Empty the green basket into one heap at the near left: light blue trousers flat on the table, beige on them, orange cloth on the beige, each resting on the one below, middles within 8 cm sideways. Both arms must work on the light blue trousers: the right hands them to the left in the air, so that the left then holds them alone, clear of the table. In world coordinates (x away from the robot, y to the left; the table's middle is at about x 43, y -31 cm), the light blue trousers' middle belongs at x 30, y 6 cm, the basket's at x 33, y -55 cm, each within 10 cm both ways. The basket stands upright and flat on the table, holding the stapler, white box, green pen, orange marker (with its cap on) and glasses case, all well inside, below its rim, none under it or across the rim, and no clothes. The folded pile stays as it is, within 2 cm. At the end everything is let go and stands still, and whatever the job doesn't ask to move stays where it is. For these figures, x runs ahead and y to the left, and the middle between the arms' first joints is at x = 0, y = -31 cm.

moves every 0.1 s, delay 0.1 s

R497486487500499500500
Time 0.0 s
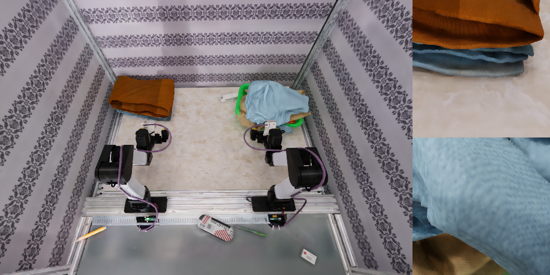C561 R566718388498541591600495504093 L426720386503542591600494500093

R494472474500498500500
R492454467498497500500
R490446468494496500500
R494452480483498501500
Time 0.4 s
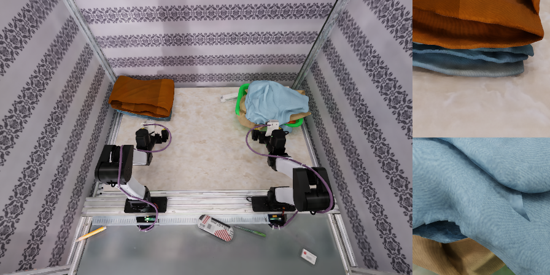C561 R565703381497536593600495505093 L426720386503542591600494500093

R498454493475501502500
R503469503471506503486
R507486505470511504486
R511506507469516505481
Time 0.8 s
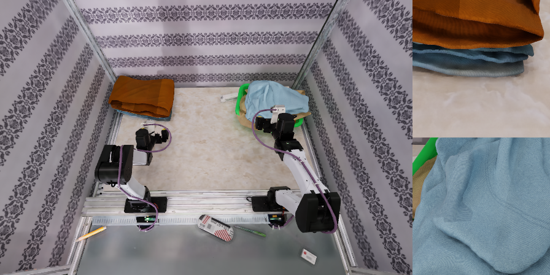C561 R565684385498547588600498504084 L426720386503542591600494500093

R514509509472519504488
R511504504482515503493
R511497504487515501488
R510494504489514501488
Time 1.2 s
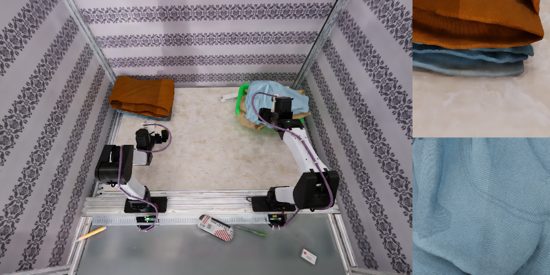C561 R568686391506567574600501490066 L426720386503542591600494500093

R510490510491514500493
R509491508493512500500
R507494504493511499491
R506494503494509499491
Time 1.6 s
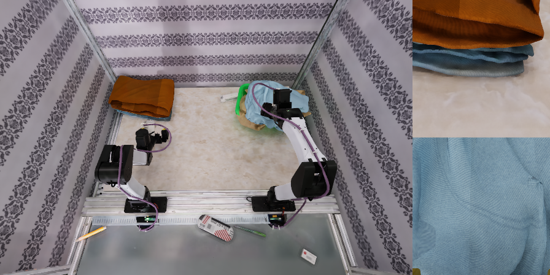C561 R571684395514574566598501478053 L426720386503542591600494500093

R506493504495509498495
R506493504495508498500
R506493505496508498500
R504493504496507499500
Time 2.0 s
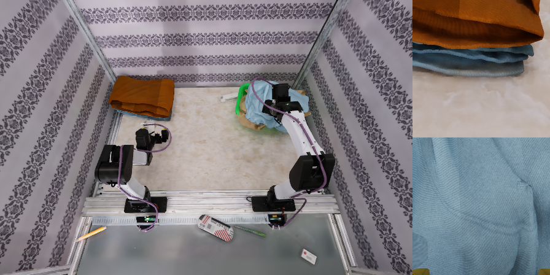C561 R573684398518576562596499473049 L426720386503542591600494500093

R503495501497505499500
R502495499498504498500
R502496498499503498500
R501495499500502498500
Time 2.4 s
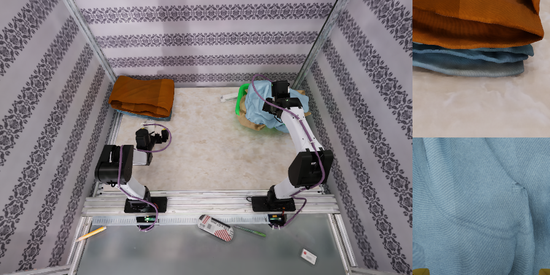C561 R573684399520578559595499469049 L426720386503542591600494500093

R501495500
R501495500
R501495500
R501496500
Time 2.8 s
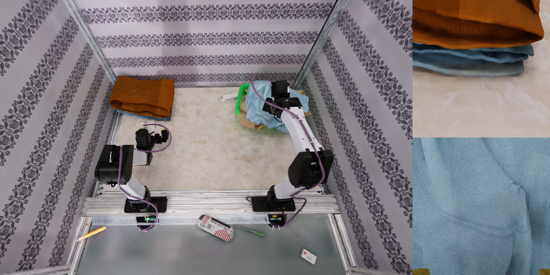C561 R574683399521578559595498469049 L426720386503542591600494500093

R500498500
hold
hold
hold
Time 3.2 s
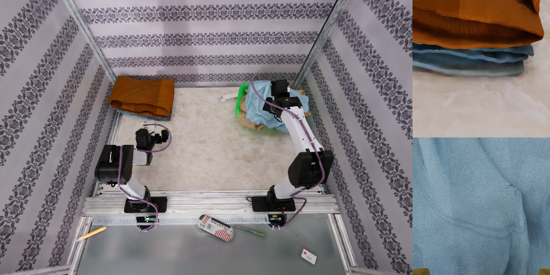C561 R574682399522577559595497468049 L426720386503542591600494500093

hold
R505510511
R510519521500501500500
R512524527
R515525532
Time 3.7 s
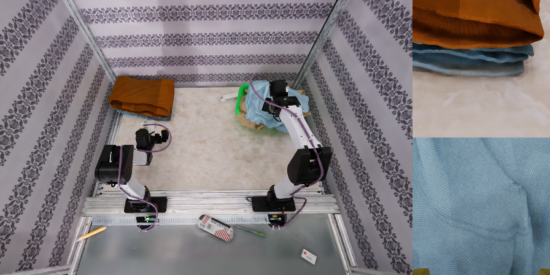C561 R574687401523579556595496468049 L426720386503542591600494500093

R516522535505500501500
R515520535505498501500
R510515529505497501500
R506512524505497502500
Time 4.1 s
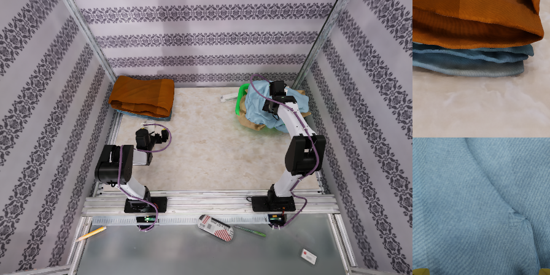C561 R579697408525580554593494465049 L426720386503542591600494500093

R504507521506497502500
R503504517506497502500
R503508514505497501500
R503510511504497501500
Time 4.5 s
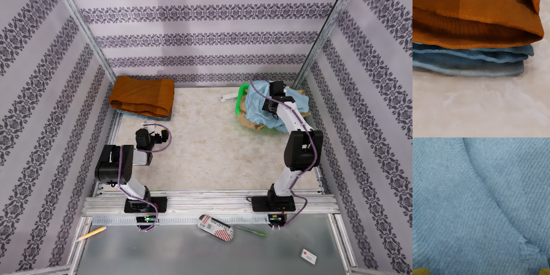C561 R580700413525579556594495465049 L426720386503542591600494500093

R503511509503497501500
R503516505501497502500
R503519503501497502500
R502521502500497502500
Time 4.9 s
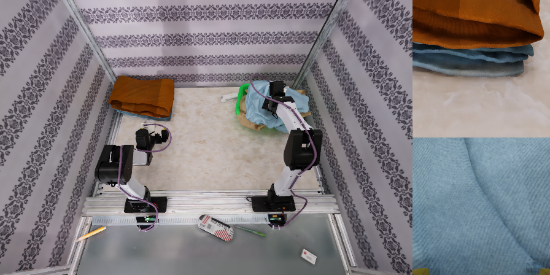C561 R580700415525578558594496465049 L426720386503542591600494500093

R502519502500497501500
R501518502500497501500
R502517501501497501500
R502516501500497501500
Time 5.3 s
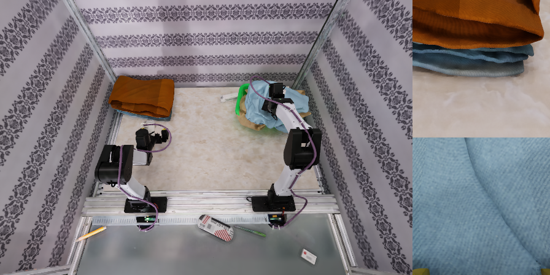C561 R580703415525577558594496465049 L426720386503542591600494500093

R502516499499497502500
R502515498498498502500
R501515498498498502500
R501515497498498502460
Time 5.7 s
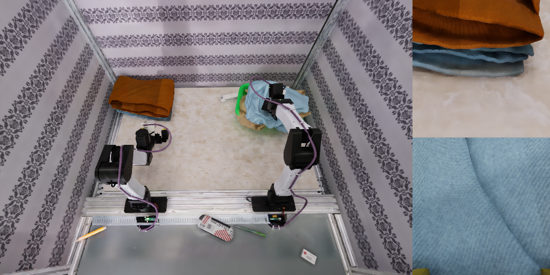C561 R580703416524577559594497466049 L426720386503542591600494500093

R502515497498498502460
R501514497498498501470
R503512496498500500490
R503512495497500500491
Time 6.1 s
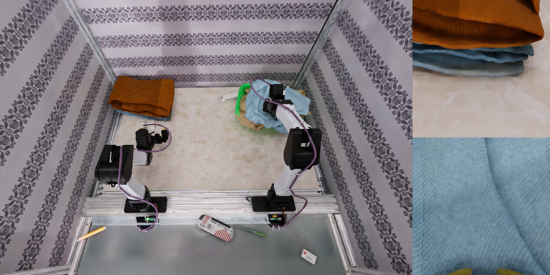C561 R580704416522576561595499467010 L426720386503542591600494500093

R503511494497500500491
R503511494497500500491
R503511494496500500491
R503511494496500500491
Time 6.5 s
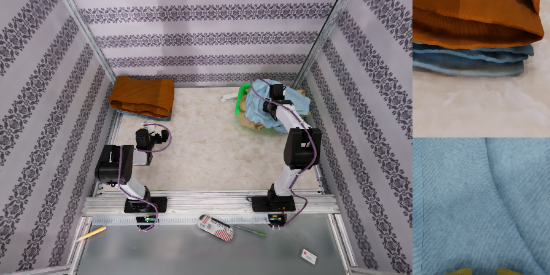C561 R580704416522576561595499467010 L426720386503542591600494500093

R503511494496500500491
R503511494496500500491
R503511494496500500491
R503511494496500500491
R503511494496500500491
R503511494496500500491
R502492491496500500491 L506488496496502501500
R501472488496500500491 L513475492493503502500
R499451485496499500491 L520460489490506504500
R497431483 L526451490490509505500
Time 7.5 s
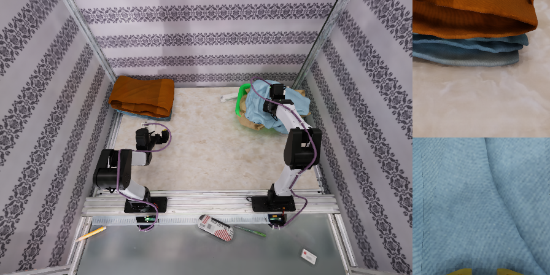C561 R580703415522579557595498468010 L429714384506546589600494497093

R488418481502490498491 L526460486486511508500
R488430485505490498491 L516486484485508507500
R480428480506483497491 L517492479482510509500
R476433481508479497491 L518491479484511509495
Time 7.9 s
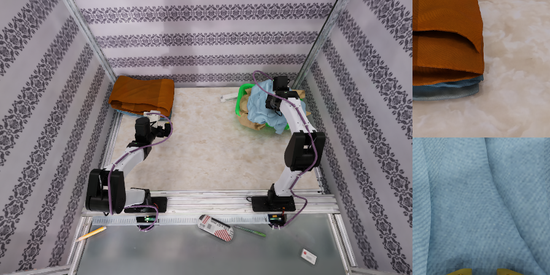C561 R579693409519583553596494474010 L436702383511554584599498488093

R472433484511475497491 L523478482487514509495
R468437486514472497491 L524470484492516508493
R467441488516471496491 L524473483492518508500
R466450488516470496491 L526477481491520507494
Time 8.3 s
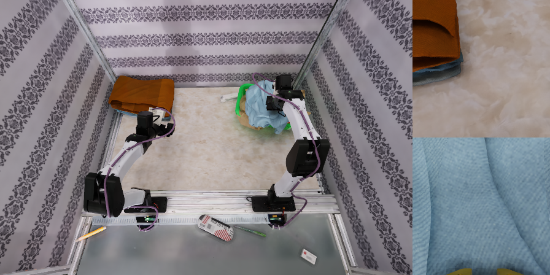C561 R572686402509583555600492496010 L442695381516563576597504476084

R466457489515470496491 L529477481492521507500
R466459491515470496491 L530478481492522506494
R465457493516469496491 L530482482492522505500
R465456493517469497491 L529487482492523505495
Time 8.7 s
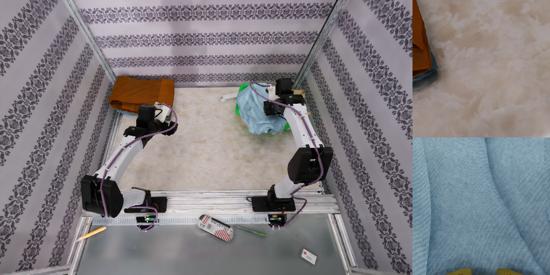C561 R565687395497584554597489522010 L450686378525568569591508459077

R464456492516469498491 L529489482491523505500
R464457491515469498491 L529488482492524504494
R463460489513468499491 L530486483493524503500
R462463486511468499491 L530485482493524503494
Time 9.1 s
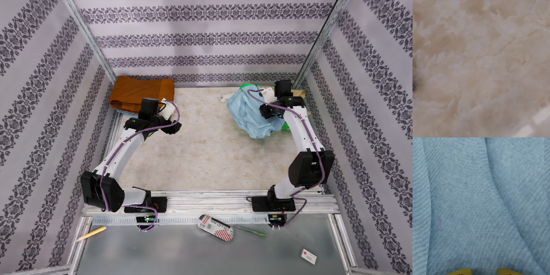C561 R558686390485583553588486546010 L457682376534573560581510442071

R462465484510468500491 L530486481493524503500
R461465483508469501491 L530485480493524502495
R461465483507469502491 L529486479493524501500
R461465484506469503491 L530486479493524501495
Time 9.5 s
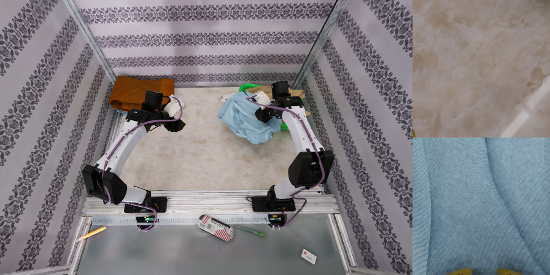C561 R553688384475586545574487566010 L463677375541575551570510429065

R461467486506468505491 L530485479493525501500
R461473486504468506491 L530485478493525500494
R460478484502469507491 L529485477493525499495
R459479482502469508491 L529485475493524499494
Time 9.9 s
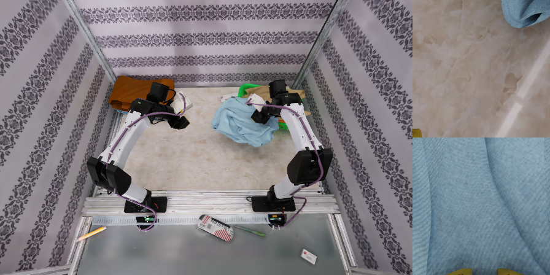C561 R547687378465587534555490583010 L471672373549578540554509416058

R458477481502468509491 L529485475493524499500
R458476479502468511491 L529485475493524498494
R459477479502469512491 L528485475492524498500
R459478477501470513491 L525488475492522498495
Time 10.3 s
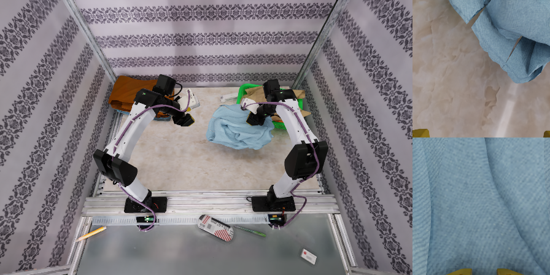C561 R541689373456588519532496595010 L480666371556578528536508407051

R461478477501472514491 L521490475492520498500
R465476479502477514491 L515494476492516498500
R468475481502480514491 L509497479493511498500
R471474482502483513491 L505499482493508498500
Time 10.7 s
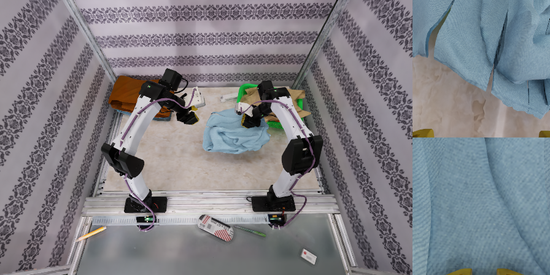C561 R536690368449586506510499599010 L485663369560578518522506403048

R472474483501485513491 L504500484494506498500
R474475483501486513491 L504499486494505498500
R475474483500487513491 L504499488495504498500
R477473485500489512491 L505499488495504498500
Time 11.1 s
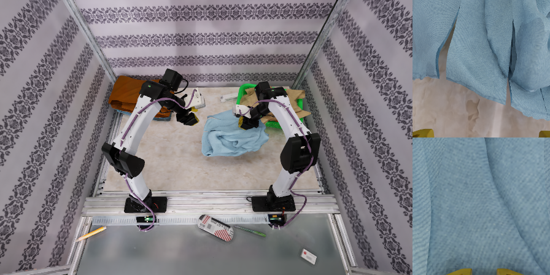C561 R533691366445584499497500600010 L485663368560579515519504402048

R476473485500490512491 L504499491496504498500
R476474484500490512491 L503499494497503499500
R478473485500492512491 L502500497
R480473486499494511491
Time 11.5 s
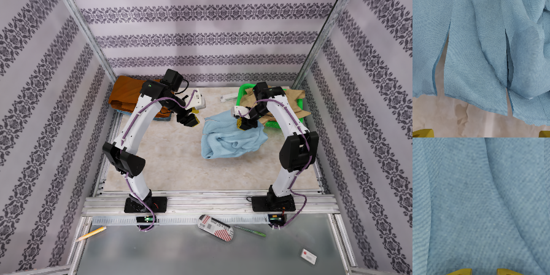C561 R532691365444583495491500600010 L486662366562578510516500401048

R482473488499496510491
R483473488499496510491
R483473488499496510491
R483473488499496510491
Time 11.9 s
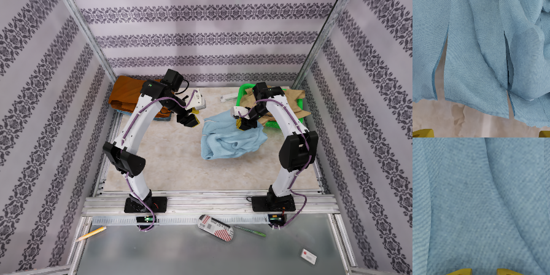C561 R531691365443582495490500600010 L486662365562578509515499401048

R484476489499497510491
R489482490499498508491
R494488492499499506491
R497491496500500503491
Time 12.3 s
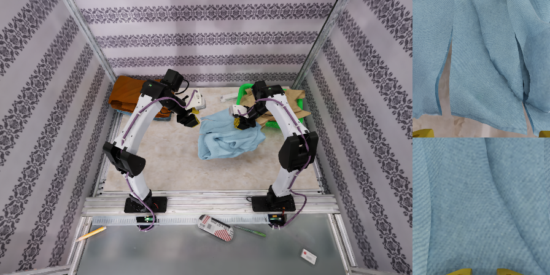C561 R528687363439579492487501599010 L486662365562578509515499401048

R498492498
R500494500
R500495500
R500496500
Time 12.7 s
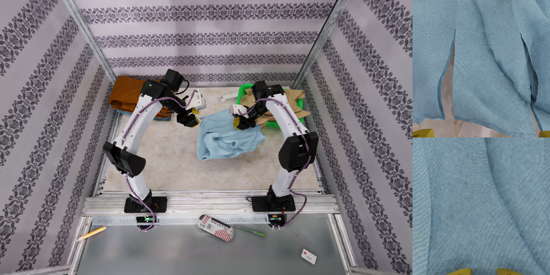C561 R528685362437577491487501599010 L486662365562578509515499401048

R501497500
hold
hold
hold
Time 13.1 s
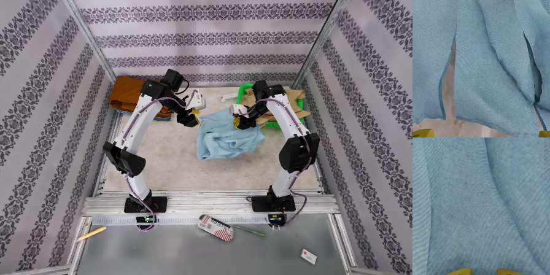C561 R528684362437577492487500599010 L486662365562578509515499401048

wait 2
L511509502500501500500
L523518503500502500500
L529524505501503500500
L529532508
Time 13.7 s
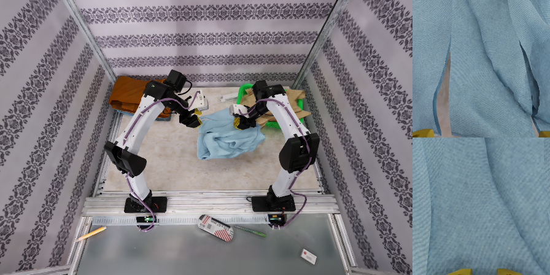C561 R528684362437577492487500599010 L490664364563578507512500401048

L525533511500499501500
L522530512501498501500
L517523512
L512520510501497500500
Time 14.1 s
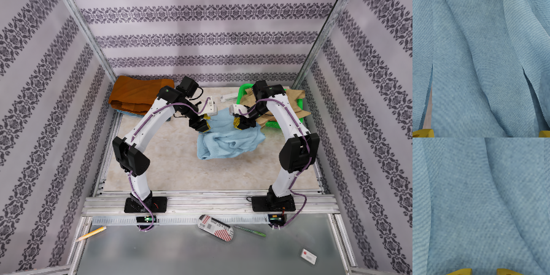C561 R528684362437577492487500599010 L499672365562578504508499400048

L507520509
L504521508
L503519506
L503516506
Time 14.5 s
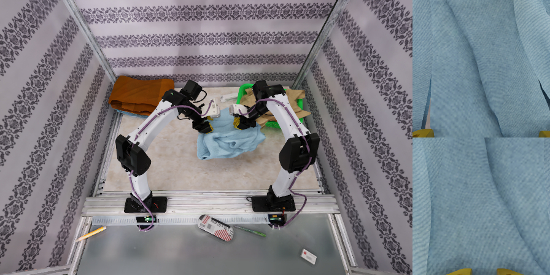C561 R528684362437577492487500599010 L501677366563578505508499400048

L501512504
L500513502
R498499500 L499514501
R498499500 L498516500
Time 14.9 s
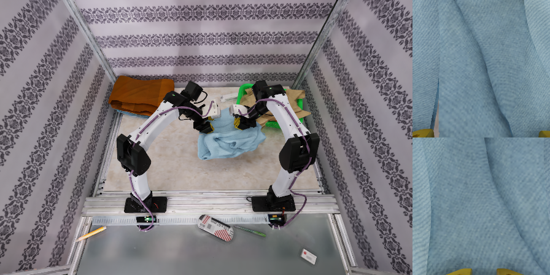C561 R528685362439579492487500599010 L502680368564577506508501400047

R497498500 L498515499
R497498500500500503491 L497513497498499502500
R497498500500500503491 L497510496498499502500
R497498500500499503491 L496509496498499502500
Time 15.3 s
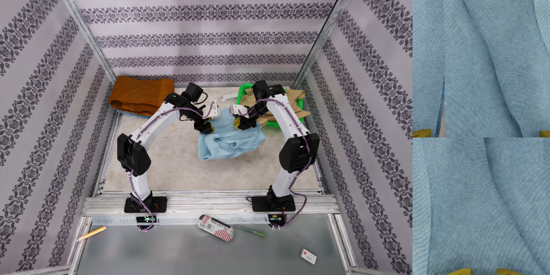C561 R528685362439579492488500599010 L503681368564577507509502400047

R497498500500499503491 L496509496498499502500
R497498500500499503491 L496509495498499502460
R497498500 L496509495498499503460
R495498499503496503491 L496510494497499503470
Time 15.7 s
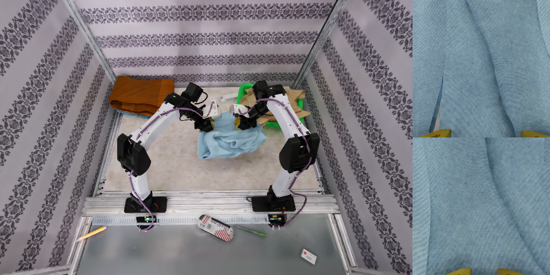C561 R529685363439579494492502600010 L503682368564576507509501400012

R495498496502495503491 L495506498499499502488
R495498497503494503491 L495506496498501502489
R495498497503494503491 L495505496498501502489
R495498497503495503491 L495505496498501502489
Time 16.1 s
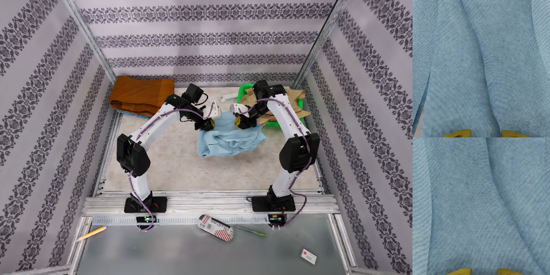C561 R529685363439579494492502600010 L503682368564576508511502401011

R495498497502495503491 L495505496498501503490
R495498497502495502491 L495505496498501502490
R496498497502495502491 L495505497498501502490
R496498498502496502491 L496505496498501502490
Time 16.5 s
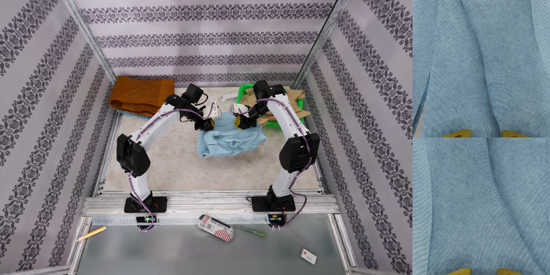C561 R529685363438578493492502600010 L503682368564576508511501401011

R496498498502496502491 L496505497499501502490
R496498498502496502490 L496505497499501502490
R497499498501497502490 L496505497499502502490
R497499498 L496506497498502502490
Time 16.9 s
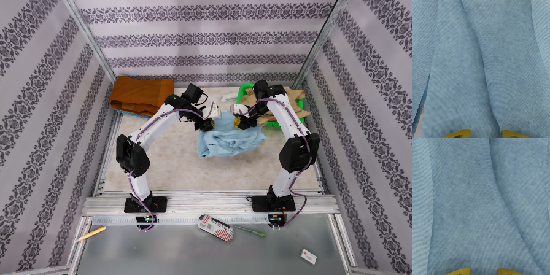C561 R528685362438578493489500599010 L503682368564577509512501401011

R497499498 L497506497498502502490
R497499498500499501526 L497506497498502502490
R498499498500499501526 L497506497498502502490
R500501499497503499520 L497505498
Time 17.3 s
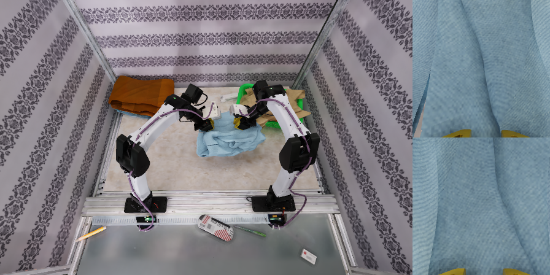C561 R526683361434574491481495598025 L502684367562578507511500401011

R517510507493512491500 L503495503
R523515510491516487500 L506485506505500495490
R522515510491516486500 L507483506505500494490
R529504510491519485500 L503483506505498495490
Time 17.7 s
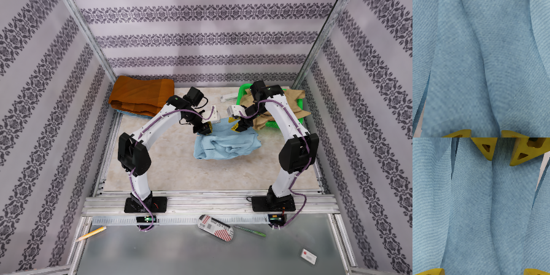C561 R524681360429570489475490596035 L500688365558581502510496401011

R535492511491523484500 L498483504505496495490
R536486509491522485500 L496484502504496496490
R535494508490525484500 L481484498504490497490
R534505506488528483500 L467482495504483498490
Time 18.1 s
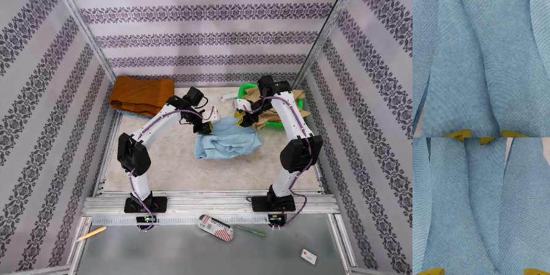C561 R529676364431573498487490599035 L500688366559581504510497401011

R534514508487532482507 L456481493504478499490
R536517512489534481507 L453478496505475500490
R536520515490536482506 L455480499505474499490
R536522519492537483500 L455485500504473499490
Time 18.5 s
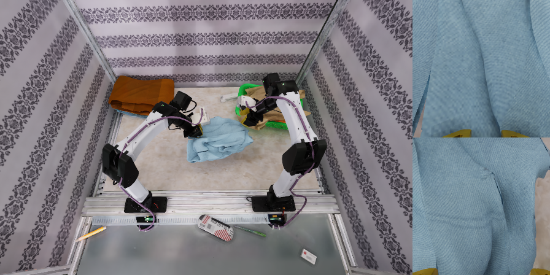C561 R534675365438578506505497600042 L488685361556582514527498404011

R536522522494538484505 L454489499504472499490
R537521524496539485500 L454489499504471500490
R537519526497539486505 L454487499505470499490
R537518527499540487500 L453486500505469499490
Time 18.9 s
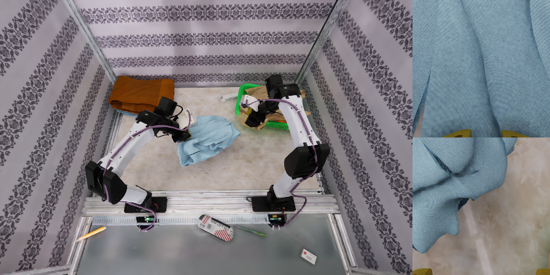C561 R538678369448584516529500596047 L474683358550582527548499413011

R537517527500541488500 L452488500505469498490
R538516527501541489500 L451490501505468498490
R539513528503541491505 L451493499505468499490
R539512529504542492505 L451494498505468499490
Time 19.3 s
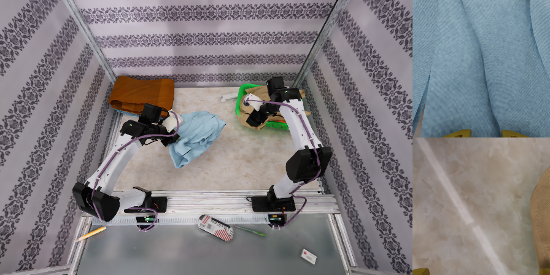C561 R543682374459587527551498586050 L460681355541581541570501428011

R539512528505542493505 L451498497504469499490
R538511528507542494500 L449502496504469499490
R539509529508542495500 L450509494503471500490
R540507529509543496500 L451513493502473501490
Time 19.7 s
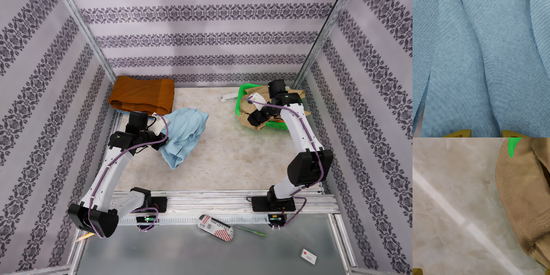C561 R548686379469588537571495570055 L447682352530580552586501449011

R540505530510543497506 L455518493502476501490
R540505529511543497506 L457520493502478501490
R540504529513542498505 L461525493501481502490
R540503528514542499500 L464526495502484502490
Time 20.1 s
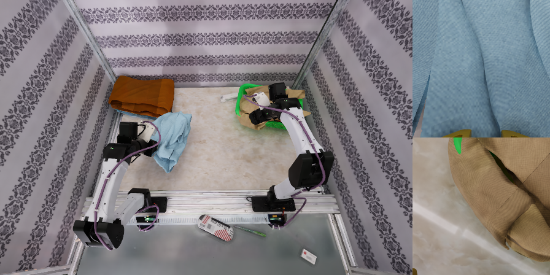C561 R553689386482586548588492547061 L433691346517582554596500471011

R540501528515542500500 L468527497503487502490
R541499528516543501500 L470527499504489502490
R541497528517543502505 L473526501505492502490
R541497527518542503505 L475525502506493502490
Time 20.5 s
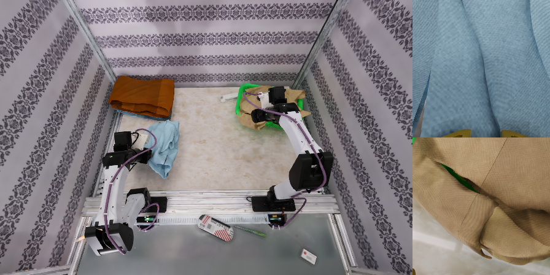C561 R558692392493582557597492524064 L423703341508586551599499486011

R541495526519542503505 L478527503506495502490
R541494525520541504500 L480528504507495502490
R536492522519536503500 L485534505506497502490
R532490518516530502500 L490538505505498502490
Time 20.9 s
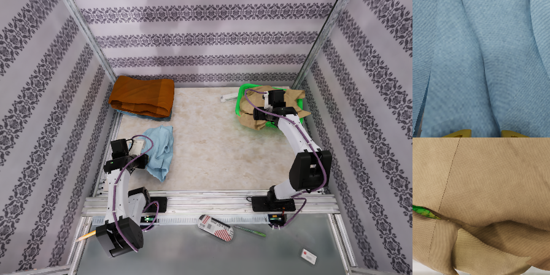C561 R563694397502578563600495503068 L418712340505586551600499492011

R528489515514526501500 L494537507505499502490
R526489512512523500500 L496532506504500502490
R524491510510521499500 L495527505504500502490
R523493508509519499500 L495523505503499502490
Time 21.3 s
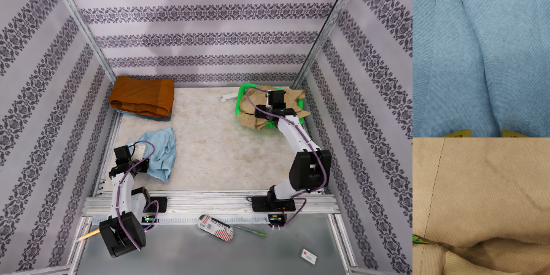C561 R566693400506574567600497494068 L417724340504583555600500492011

R522494507509518499500 L496525502
R522494507508518498500 L497519500
R521493506508516498500 L497513499
R518490506507514498500 L497510496498499502528
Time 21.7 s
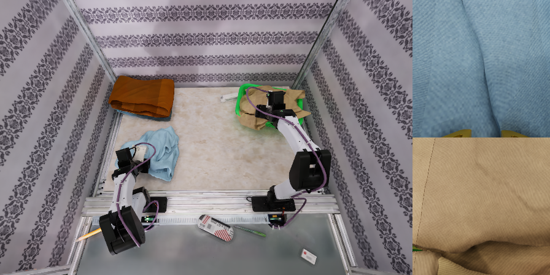C561 R568693401510572569599498488068 L416727342505582558600500492011

R515493504505511498500 L497510496498499502528
R511495501503508498500 L497510495498499502522
R508497500501506499500 L498510494497498501500
R505499499500503499500 L499510493496498501500
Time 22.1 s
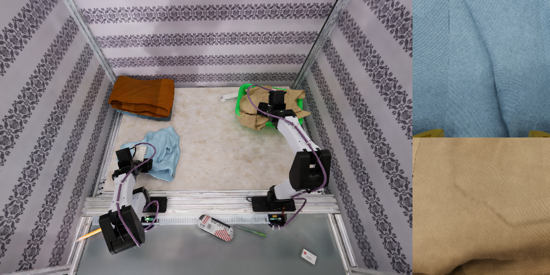C561 R571691403517568571598498479068 L416727343504581559600501492038

R502500499 L499510492496498500500
L498501489496497500500
L498494486496496500500
L499489483495496500500
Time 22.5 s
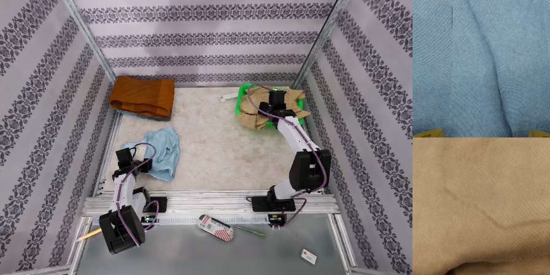C561 R572691403519568571597497477068 L416728342503581559600502492038

L499485484496496500500
L496482489497496500500
L495481493498496500500
L496482495499497501500
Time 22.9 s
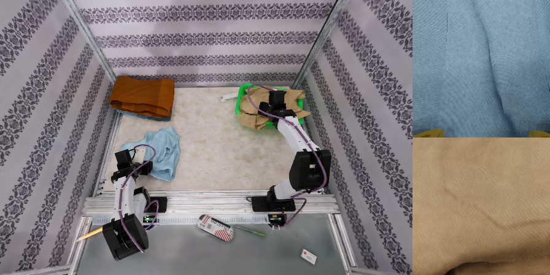C561 R572691403519568571597497477068 L416725338503583556600500495038

L497482495
L497481496500498501500
L496480496
L497482497
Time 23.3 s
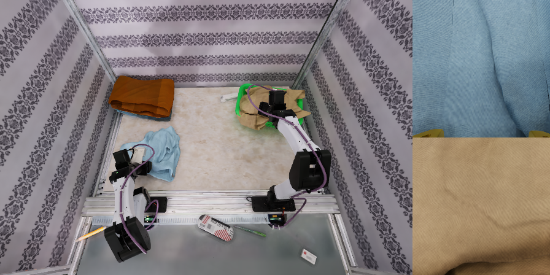C561 R572691403519568571597497477068 L416723337503584555600500496038

L498485498
L499488499
L498488500
L498487501
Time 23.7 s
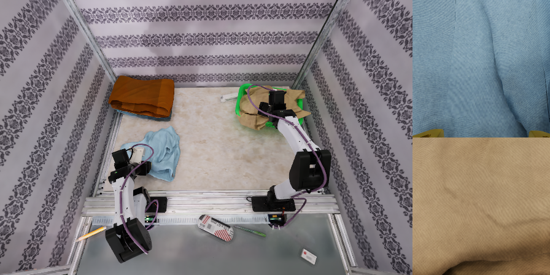C561 R572691402519569570597497477068 L416722336502584554600499497038

L498487502502499502500
L498489502502499502500
L498494501
L498499499
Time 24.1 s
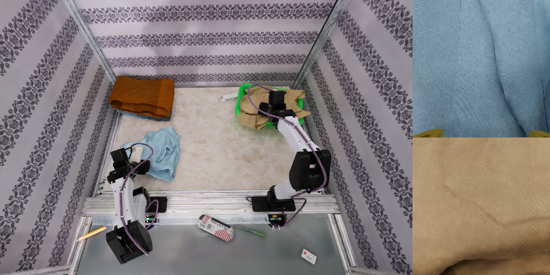C561 R572692402519569570597496477068 L415719337501583556600501497038

hold
hold
hold
hold
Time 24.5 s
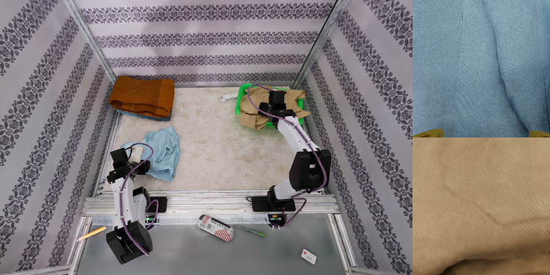C561 R572692402519569570597496477068 L415719336500584555600501497038

hold
hold
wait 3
R503507509 L496494497499493499500
R506513519 L491488494497487499500
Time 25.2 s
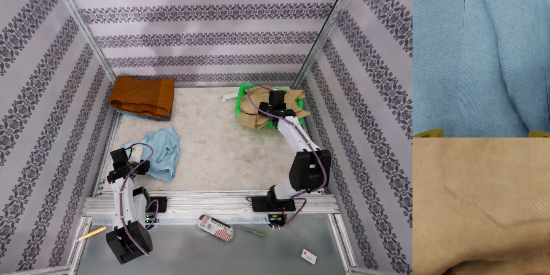C561 R572691402519568570597497477068 L415719336500584555600501498038

R510520530 L486483489495481498500
R511528539 L483482485493477498500
R511530541 L482485479491474497500
R509528542 L480488475490472497500
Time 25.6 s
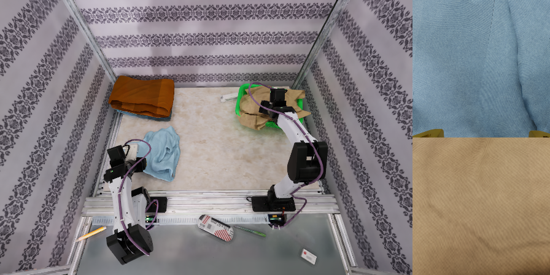C561 R576697409520570568597496476068 L411712335492584553599501513038

R506523536504499500500 L479491472490471497500
R504521531505499500500 L479493471491471497500
R502519522504499500500 L479494469492471497500
R502519518504499500500 L478495469493472497500
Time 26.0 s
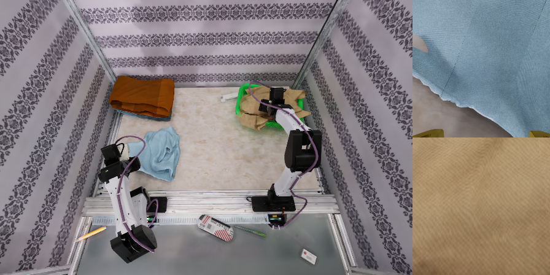C561 R578705418519570569597496477068 L404706329479588543590501543038

R501519515503499500500 L479496468493472497500
R501522512 L480497468494473497500
R500527508 L481499468494474497500
R500530505 L481500468495474497500
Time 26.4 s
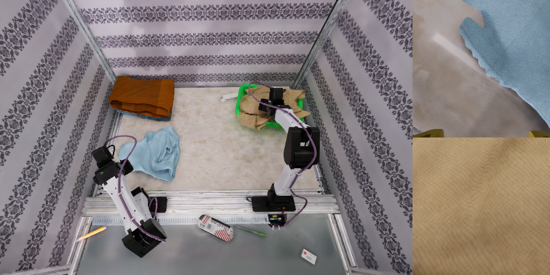C561 R579706421519568571597497477068 L397703321469589533574501567038

R500529502 L481501468495475497500
R500527500 L482501468496475496500
R500524499 L483502468496475496500
R500522499 L484503469496476495500
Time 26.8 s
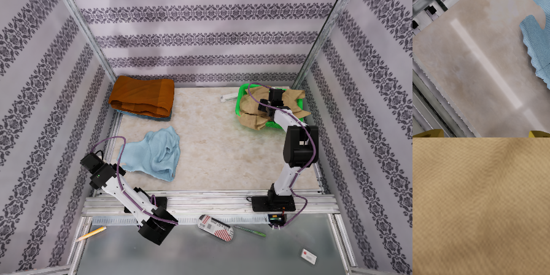C561 R579708422519567572597497477068 L391702313463590523555502584038

R500523498498500500460 L485505469496477494500
R500524497497500500460 L485505469496477494500
R498522497497500500460 L486505468497477494500
R497520497496500500460 L487505467497477494500
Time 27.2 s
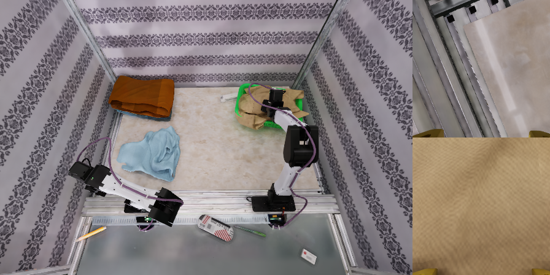C561 R580708422519566573597497477041 L384702303462592509527502596038

R497520497496500500460 L487505465498477494500
R498520497496500501460 L487506465498478495500
R497515497497500501490 L488506463499478495505
R497510497497500500490 L487506462499479496505
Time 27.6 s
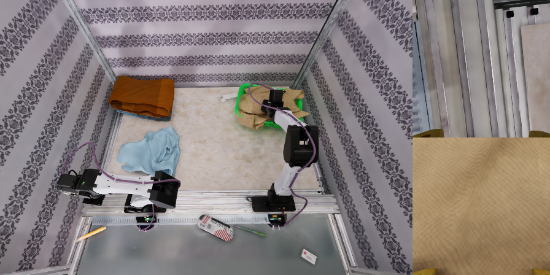C561 R580708422519566573597497477041 L381703293466594499502502600039

R496496496 L485505460499479497500
R497482496 L483505459499480498500
R498468495498500500490 L483506458500482498500
R498456495 L483506457500483498500
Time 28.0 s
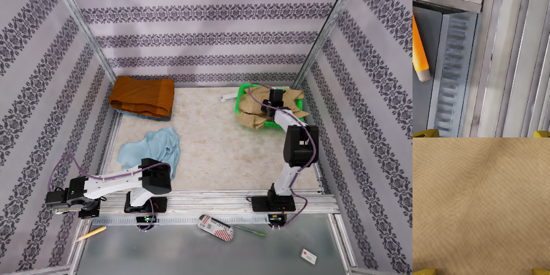C561 R580708422519567572597497477041 L377704280473596490474502597042

R497443496502500499490 L484506458500486498507
R496432497505500499490 L484506460500489499507
R497426497507500499490 L486505463500491499500
R498420497508500499490 L489503476499496500500
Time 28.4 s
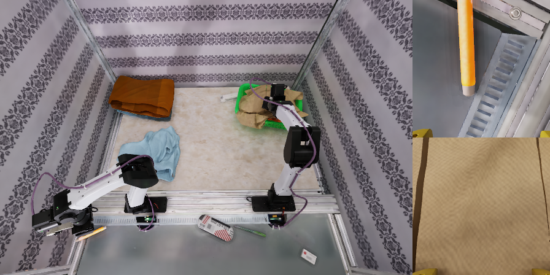C561 R579700421519571568597496477041 L373706265480597486453503588049

R498419498509500499490 L493503488
R498420498510500499490 L496503497
R499430497510501498490 L498503498
R499431498512501498490 L498503498
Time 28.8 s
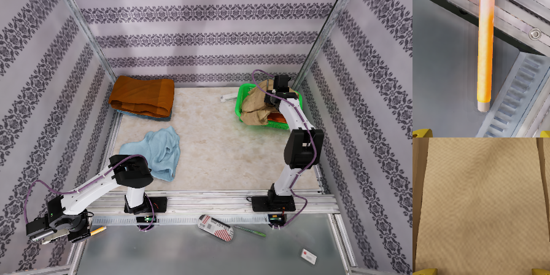C561 R579691421518572567597496478041 L372706262480597485451504587049

R499431499512501498490 L498503498
R499430499513501498490 L499503499
R499431500513501498490 L499503499
R499436500514501498490 L500502500
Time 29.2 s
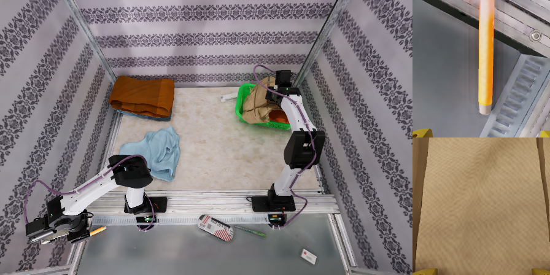C561 R579684421518572567597496478041 L371706262480597485453504588049

R499440500513501498490 L501502500
R499441501513501498490 L501502501
R499440502514501498490 L501502501
R499440503515501498490 L501502502
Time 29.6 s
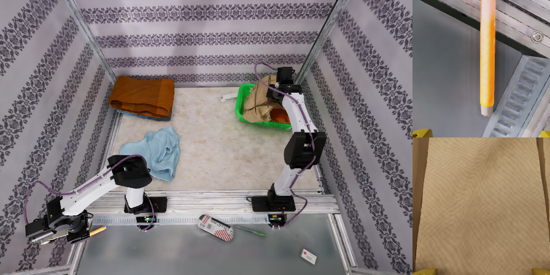C561 R579680420518573566597496478041 L371707262480597484454504588049

R499444503514501498490 L501502502
R499448502513501498490 L501502502
R499450503514501498490 L501502502
R499452503514501498490 L501502502
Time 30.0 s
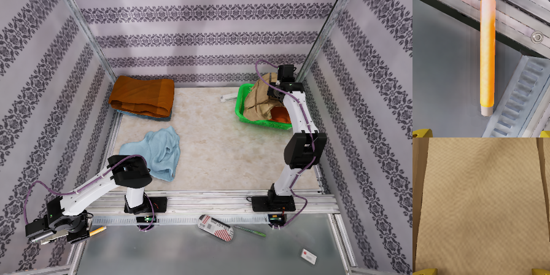C561 R579677420518572567597496478041 L371707262479597484454504588049

R499453503513501498490 L501502501
R499453503513501498490 L501502502
R499453503514501498490 L501502502
R499456504513501498490 L501501501
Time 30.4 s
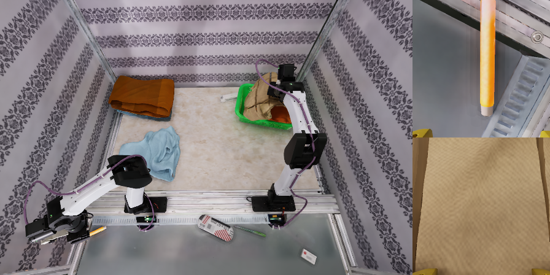C561 R579676420518572567597496478041 L371707262480597485454504588049

R500464502511501498490
R501473503509501498490
R501485503506501499490
R501496504503500499490
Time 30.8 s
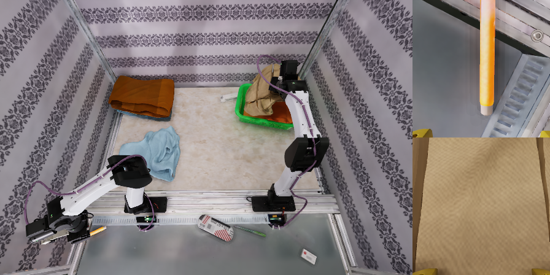C561 R579665420520564574597497477041 L371707262480597485454504588049

R500502504
R500504503
R500505502
R500506502
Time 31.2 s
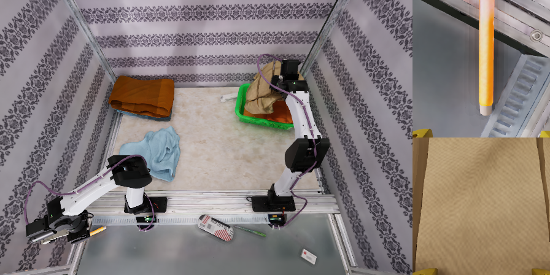C561 R579664420520563575597497477041 L371707262480597485454504589049

R500506501
R500507501
R500507500
R500507500
R499507500
R499507500
R500507500
R500507500
R500506500
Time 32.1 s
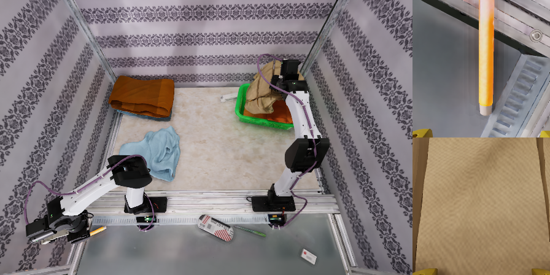C561 R579664421520562575597496477041 L371707262480597485454504589049

R500504501
R499502501
R499502501
R485502495499496501490
R471502490499492501490
R462502486499489501490
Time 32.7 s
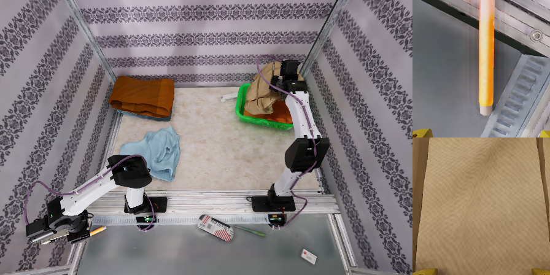C561 R578666420520563575597496478041 L371707262480597485454504588049

R455495481501486501490
R455483478504485501490
R457474477506485501490
R456472478507485501490
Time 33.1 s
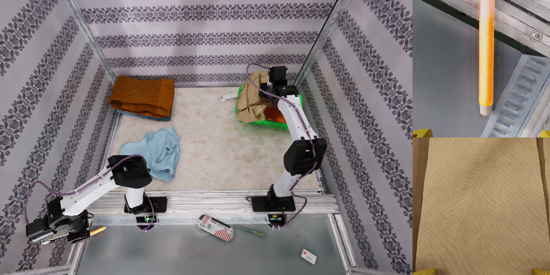C561 R564672415509568573600496491041 L371707262480597485454504588049

R455477479506485501490
R455484479504485501490
R455487478503484501490
R456488478502484502490
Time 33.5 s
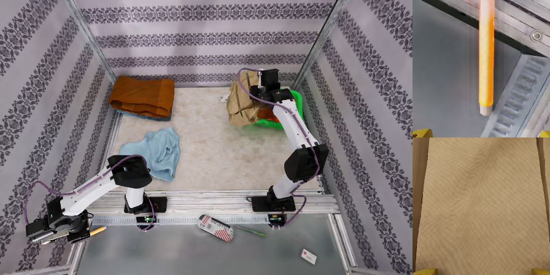C561 R550669409499566575600495506041 L371707262480597485454504588049

R456486477503484502490
R456484477503484502490
R456484476503484502490
R456485476503484502490
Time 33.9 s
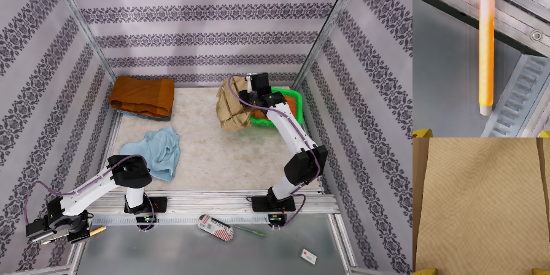C561 R534669402485566574597496523041 L371707262480597485454504588049

R456487475503484502490
R456488475503484502490
R456488476503484503490
R457487477504484503490
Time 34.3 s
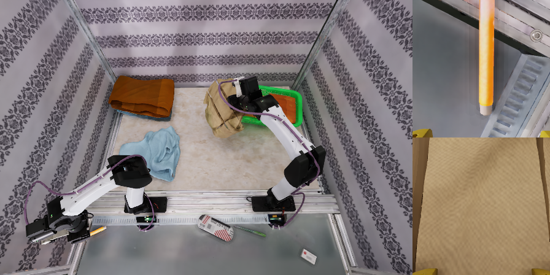C561 R521669396475566571593496537041 L371707262480597485454504588049

R457487477504484503490
R457487477503484503490
R456488477503485503490
R455490478503485503490
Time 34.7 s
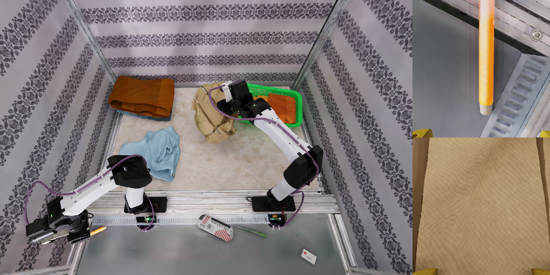C561 R507669388463566566585496552041 L371707262480597485454504588049

R454491480503485504490
R453493482502485504490
R452496484502486503490
R451498485501486503490
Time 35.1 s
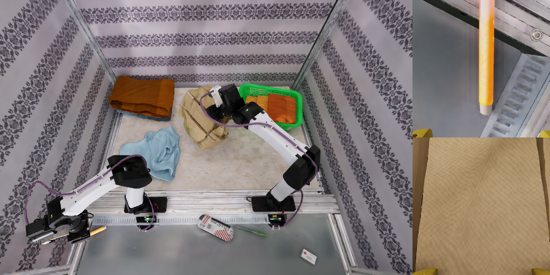C561 R496669381454564562578496562041 L371707262480597485454504588049

R450496485502487503490
R450490485503487504490
R450485485504487505490
R450484486504488506490
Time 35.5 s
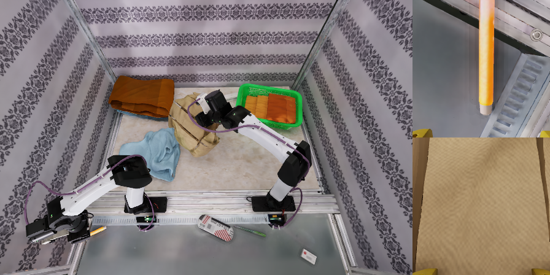C561 R481674373447566554569496573041 L371707262480597485454504588049

R450486486503488506490
R450489485503488506490
R450491484502489505490
R450491483502489505490
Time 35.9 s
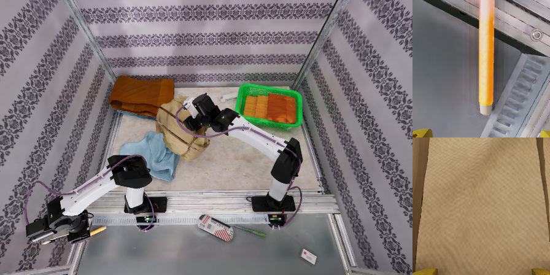C561 R469674369442564549562496579041 L371707262480597485454504588049

R449490483502489506490
R450489483502490506490
R450489483502490506490
R450489483502490506490
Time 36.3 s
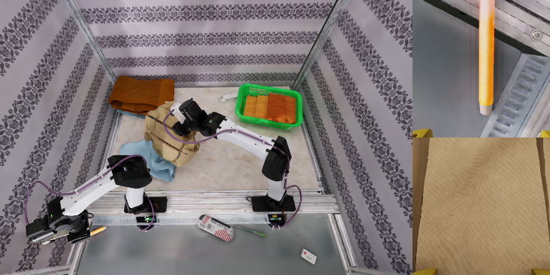C561 R454677362436564543553496585041 L371707262480597485454504588049

R450490483502491506490
R450492482502491506490
R451492482502491505490
R452495482501491505490
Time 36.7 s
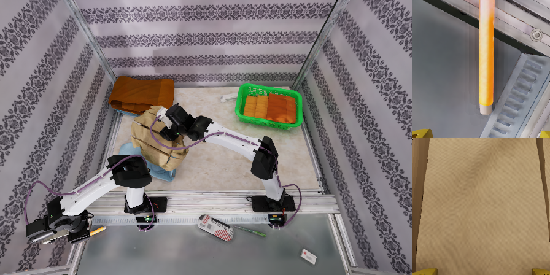C561 R440679356432562538546496589041 L371707262480597485454504588049

R453498482501492504490
R457503482500492503490
R464515484499493500490
R472525487498494498490
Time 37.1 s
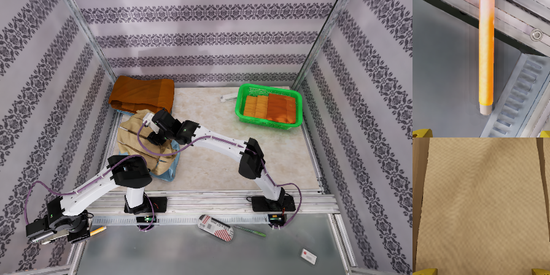C561 R428681352428560535541496591041 L371707262480597485454504588049

R477532489497495497490
R484536493497497496490
R487535495497497497490
R489533496498498497490
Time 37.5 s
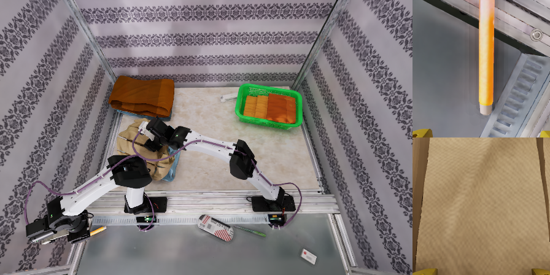C561 R423693351430565532538496592041 L371707262480597485454504588049

R490546495497497496490
R492561494496497494490
R495561492495497493490
R497567490494497491490
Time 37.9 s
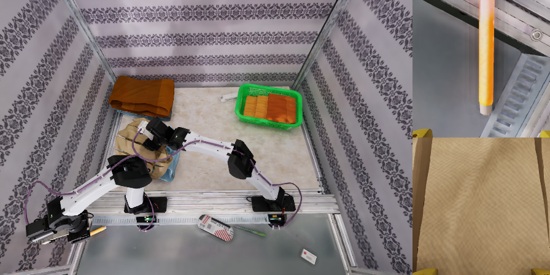C561 R421694353428560534539495592041 L371707262480597485454504588049

R499571486493497489490
R500572482492496488490
R501568479491496487490
R502567477491495487490
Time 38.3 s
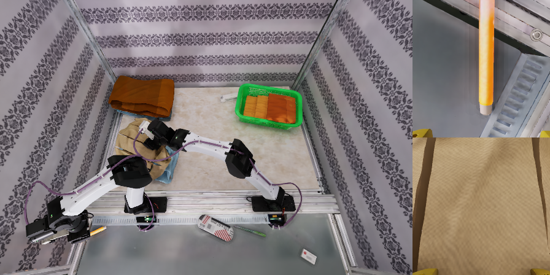C561 R420698356427558537541493591041 L371707262480597485454504588049

R502562475490494487490
R503556474490494488490
R502549473491494489518
R502541474491494490518
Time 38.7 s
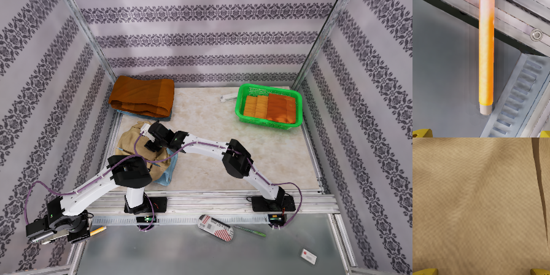C561 R420705356430561536541494591041 L371707262480597485454504588049

R502534476492495492517
R505534482492496491500
R509535489493498490500
R511533495494500490500
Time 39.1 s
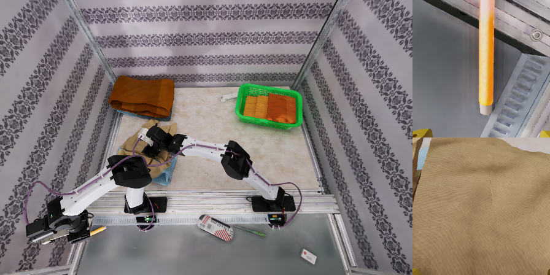C561 R418706350427561531536496593057 L371707262480597485454504588049

R519514493495501491500
R526490491497501493500
R525475492498501496500
R525466492499501497500
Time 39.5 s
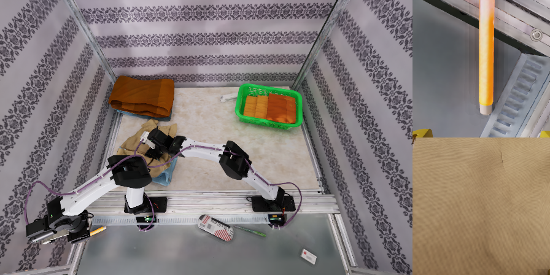C561 R420712349431567528535497594057 L371707262480597485454504588049

R518468495
R513470497
R509472499
R508473499
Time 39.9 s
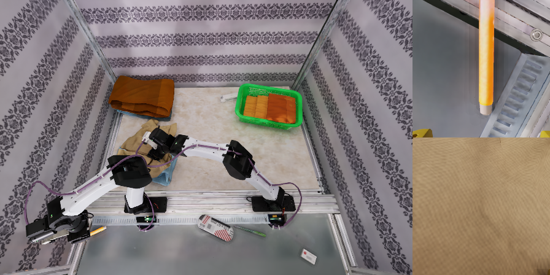C561 R424711347434570527535497594057 L371707262480597485454504588049

R508473499
R508473499
R506473500
R503477502501501503500
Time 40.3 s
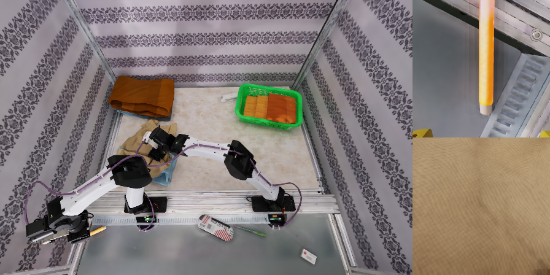C561 R425709346434570527535497594057 L371707262480597485454504588049

R501487502
R500497502
R500503503
R499503503
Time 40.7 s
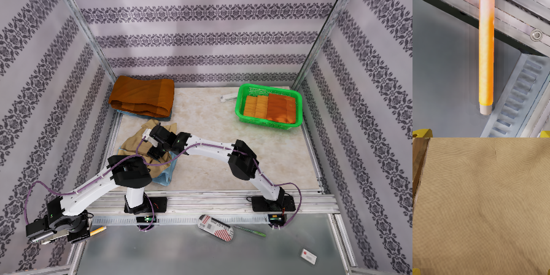C561 R426703346432569527535498594057 L371707262480597485454504588049

R499503502
R499502502
R499502502
R499502502
R498502501
R498502501
R498502501
R498502501
R498502501
R498502501
R498502500
R498502500
R499503500
R499503501
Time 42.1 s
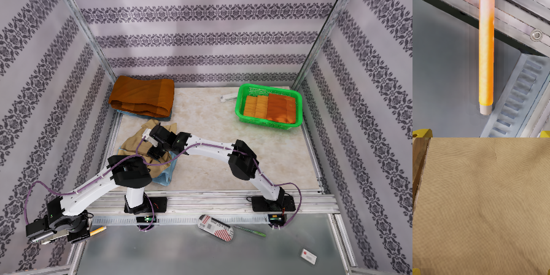C561 R426703346432568527535498594057 L371707262480597485454504588049

R499504500
R499503500
hold
hold
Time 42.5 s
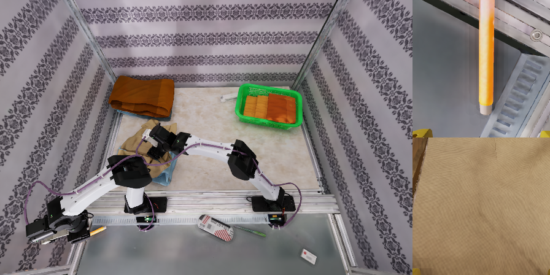C561 R426704346433569527535498594057 L371707262480597485454504588049

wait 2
R515488500501501501500
R531476500501502501500
R544476504501504501500
R549466511502506504500
R547463517503507506500
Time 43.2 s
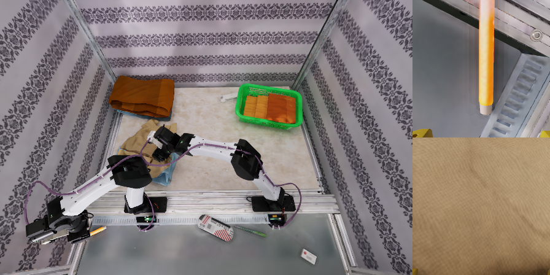C561 R433706346436572527537498593057 L371707262480597485454504588049

R546469517504507507500
R545477515503507505500
R545481513503506504500
R545479514503507505500
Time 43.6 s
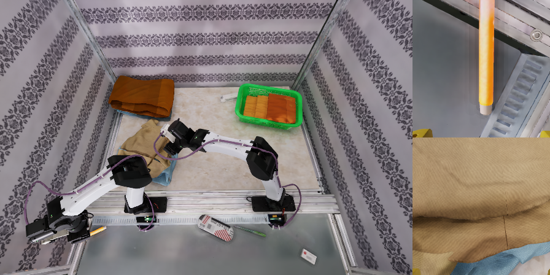C561 R449701352437571533545498589057 L371707262480597485454504588049

R546478514504507505500
R546478513504507506500
R545479513504508505500
R546481513504508505500
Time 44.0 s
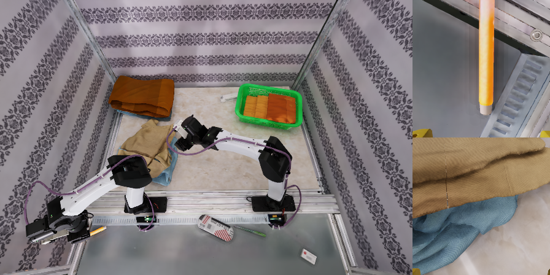C561 R462699358439569539552497585057 L371707262480597485454504588049

R546482512504508504500
R547484512503509504500
R547485512503509504500
R546486511503510504500
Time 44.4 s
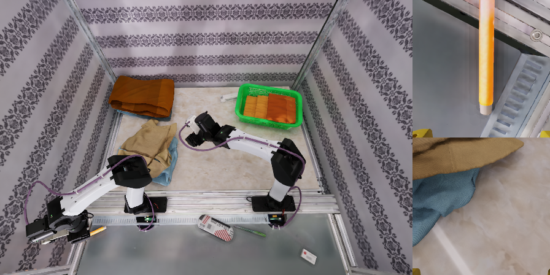C561 R475696364443568546560497580057 L371707262480597485454504588049

R547488511503510503500
R547489510503511503500
R548490510503512503500
R549491510503513502500
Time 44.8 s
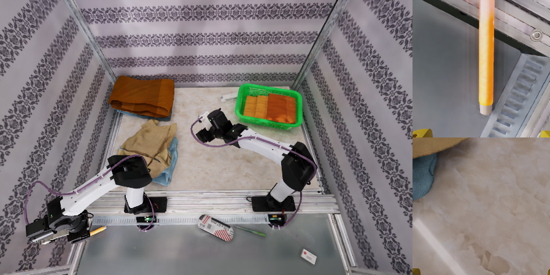C561 R487695368447567551568498573057 L371707262480597485454504588049

R549492511503514502500
R549493511503514501500
R550495510502515501500
R551496510502515501500
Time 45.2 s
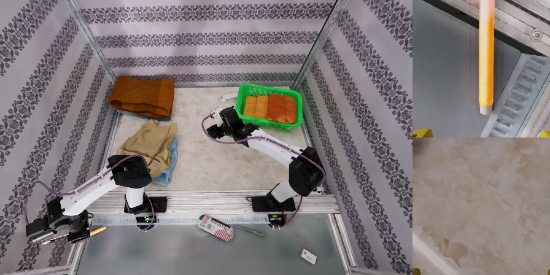C561 R502694375454566560578498562057 L371707262480597485454504588049

R551497509502515500500
R551499508502516500507
R551500507501517500507
R551501506501517500500
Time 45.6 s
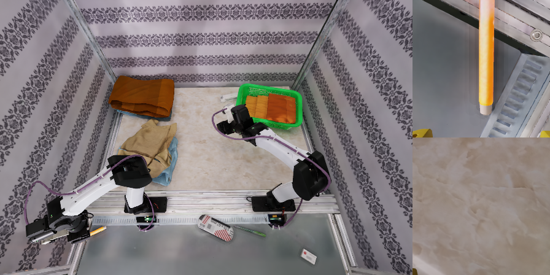C561 R516694381464566566587498549064 L371707262480597485454504588049

R551501507501518500500
R551503506500518499500
R550503505500518499500
R551504504500518499508
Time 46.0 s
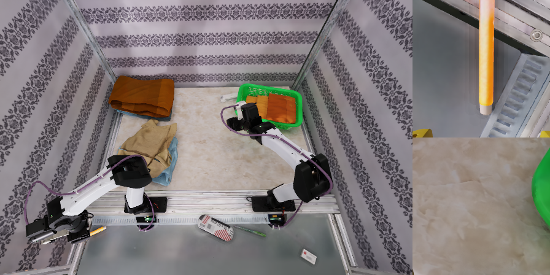C561 R528695386475566571594498535064 L371707262480597485454504588049

R552506503500518499508
R552506503500519499500
R551505504500519499500
R550505504500519499500
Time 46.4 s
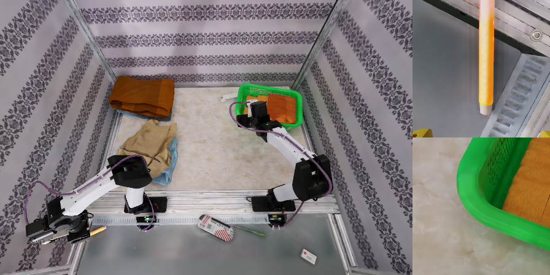C561 R542696392488567573598498518071 L371707262480597485454504588049

R549507505499519499500
R547509505499518499507
R543510506499517499507
R537506506500515498500
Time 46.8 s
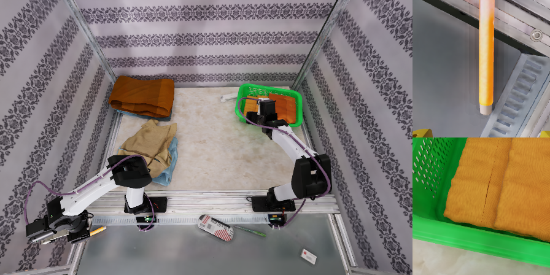C561 R557698396501568573600498500075 L371707262480597485454504588049

R531501506501513499500
R525497506502510499500
R521494506503509499500
R518493505504508499500
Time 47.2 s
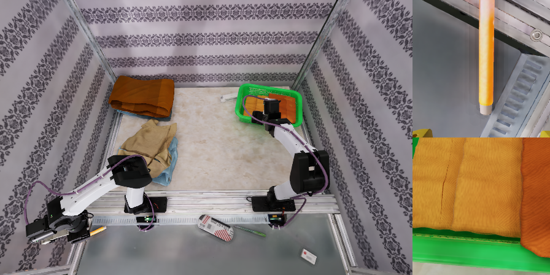C561 R566702398510570570599498488077 L371707262480597485454504588049

R516494504503507499500
R516494504503506498500
R516493505503506498500
R515493504503506498500
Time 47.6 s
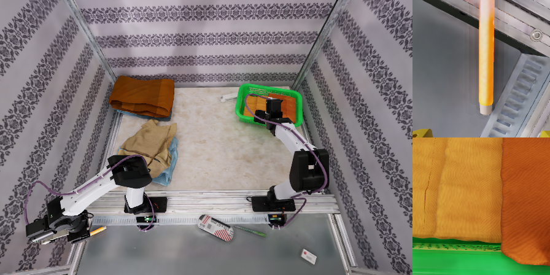C561 R569702399513570570599497484077 L371707262480597485454504588049

R514493504503506499500
R511493503503505499500
R509493502503504499500
R507493501503503499500
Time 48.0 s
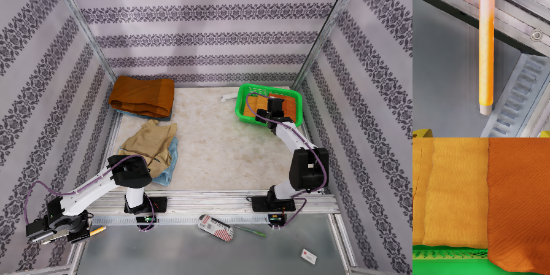C561 R571702400515570570598497481077 L371707262480597485454504588049

R506493501503503498500
R506493501503502498500
R506493501503502498500
R505494501503502499500
R504495500
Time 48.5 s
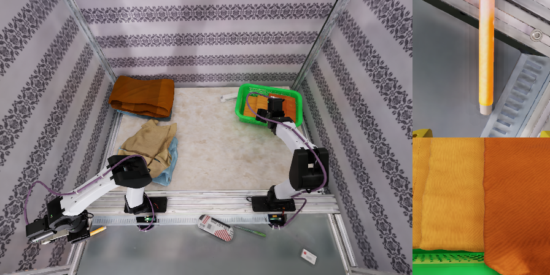C561 R572702401517569570598497480077 L371707262480597485454504588049

R502496499
R501497499
R500498498
R500498498
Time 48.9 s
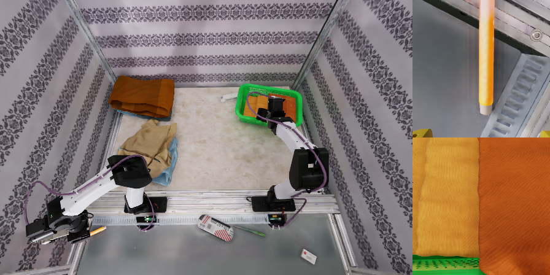C561 R573701401518568571598496478077 L371707262480597485454504588049

R500498498
R500499498
R500500498
R500501498
R500503498
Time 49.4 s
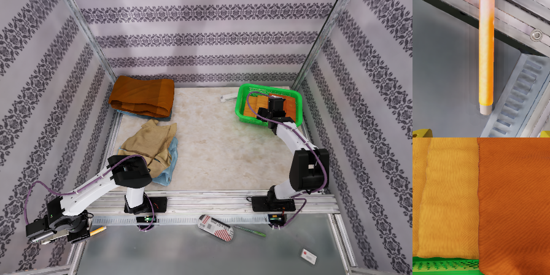C561 R573700401518567572598497478077 L371707262480597485454504588049

R500503498
R499503498
R499503498
R499503499
R499502499
hold
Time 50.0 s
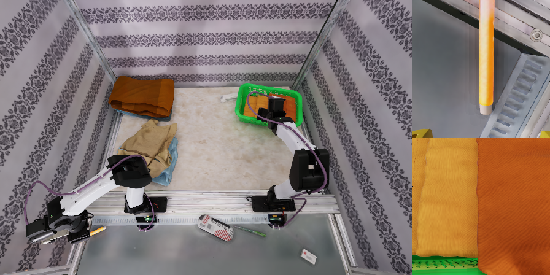C561 R573700401518568571597497478077 L371707262480597485454504588049

hold
R504508512
R508515525
R510519532
R510522540
R508516546501497500500
R507510550503496500500
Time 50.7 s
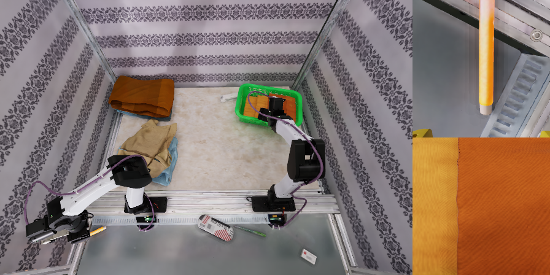C561 R578708407521570568597496474077 L371707262480597485454504588049

R506513546503496500500
R504518539502495500500
R502519530502495500500
R500517524502495500500
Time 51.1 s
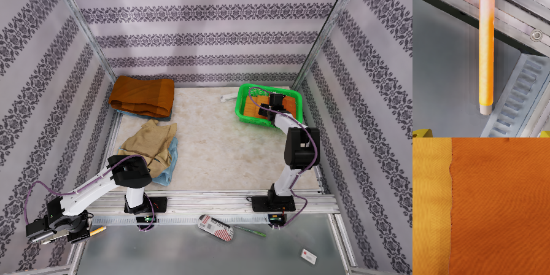C561 R581713418522569569596496474077 L371707262480597485454504588049

R498515520502495500500
R498519516500496501500
R498524512499496501500
R499526509498497501500
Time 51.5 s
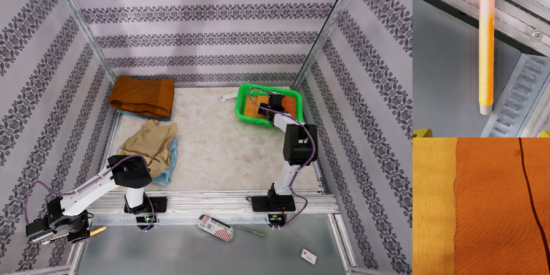C561 R581715421521567572597496476077 L371707262480597485454504588049

R499528507497497500500
R499531504497497500500
R499528503497497500500
R499523502497497500500
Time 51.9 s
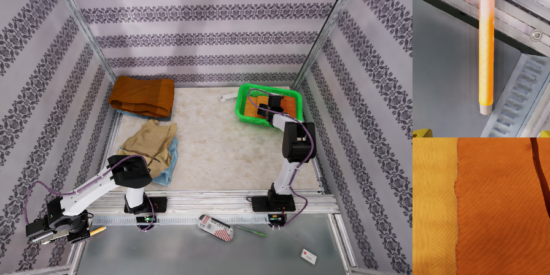C561 R581719423520566572597497476077 L371707262480597485454504588049

R499519501496498500500
R499519500496498500500
R498520500496497500460
R498520500496497501460
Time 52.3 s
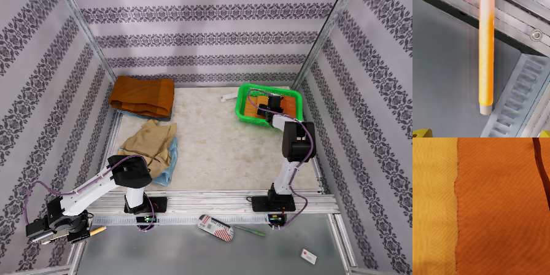C561 R582719424520565573597497476060 L371707262480597485454504588049

R498519499495498501460
R496517497495498501460
R496516496495498501460
R497516496495498501460
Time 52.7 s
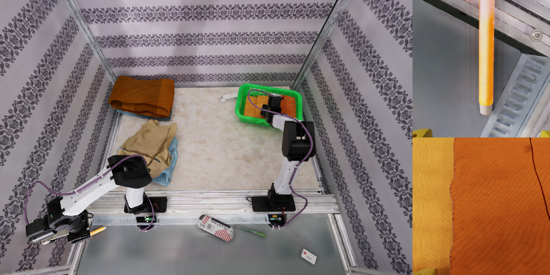C561 R582720424520565574597497476041 L371707262480597485454504588049

R497497496495498500490
R497476497496498500490
R497455497497498500490
R497435497
R497415497502498499490
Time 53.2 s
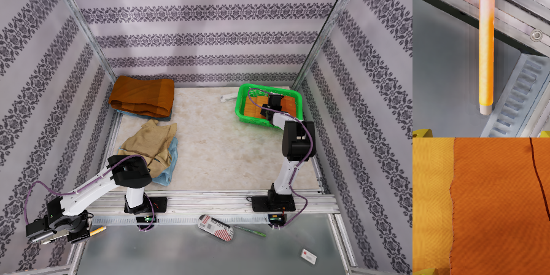C561 R582719424520568570597496477041 L371707262480597485454504588049

R498421500505499499490
R498413501508499499490
R499408502509499498490
R499418502509499498490
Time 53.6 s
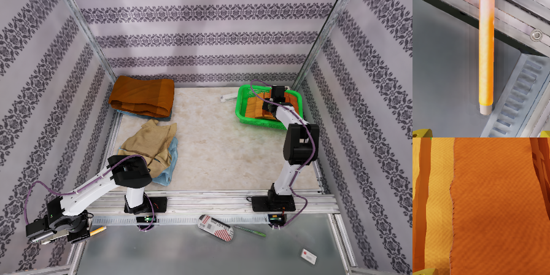C561 R581707423518571568597496478041 L371707262480597485454504588049

R500427502511499498490
R500418502512499498490
R500426503512499498490
R500429505513500498490
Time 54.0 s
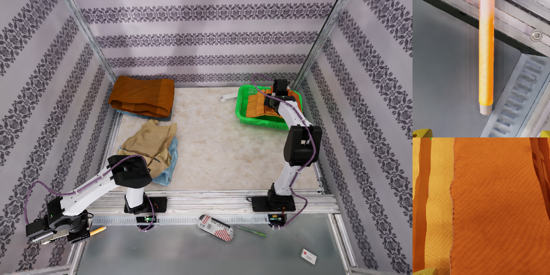C561 R581697423518573566598496479041 L371707262480597485454504588049

R500417505514500498490
R500425502513500498490
R501428504514500498490
R501419503514500498490
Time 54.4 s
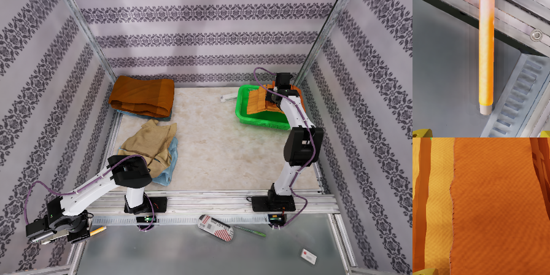C561 R581690424518572567598496479041 L371707262480597485454504588049

R500427500512500498490
R501429502513500498490
R501445502513500498490
R501458498510500498490
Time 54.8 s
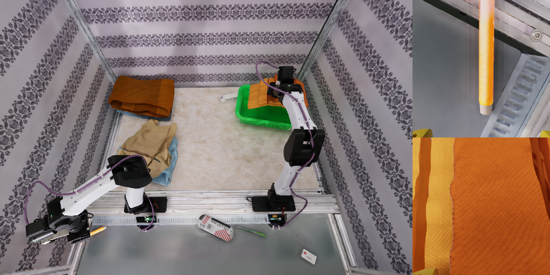C561 R581681425518570569598497479041 L371707262480597485454504588049

R501458499510500498490
R501456500511500498490
R501457500511500498490
R501459501511500498490
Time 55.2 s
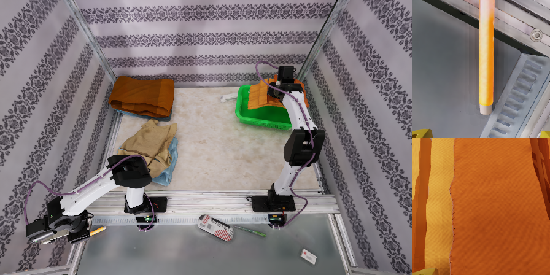C561 R581679424518569570598496479041 L371707262480597485454504588049

R501468501509500498490
R501483502505501499490
R501498503
R501507504
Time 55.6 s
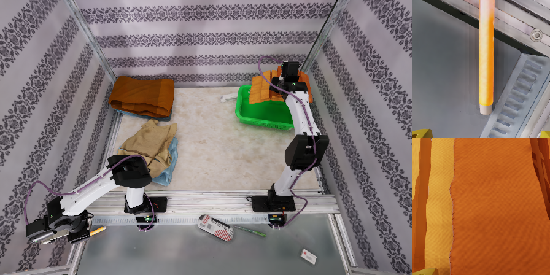C561 R581669423518563575598497479041 L371707262480597485454504588049

R501508504
R501508504
R501508504
R501508504
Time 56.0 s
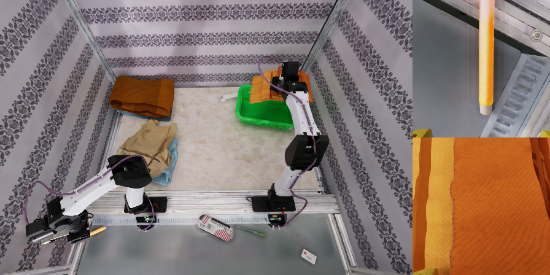C561 R581668423519563575598497478041 L371707262480597485454504588049

R500508504
R500508504
R500508503
R500506501
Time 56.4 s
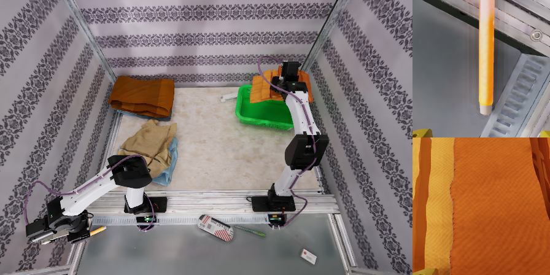C561 R581669424519563575597496478041 L371707262480597485454504588049

R500503500
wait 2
R485499493500496500490
R471499487500492500490
R465498484500490500490
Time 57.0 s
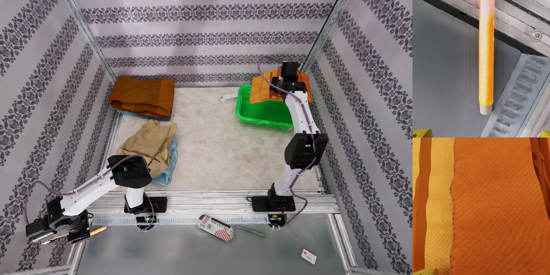C561 R581671424519564575598496479041 L371707262480597485454504588049

R456492478500487500490
R454480475503486501490
R453476473504485501490
R452478472503483501490
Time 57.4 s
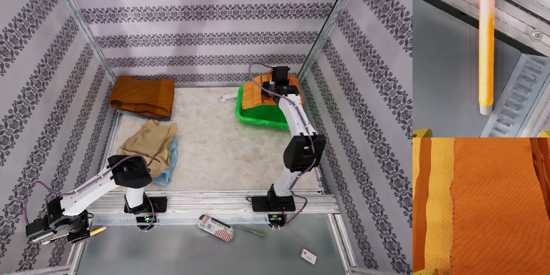C561 R567673419511565575599496489041 L371707262480597485454504588049

R451482472502482501490
R451488473501482500490
R451490471500482500490
R451490471500481500490
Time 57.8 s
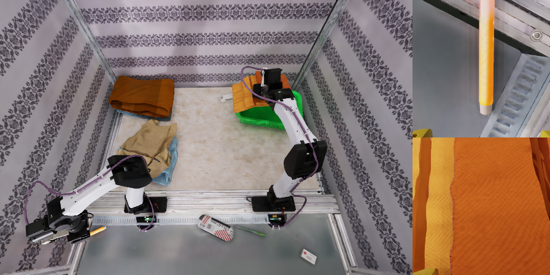C561 R553670413500564577600496503041 L371707262480597485454504588049

R453489470500482501490
R454490469500482501490
R454491468500481501490
R454492468499481500490
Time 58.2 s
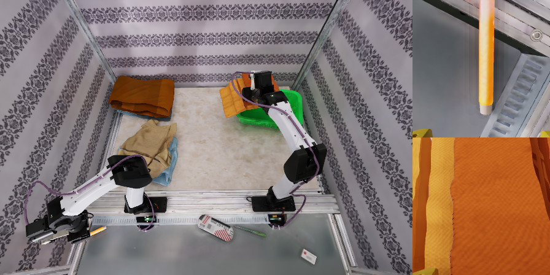C561 R540669408490563577599496516041 L371707262480597485454504588049

R454492468499481500490
R454492467499481500490
R455492466499481500490
R456491465500481501490
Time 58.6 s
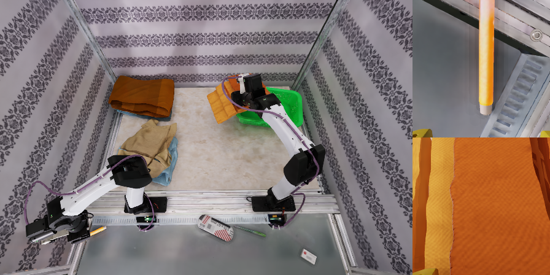C561 R524668401477563574594496533041 L371707262480597485454504588049

R456491465500482501490
R457492466500482501490
R457492466500482501490
R457492467500482501490
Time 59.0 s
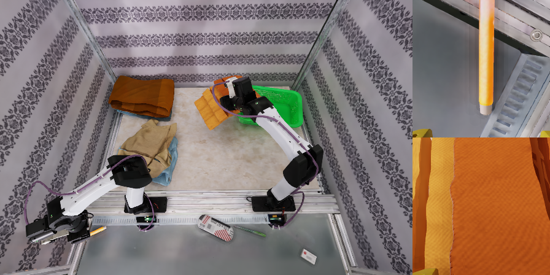C561 R512667394468563571590496544041 L371707262480597485454504588049

R457491469500482501490
R456491470501482501490
R455490472501483501490
R454490474501483502490
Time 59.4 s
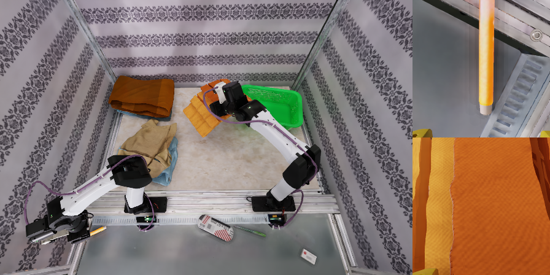C561 R498667384457563565582496558041 L371707262480597485454504588049

R452490476501483502490
R452492476501483502490
R451492476502484502490
R451491476502484503490
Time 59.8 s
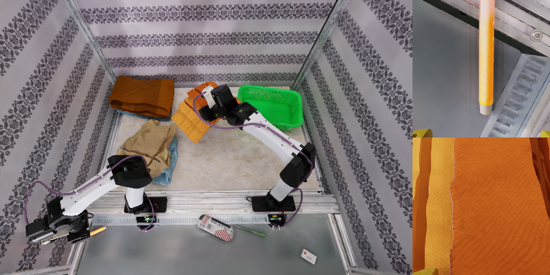C561 R487667378450562560575496566041 L371707262480597485454504588049

R450489477502484504490
R451487478503485504490
R451487478503485505490
R450487477503485505490
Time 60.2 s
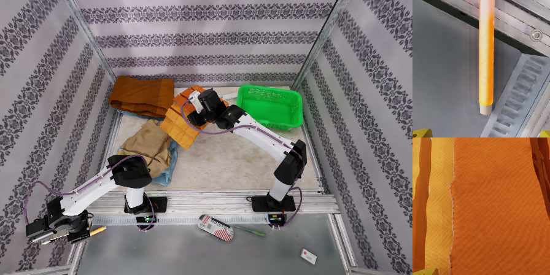C561 R474668372443562554566496575041 L371707262480597485454504588049

R451488477503486505490
R450488476503486505490
R450488475503486505490
R451487476503487505490
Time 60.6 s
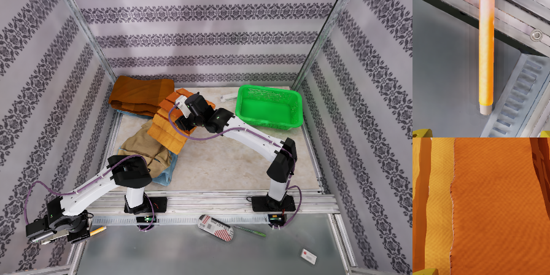C561 R459668364436560548558496582041 L371707262480597485454504588049

R451487476503487505490
R451487476503487505490
R452488476502488505490
R453490475502488505490
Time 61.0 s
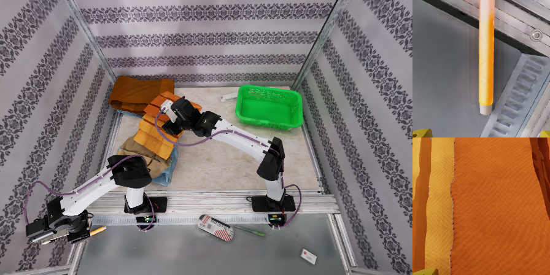C561 R445667359430557543550496586041 L371707262480597485454504588049

R454492475502488504490
R455494474501488503490
R459505477500489500490
R466519478498490496490
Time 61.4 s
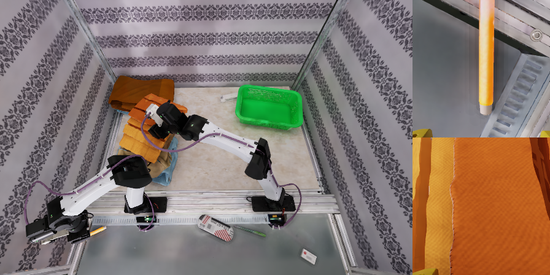C561 R431666354425552539544496590041 L371707262480597485454504588049

R474529479496491493490
R485541483495493490490
R492546486494494488490
R497546488494494488490
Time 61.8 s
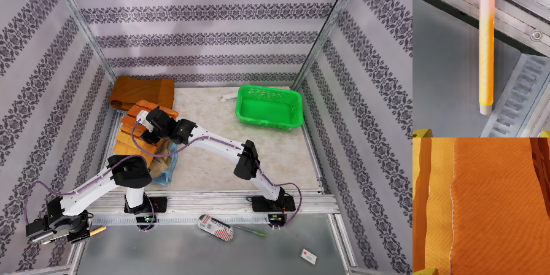C561 R424677351427558536541496591041 L371707262480597485454504588049

R498541489495495490490
R499536489495495491490
R501535488495495491490
R501538488495495491490
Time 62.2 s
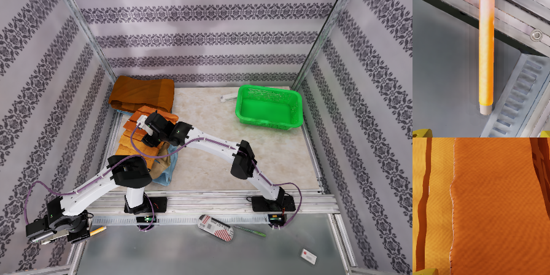C561 R423684352429562534541496591041 L371707262480597485454504588049

R502538488495495491490
R502538488495495491490
R501533488495495492490
R501527488496495494490
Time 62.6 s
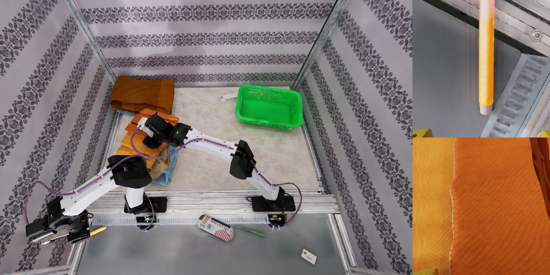C561 R423688352431564534541496591041 L371707262480597485454504588049

R501522488496495495518
R502519488497495495518
R502519487496495495517
R505523486495495493500
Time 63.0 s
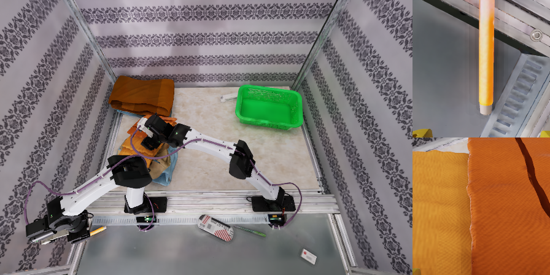C561 R422688352430563534541496591057 L371707262480597485454504588049

R505522486495495492500
R505519487495495493500
R513502484496496494500
R520487481495496494500
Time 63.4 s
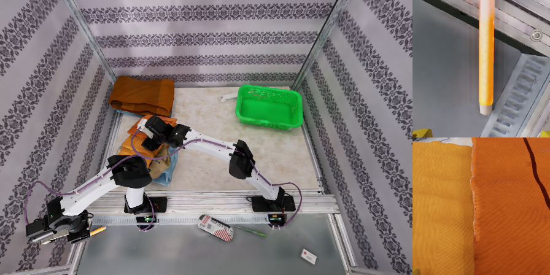C561 R423690352431564533539495592058 L371707262480597485454504588049

R522480481496497495500
R522474483497498496500
R517476486498499498500
R512479490
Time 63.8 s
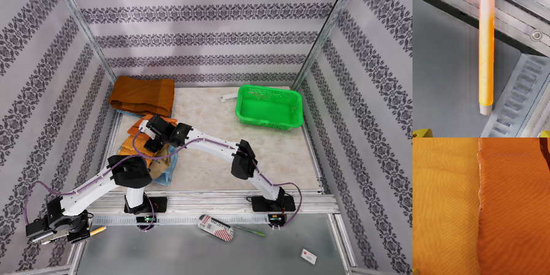C561 R427689348433569528536497593058 L371707262480597485454504588049

R509481497
R509483502
R509483503
R508483504502502502500
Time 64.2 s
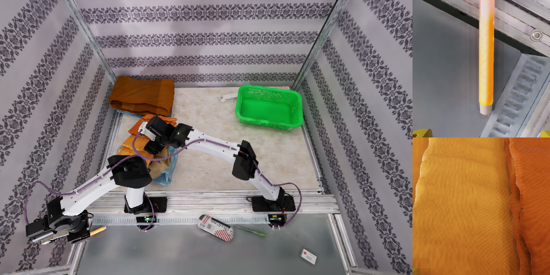C561 R428688345434570526534498594058 L371707262480597485454504588049

R506485505502502502500
R503492505
R501500506
R500504505
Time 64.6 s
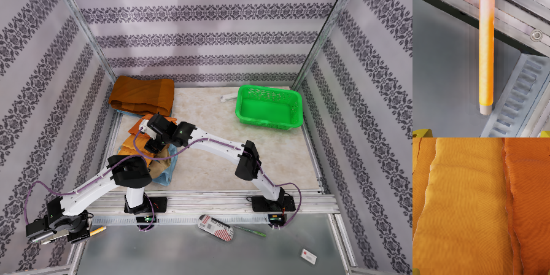C561 R429683344432568527535498594058 L371707262480597485454504588049

R499504504
R499504502
R499504502
R499504502
R499504502
R499504502
R499503502
R499504501
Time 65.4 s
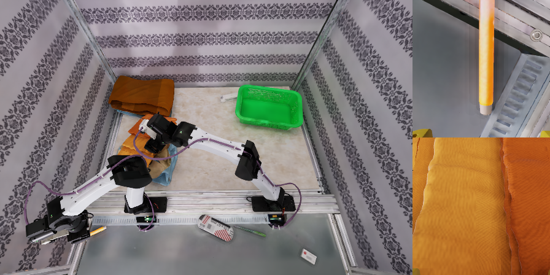C561 R429683345432568527535497594058 L371707262480597485454504588049

R499503501
R499503501
R499503501
R499503501
R499503501
R499503501
R499503501
R514493501501500498500
R530483501502499497500
R543483506505498495500
R552474510508497496500
R551467511510497498500
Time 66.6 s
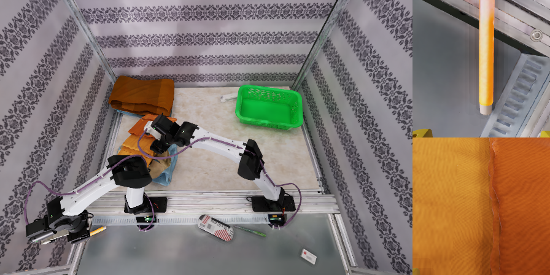C561 R436688346438573527535495594058 L371707262480597485454504588049

R548469511510496498500
R545475511510495497500
R543481511510495496500
R544483512510495496500
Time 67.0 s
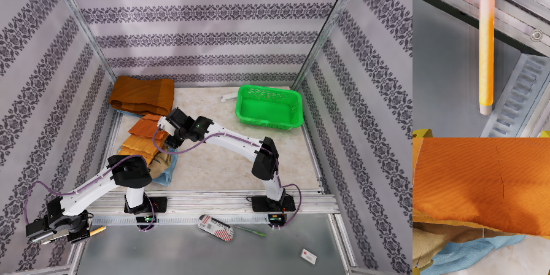C561 R452686351442575531533487593058 L371707262480597485454504588049

R545482511510495496500
R544479511510496497500
R543479511510496497500
R543480511510496496500
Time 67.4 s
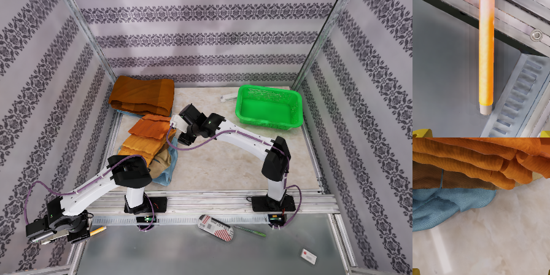C561 R466688356448578534530479593058 L371707262480597485454504588049

R543483511509496495500
R545486511508496494500
R547488509507497493500
R547490507506497492500
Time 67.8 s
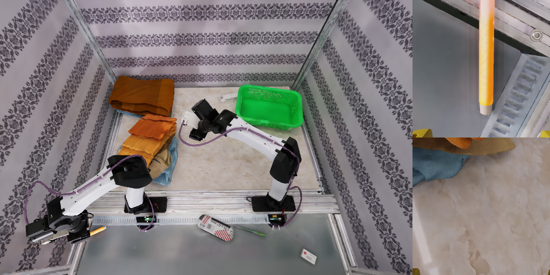C561 R480687363453579540528470591058 L371707262480597485454504588049

R548492505505497491500
R549494504504497490500
R550496503503497490500
R550497503502498489500
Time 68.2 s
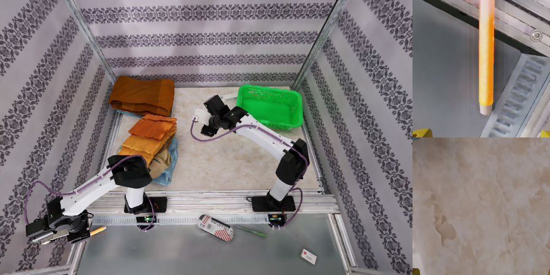C561 R494688368459581543525465590058 L371707262480597485454504588049

R550498502501498489500
R549499501500498489500
R550500500499498488500
R550501499498498488500
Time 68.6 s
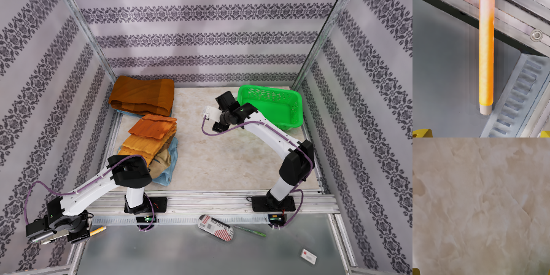C561 R506690373467583544524462589058 L371707262480597485454504588049

R548501498498498488500
R548502498497498489505
R548503497496498489505
R548503497495499489500
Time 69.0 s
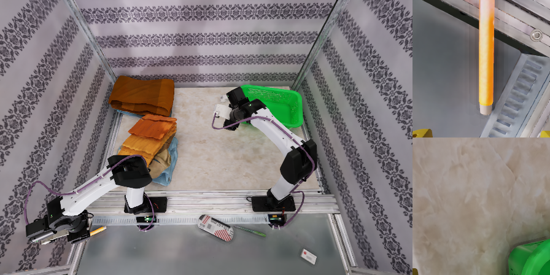C561 R520693378477587544521461589061 L371707262480597485454504588049

R547505496494498489500
R546506497492498489500
R544507498491498489500
R544509500490498490500
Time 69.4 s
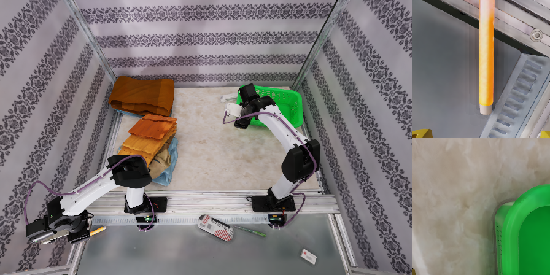C561 R535695381486590541520462590062 L371707262480597485454504588049

R542508502490498490500
R542507501490498491500
R541506501490498492506
R541507500489497493506
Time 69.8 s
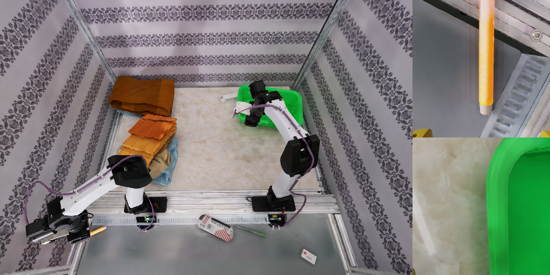C561 R551700385496594534519467593064 L371707262480597485454504588049

R541507500488497493500
R540509500488497494500
R537510499488497495500
R532510496489496496500
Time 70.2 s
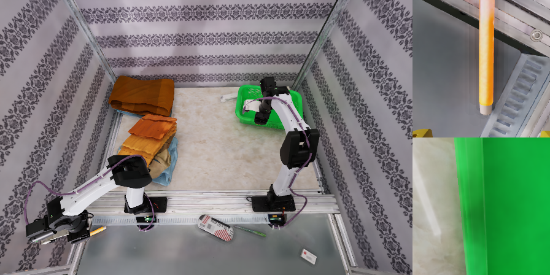C561 R563703390501596528519472594067 L371707262480597485454504588049

R524507494490496497500
R517507492492496498500
R512506492493496499500
R510507492494497499500
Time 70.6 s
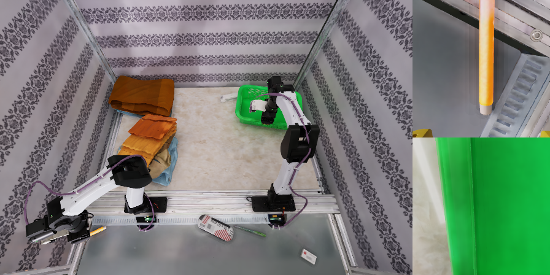C561 R572707391504597523517477596067 L371707262480597485454504588049

R509508493494498500500
R507507494495498500500
R506507494495498500500
R505506494496498500500
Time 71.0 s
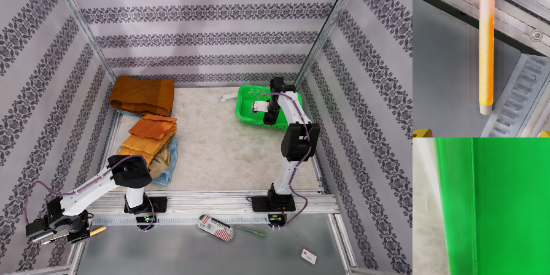C561 R575709391505598521516479596067 L371707262480597485454504588049

R505506494496498501500
R505507495496498501500
R503507494496498501500
R500506494496498501500
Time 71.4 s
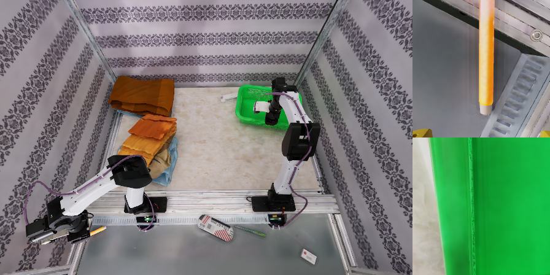C561 R578710391505598520516479597067 L371707262480597485454504588049

R498504493497499501500
R498503493497499501500
R498503492496499501500
R498503491496499501500
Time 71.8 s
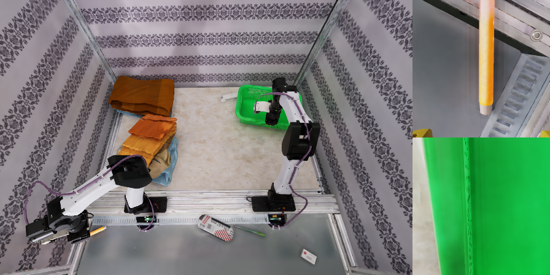C561 R578710392505598521516479597067 L371707262480597485454504588049

R498503491496499501500
R498503493496499501500
R498502493497499501500
R498502494497499501500
R498502495
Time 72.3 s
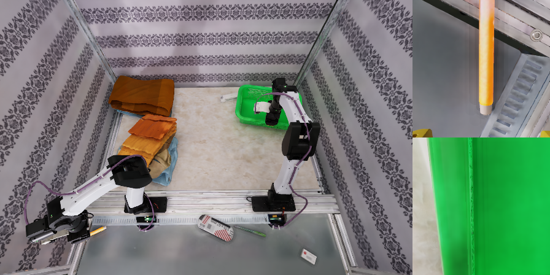C561 R578711391505598520515480597067 L371707262480597485454504588049

R499501496
R499501498
hold
hold
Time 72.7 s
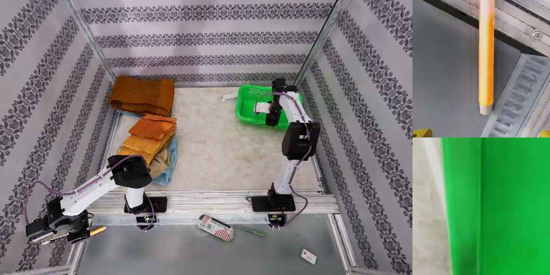C561 R578711390505598518514482597067 L371707262480597485454504588049

hold
hold
hold
hold
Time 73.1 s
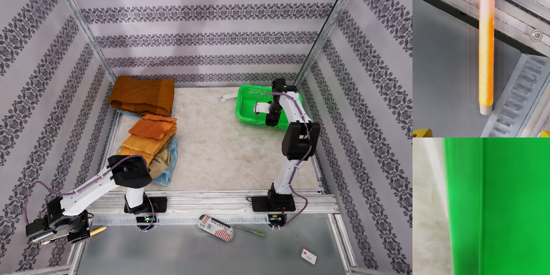C561 R578711390504598517514482597067 L371707262480597485454504588049

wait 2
R500514500
R500529500
R500537501
R501530508504500499500
R501523515507500499500
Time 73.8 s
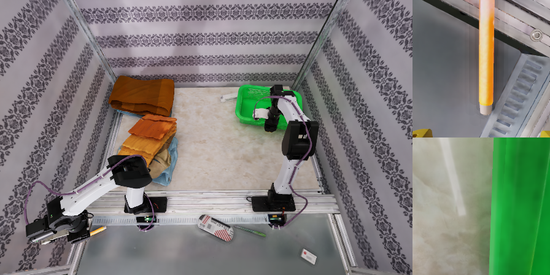C561 R578721385504599510514489598067 L371707262480597485454504588049

R501515516508500499500
R501511514507500499500
R501505513506500499460
R500502511505500499460
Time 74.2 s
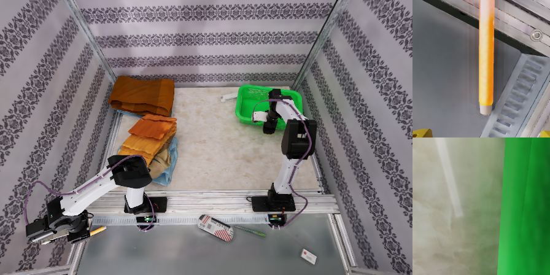C561 R578726387504599513514487598059 L371707262480597485454504588049

R500500510505500499460
R500501507503500500471
R500501505502500500480
R500502501501500500482
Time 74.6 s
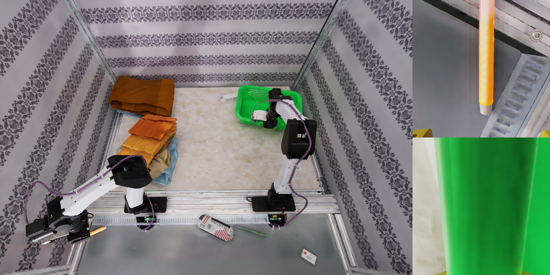C561 R578726390504598517514482597019 L371707262480597485454504588049

R500502500500501500482
R500502500500501500482
R496500485500497500490
R492500470500494500490
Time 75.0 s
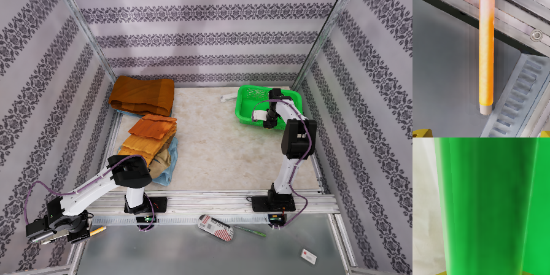C561 R578726390504598519514481597018 L371707262480597485454504588049

R490498462499493500490
R486498454496494500490
R481498454496496500490
R476498452496497500490
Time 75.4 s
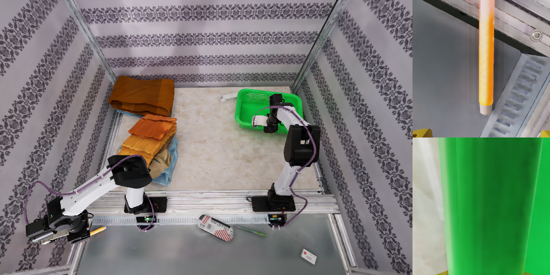C561 R577726380504598521510479597018 L371707262480597485454504588049

R473498450496499500490
R473498451496500500490
R474498451496502500490
R475497451496502500490
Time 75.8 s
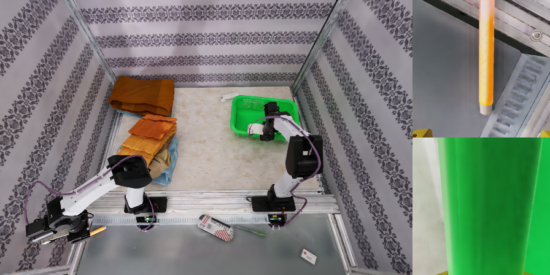C561 R569726367503598520508479598018 L371707262480597485454504588049

R476497450497502500490
R477497451497502500490
R478497450497501500490
R478497451497500499490
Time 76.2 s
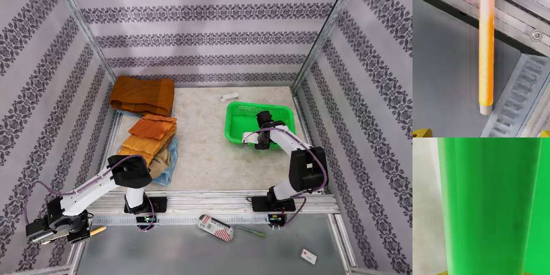C561 R561726355503598521506479598018 L371707262480597485454504588049

R479497451497499499490
R480497450497498499490
R481497450497497499490
R483497451497496499490
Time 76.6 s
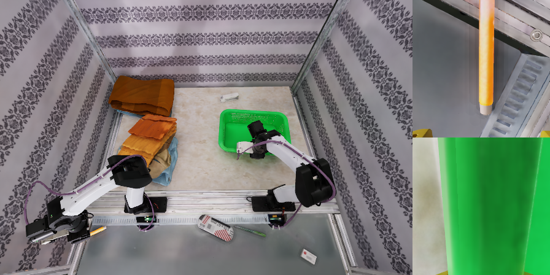C561 R554726344502598521502479598018 L371707262480597485454504588049

R481499453497496499490
R479501455497497499490
R483501462497499499490
R493501474497501499490
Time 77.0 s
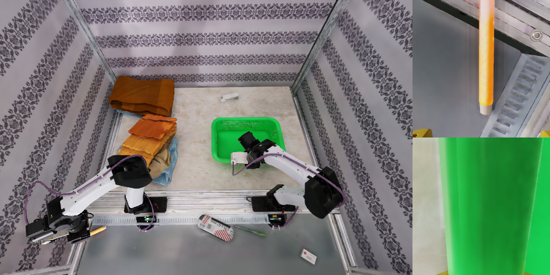C561 R546726332500598521494479597018 L371707262480597485454504588049

R503501483497503499490
R506501487497503499540
R506501487497503499540
R505500488497503499540
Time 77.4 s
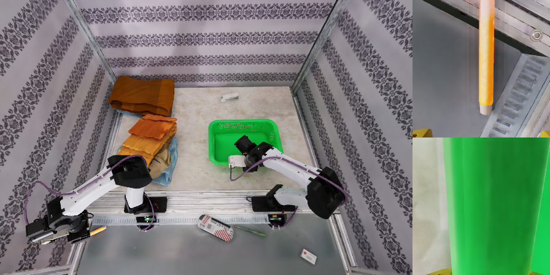C561 R545727329501598520493480598040 L371707262480597485454504588049

R501495495500502500521
R499494499502501501515
R498494501502501502506
R498496502
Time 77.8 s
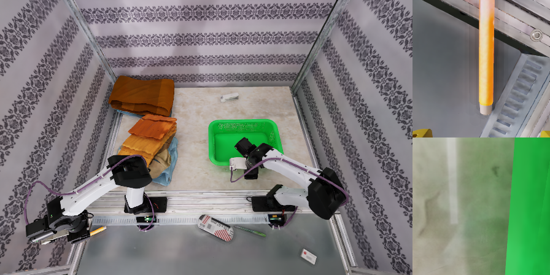C561 R546727326502598517495483598075 L371707262480597485454504588049

R498497502
R499498502
R499479503
R498460505
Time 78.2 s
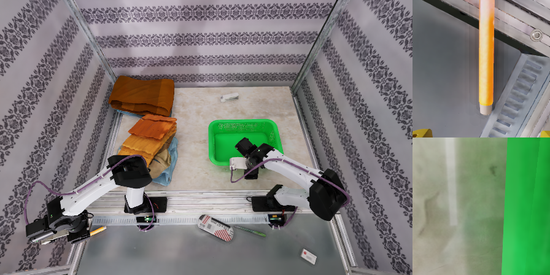C561 R546727326502598518496483598075 L371707262480597485454504588049

R497440510
R499433512
R504449506
R509467501496499496500
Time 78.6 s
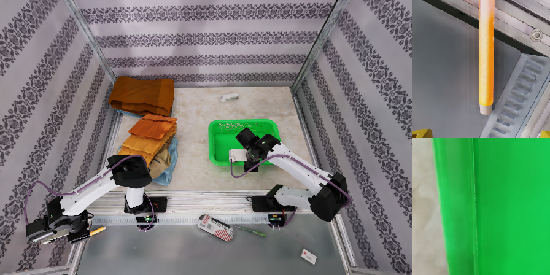C561 R542706331497597524498476597075 L371707262480597485454504588049

R509489497495498495500
R507498497495498496500
R504500500497498497500
R502499502
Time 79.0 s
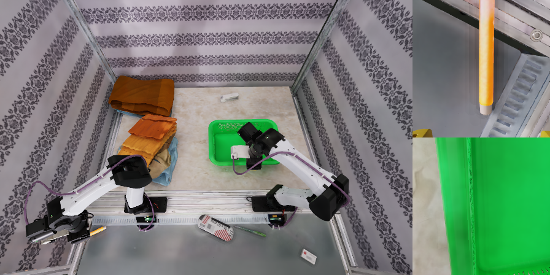C561 R545703329500598520496480598075 L371707262480597485454504588049

R501499504
R500498505
R499499505
R499499503
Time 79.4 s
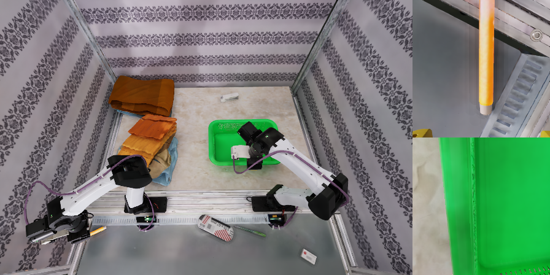C561 R545703330501598519495481598075 L371707262480597485454504588049

hold
hold
hold
hold
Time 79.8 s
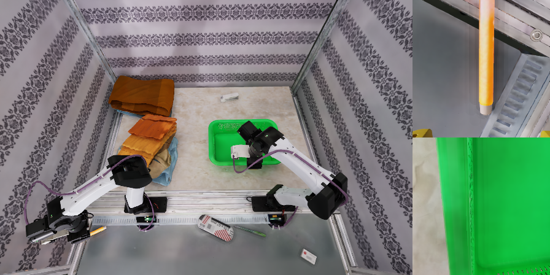C561 R545703330501598519494481598075 L371707262480597485454504588049

hold
R498500510502507502500
R496499519504513504500
R493499529507519506500
R491498535510523508500
R489497541512525509500
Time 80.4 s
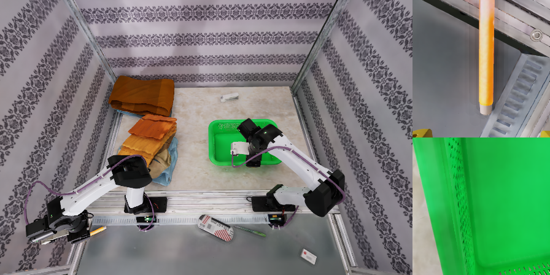C561 R544703334502598519505481598075 L371707262480597485454504588049

R489496545513526510500
R488495547514527511500
R489495548515527511500
R489494549516527511500
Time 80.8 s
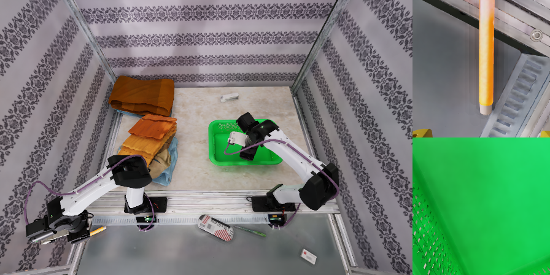C561 R540704344499597525528477593075 L371707262480597485454504588049

R490493551516528511500
R490493552516528511500
R491492553516528512500
R491492553517528512500
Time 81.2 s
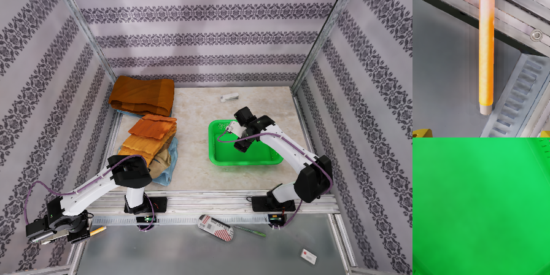C561 R536704357498594533551473582075 L371707262480597485454504588049

R491491553517528513500
R491490553517527514500
R491490554517527514500
R492489554517527515500
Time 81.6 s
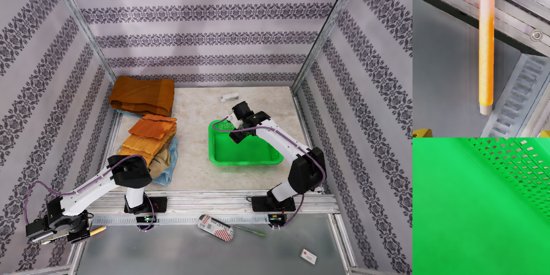C561 R532704372497590543573473562075 L371707262480597485454504588049

R491489554518527515500
R491489554518527515500
R491489555518527516500
R491489556518527516500
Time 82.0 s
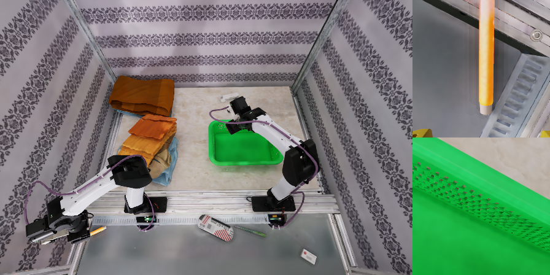C561 R529704384497587550586477545075 L371707262480597485454504588049

R492490556518527516500
R492491556518528515500
R492491555519528515500
R492493555519528515500
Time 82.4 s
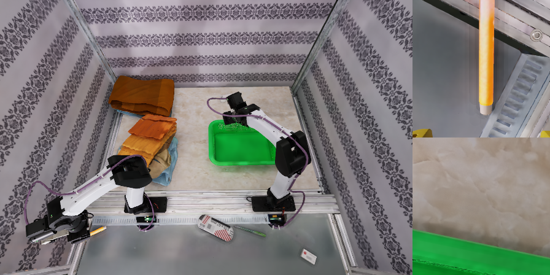C561 R525704401499581559597487520075 L371707262480597485454504588049

R492494554519528515500
R491496554519528514506
R491497553520529514506
R491499551520529513508
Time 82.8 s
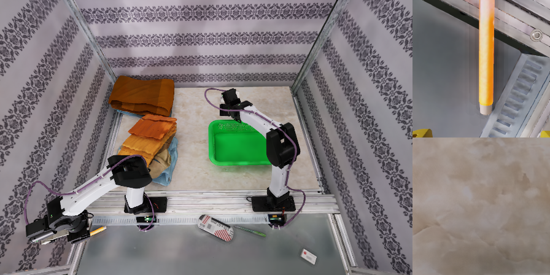C561 R523706414504575566600496499079 L371707262480597485454504588049

R492499549520529513505
R493496536517522510500
R492496531516520508505
R492496526515518507505
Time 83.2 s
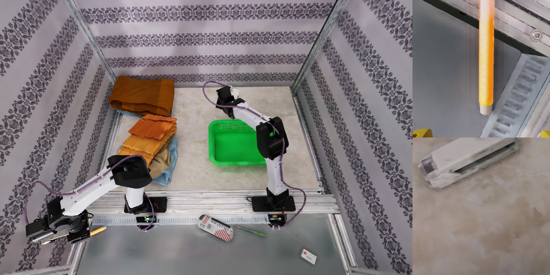C561 R523709427514569571597506475087 L371707262480597485454504588049

R490497528515517506500
R492500522513515505500
R493500519512513504500
R494498516512512503500
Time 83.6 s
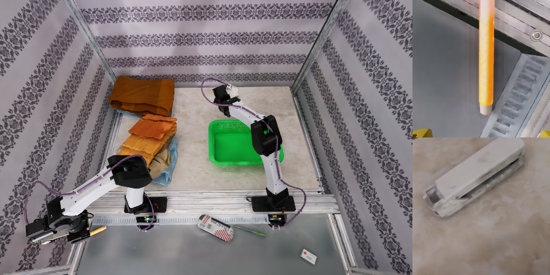C561 R522710434519565573593512465089 L371707262480597485454504588049

R493496515512511503500
R493497514511510502500
R493498514511510502500
R494499513510509502500
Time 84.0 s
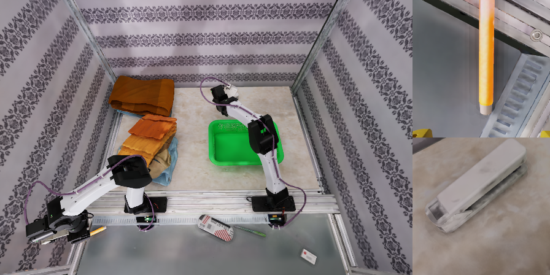C561 R521711437523563575590516460089 L371707262480597485454504588049

R495499510509508502500
R495498508508507501500
R495496506508506500500
R495496505507505500500
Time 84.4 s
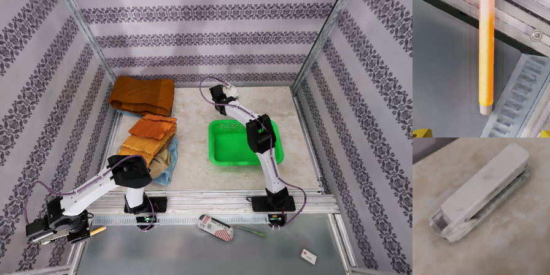C561 R521711440525561576588519456089 L371707262480597485454504588049

R496498503506504500500
R496498503506504500500
R496498503506503500500
R497498503505502500500
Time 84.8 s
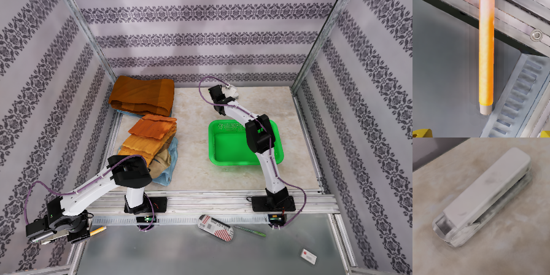C561 R521710440526559576587519455089 L371707262480597485454504588049

R499499502503502500500
R502501501
R502503500
R501503499
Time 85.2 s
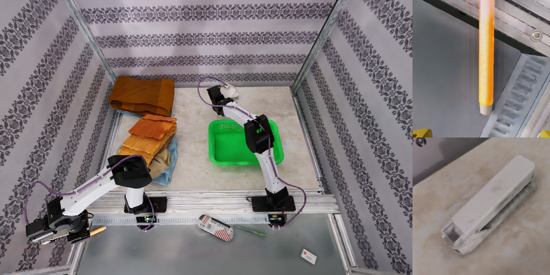C561 R520709441528556578586521454089 L371707262480597485454504588049

hold
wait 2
R503511510500500499500
R505522521501500498500
R507526526502500498500
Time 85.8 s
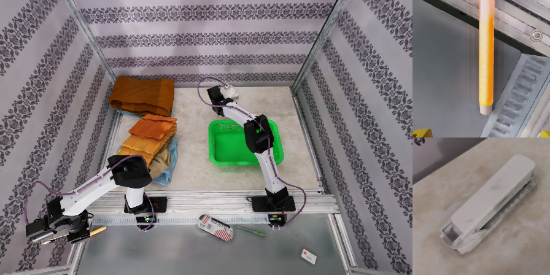C561 R519712442528555578586521454089 L371707262480597485454504588049

R509527530503500498500
R513521534505500498500
R511514538507500498500
R509513535506500498500
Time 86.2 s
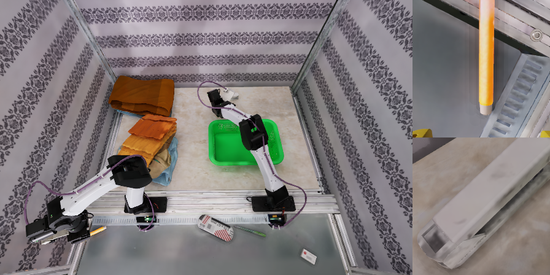C561 R521725450530554579586520453089 L371707262480597485454504588049

R508514531505499498500
R507512524504499498500
R507509519503499498500
R507505514
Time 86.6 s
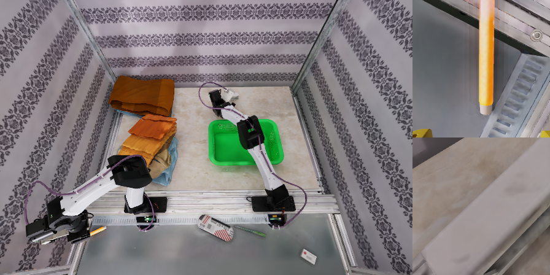C561 R523732457531551580586520454089 L371707262480597485454504588049

R506501512
R506503509
R506505508
R506506506
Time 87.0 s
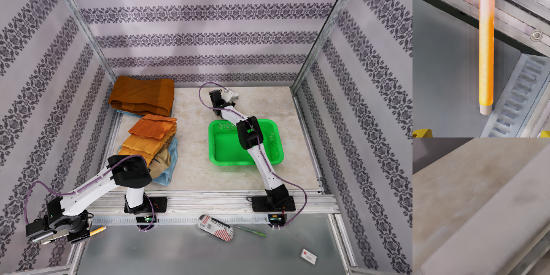C561 R523731459531549582586521454089 L371707262480597485454504588049

R506506505
R506507505 L496515499499500504500
R506507504 L493529497497501509500
R506507504 L491537496496501511500
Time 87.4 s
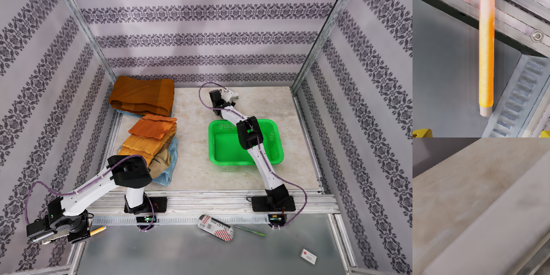C561 R522731459531548582586522455089 L372712262480597485454504588049

R506507504 L485535493494502516500
R505507503 L476530489492503520500
R504507501498499500460 L475531489491503521500
R501507499498499500460 L475532490491504520500
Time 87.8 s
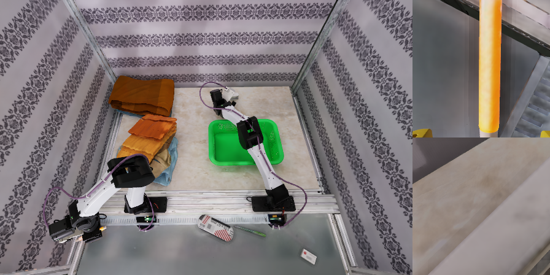C561 R524732460532548582586521454080 L373725262474595483453503588049

R498505499498499500460 L475520490492504517500
R497503498498499500480 L477511491494503514500
R498504497498499499488 L478504491495503512500
R498505496 L484503494497502509500
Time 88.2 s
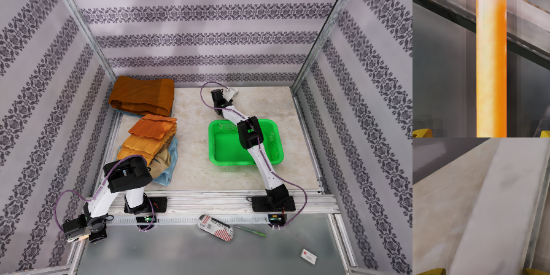C561 R524732461531548582586522455034 L371734261465591478454503589049

R498505496 L489504497498502506500
R499507496495496493522 L492503499499502505500
R500510497493493488522 L494504500499502504500
R500512497492490483514 L495504500500502503500
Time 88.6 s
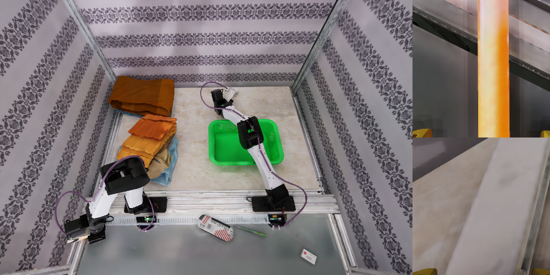C561 R524733461531548582587519456048 L369736260461589477454503589049

R500511498492489481500 L495504501500502503500
R500510498493490483500 L497504501
R500510499494492485500 L498504502
R499509499496495490500 L499504502
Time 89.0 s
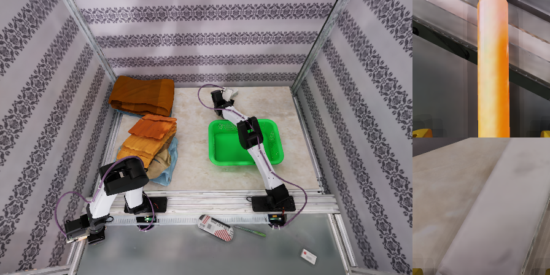C561 R523736460530550581594500465055 L368736260459588476454503589049

R499507499498497494500 L499504502
R500506499499499497500 L500504503
R500506499 L502504503
R500506499500500498460 L502504503501501499460
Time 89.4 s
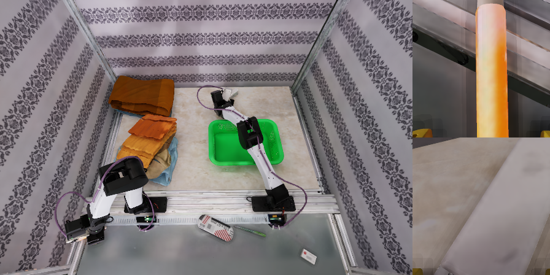C561 R523737460530550581594496467055 L367736260457587476455503589049

R500506499500500498460 L503504503501501499460
R501506499499500499461 L504503503502500498469
R502506499499500499468 L504501504502500498486
R502506499499500499468 L504501504502500498486
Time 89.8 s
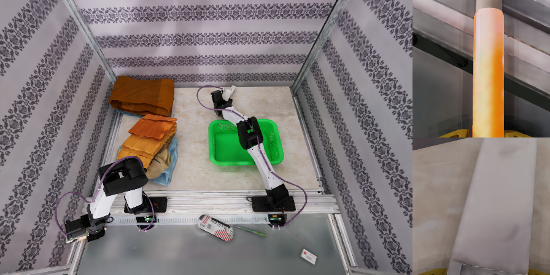C561 R523737460530549582594496467032 L367736260457587476455502589014

R501506498499500499468 L504501503501500498487
R501506498 L505501504
R504489488 L505484504
R507472478 L505468503
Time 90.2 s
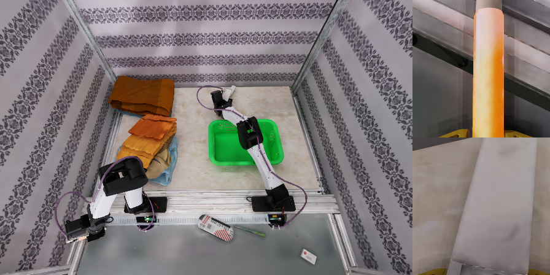C561 R523736460530548582594496467032 L368736260457587476455502589013

R507466476 L503462503
R505460480 L498461499
R500461490 L499474500
R498462495502500502490 L502485501
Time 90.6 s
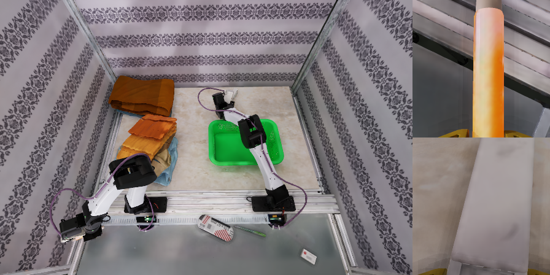C561 R526737454532551580594492467032 L368728260458588477455502589013

R497462498503500502490 L500488501
R496462498504500503490 L496486498
R496462498504500503490 L494484497498501503490
R496462499504500503490 L493484496498501504490
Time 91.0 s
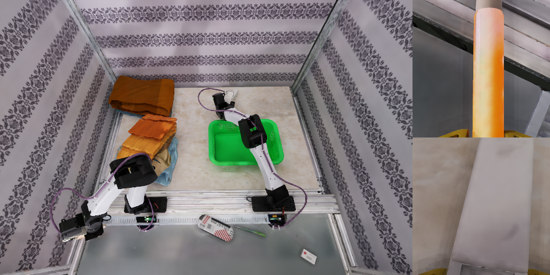C561 R527737453532552579594491467032 L370728261461590478455502589013

R495462501504500503490 L493485497498500504490
R494463503505500503490 L496491498
R494464506507500504490 L499497499
R494467508509500504490
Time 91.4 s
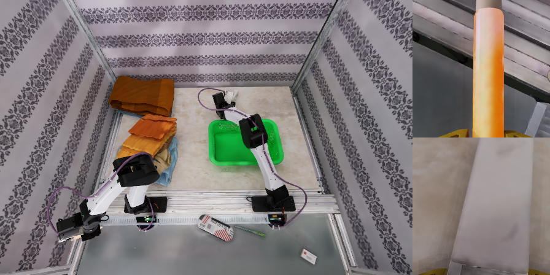C561 R527735451533554577594488468032 L368725260458588477456502590013

R496474508508500504490
R498484507506501503490
R499494506504501502490
R499499505503500501490
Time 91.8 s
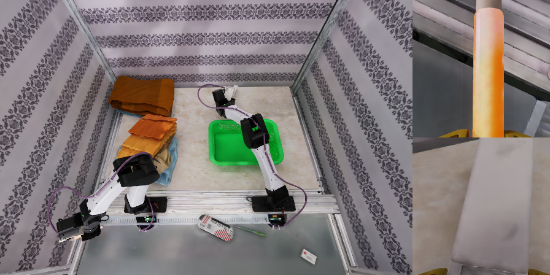C561 R526728452531551580594493468032 L368725260458588477456502590013

R500499504
R500500504
R500502502
R501504501
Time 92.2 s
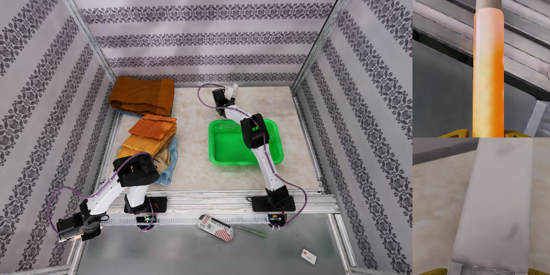C561 R525726453531549581594495467032 L368725260458588477456502590014

R501505500
R501505500
R502505500
R502505500
R501505500
R501505500
R501505500
R504488489 L501481505500502499490
R507472478 L503462509500503499490
R510454467 L509451525500508498490
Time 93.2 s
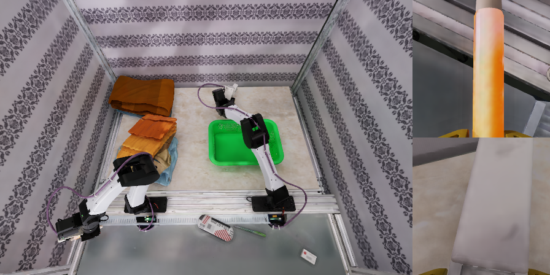C561 R526727452531550581594494468032 L368722260458588477455502589014

R510429464 L518454541501513496490
R504431476504501502490 L524480539503511492490
R504433473504501502490 L531489542504513488490
R506446465 L533488546503516487490
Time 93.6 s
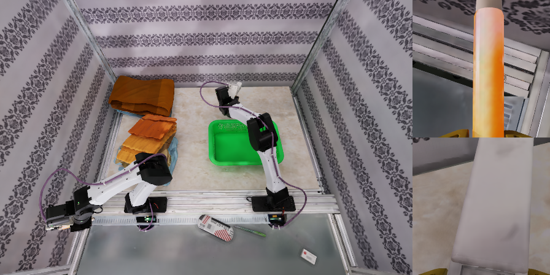C561 R529711445530549582595496468032 L368705268451585480466503594014

R511461456495500498490 L530479549501520490490
R514464454494500499490 L528476544500519494490
R518470453494499500490 L529482536499517494490
R520479451492497501490 L529486534499518493490
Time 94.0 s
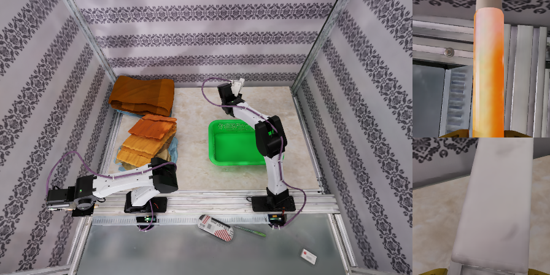C561 R532697434529549582595495469032 L373695284451587494491502600014

R520490450490495502490 L527484533498519495490
R521495450489494503490 L525482531498520498490
R521498450488493503490 L524481530498520500490
R523498451488493503490 L524482528498520501490
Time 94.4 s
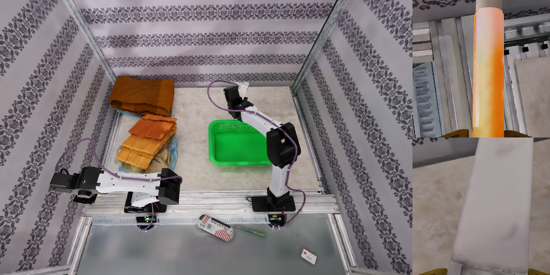C561 R536693420524555580597496475032 L379688296450586506516502599014

R524498451488493503490 L522482528499521502490
R523499450487493502490 L521482526499520502490
R522501449487492502490 L521483524499520503490
R522502448486492501490 L522483524500520503490
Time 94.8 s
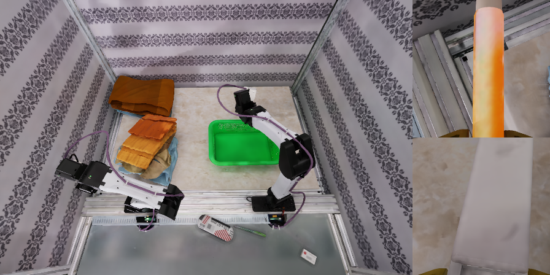C561 R542691409518561577598497479032 L384681305448583519538503593014

R522504447486492501490 L524487522500520503490
R521505447486492501490 L526489520500520503490
R521506446485491501490 L528491517500520502490
R521507445485491501490 L528493515500520502490
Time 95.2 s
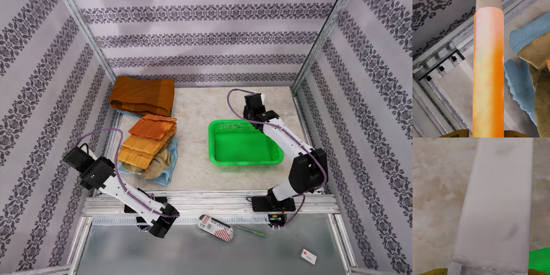C561 R549689397512567573599497486032 L391675315452580535561503579014

R521508445484491501490 L528495512500519501490
R520509444484491501490 L529497511500520501490
R519510443484490500490 L529498508499520501490
R518511442483490500490 L529500507499521501490
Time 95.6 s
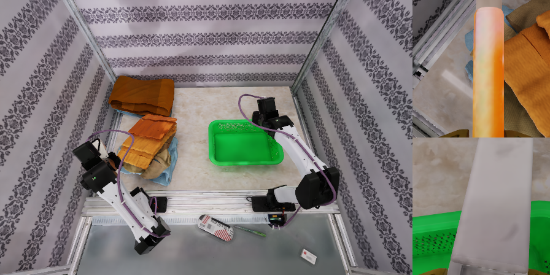C561 R556686384508573568600497492032 L400673320461579548580502560014

R517515442483490501490 L529501506499521501490
R516519443483491501490 L529502506499521501490
R510534451485492501490 L530502507499522501490
R505546460487493502490 L529501506500521501490
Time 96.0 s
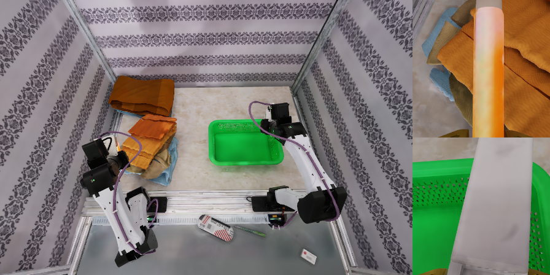C561 R564688370505579561600496498032 L412672325478579558595502533014

R499554472490494502490 L527501506500520501490
R497553483493496503490 L526501507500519502490
R496546494499497503490 L527500509500519502490
R496541500502498503490 L527500512501519502490
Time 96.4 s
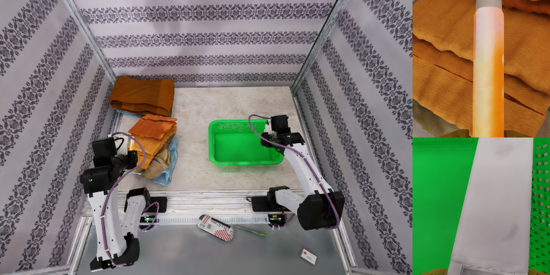C561 R565706362503586551600495502032 L423672326497579562600501505014

R496538502503499503490 L527500515501518502490
R496535503504499503490 L528500519502518502490
R496530504503499503490 L533501522502519502490
R496527503502499503490 L535502523502519502490
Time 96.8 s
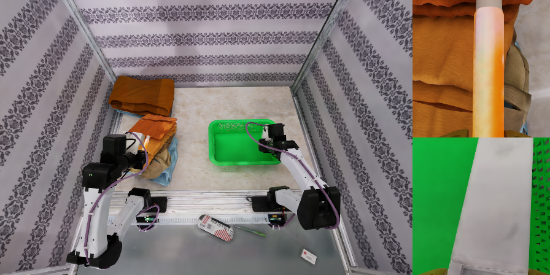C561 R565717362503585552600495502032 L433672329513579560598500479014

R496520502502499503490 L538504522502518502490
R496516500501499503490 L539505522502516502490
R496511499 L541507520502515501490
R497509498 L540509520502513501490
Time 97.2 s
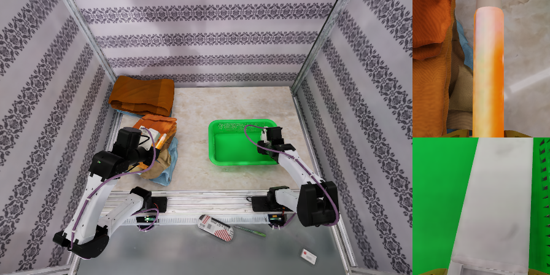C561 R564721363503584554600495502032 L446673333527580554590500456014

R497508496499499503490 L540511519502512502490
R497509494498499503490 L541514517502511502490
R497509492497499502490 L542516516501510502490
R498509492497499502490 L541517515501509502490
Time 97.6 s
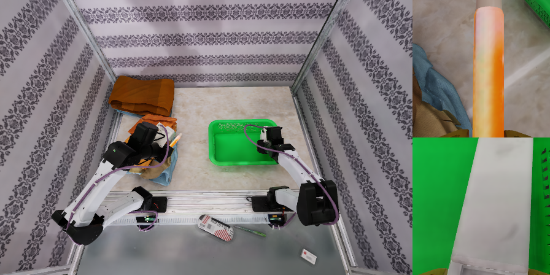C561 R564721364502583555600496502032 L458675336534581548582499443014

R498508493497500502490 L541519514501508502490
R499505495 L542520513501507503490
R499502497 L541518511502507502490
R500501498 L527514510502503502490
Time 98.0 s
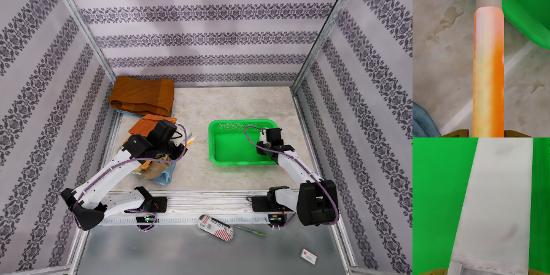C561 R564723363500584554600497503032 L474681338538584539573499431014

R500501498 L523511510503502501490
L521509509503501501490
L524511508503502502490
L522510508502501502490
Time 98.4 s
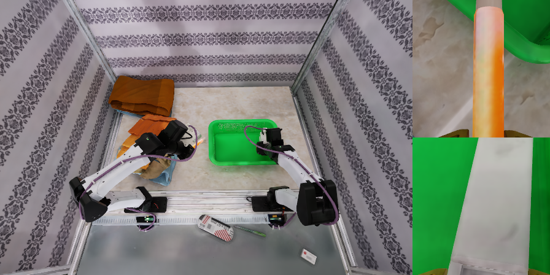C561 R564723363500584554600498503032 L480684339539584537569499428014

L518506508503500501490
L515502509504500500490
L513501508504500500490
L512501508504500501490
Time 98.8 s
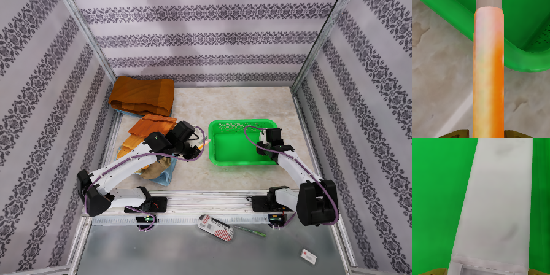C561 R564723363500584554600498503032 L484687339539585535567499426014

L512502507503500501490
L512502506503500501490
L511503506503499501490
L508502506503499501490
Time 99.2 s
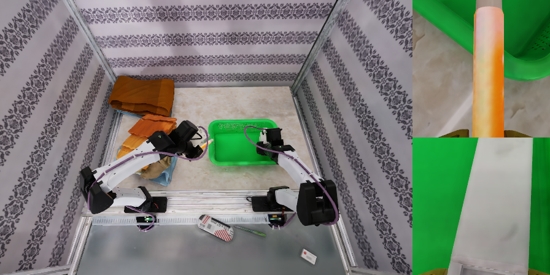C561 R564723362500585553600498503032 L487688340540585533566499425014

L506501506504498501490
L504500506504498501490
L503500506504498500490
L503500506503498500490
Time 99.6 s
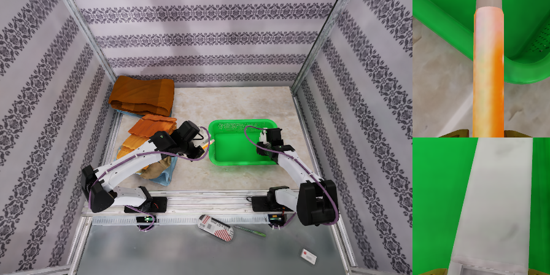C561 R564723362500585553600498503032 L488688340540585533565499424014

L503500506503498501490
L502501505503498501490
L501501503
L500500502
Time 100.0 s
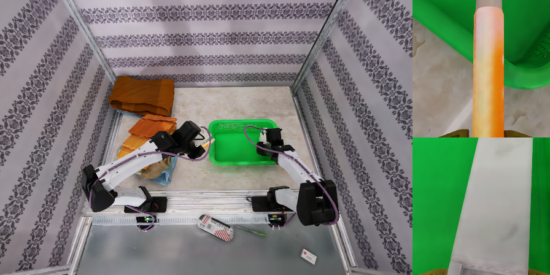C561 R564723362500585553600498503032 L489688341539585536566501425014

hold
hold
L500502499
L500502499
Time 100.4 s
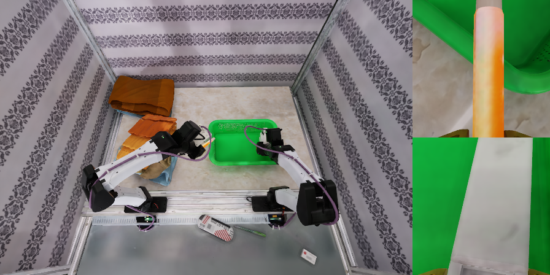C561 R564723362500585553600498503032 L489688341539584537567502426014

L500502499
L499502499
L499502499
L499502499
L499502499
L499502499
L499502499
L499502499
L499502499
L499502499
L500502499
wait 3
R500500500500499500515
R500500500500499500515
R500500500500499500514
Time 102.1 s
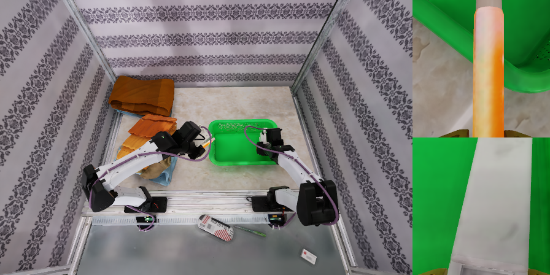C561 R564723362500585553600498503045 L489688341539584537567502426014

hold
hold
hold
R500486500
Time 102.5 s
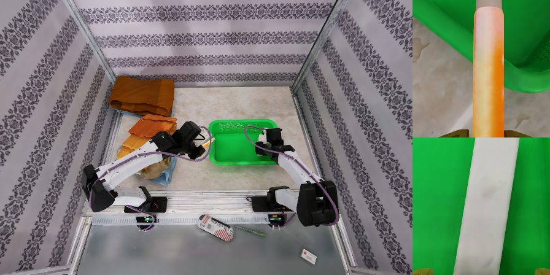C561 R564723362500585553600498503045 L489688341539584537567502426014

R500471500
R500462501
R496453499500500501500
R492455491497500502500
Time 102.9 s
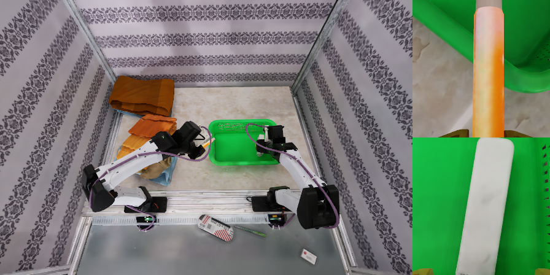C561 R564713363500583555600498503045 L489688341539584537567502426014

R489460485494500502500
R481470475491500503500
R474480467488499505500
R472488461487500505500
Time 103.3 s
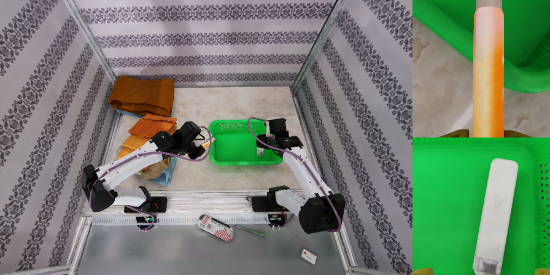C561 R560703361497585553600500505045 L489688341539584537567502426014

R472491460486500504500
R471493460487500504500
R472494461487500503500
R475495460488500501500 L502501502
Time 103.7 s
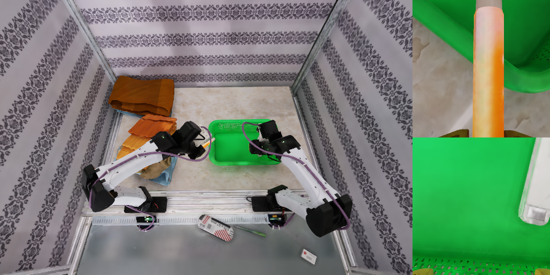C561 R549701349490590542599506511045 L489688341539584537567502426014

R476494460488500500500 L505501504
R478494462489500499500 L508501505499501500490
R482495461490499497500 L520501512500502500490
R484496459490499496500 L531500520
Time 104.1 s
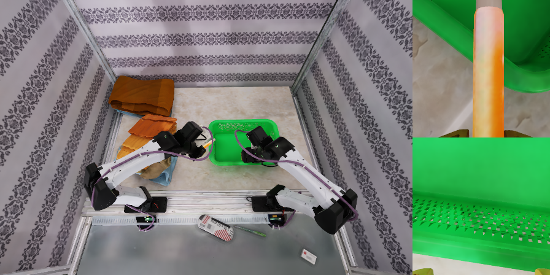C561 R538701337485594531598510518045 L490691342537586536567502426014

R487498459491498495500 L540496525502503498490
R491498459493498493500 L544493527502503497490
R494498459494497492500 L544491527502504497490
R496498459495497492500 L543492526502504497490
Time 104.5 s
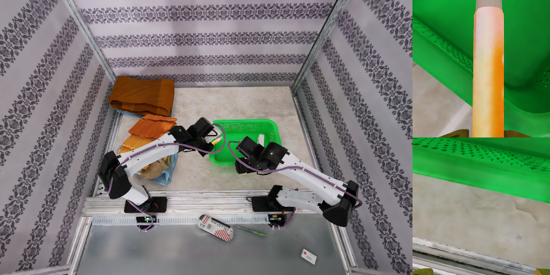C561 R530702321483597520595511529045 L502695350535588533566503425014

R500499459497496492500 L542494525502504497490
R503500459498494492500 L542496523501505498490
R506500460499494492500 L542496523501505498490
R510501461501492492500 L542497522500505499490
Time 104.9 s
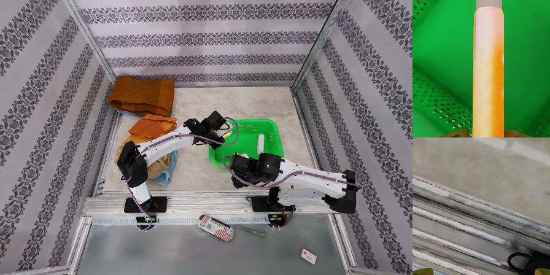C561 R526702307484598514591509540045 L513696357535587534565503424014

R513502462502491492500 L539499520499505500490
R516504463504489492500 L537504517498506501490
R519506464505489492500 L533510515498506502490
R523508466507487493500 L528520511497506503490
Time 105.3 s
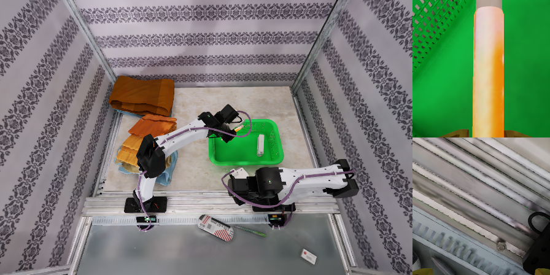C561 R526703290484598509582508556045 L526697366538586534564503423014

R525508469509486494500 L524527509497505503490
R526508473510485496500 L517535505497505503490
R525508476511485498500 L513538503497504502490
R526508480512485500500 L510538502499504500490
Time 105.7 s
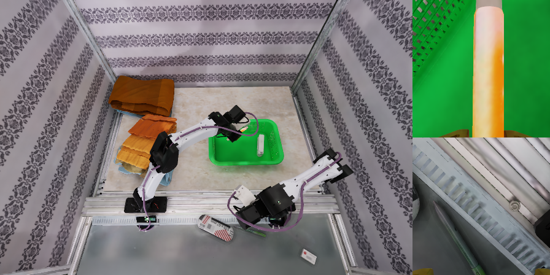C561 R532705273483598507566506575045 L533707370535588532562504422014

R525508482512485502500 L508541501500504498490
R523508485512486503500 L506545499499503499490
R520508489512488505500 L507542500500503498490
R514506496511492505500 L509531501500503497490
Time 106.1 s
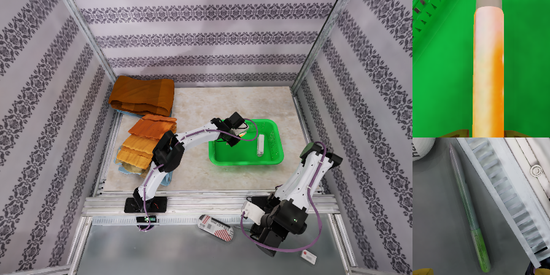C561 R541707260479598506546504589045 L533720370534589530562504421014

R510505498509494506500 L508521501501503497490
R507504499508495507500 L509514502501503497490
R507504498507494507500 L508512501500503497490
R505504498507495507500 L505514499500503499490
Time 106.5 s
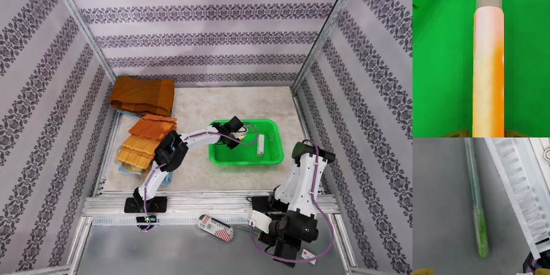C561 R547709255475597507533502594045 L534726370536588532562503421014

R502503500506497507500 L503515498499503500490
R500503502506498506500 L502516497498503500490
R499502504506499506500 L503516498499503500490
R498502504506499506500 L502516497499503500490
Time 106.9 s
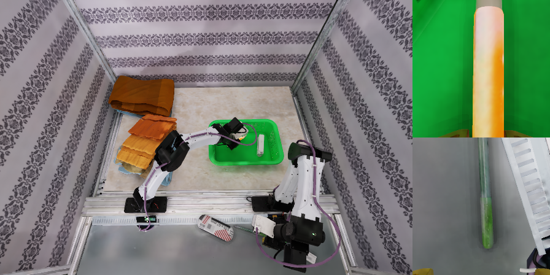C561 R549709252473596506529503596045 L534728370536588532562503421014

R499502504506499505500 L502517497498503500490
R498502505506500505500 L502515497498503500490
R497502506506500505500 L502512498499503500490
R496501507506501505500 L502509498499503500490
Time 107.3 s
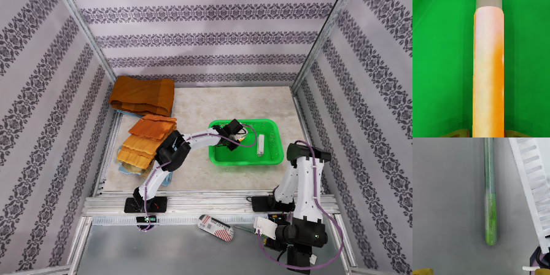C561 R551710251471596505527503596045 L534731370536588532562503421014

R495501508506501505500 L502508497499503500490
R495501508506501504500 L502507497498503500490
R495501508506500504500 L501508497498503501490
R497501508505500503500 L501507497498503501490
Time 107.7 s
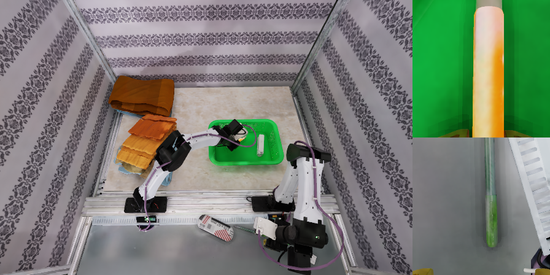C561 R550710251470595507527502596045 L535732370537588531561503421014

R498500507504500502500 L500504498
R499500506503500501500
R500500506 L501497501
R501500506 L500497501
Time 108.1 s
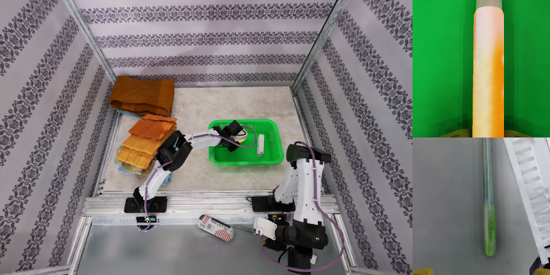C561 R549710251467594508527501596045 L535734369537588529559502419014

R501500505 L500497502
R501500503 L500497502
L500497502
L500497501
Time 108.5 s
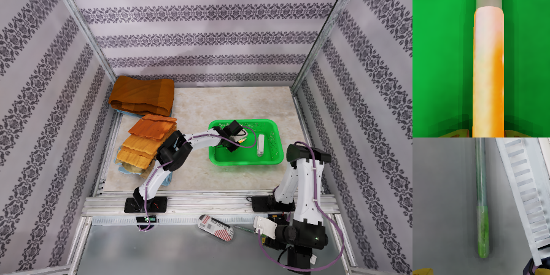C561 R549710253467594510527499596045 L535734369537588529559502419014

L500498501
hold
hold
hold
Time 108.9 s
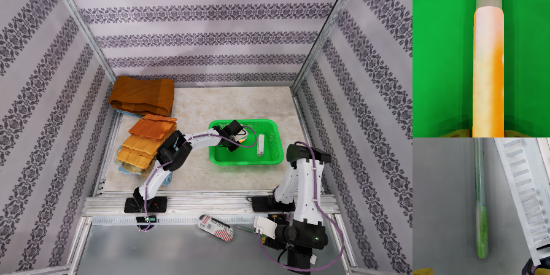C561 R549710253468594510527499596045 L535733370537588529559502419014

hold
hold
hold
R494513501 L500500500500499500517
R488527502 L500500500500499500517
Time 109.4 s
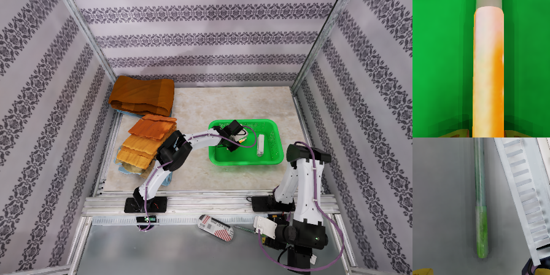C561 R549711253468594511527498596045 L535733369537588529559502419015

R485531499 L500500500500499500514
R481533491495497501500 L499491501
R478534484493495502500 L499482501
R477536484493495502500 L499476501
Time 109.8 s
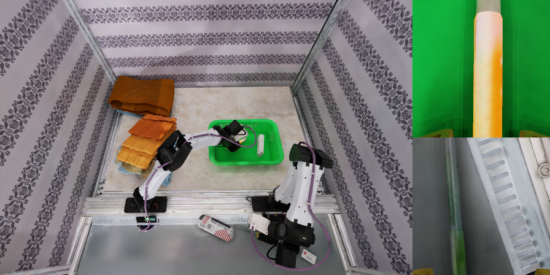C561 R545723258470594516529493595045 L535733370537588529559502419029

R479533483493494502500 L499464500
R481530482492494503500 L498454499
R483527482492495504500 L498446499
R486521483492496503500 L496439497
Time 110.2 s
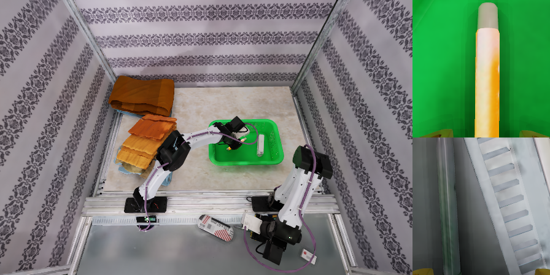C561 R542734259470594516526492596045 L536726370536589528559502419029

R488516483493497503500 L493435495
R490511483493497503500 L490434493
R492509485494498503500 L482437486
R493507487494499503500 L474443479
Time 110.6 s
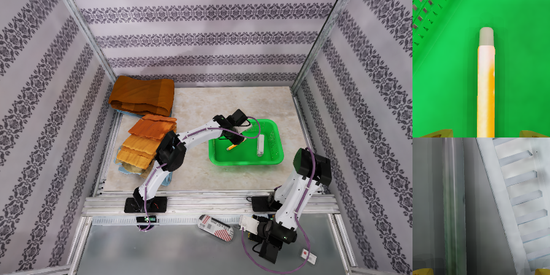C561 R541738258470594514525494597045 L536714370536589528559502419029

R493505488494499502500 L469450475
R494504489495499502500 L465464470500500501500
R494502489496499502500 L463478466
R495501489496499502500 L461487464
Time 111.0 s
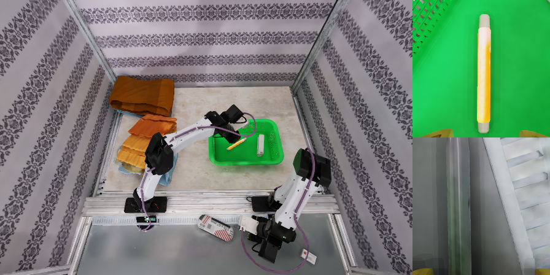C561 R541739258469594512524495597045 L527701363536589529559502419029

R495501490496499502500 L462489464500500501500
R495501490496499502500 L465485467
R496501492496499501500 L468483470502499498500
R497500494498499501460 L468483471503499497500
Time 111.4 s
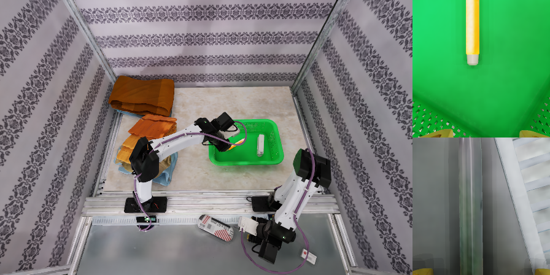C561 R540739256468594510524498597045 L516702353532592525557502418029

R499500497499500500460 L469484472503498497500
R500500499499500500474 L467487471503498497500
R500500499500500500490 L467487471503498497500
R500500499500500500490 L466489471502499498500
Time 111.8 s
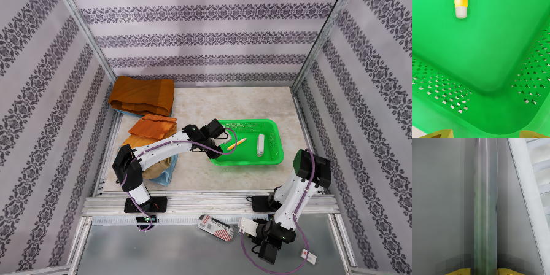C561 R540739255467594509523499597010 L506699343532592524556502417029

R500500500500500500490 L466490472502499498500
R500493499 L465492471
R500488500 L465495471501499500500
R500484500 L467497474
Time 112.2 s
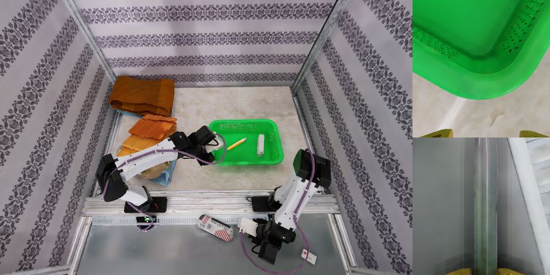C561 R540739255467594509523499597010 L497696335535591524555501416029

R500481499 L471499479501499502500
R500482499 L476501484
R500481501 L481502489501498502500
R501481502 L484502493501497502500
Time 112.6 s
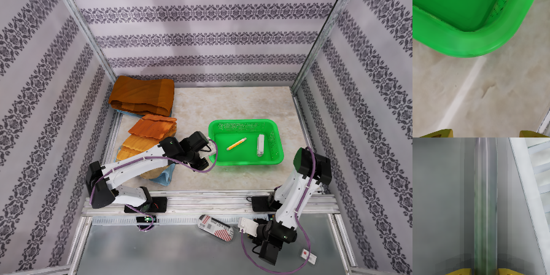C561 R539736255467594508523500597010 L492695329535591523553501415029

R501480501 L486502495501497502500
R501481502 L487501496501497501500
R501482503 L487501495502497501500
R501482503 L486500495502497501500
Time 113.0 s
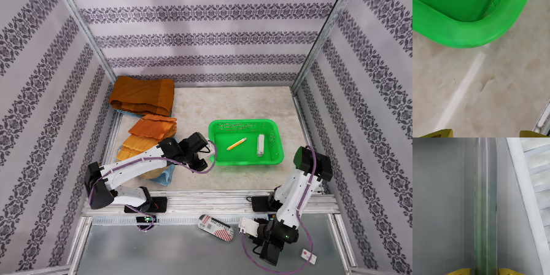C561 R539732255467594508523500597010 L490695328534591523554501416029

R501482502 L487500495502497501500
R501484502 L487501496502497501500
R501487502 L488502497502497501500
R501489503 L489502497502497501500
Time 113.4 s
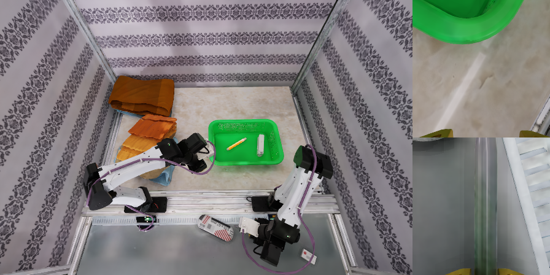C561 R539730255467594508523499597010 L490695327534591523554501416029

R501490502 L489501498502497501500
R500490501 L490501498502498501500
R500490500 L491500499
R500492500 L495500500
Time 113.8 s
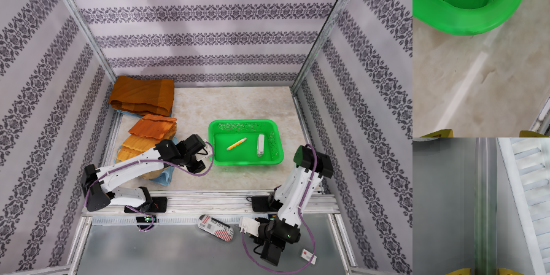C561 R539729255467594509523499597010 L488695327534591524554502416029

R501496502 L497501500
R501499502
hold
hold
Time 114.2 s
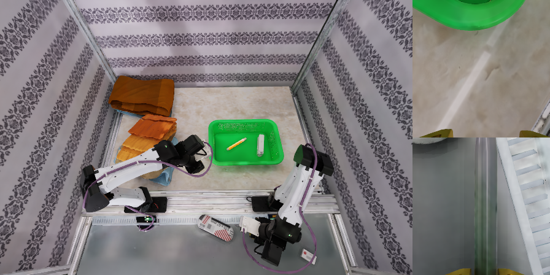C561 R540728255467594509523499597010 L487695327533591525555503417029

hold
hold
R499487500499501500490 L502501487499505500507
R498475501499502500490 L502502474499511500507
R496465508499507498490 L503503462499517500513
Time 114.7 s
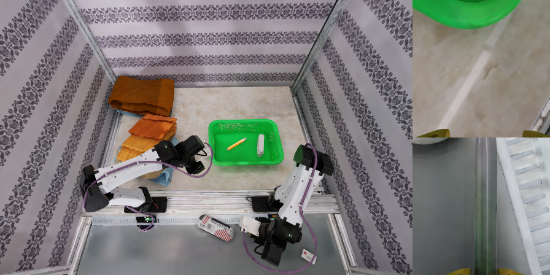C561 R539724255467594508524500597010 L487696323534591524552503415035

R496463517500510496490 L503503457499520500509
R497469529502515493490 L503503456500522500513
R499476533502518490490 L504504455500524501509
R500483534501520489490 L504504454499525501513
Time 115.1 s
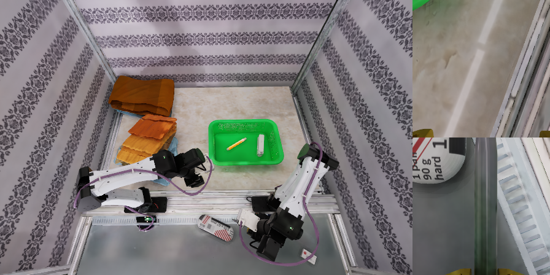C561 R534713259468594510537503593010 L488697312537591518537504407050

R501486532500520490490 L504504454499526501509
R502489530498520491490 L503504453498526501513
R502490529497520492490 L503504451498527500509
R502491529496520494490 L503503451498527500513
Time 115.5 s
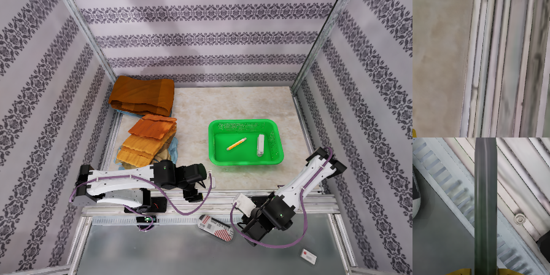C561 R530708272478596517561500580010 L489698298539592510513505401067

R502491528495520495490 L504503451498528500509
R503493528495520497490 L505503451497527500513
R503494528496520498490 L505504451497527500509
R503496528496520500490 L506505453497525500511
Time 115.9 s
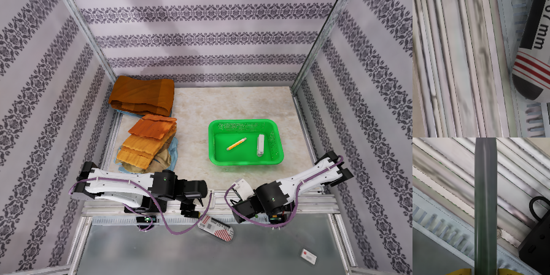C561 R528704287486597519581500558010 L488699282539592499484505401086

R503496528497520501490 L508505457497523500506
R502496529497520502490 L510503470497516500500
R502496529498520503490 L511500482497510498500
R501497530498520504490 L512497489497506497500
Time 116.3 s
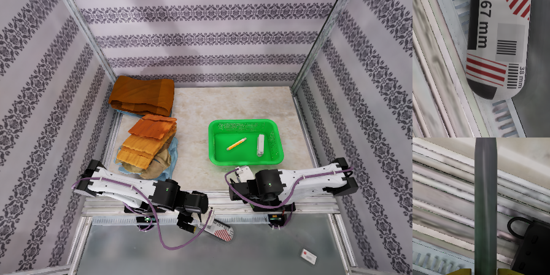C561 R529703298489597521593502538010 L488701274536593493470505405091

R499497530499520504490 L512496491497505497500
R497496532499520505490 L511496491497505497500
R495496534500520506490 L511496491497505497500
R494498538501520505490 L510496492497505497500
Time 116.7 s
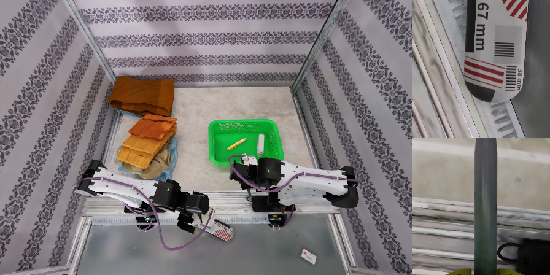C561 R532701311494597523599503512010 L488701273536593492468504405091

R493499541502520505490 L508495494497503498500
R493499543503519505490 L506495496498502498500
R494498546504518505490 L503497498
R496498548504516504490
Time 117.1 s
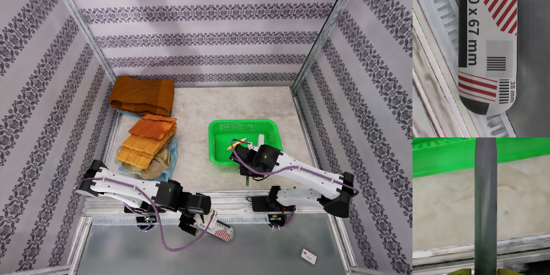C561 R536701325500597525599504486010 L491700271538592488464503407091

R498499550505515503490
R499500550505513502490
R502501550506512500490
R505501551506511499490
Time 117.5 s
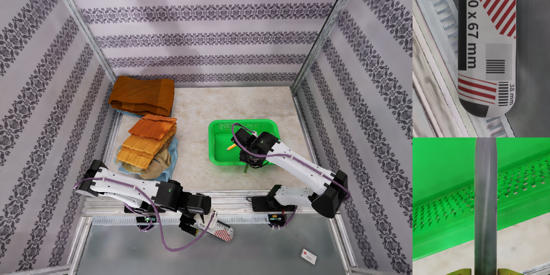C561 R539701339505597525594503467010 L491700271538592488464503407091

R507501552506511498490
R509503552506510497490
R510505553506509496490
R510506552505508496490
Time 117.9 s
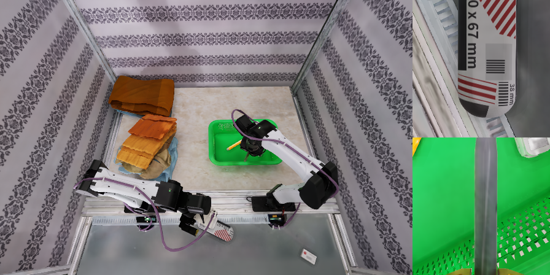C561 R544702355513596524588500453010 L491700271538592488464503407091

R509516548505507496490
R508525544505505497490
R507532538505504497490
R505540528505502498490
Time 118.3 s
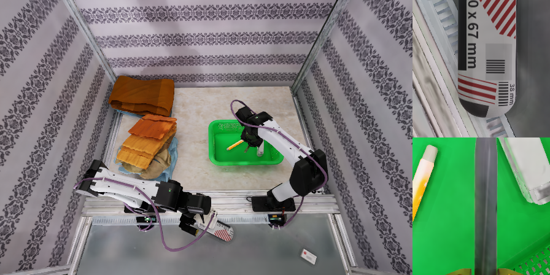C561 R548706365518595524584498446010 L491700271538592488464503407091

R503548519504501498490
R501553512503500499490
R500550512503500499490
R499544513504500500490
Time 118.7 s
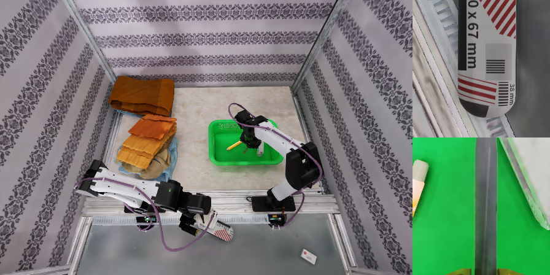C561 R549718368520595523583496445010 L491700271538592488464503407091

R499537512505500500490
R500532511505500500490
R501527509504500500490
R501525507503500499490
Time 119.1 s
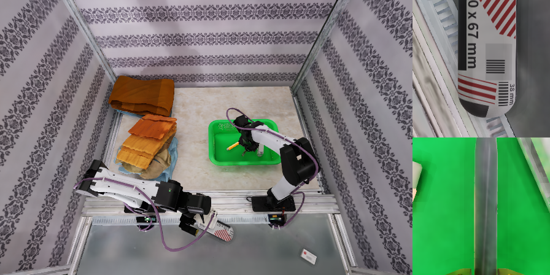C561 R549727370519595525584497445010 L491700271538592488464503407091

R502523506
R502522504
R503521503
R503518502
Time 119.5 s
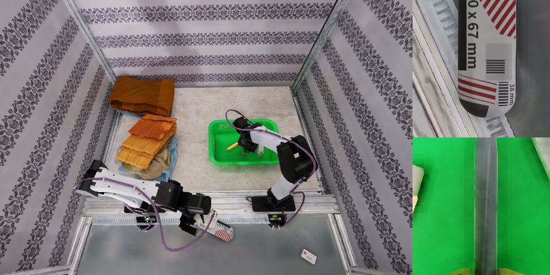C561 R548731371519595526584498445010 L491700271538592488464503407091

R504518501
R504519501
R504519500
R504516500
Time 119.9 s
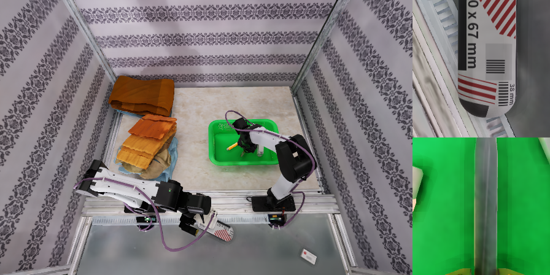C561 R548733371518595526584499445010 L491700271538592488464503407091

R504514500
R504512500
R504512499
R505512499
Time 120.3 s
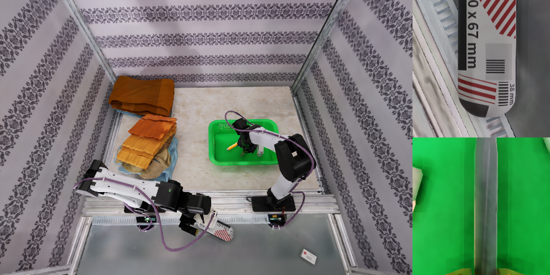C561 R548734371518595527584499445010 L491700271538592488464503407091

R504510499
R502506501
R501502502
R500500502
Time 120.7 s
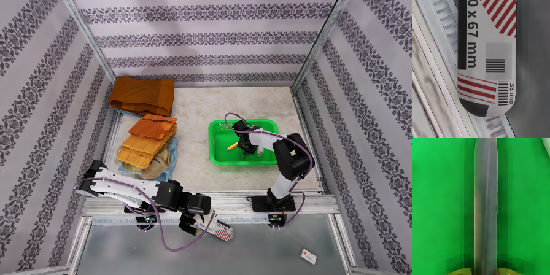C561 R549737371520594527584498445010 L491700271538592488464503407091

hold
hold
hold
R501500499500500500517 L506513498
R500500499500500500517 L512526495
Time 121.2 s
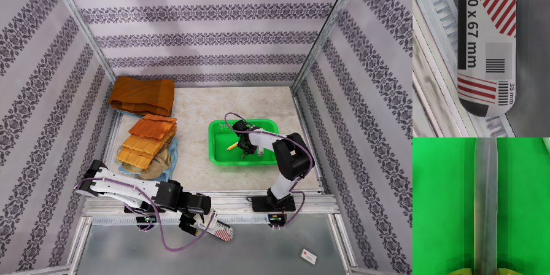C561 R549737371520594527584498445011 L490700271538592488464503407091

R500500499500500500515 L516532493
R500491499 L524534490
R500482499 L530531487499500495500
R500475500 L533531487498500493500
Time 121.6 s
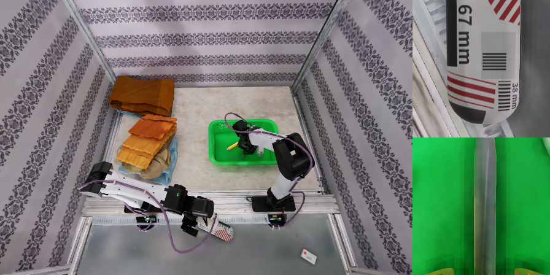C561 R549737371520594527584498445026 L491712270532594489463501407091

R499460501 L533532487498500493500
R498447503 L533533488498499493500
R498440503 L533532487498499493500
R501440498 L529527488498499493500
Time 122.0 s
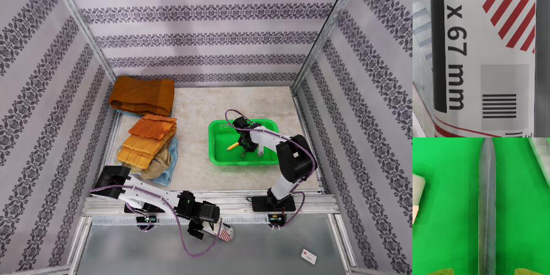C561 R548729373520594528584499445026 L497724268532594489463501407091

R504443493 L525521491499499493500
R506445490 L521516492499499493500
R515449483497500499500 L518511494499499493500
R524453476496500500500 L514509495499499495500
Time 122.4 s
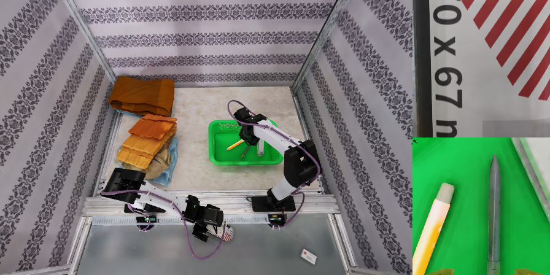C561 R548712374519594529583500445026 L501733266534593488463502407091

R528458472496500500500 L512506496499499495500
R531467468496499501500 L511504496499499496500
R530476467496499502500 L509503496499499497500
R531484465496499503500 L508502496
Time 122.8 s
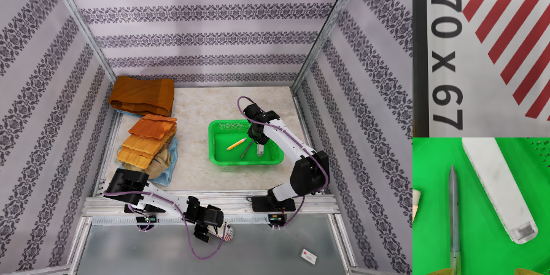C561 R560703368522594528582498443026 L502734266536593488463502407091

R532493461494500503500 L507502497
R531498459493500504500 L507501497
R529498461494501504500 L507501497
R527497462495503505500 L506501497499500498460
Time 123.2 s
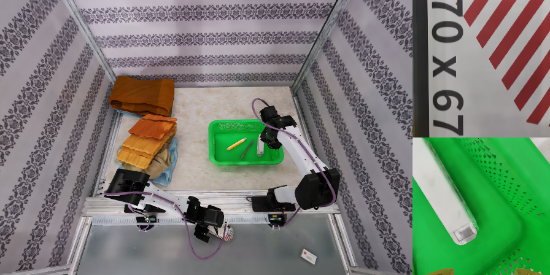C561 R571701360523594524579496439026 L502734266536593488464502407091

R526497462496504505500 L505500498500500498460
R525498463496505505500 L504499499500500498460
R524499461496506505500 L503499499500500499460
R522499461496506505500 L503499499500500499460
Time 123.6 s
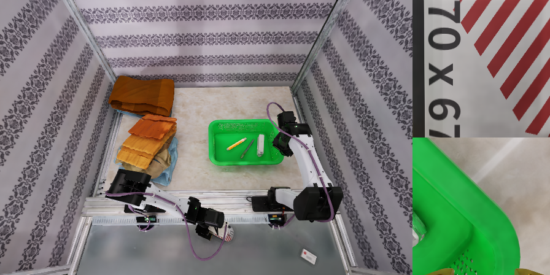C561 R584701351524595520573496432026 L503735265537592488464502407067

R520500460497507506500 L503498499500500499460
R518501459497508506500 L503491499
R515503458497509506500 L503484499
R513504459497509505500 L503478499
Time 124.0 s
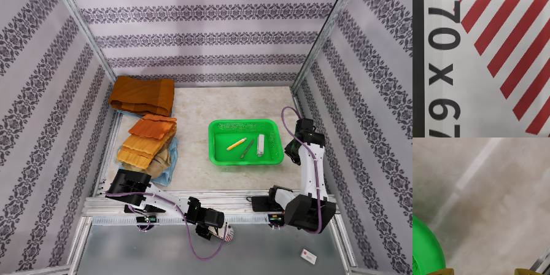C561 R596701340526596514562495422026 L503735265537592488464502407067

R510504459498510505500 L503466499
R509504460498511505500 L502455500
R507505459499513506500 L500460500
R506506459499514506500 L498470501
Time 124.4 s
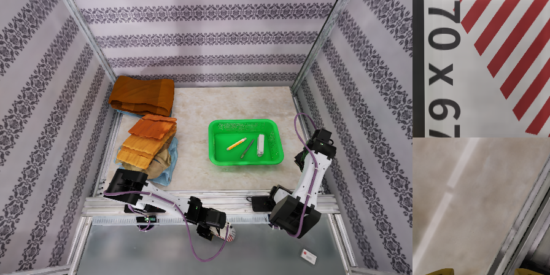C561 R607703325527596505545492411026 L505727264538592488464503407067

R504507460499515506500 L494484502
R503507462500515505500 L492489502
R502507463501516505500 L495488501
R502507464501517504500 L497487501
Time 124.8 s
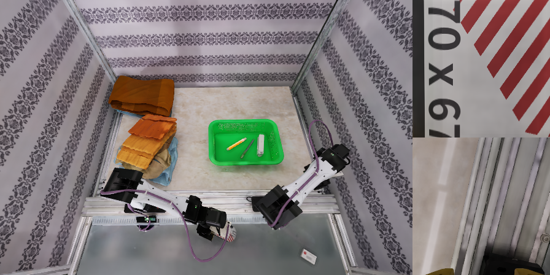C561 R613705312525597496525489404026 L504726265537592488464503407067

R502506465502518504500 L499487500
R503506466503517503500 L501489500
R504506466503517502500 L501494500
R505506468503516501500
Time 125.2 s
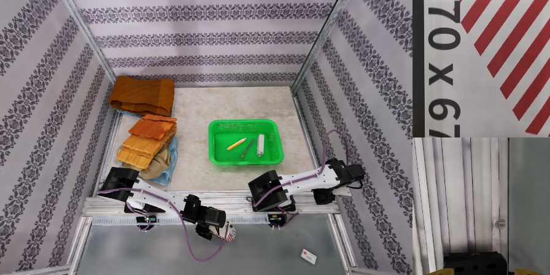C561 R616708296519597487499487401026 L504723265537592488464503407067

R506506469504515500500
R507506468504515499500
R507505466504514499500
R507504466504512500500
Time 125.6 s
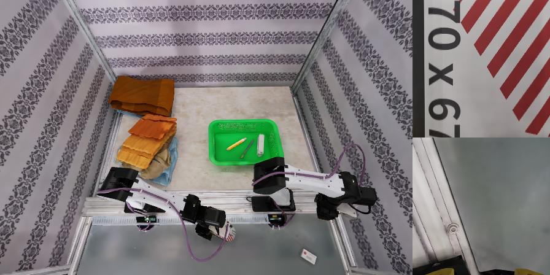C561 R617711279509598482473485405026 L503723265537592488464503407067

R507503466504511500500
R508499465504509500500
R510495463504508501500
R510491461506507502515
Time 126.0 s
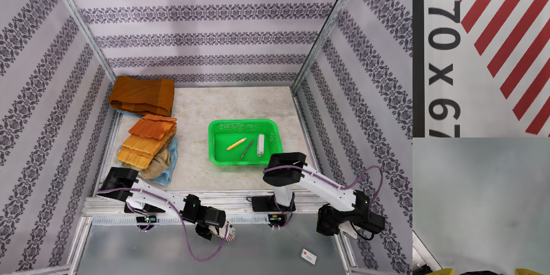C561 R616715267497599484460484410026 L503723265537592488464503407067

R508491461508506505515
R504492462511505507521
R500492466513503509513
R497492482513501507507
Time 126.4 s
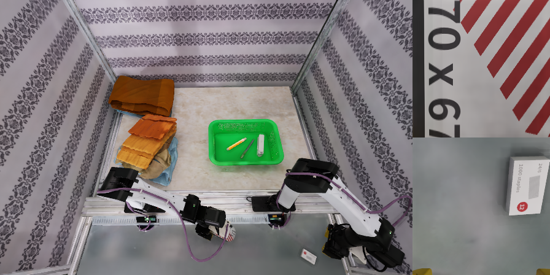C561 R617715251487599491452486414050 L503723265537592488464503407067

R494491489514500507512
R492490494514500507512
R492491492514501508507
R493492496513500507500
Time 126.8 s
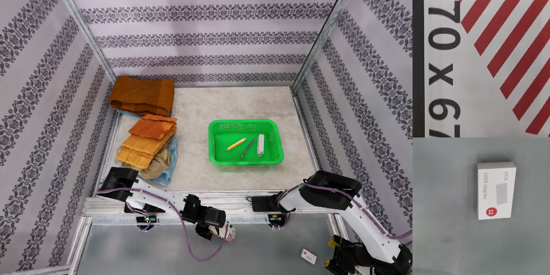C561 R616715243479598501450490414064 L503723265537592488464503407067

R493491499512500506509
R493490501511500505509
R493490501510500505505
R493491502510500505500
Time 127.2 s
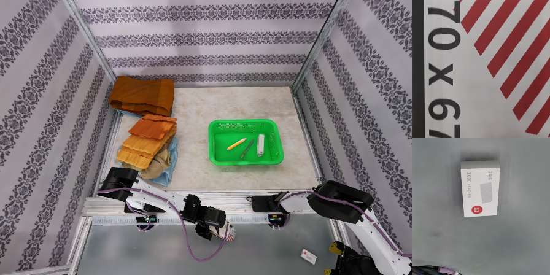C561 R615715238474596509450495414073 L503723265537592488464503407067

R494491503510500505500
R494490502510500505500
R494490504509501504500
R495490507507500503500
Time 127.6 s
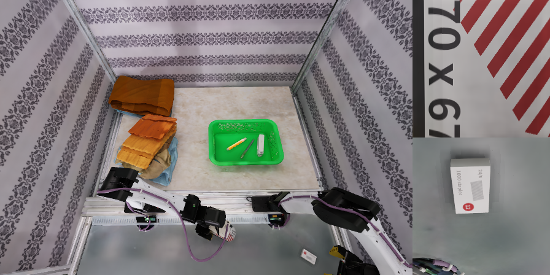C561 R615715236471595513450497413073 L504723265537592488464503407067

R495490510506500502500
R496490510506500502500
R497491510505500501500
R497491509505501501500
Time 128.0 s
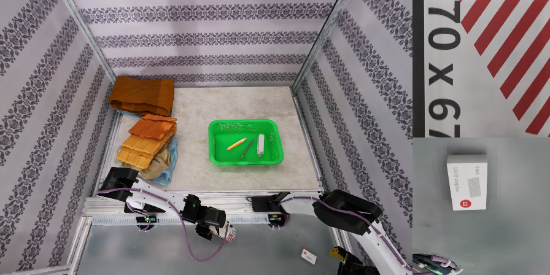C561 R614714236470594515450498413073 L504723265537592488464503407067

R498493509505501501500
R498494507504501501500
R499497506503501500500
R500500505
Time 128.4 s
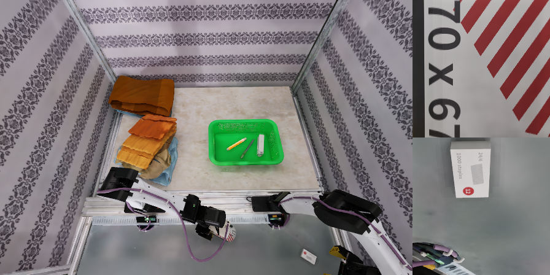C561 R613712237468593517450499413073 L504723265537592488464503407067

R501501503
hold
hold
hold
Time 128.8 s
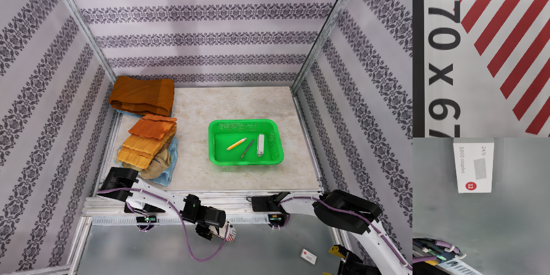C561 R613712237468593518450500413073 L504723265538592488464503407067

hold
hold
R498516501501500501500 L499486504500499500490
R497530503502500502500 L498472508500497500490
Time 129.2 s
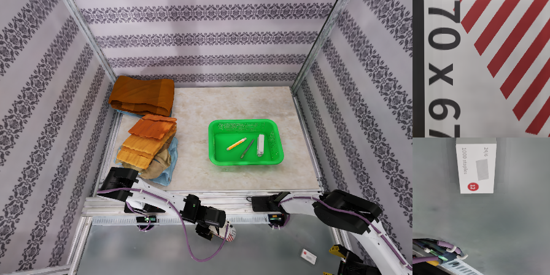C561 R613712238469593519450501413073 L504723265537592488464503407067

R496539503502500502500 L498463509500497500490
R498545499501500501500 L496460521500492500490
R500548496499500500500 L491466532501489502490
R501549495499500499500 L485475540501486505490
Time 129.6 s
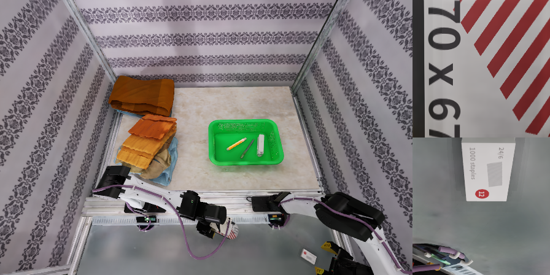C561 R610724241464590525450504414073 L505712269541590490469503405067

R501544495 L482479543501484506490
R501537495497500498500 L483480543501483506490
R501532495496500498500 L484479543501482505490
R502525496497499498500 L486480544501481504490
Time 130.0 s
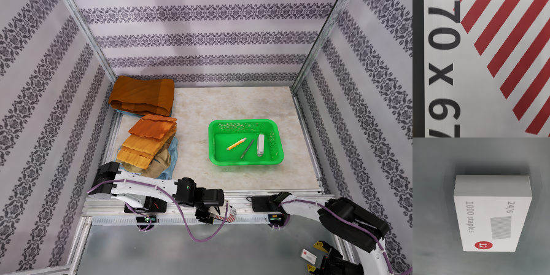C561 R609733242463589527449505414073 L503708281539592496482503402067

R502521496497499498500 L488481544500481504490
R501517497497500498500 L489482544500480503490
R501514497497499498500 L494482544500480502490
R501512498 L497484544500481502490
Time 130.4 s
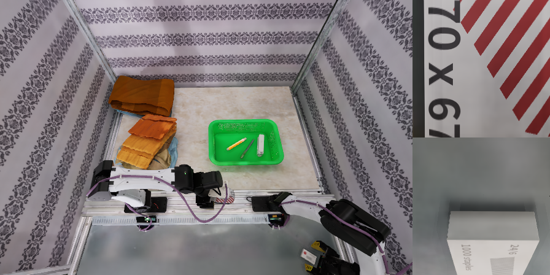C561 R609738242464590526449504414073 L502703295538592504501504400067

R501510497 L499485543500481502490
R501509498 L504490543499482502490
R501508498 L507496542499483503490
R500507499 L509500541498483504490
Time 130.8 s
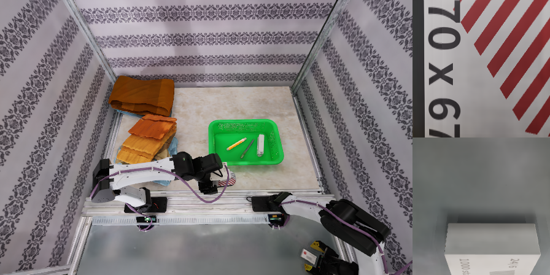C561 R609739242465590525449504414073 L504697309540591512519505402067

R500507499 L512499540499484503490
R500507499 L515499539499485501490
R500506498500500500460 L517499540499486501490
R501504498500500500460 L519499541499487500490
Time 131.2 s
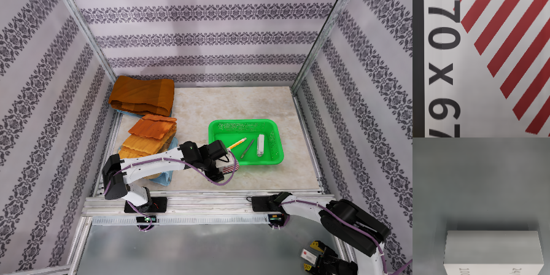C561 R609740242465590525449504414064 L509697322538591517532504405067

R500502498500500500460 L521498542499487499490
R501500499500500500466 L520498541500488499490
R501500499500500500468 L521498542500488498490
R501500499499500500468 L521499542500489498490
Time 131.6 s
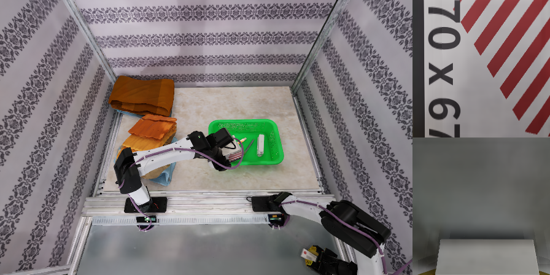C561 R609741242464590525449503414032 L516696334537590521542504409067

R501493499500500500468 L521500543500489498490
R501486499 L522500543500489498490
R501479499 L522500542500489499490
R501471499 L521501542499489499490
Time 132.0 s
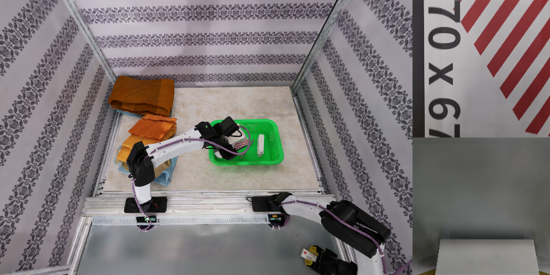C561 R609741242465590524449503414032 L524694347538589526550504413067

R500464501 L518504541499489500490
R498459503 L515507540498490501490
R497464504 L512520536497491503490
R497470504 L510532532496491504490
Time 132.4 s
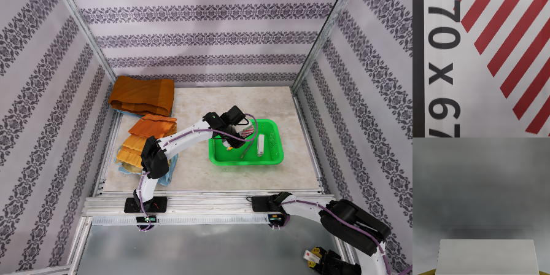C561 R610736241465590524449503414032 L532693361540586531556503417067

R497478505 L507539527495492505490
R497481504 L503547518495493506490
R498481503 L500549511495495506490
R498482502 L499549507496496505490
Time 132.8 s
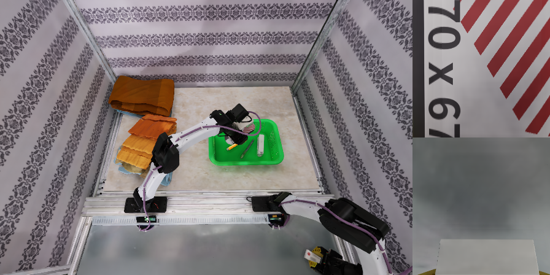C561 R610734241464590525449504414032 L535703368536588530560503420067

R499484502 L499552506496496504490
R499489501 L498553505496496504490
R498495502 L498548505496496504490
R499499501 L498540505497496503490
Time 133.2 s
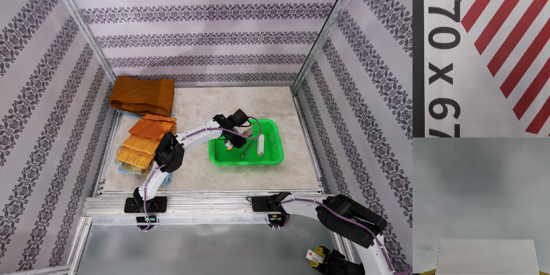C561 R609730241465590524449503414032 L535714368532590528560503420067

L499532506498496502490
L498530505498496502490
L497529504498496502490
L495530503498496503490
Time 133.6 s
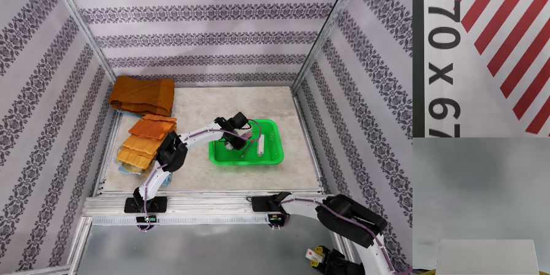C561 R609729242464590525449504414032 L536719368532591528560503420067

L495530503497496503490
L495526503497497503490
L495526503498497503490
L495526503498497503490
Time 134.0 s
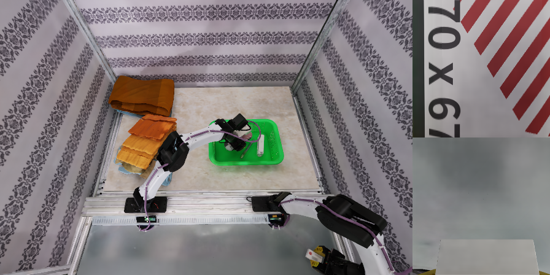C561 R609729242464590525449504414032 L536722369532591528560503420067

L494525502498497503490
L494523502497497503490
L494522502497497503490
L494520502498497503490
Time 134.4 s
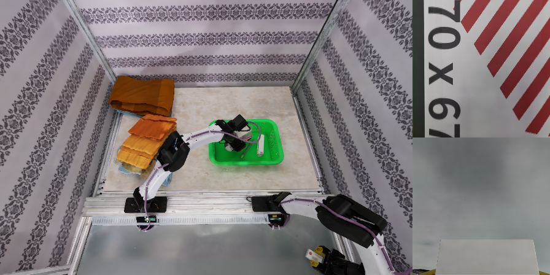C561 R609729242464590525449504414032 L536724369532591528560503420067

L494520502498497503490
L494520502497497503490
L494518501497497503490
L495512501498497502490
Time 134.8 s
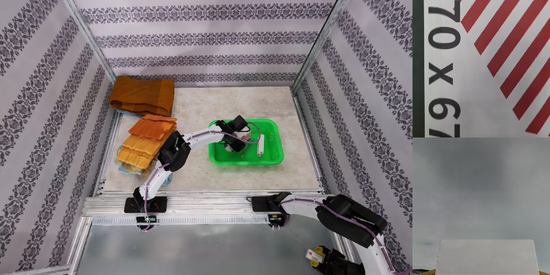C561 R609729242464590525449504414032 L535728369530592527561503421067

L497504500
hold
L501497500
L501497500
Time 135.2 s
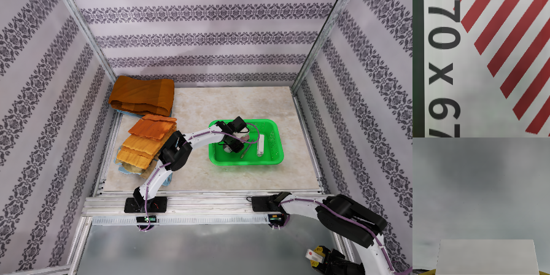C561 R609729242464590525449504414032 L535729369529592526563503422067

L501497500
L501497500
L501497500
L501497500
L501497500
L501497500
L501497500
L501497500
L501497500
L501497500
L501497500
L501497500
L501498500
L501497500
R501486504498498498490 L501497500501500500515
R503471507496497496490 L501498500500500500515
R504463509495496495490 L500498501500500500514
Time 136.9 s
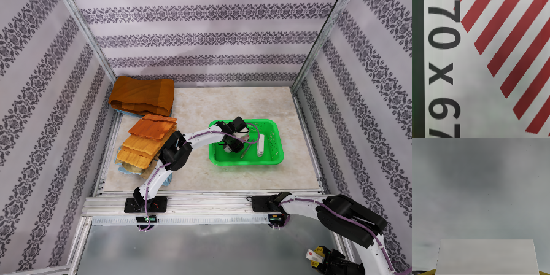C561 R610729241465591523449503414032 L534729369528592526563503422080

R507460518491492492490 L500492501
R510464528490488490490 L500488500
R511474537490485488490 L500475499500501499500
R509485539490485487490 L497465497
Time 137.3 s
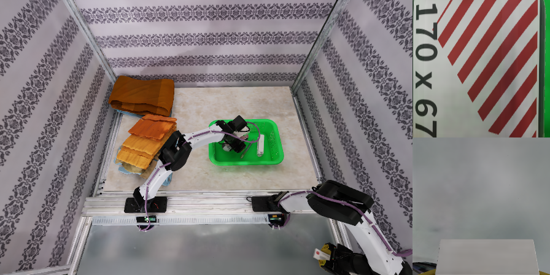C561 R613718244473596510455497411032 L536727370530591528563503422080

R511493535490484486490 L496456495500501500500
R515496531489484484490 L495447494
R518497530489482483490 L490445490
R518497530490481482490 L485445487
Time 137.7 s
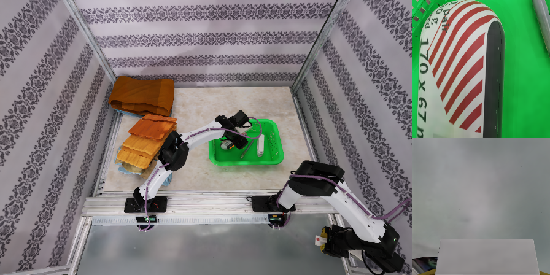C561 R614714256485599496470492405032 L537717371532590529563503423080

R517497532492479483490 L476453479499501502500
R516497534493478485490 L469460473
R514497536495476488490 L462473467498501502500
R511498537496475490490 L460486463498502503500
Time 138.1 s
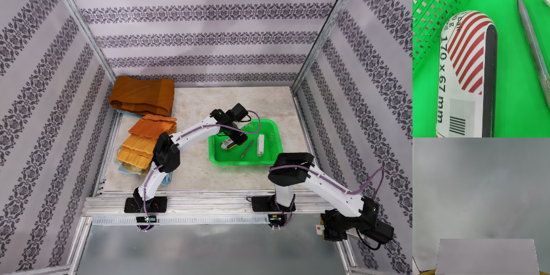C561 R616712268501599486489486402032 L532701368533589530563503423080

R507499537498475493490 L461496462498502503500
R504499538499475495490 L467498464499503501500
R501500537500475498490 L469497466
R497501537500474499490 L470495468501503499500
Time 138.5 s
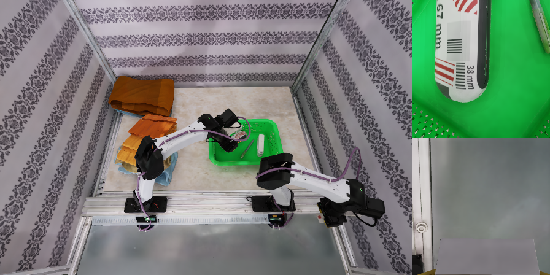C561 R618710280513598485514483403032 L519700357530592527562503422080

R493502536501474501490 L471494468501503498500
R491501535500474501490 L471494468501503498500
R490501534500475501490 L469497467500503499500
R489501533500474501490 L469498467500503499500
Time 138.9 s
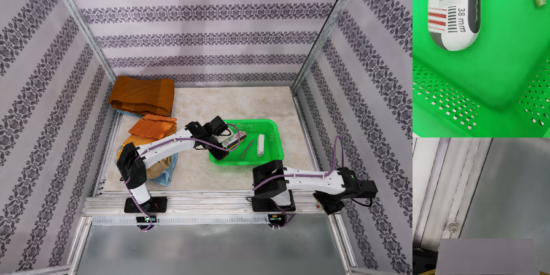C561 R615708293517598489544482412032 L507697346531591527561503421080

R488500531500475501490 L468499467500503500500
R488500529500475500490 L468500466500503500500
R488499529500475500490 L467501466500504500500
R488497528500475499490 L465502466499504501500
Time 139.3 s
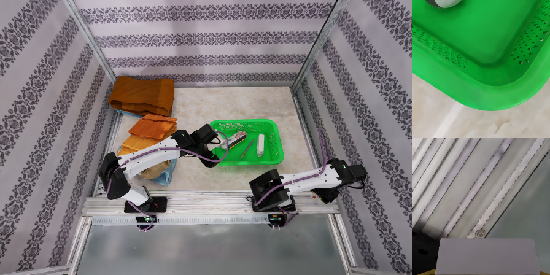C561 R611708302519598494566483427032 L497695336533590527558503419080

R488497528500474499490 L466504468499503502500
R488495528500474498490 L467506469498503503500
R488494528501474498490 L475509477497503504500
R489492528501475497490 L482511485497501505500
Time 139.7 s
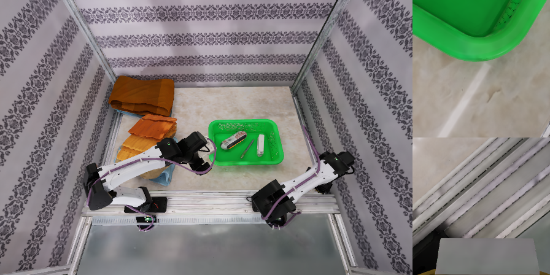C561 R605708311518598498584483448032 L490693329537589528556503417080

R489490529501475497490 L489511491497501505500
R489490530502475497490 L490512492497501505500
R488491530501475497490 L490512492497501505500
R487492530500475498490 L491512492497501505500
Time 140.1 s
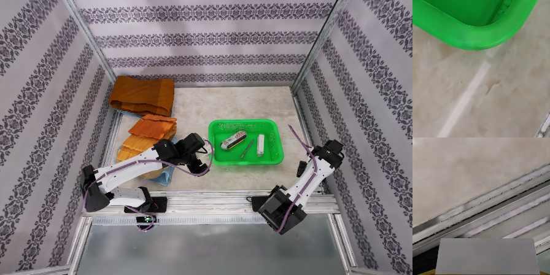C561 R600706318520598504593482469032 L489693328536589527556503417080

R486493531499475498490 L492510492497501504500
R485493531499475499490 L495506495498501503500
R483493530499475498490 L498502497
R482493529499475498490
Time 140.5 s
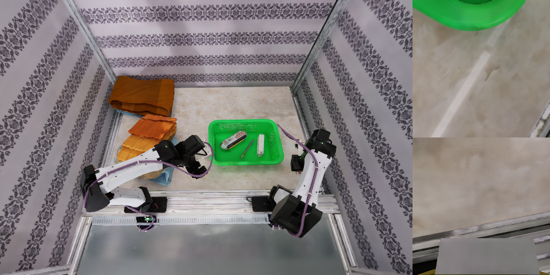C561 R594705326517598506599484496032 L487696327533591525556503417080

R480493529498475498490
R479494528497475498490
R477496527495475497490
R476496525494476497490
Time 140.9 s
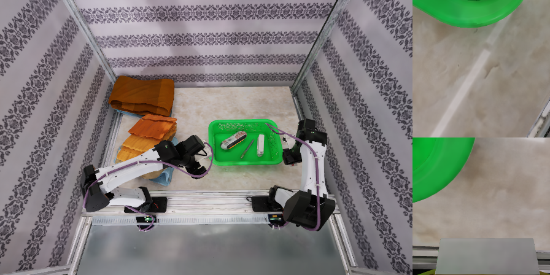C561 R586704333513599507596485523032 L487696326532591525555503417080

R475496523493476496490
R474497522493477496490
R472498519492477495490
R471498518491477494490
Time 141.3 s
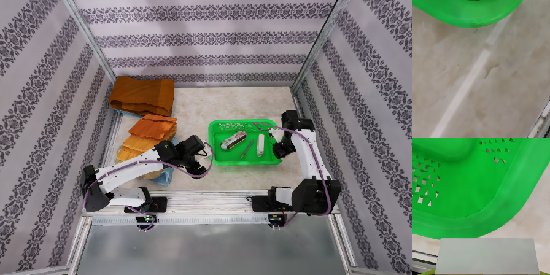C561 R576704340513599502587487548032 L487696326532591525555503417080

R470498517490477493490
R469499517489477493490
R469501516488478492490
R469502516488478491490
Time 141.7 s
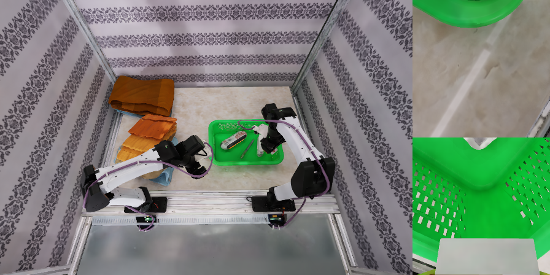C561 R565704345517598496572491569032 L487696326532591525555503417080

R472512513487481491490
R476521510487483490490
R481526507487486490490
R489532503489490491490
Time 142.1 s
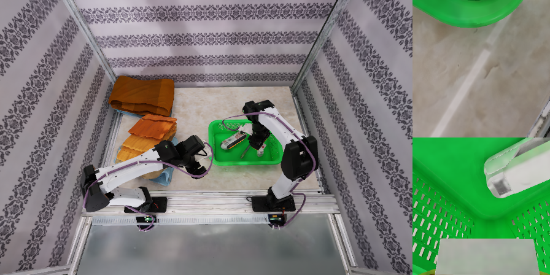C561 R555710350525596487558496582032 L487696326532591525555503417080

R495535502492493493490
R500539501494495494490
R501542499495495495490
R501541498496496495490
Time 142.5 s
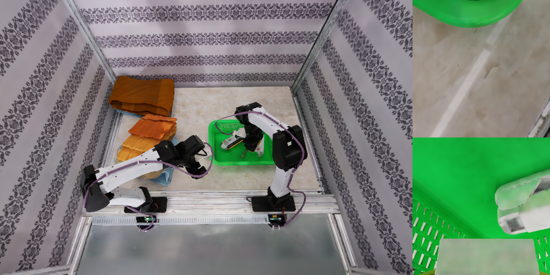C561 R553720351530593479554502584032 L487696326532591525555503417080

R501536498497496496490
R501529499498496497490
R501524498498496497490
R502520497498496497490
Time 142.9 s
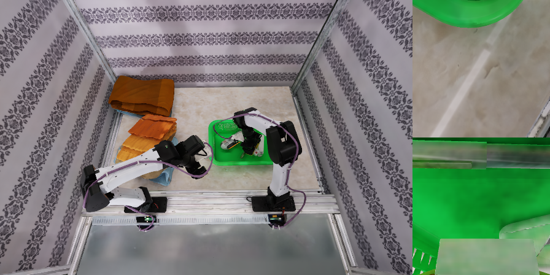C561 R553730351532592476554504584032 L487696326532591525555503417080

R502518495498496497490
R503519494498496497490
R503522494498496497490
R502522494498496497490
R503525494498496497490
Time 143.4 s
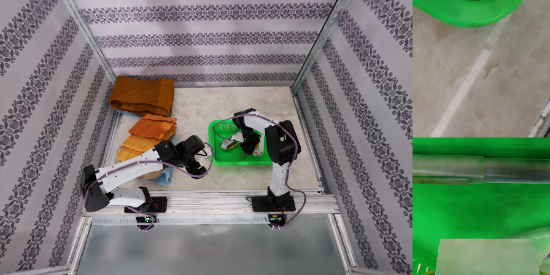C561 R553731352532592476554504584032 L487696326532591525555503417080

R503527494498496497490
R503528494498496497490
R502527494497496497490
R502527494497496496490
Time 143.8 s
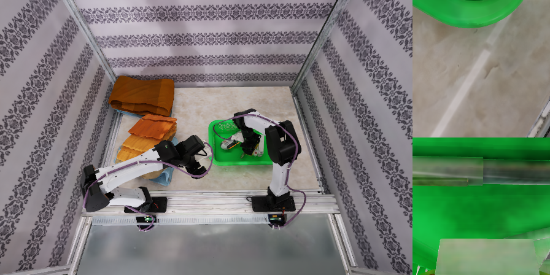C561 R553731352531592477554503584032 L487696326532591525555503417080

R503527494497496496490
R502527494497496496490
R503527494497496496490
R503527493497496496490
R503527493497496496490
R503527493496496496490
R503526493496496496516
R503526493496496496516
R502527494497497497515
R502527494497497497500
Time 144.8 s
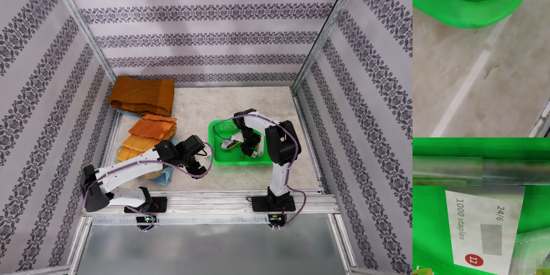C561 R553732352532592477553503584047 L487696326532591525555503417081

R502527494497497497500
R502527493497497496500
R502508493497497497500
R502489493498497497500
R502469494499497498500
R503449493500497498500
R506433490503496499500
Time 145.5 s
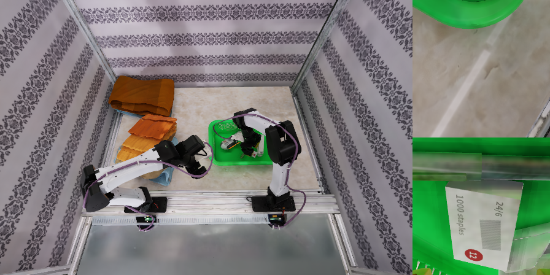C561 R553729352532592477553503585047 L487696326533591525555503417081

R511424483505496500500
R519426473508497501500
R525431468510497501500
R523450471507497500500
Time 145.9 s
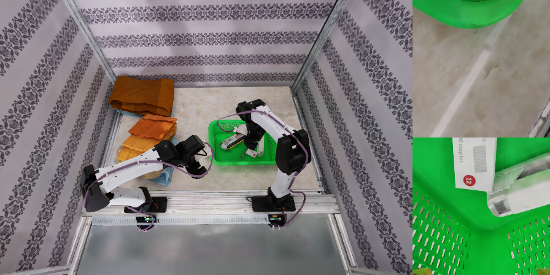C561 R553709351527595488552496585047 L487696326533591525555503417081

R520469477504498498500
R513488484499498496500
R509496490498498496500
R508498491498498496500
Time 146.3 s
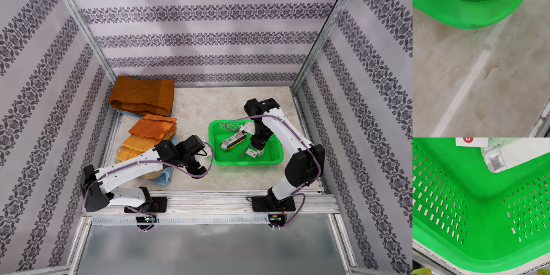C561 R557699347525597495552491585047 L487696326533591525555503417081

R507498492498498497500
R507498492498498497500
R507498492498498497500
R506498493499499497500
R505498494
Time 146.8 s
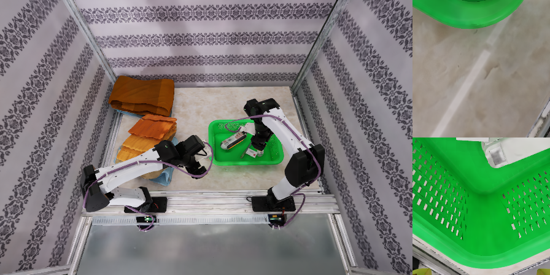C561 R558699346527596494551491585047 L487696326533591525555503417081

R503499495
R501499497
R500501499
hold
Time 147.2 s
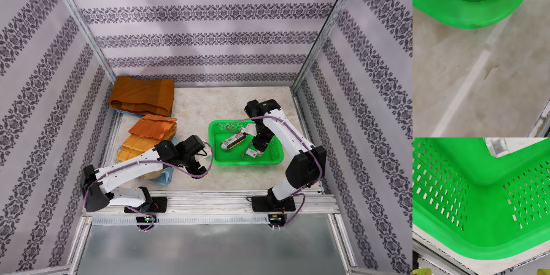C561 R559698344528596494551491586047 L487696326533591525555503417081

hold
hold
hold
hold
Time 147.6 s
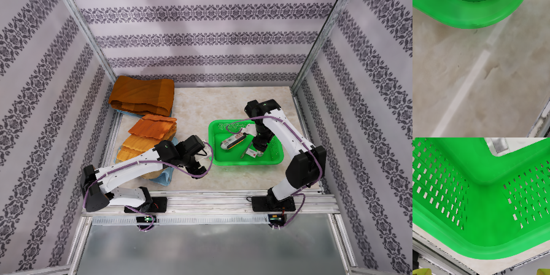C561 R559699344528596494551491586047 L487696326533591525555503417081

hold
hold
hold
hold
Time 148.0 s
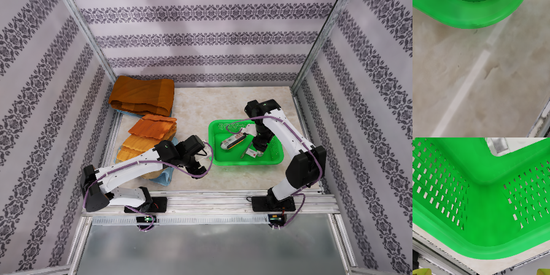C561 R559699344528596494551491586047 L487696326533591525555503417081

hold
hold
hold
hold
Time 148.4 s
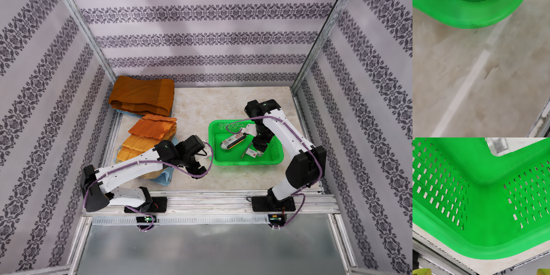C561 R559699344528596494551491586047 L487696326533591525555503417081

done
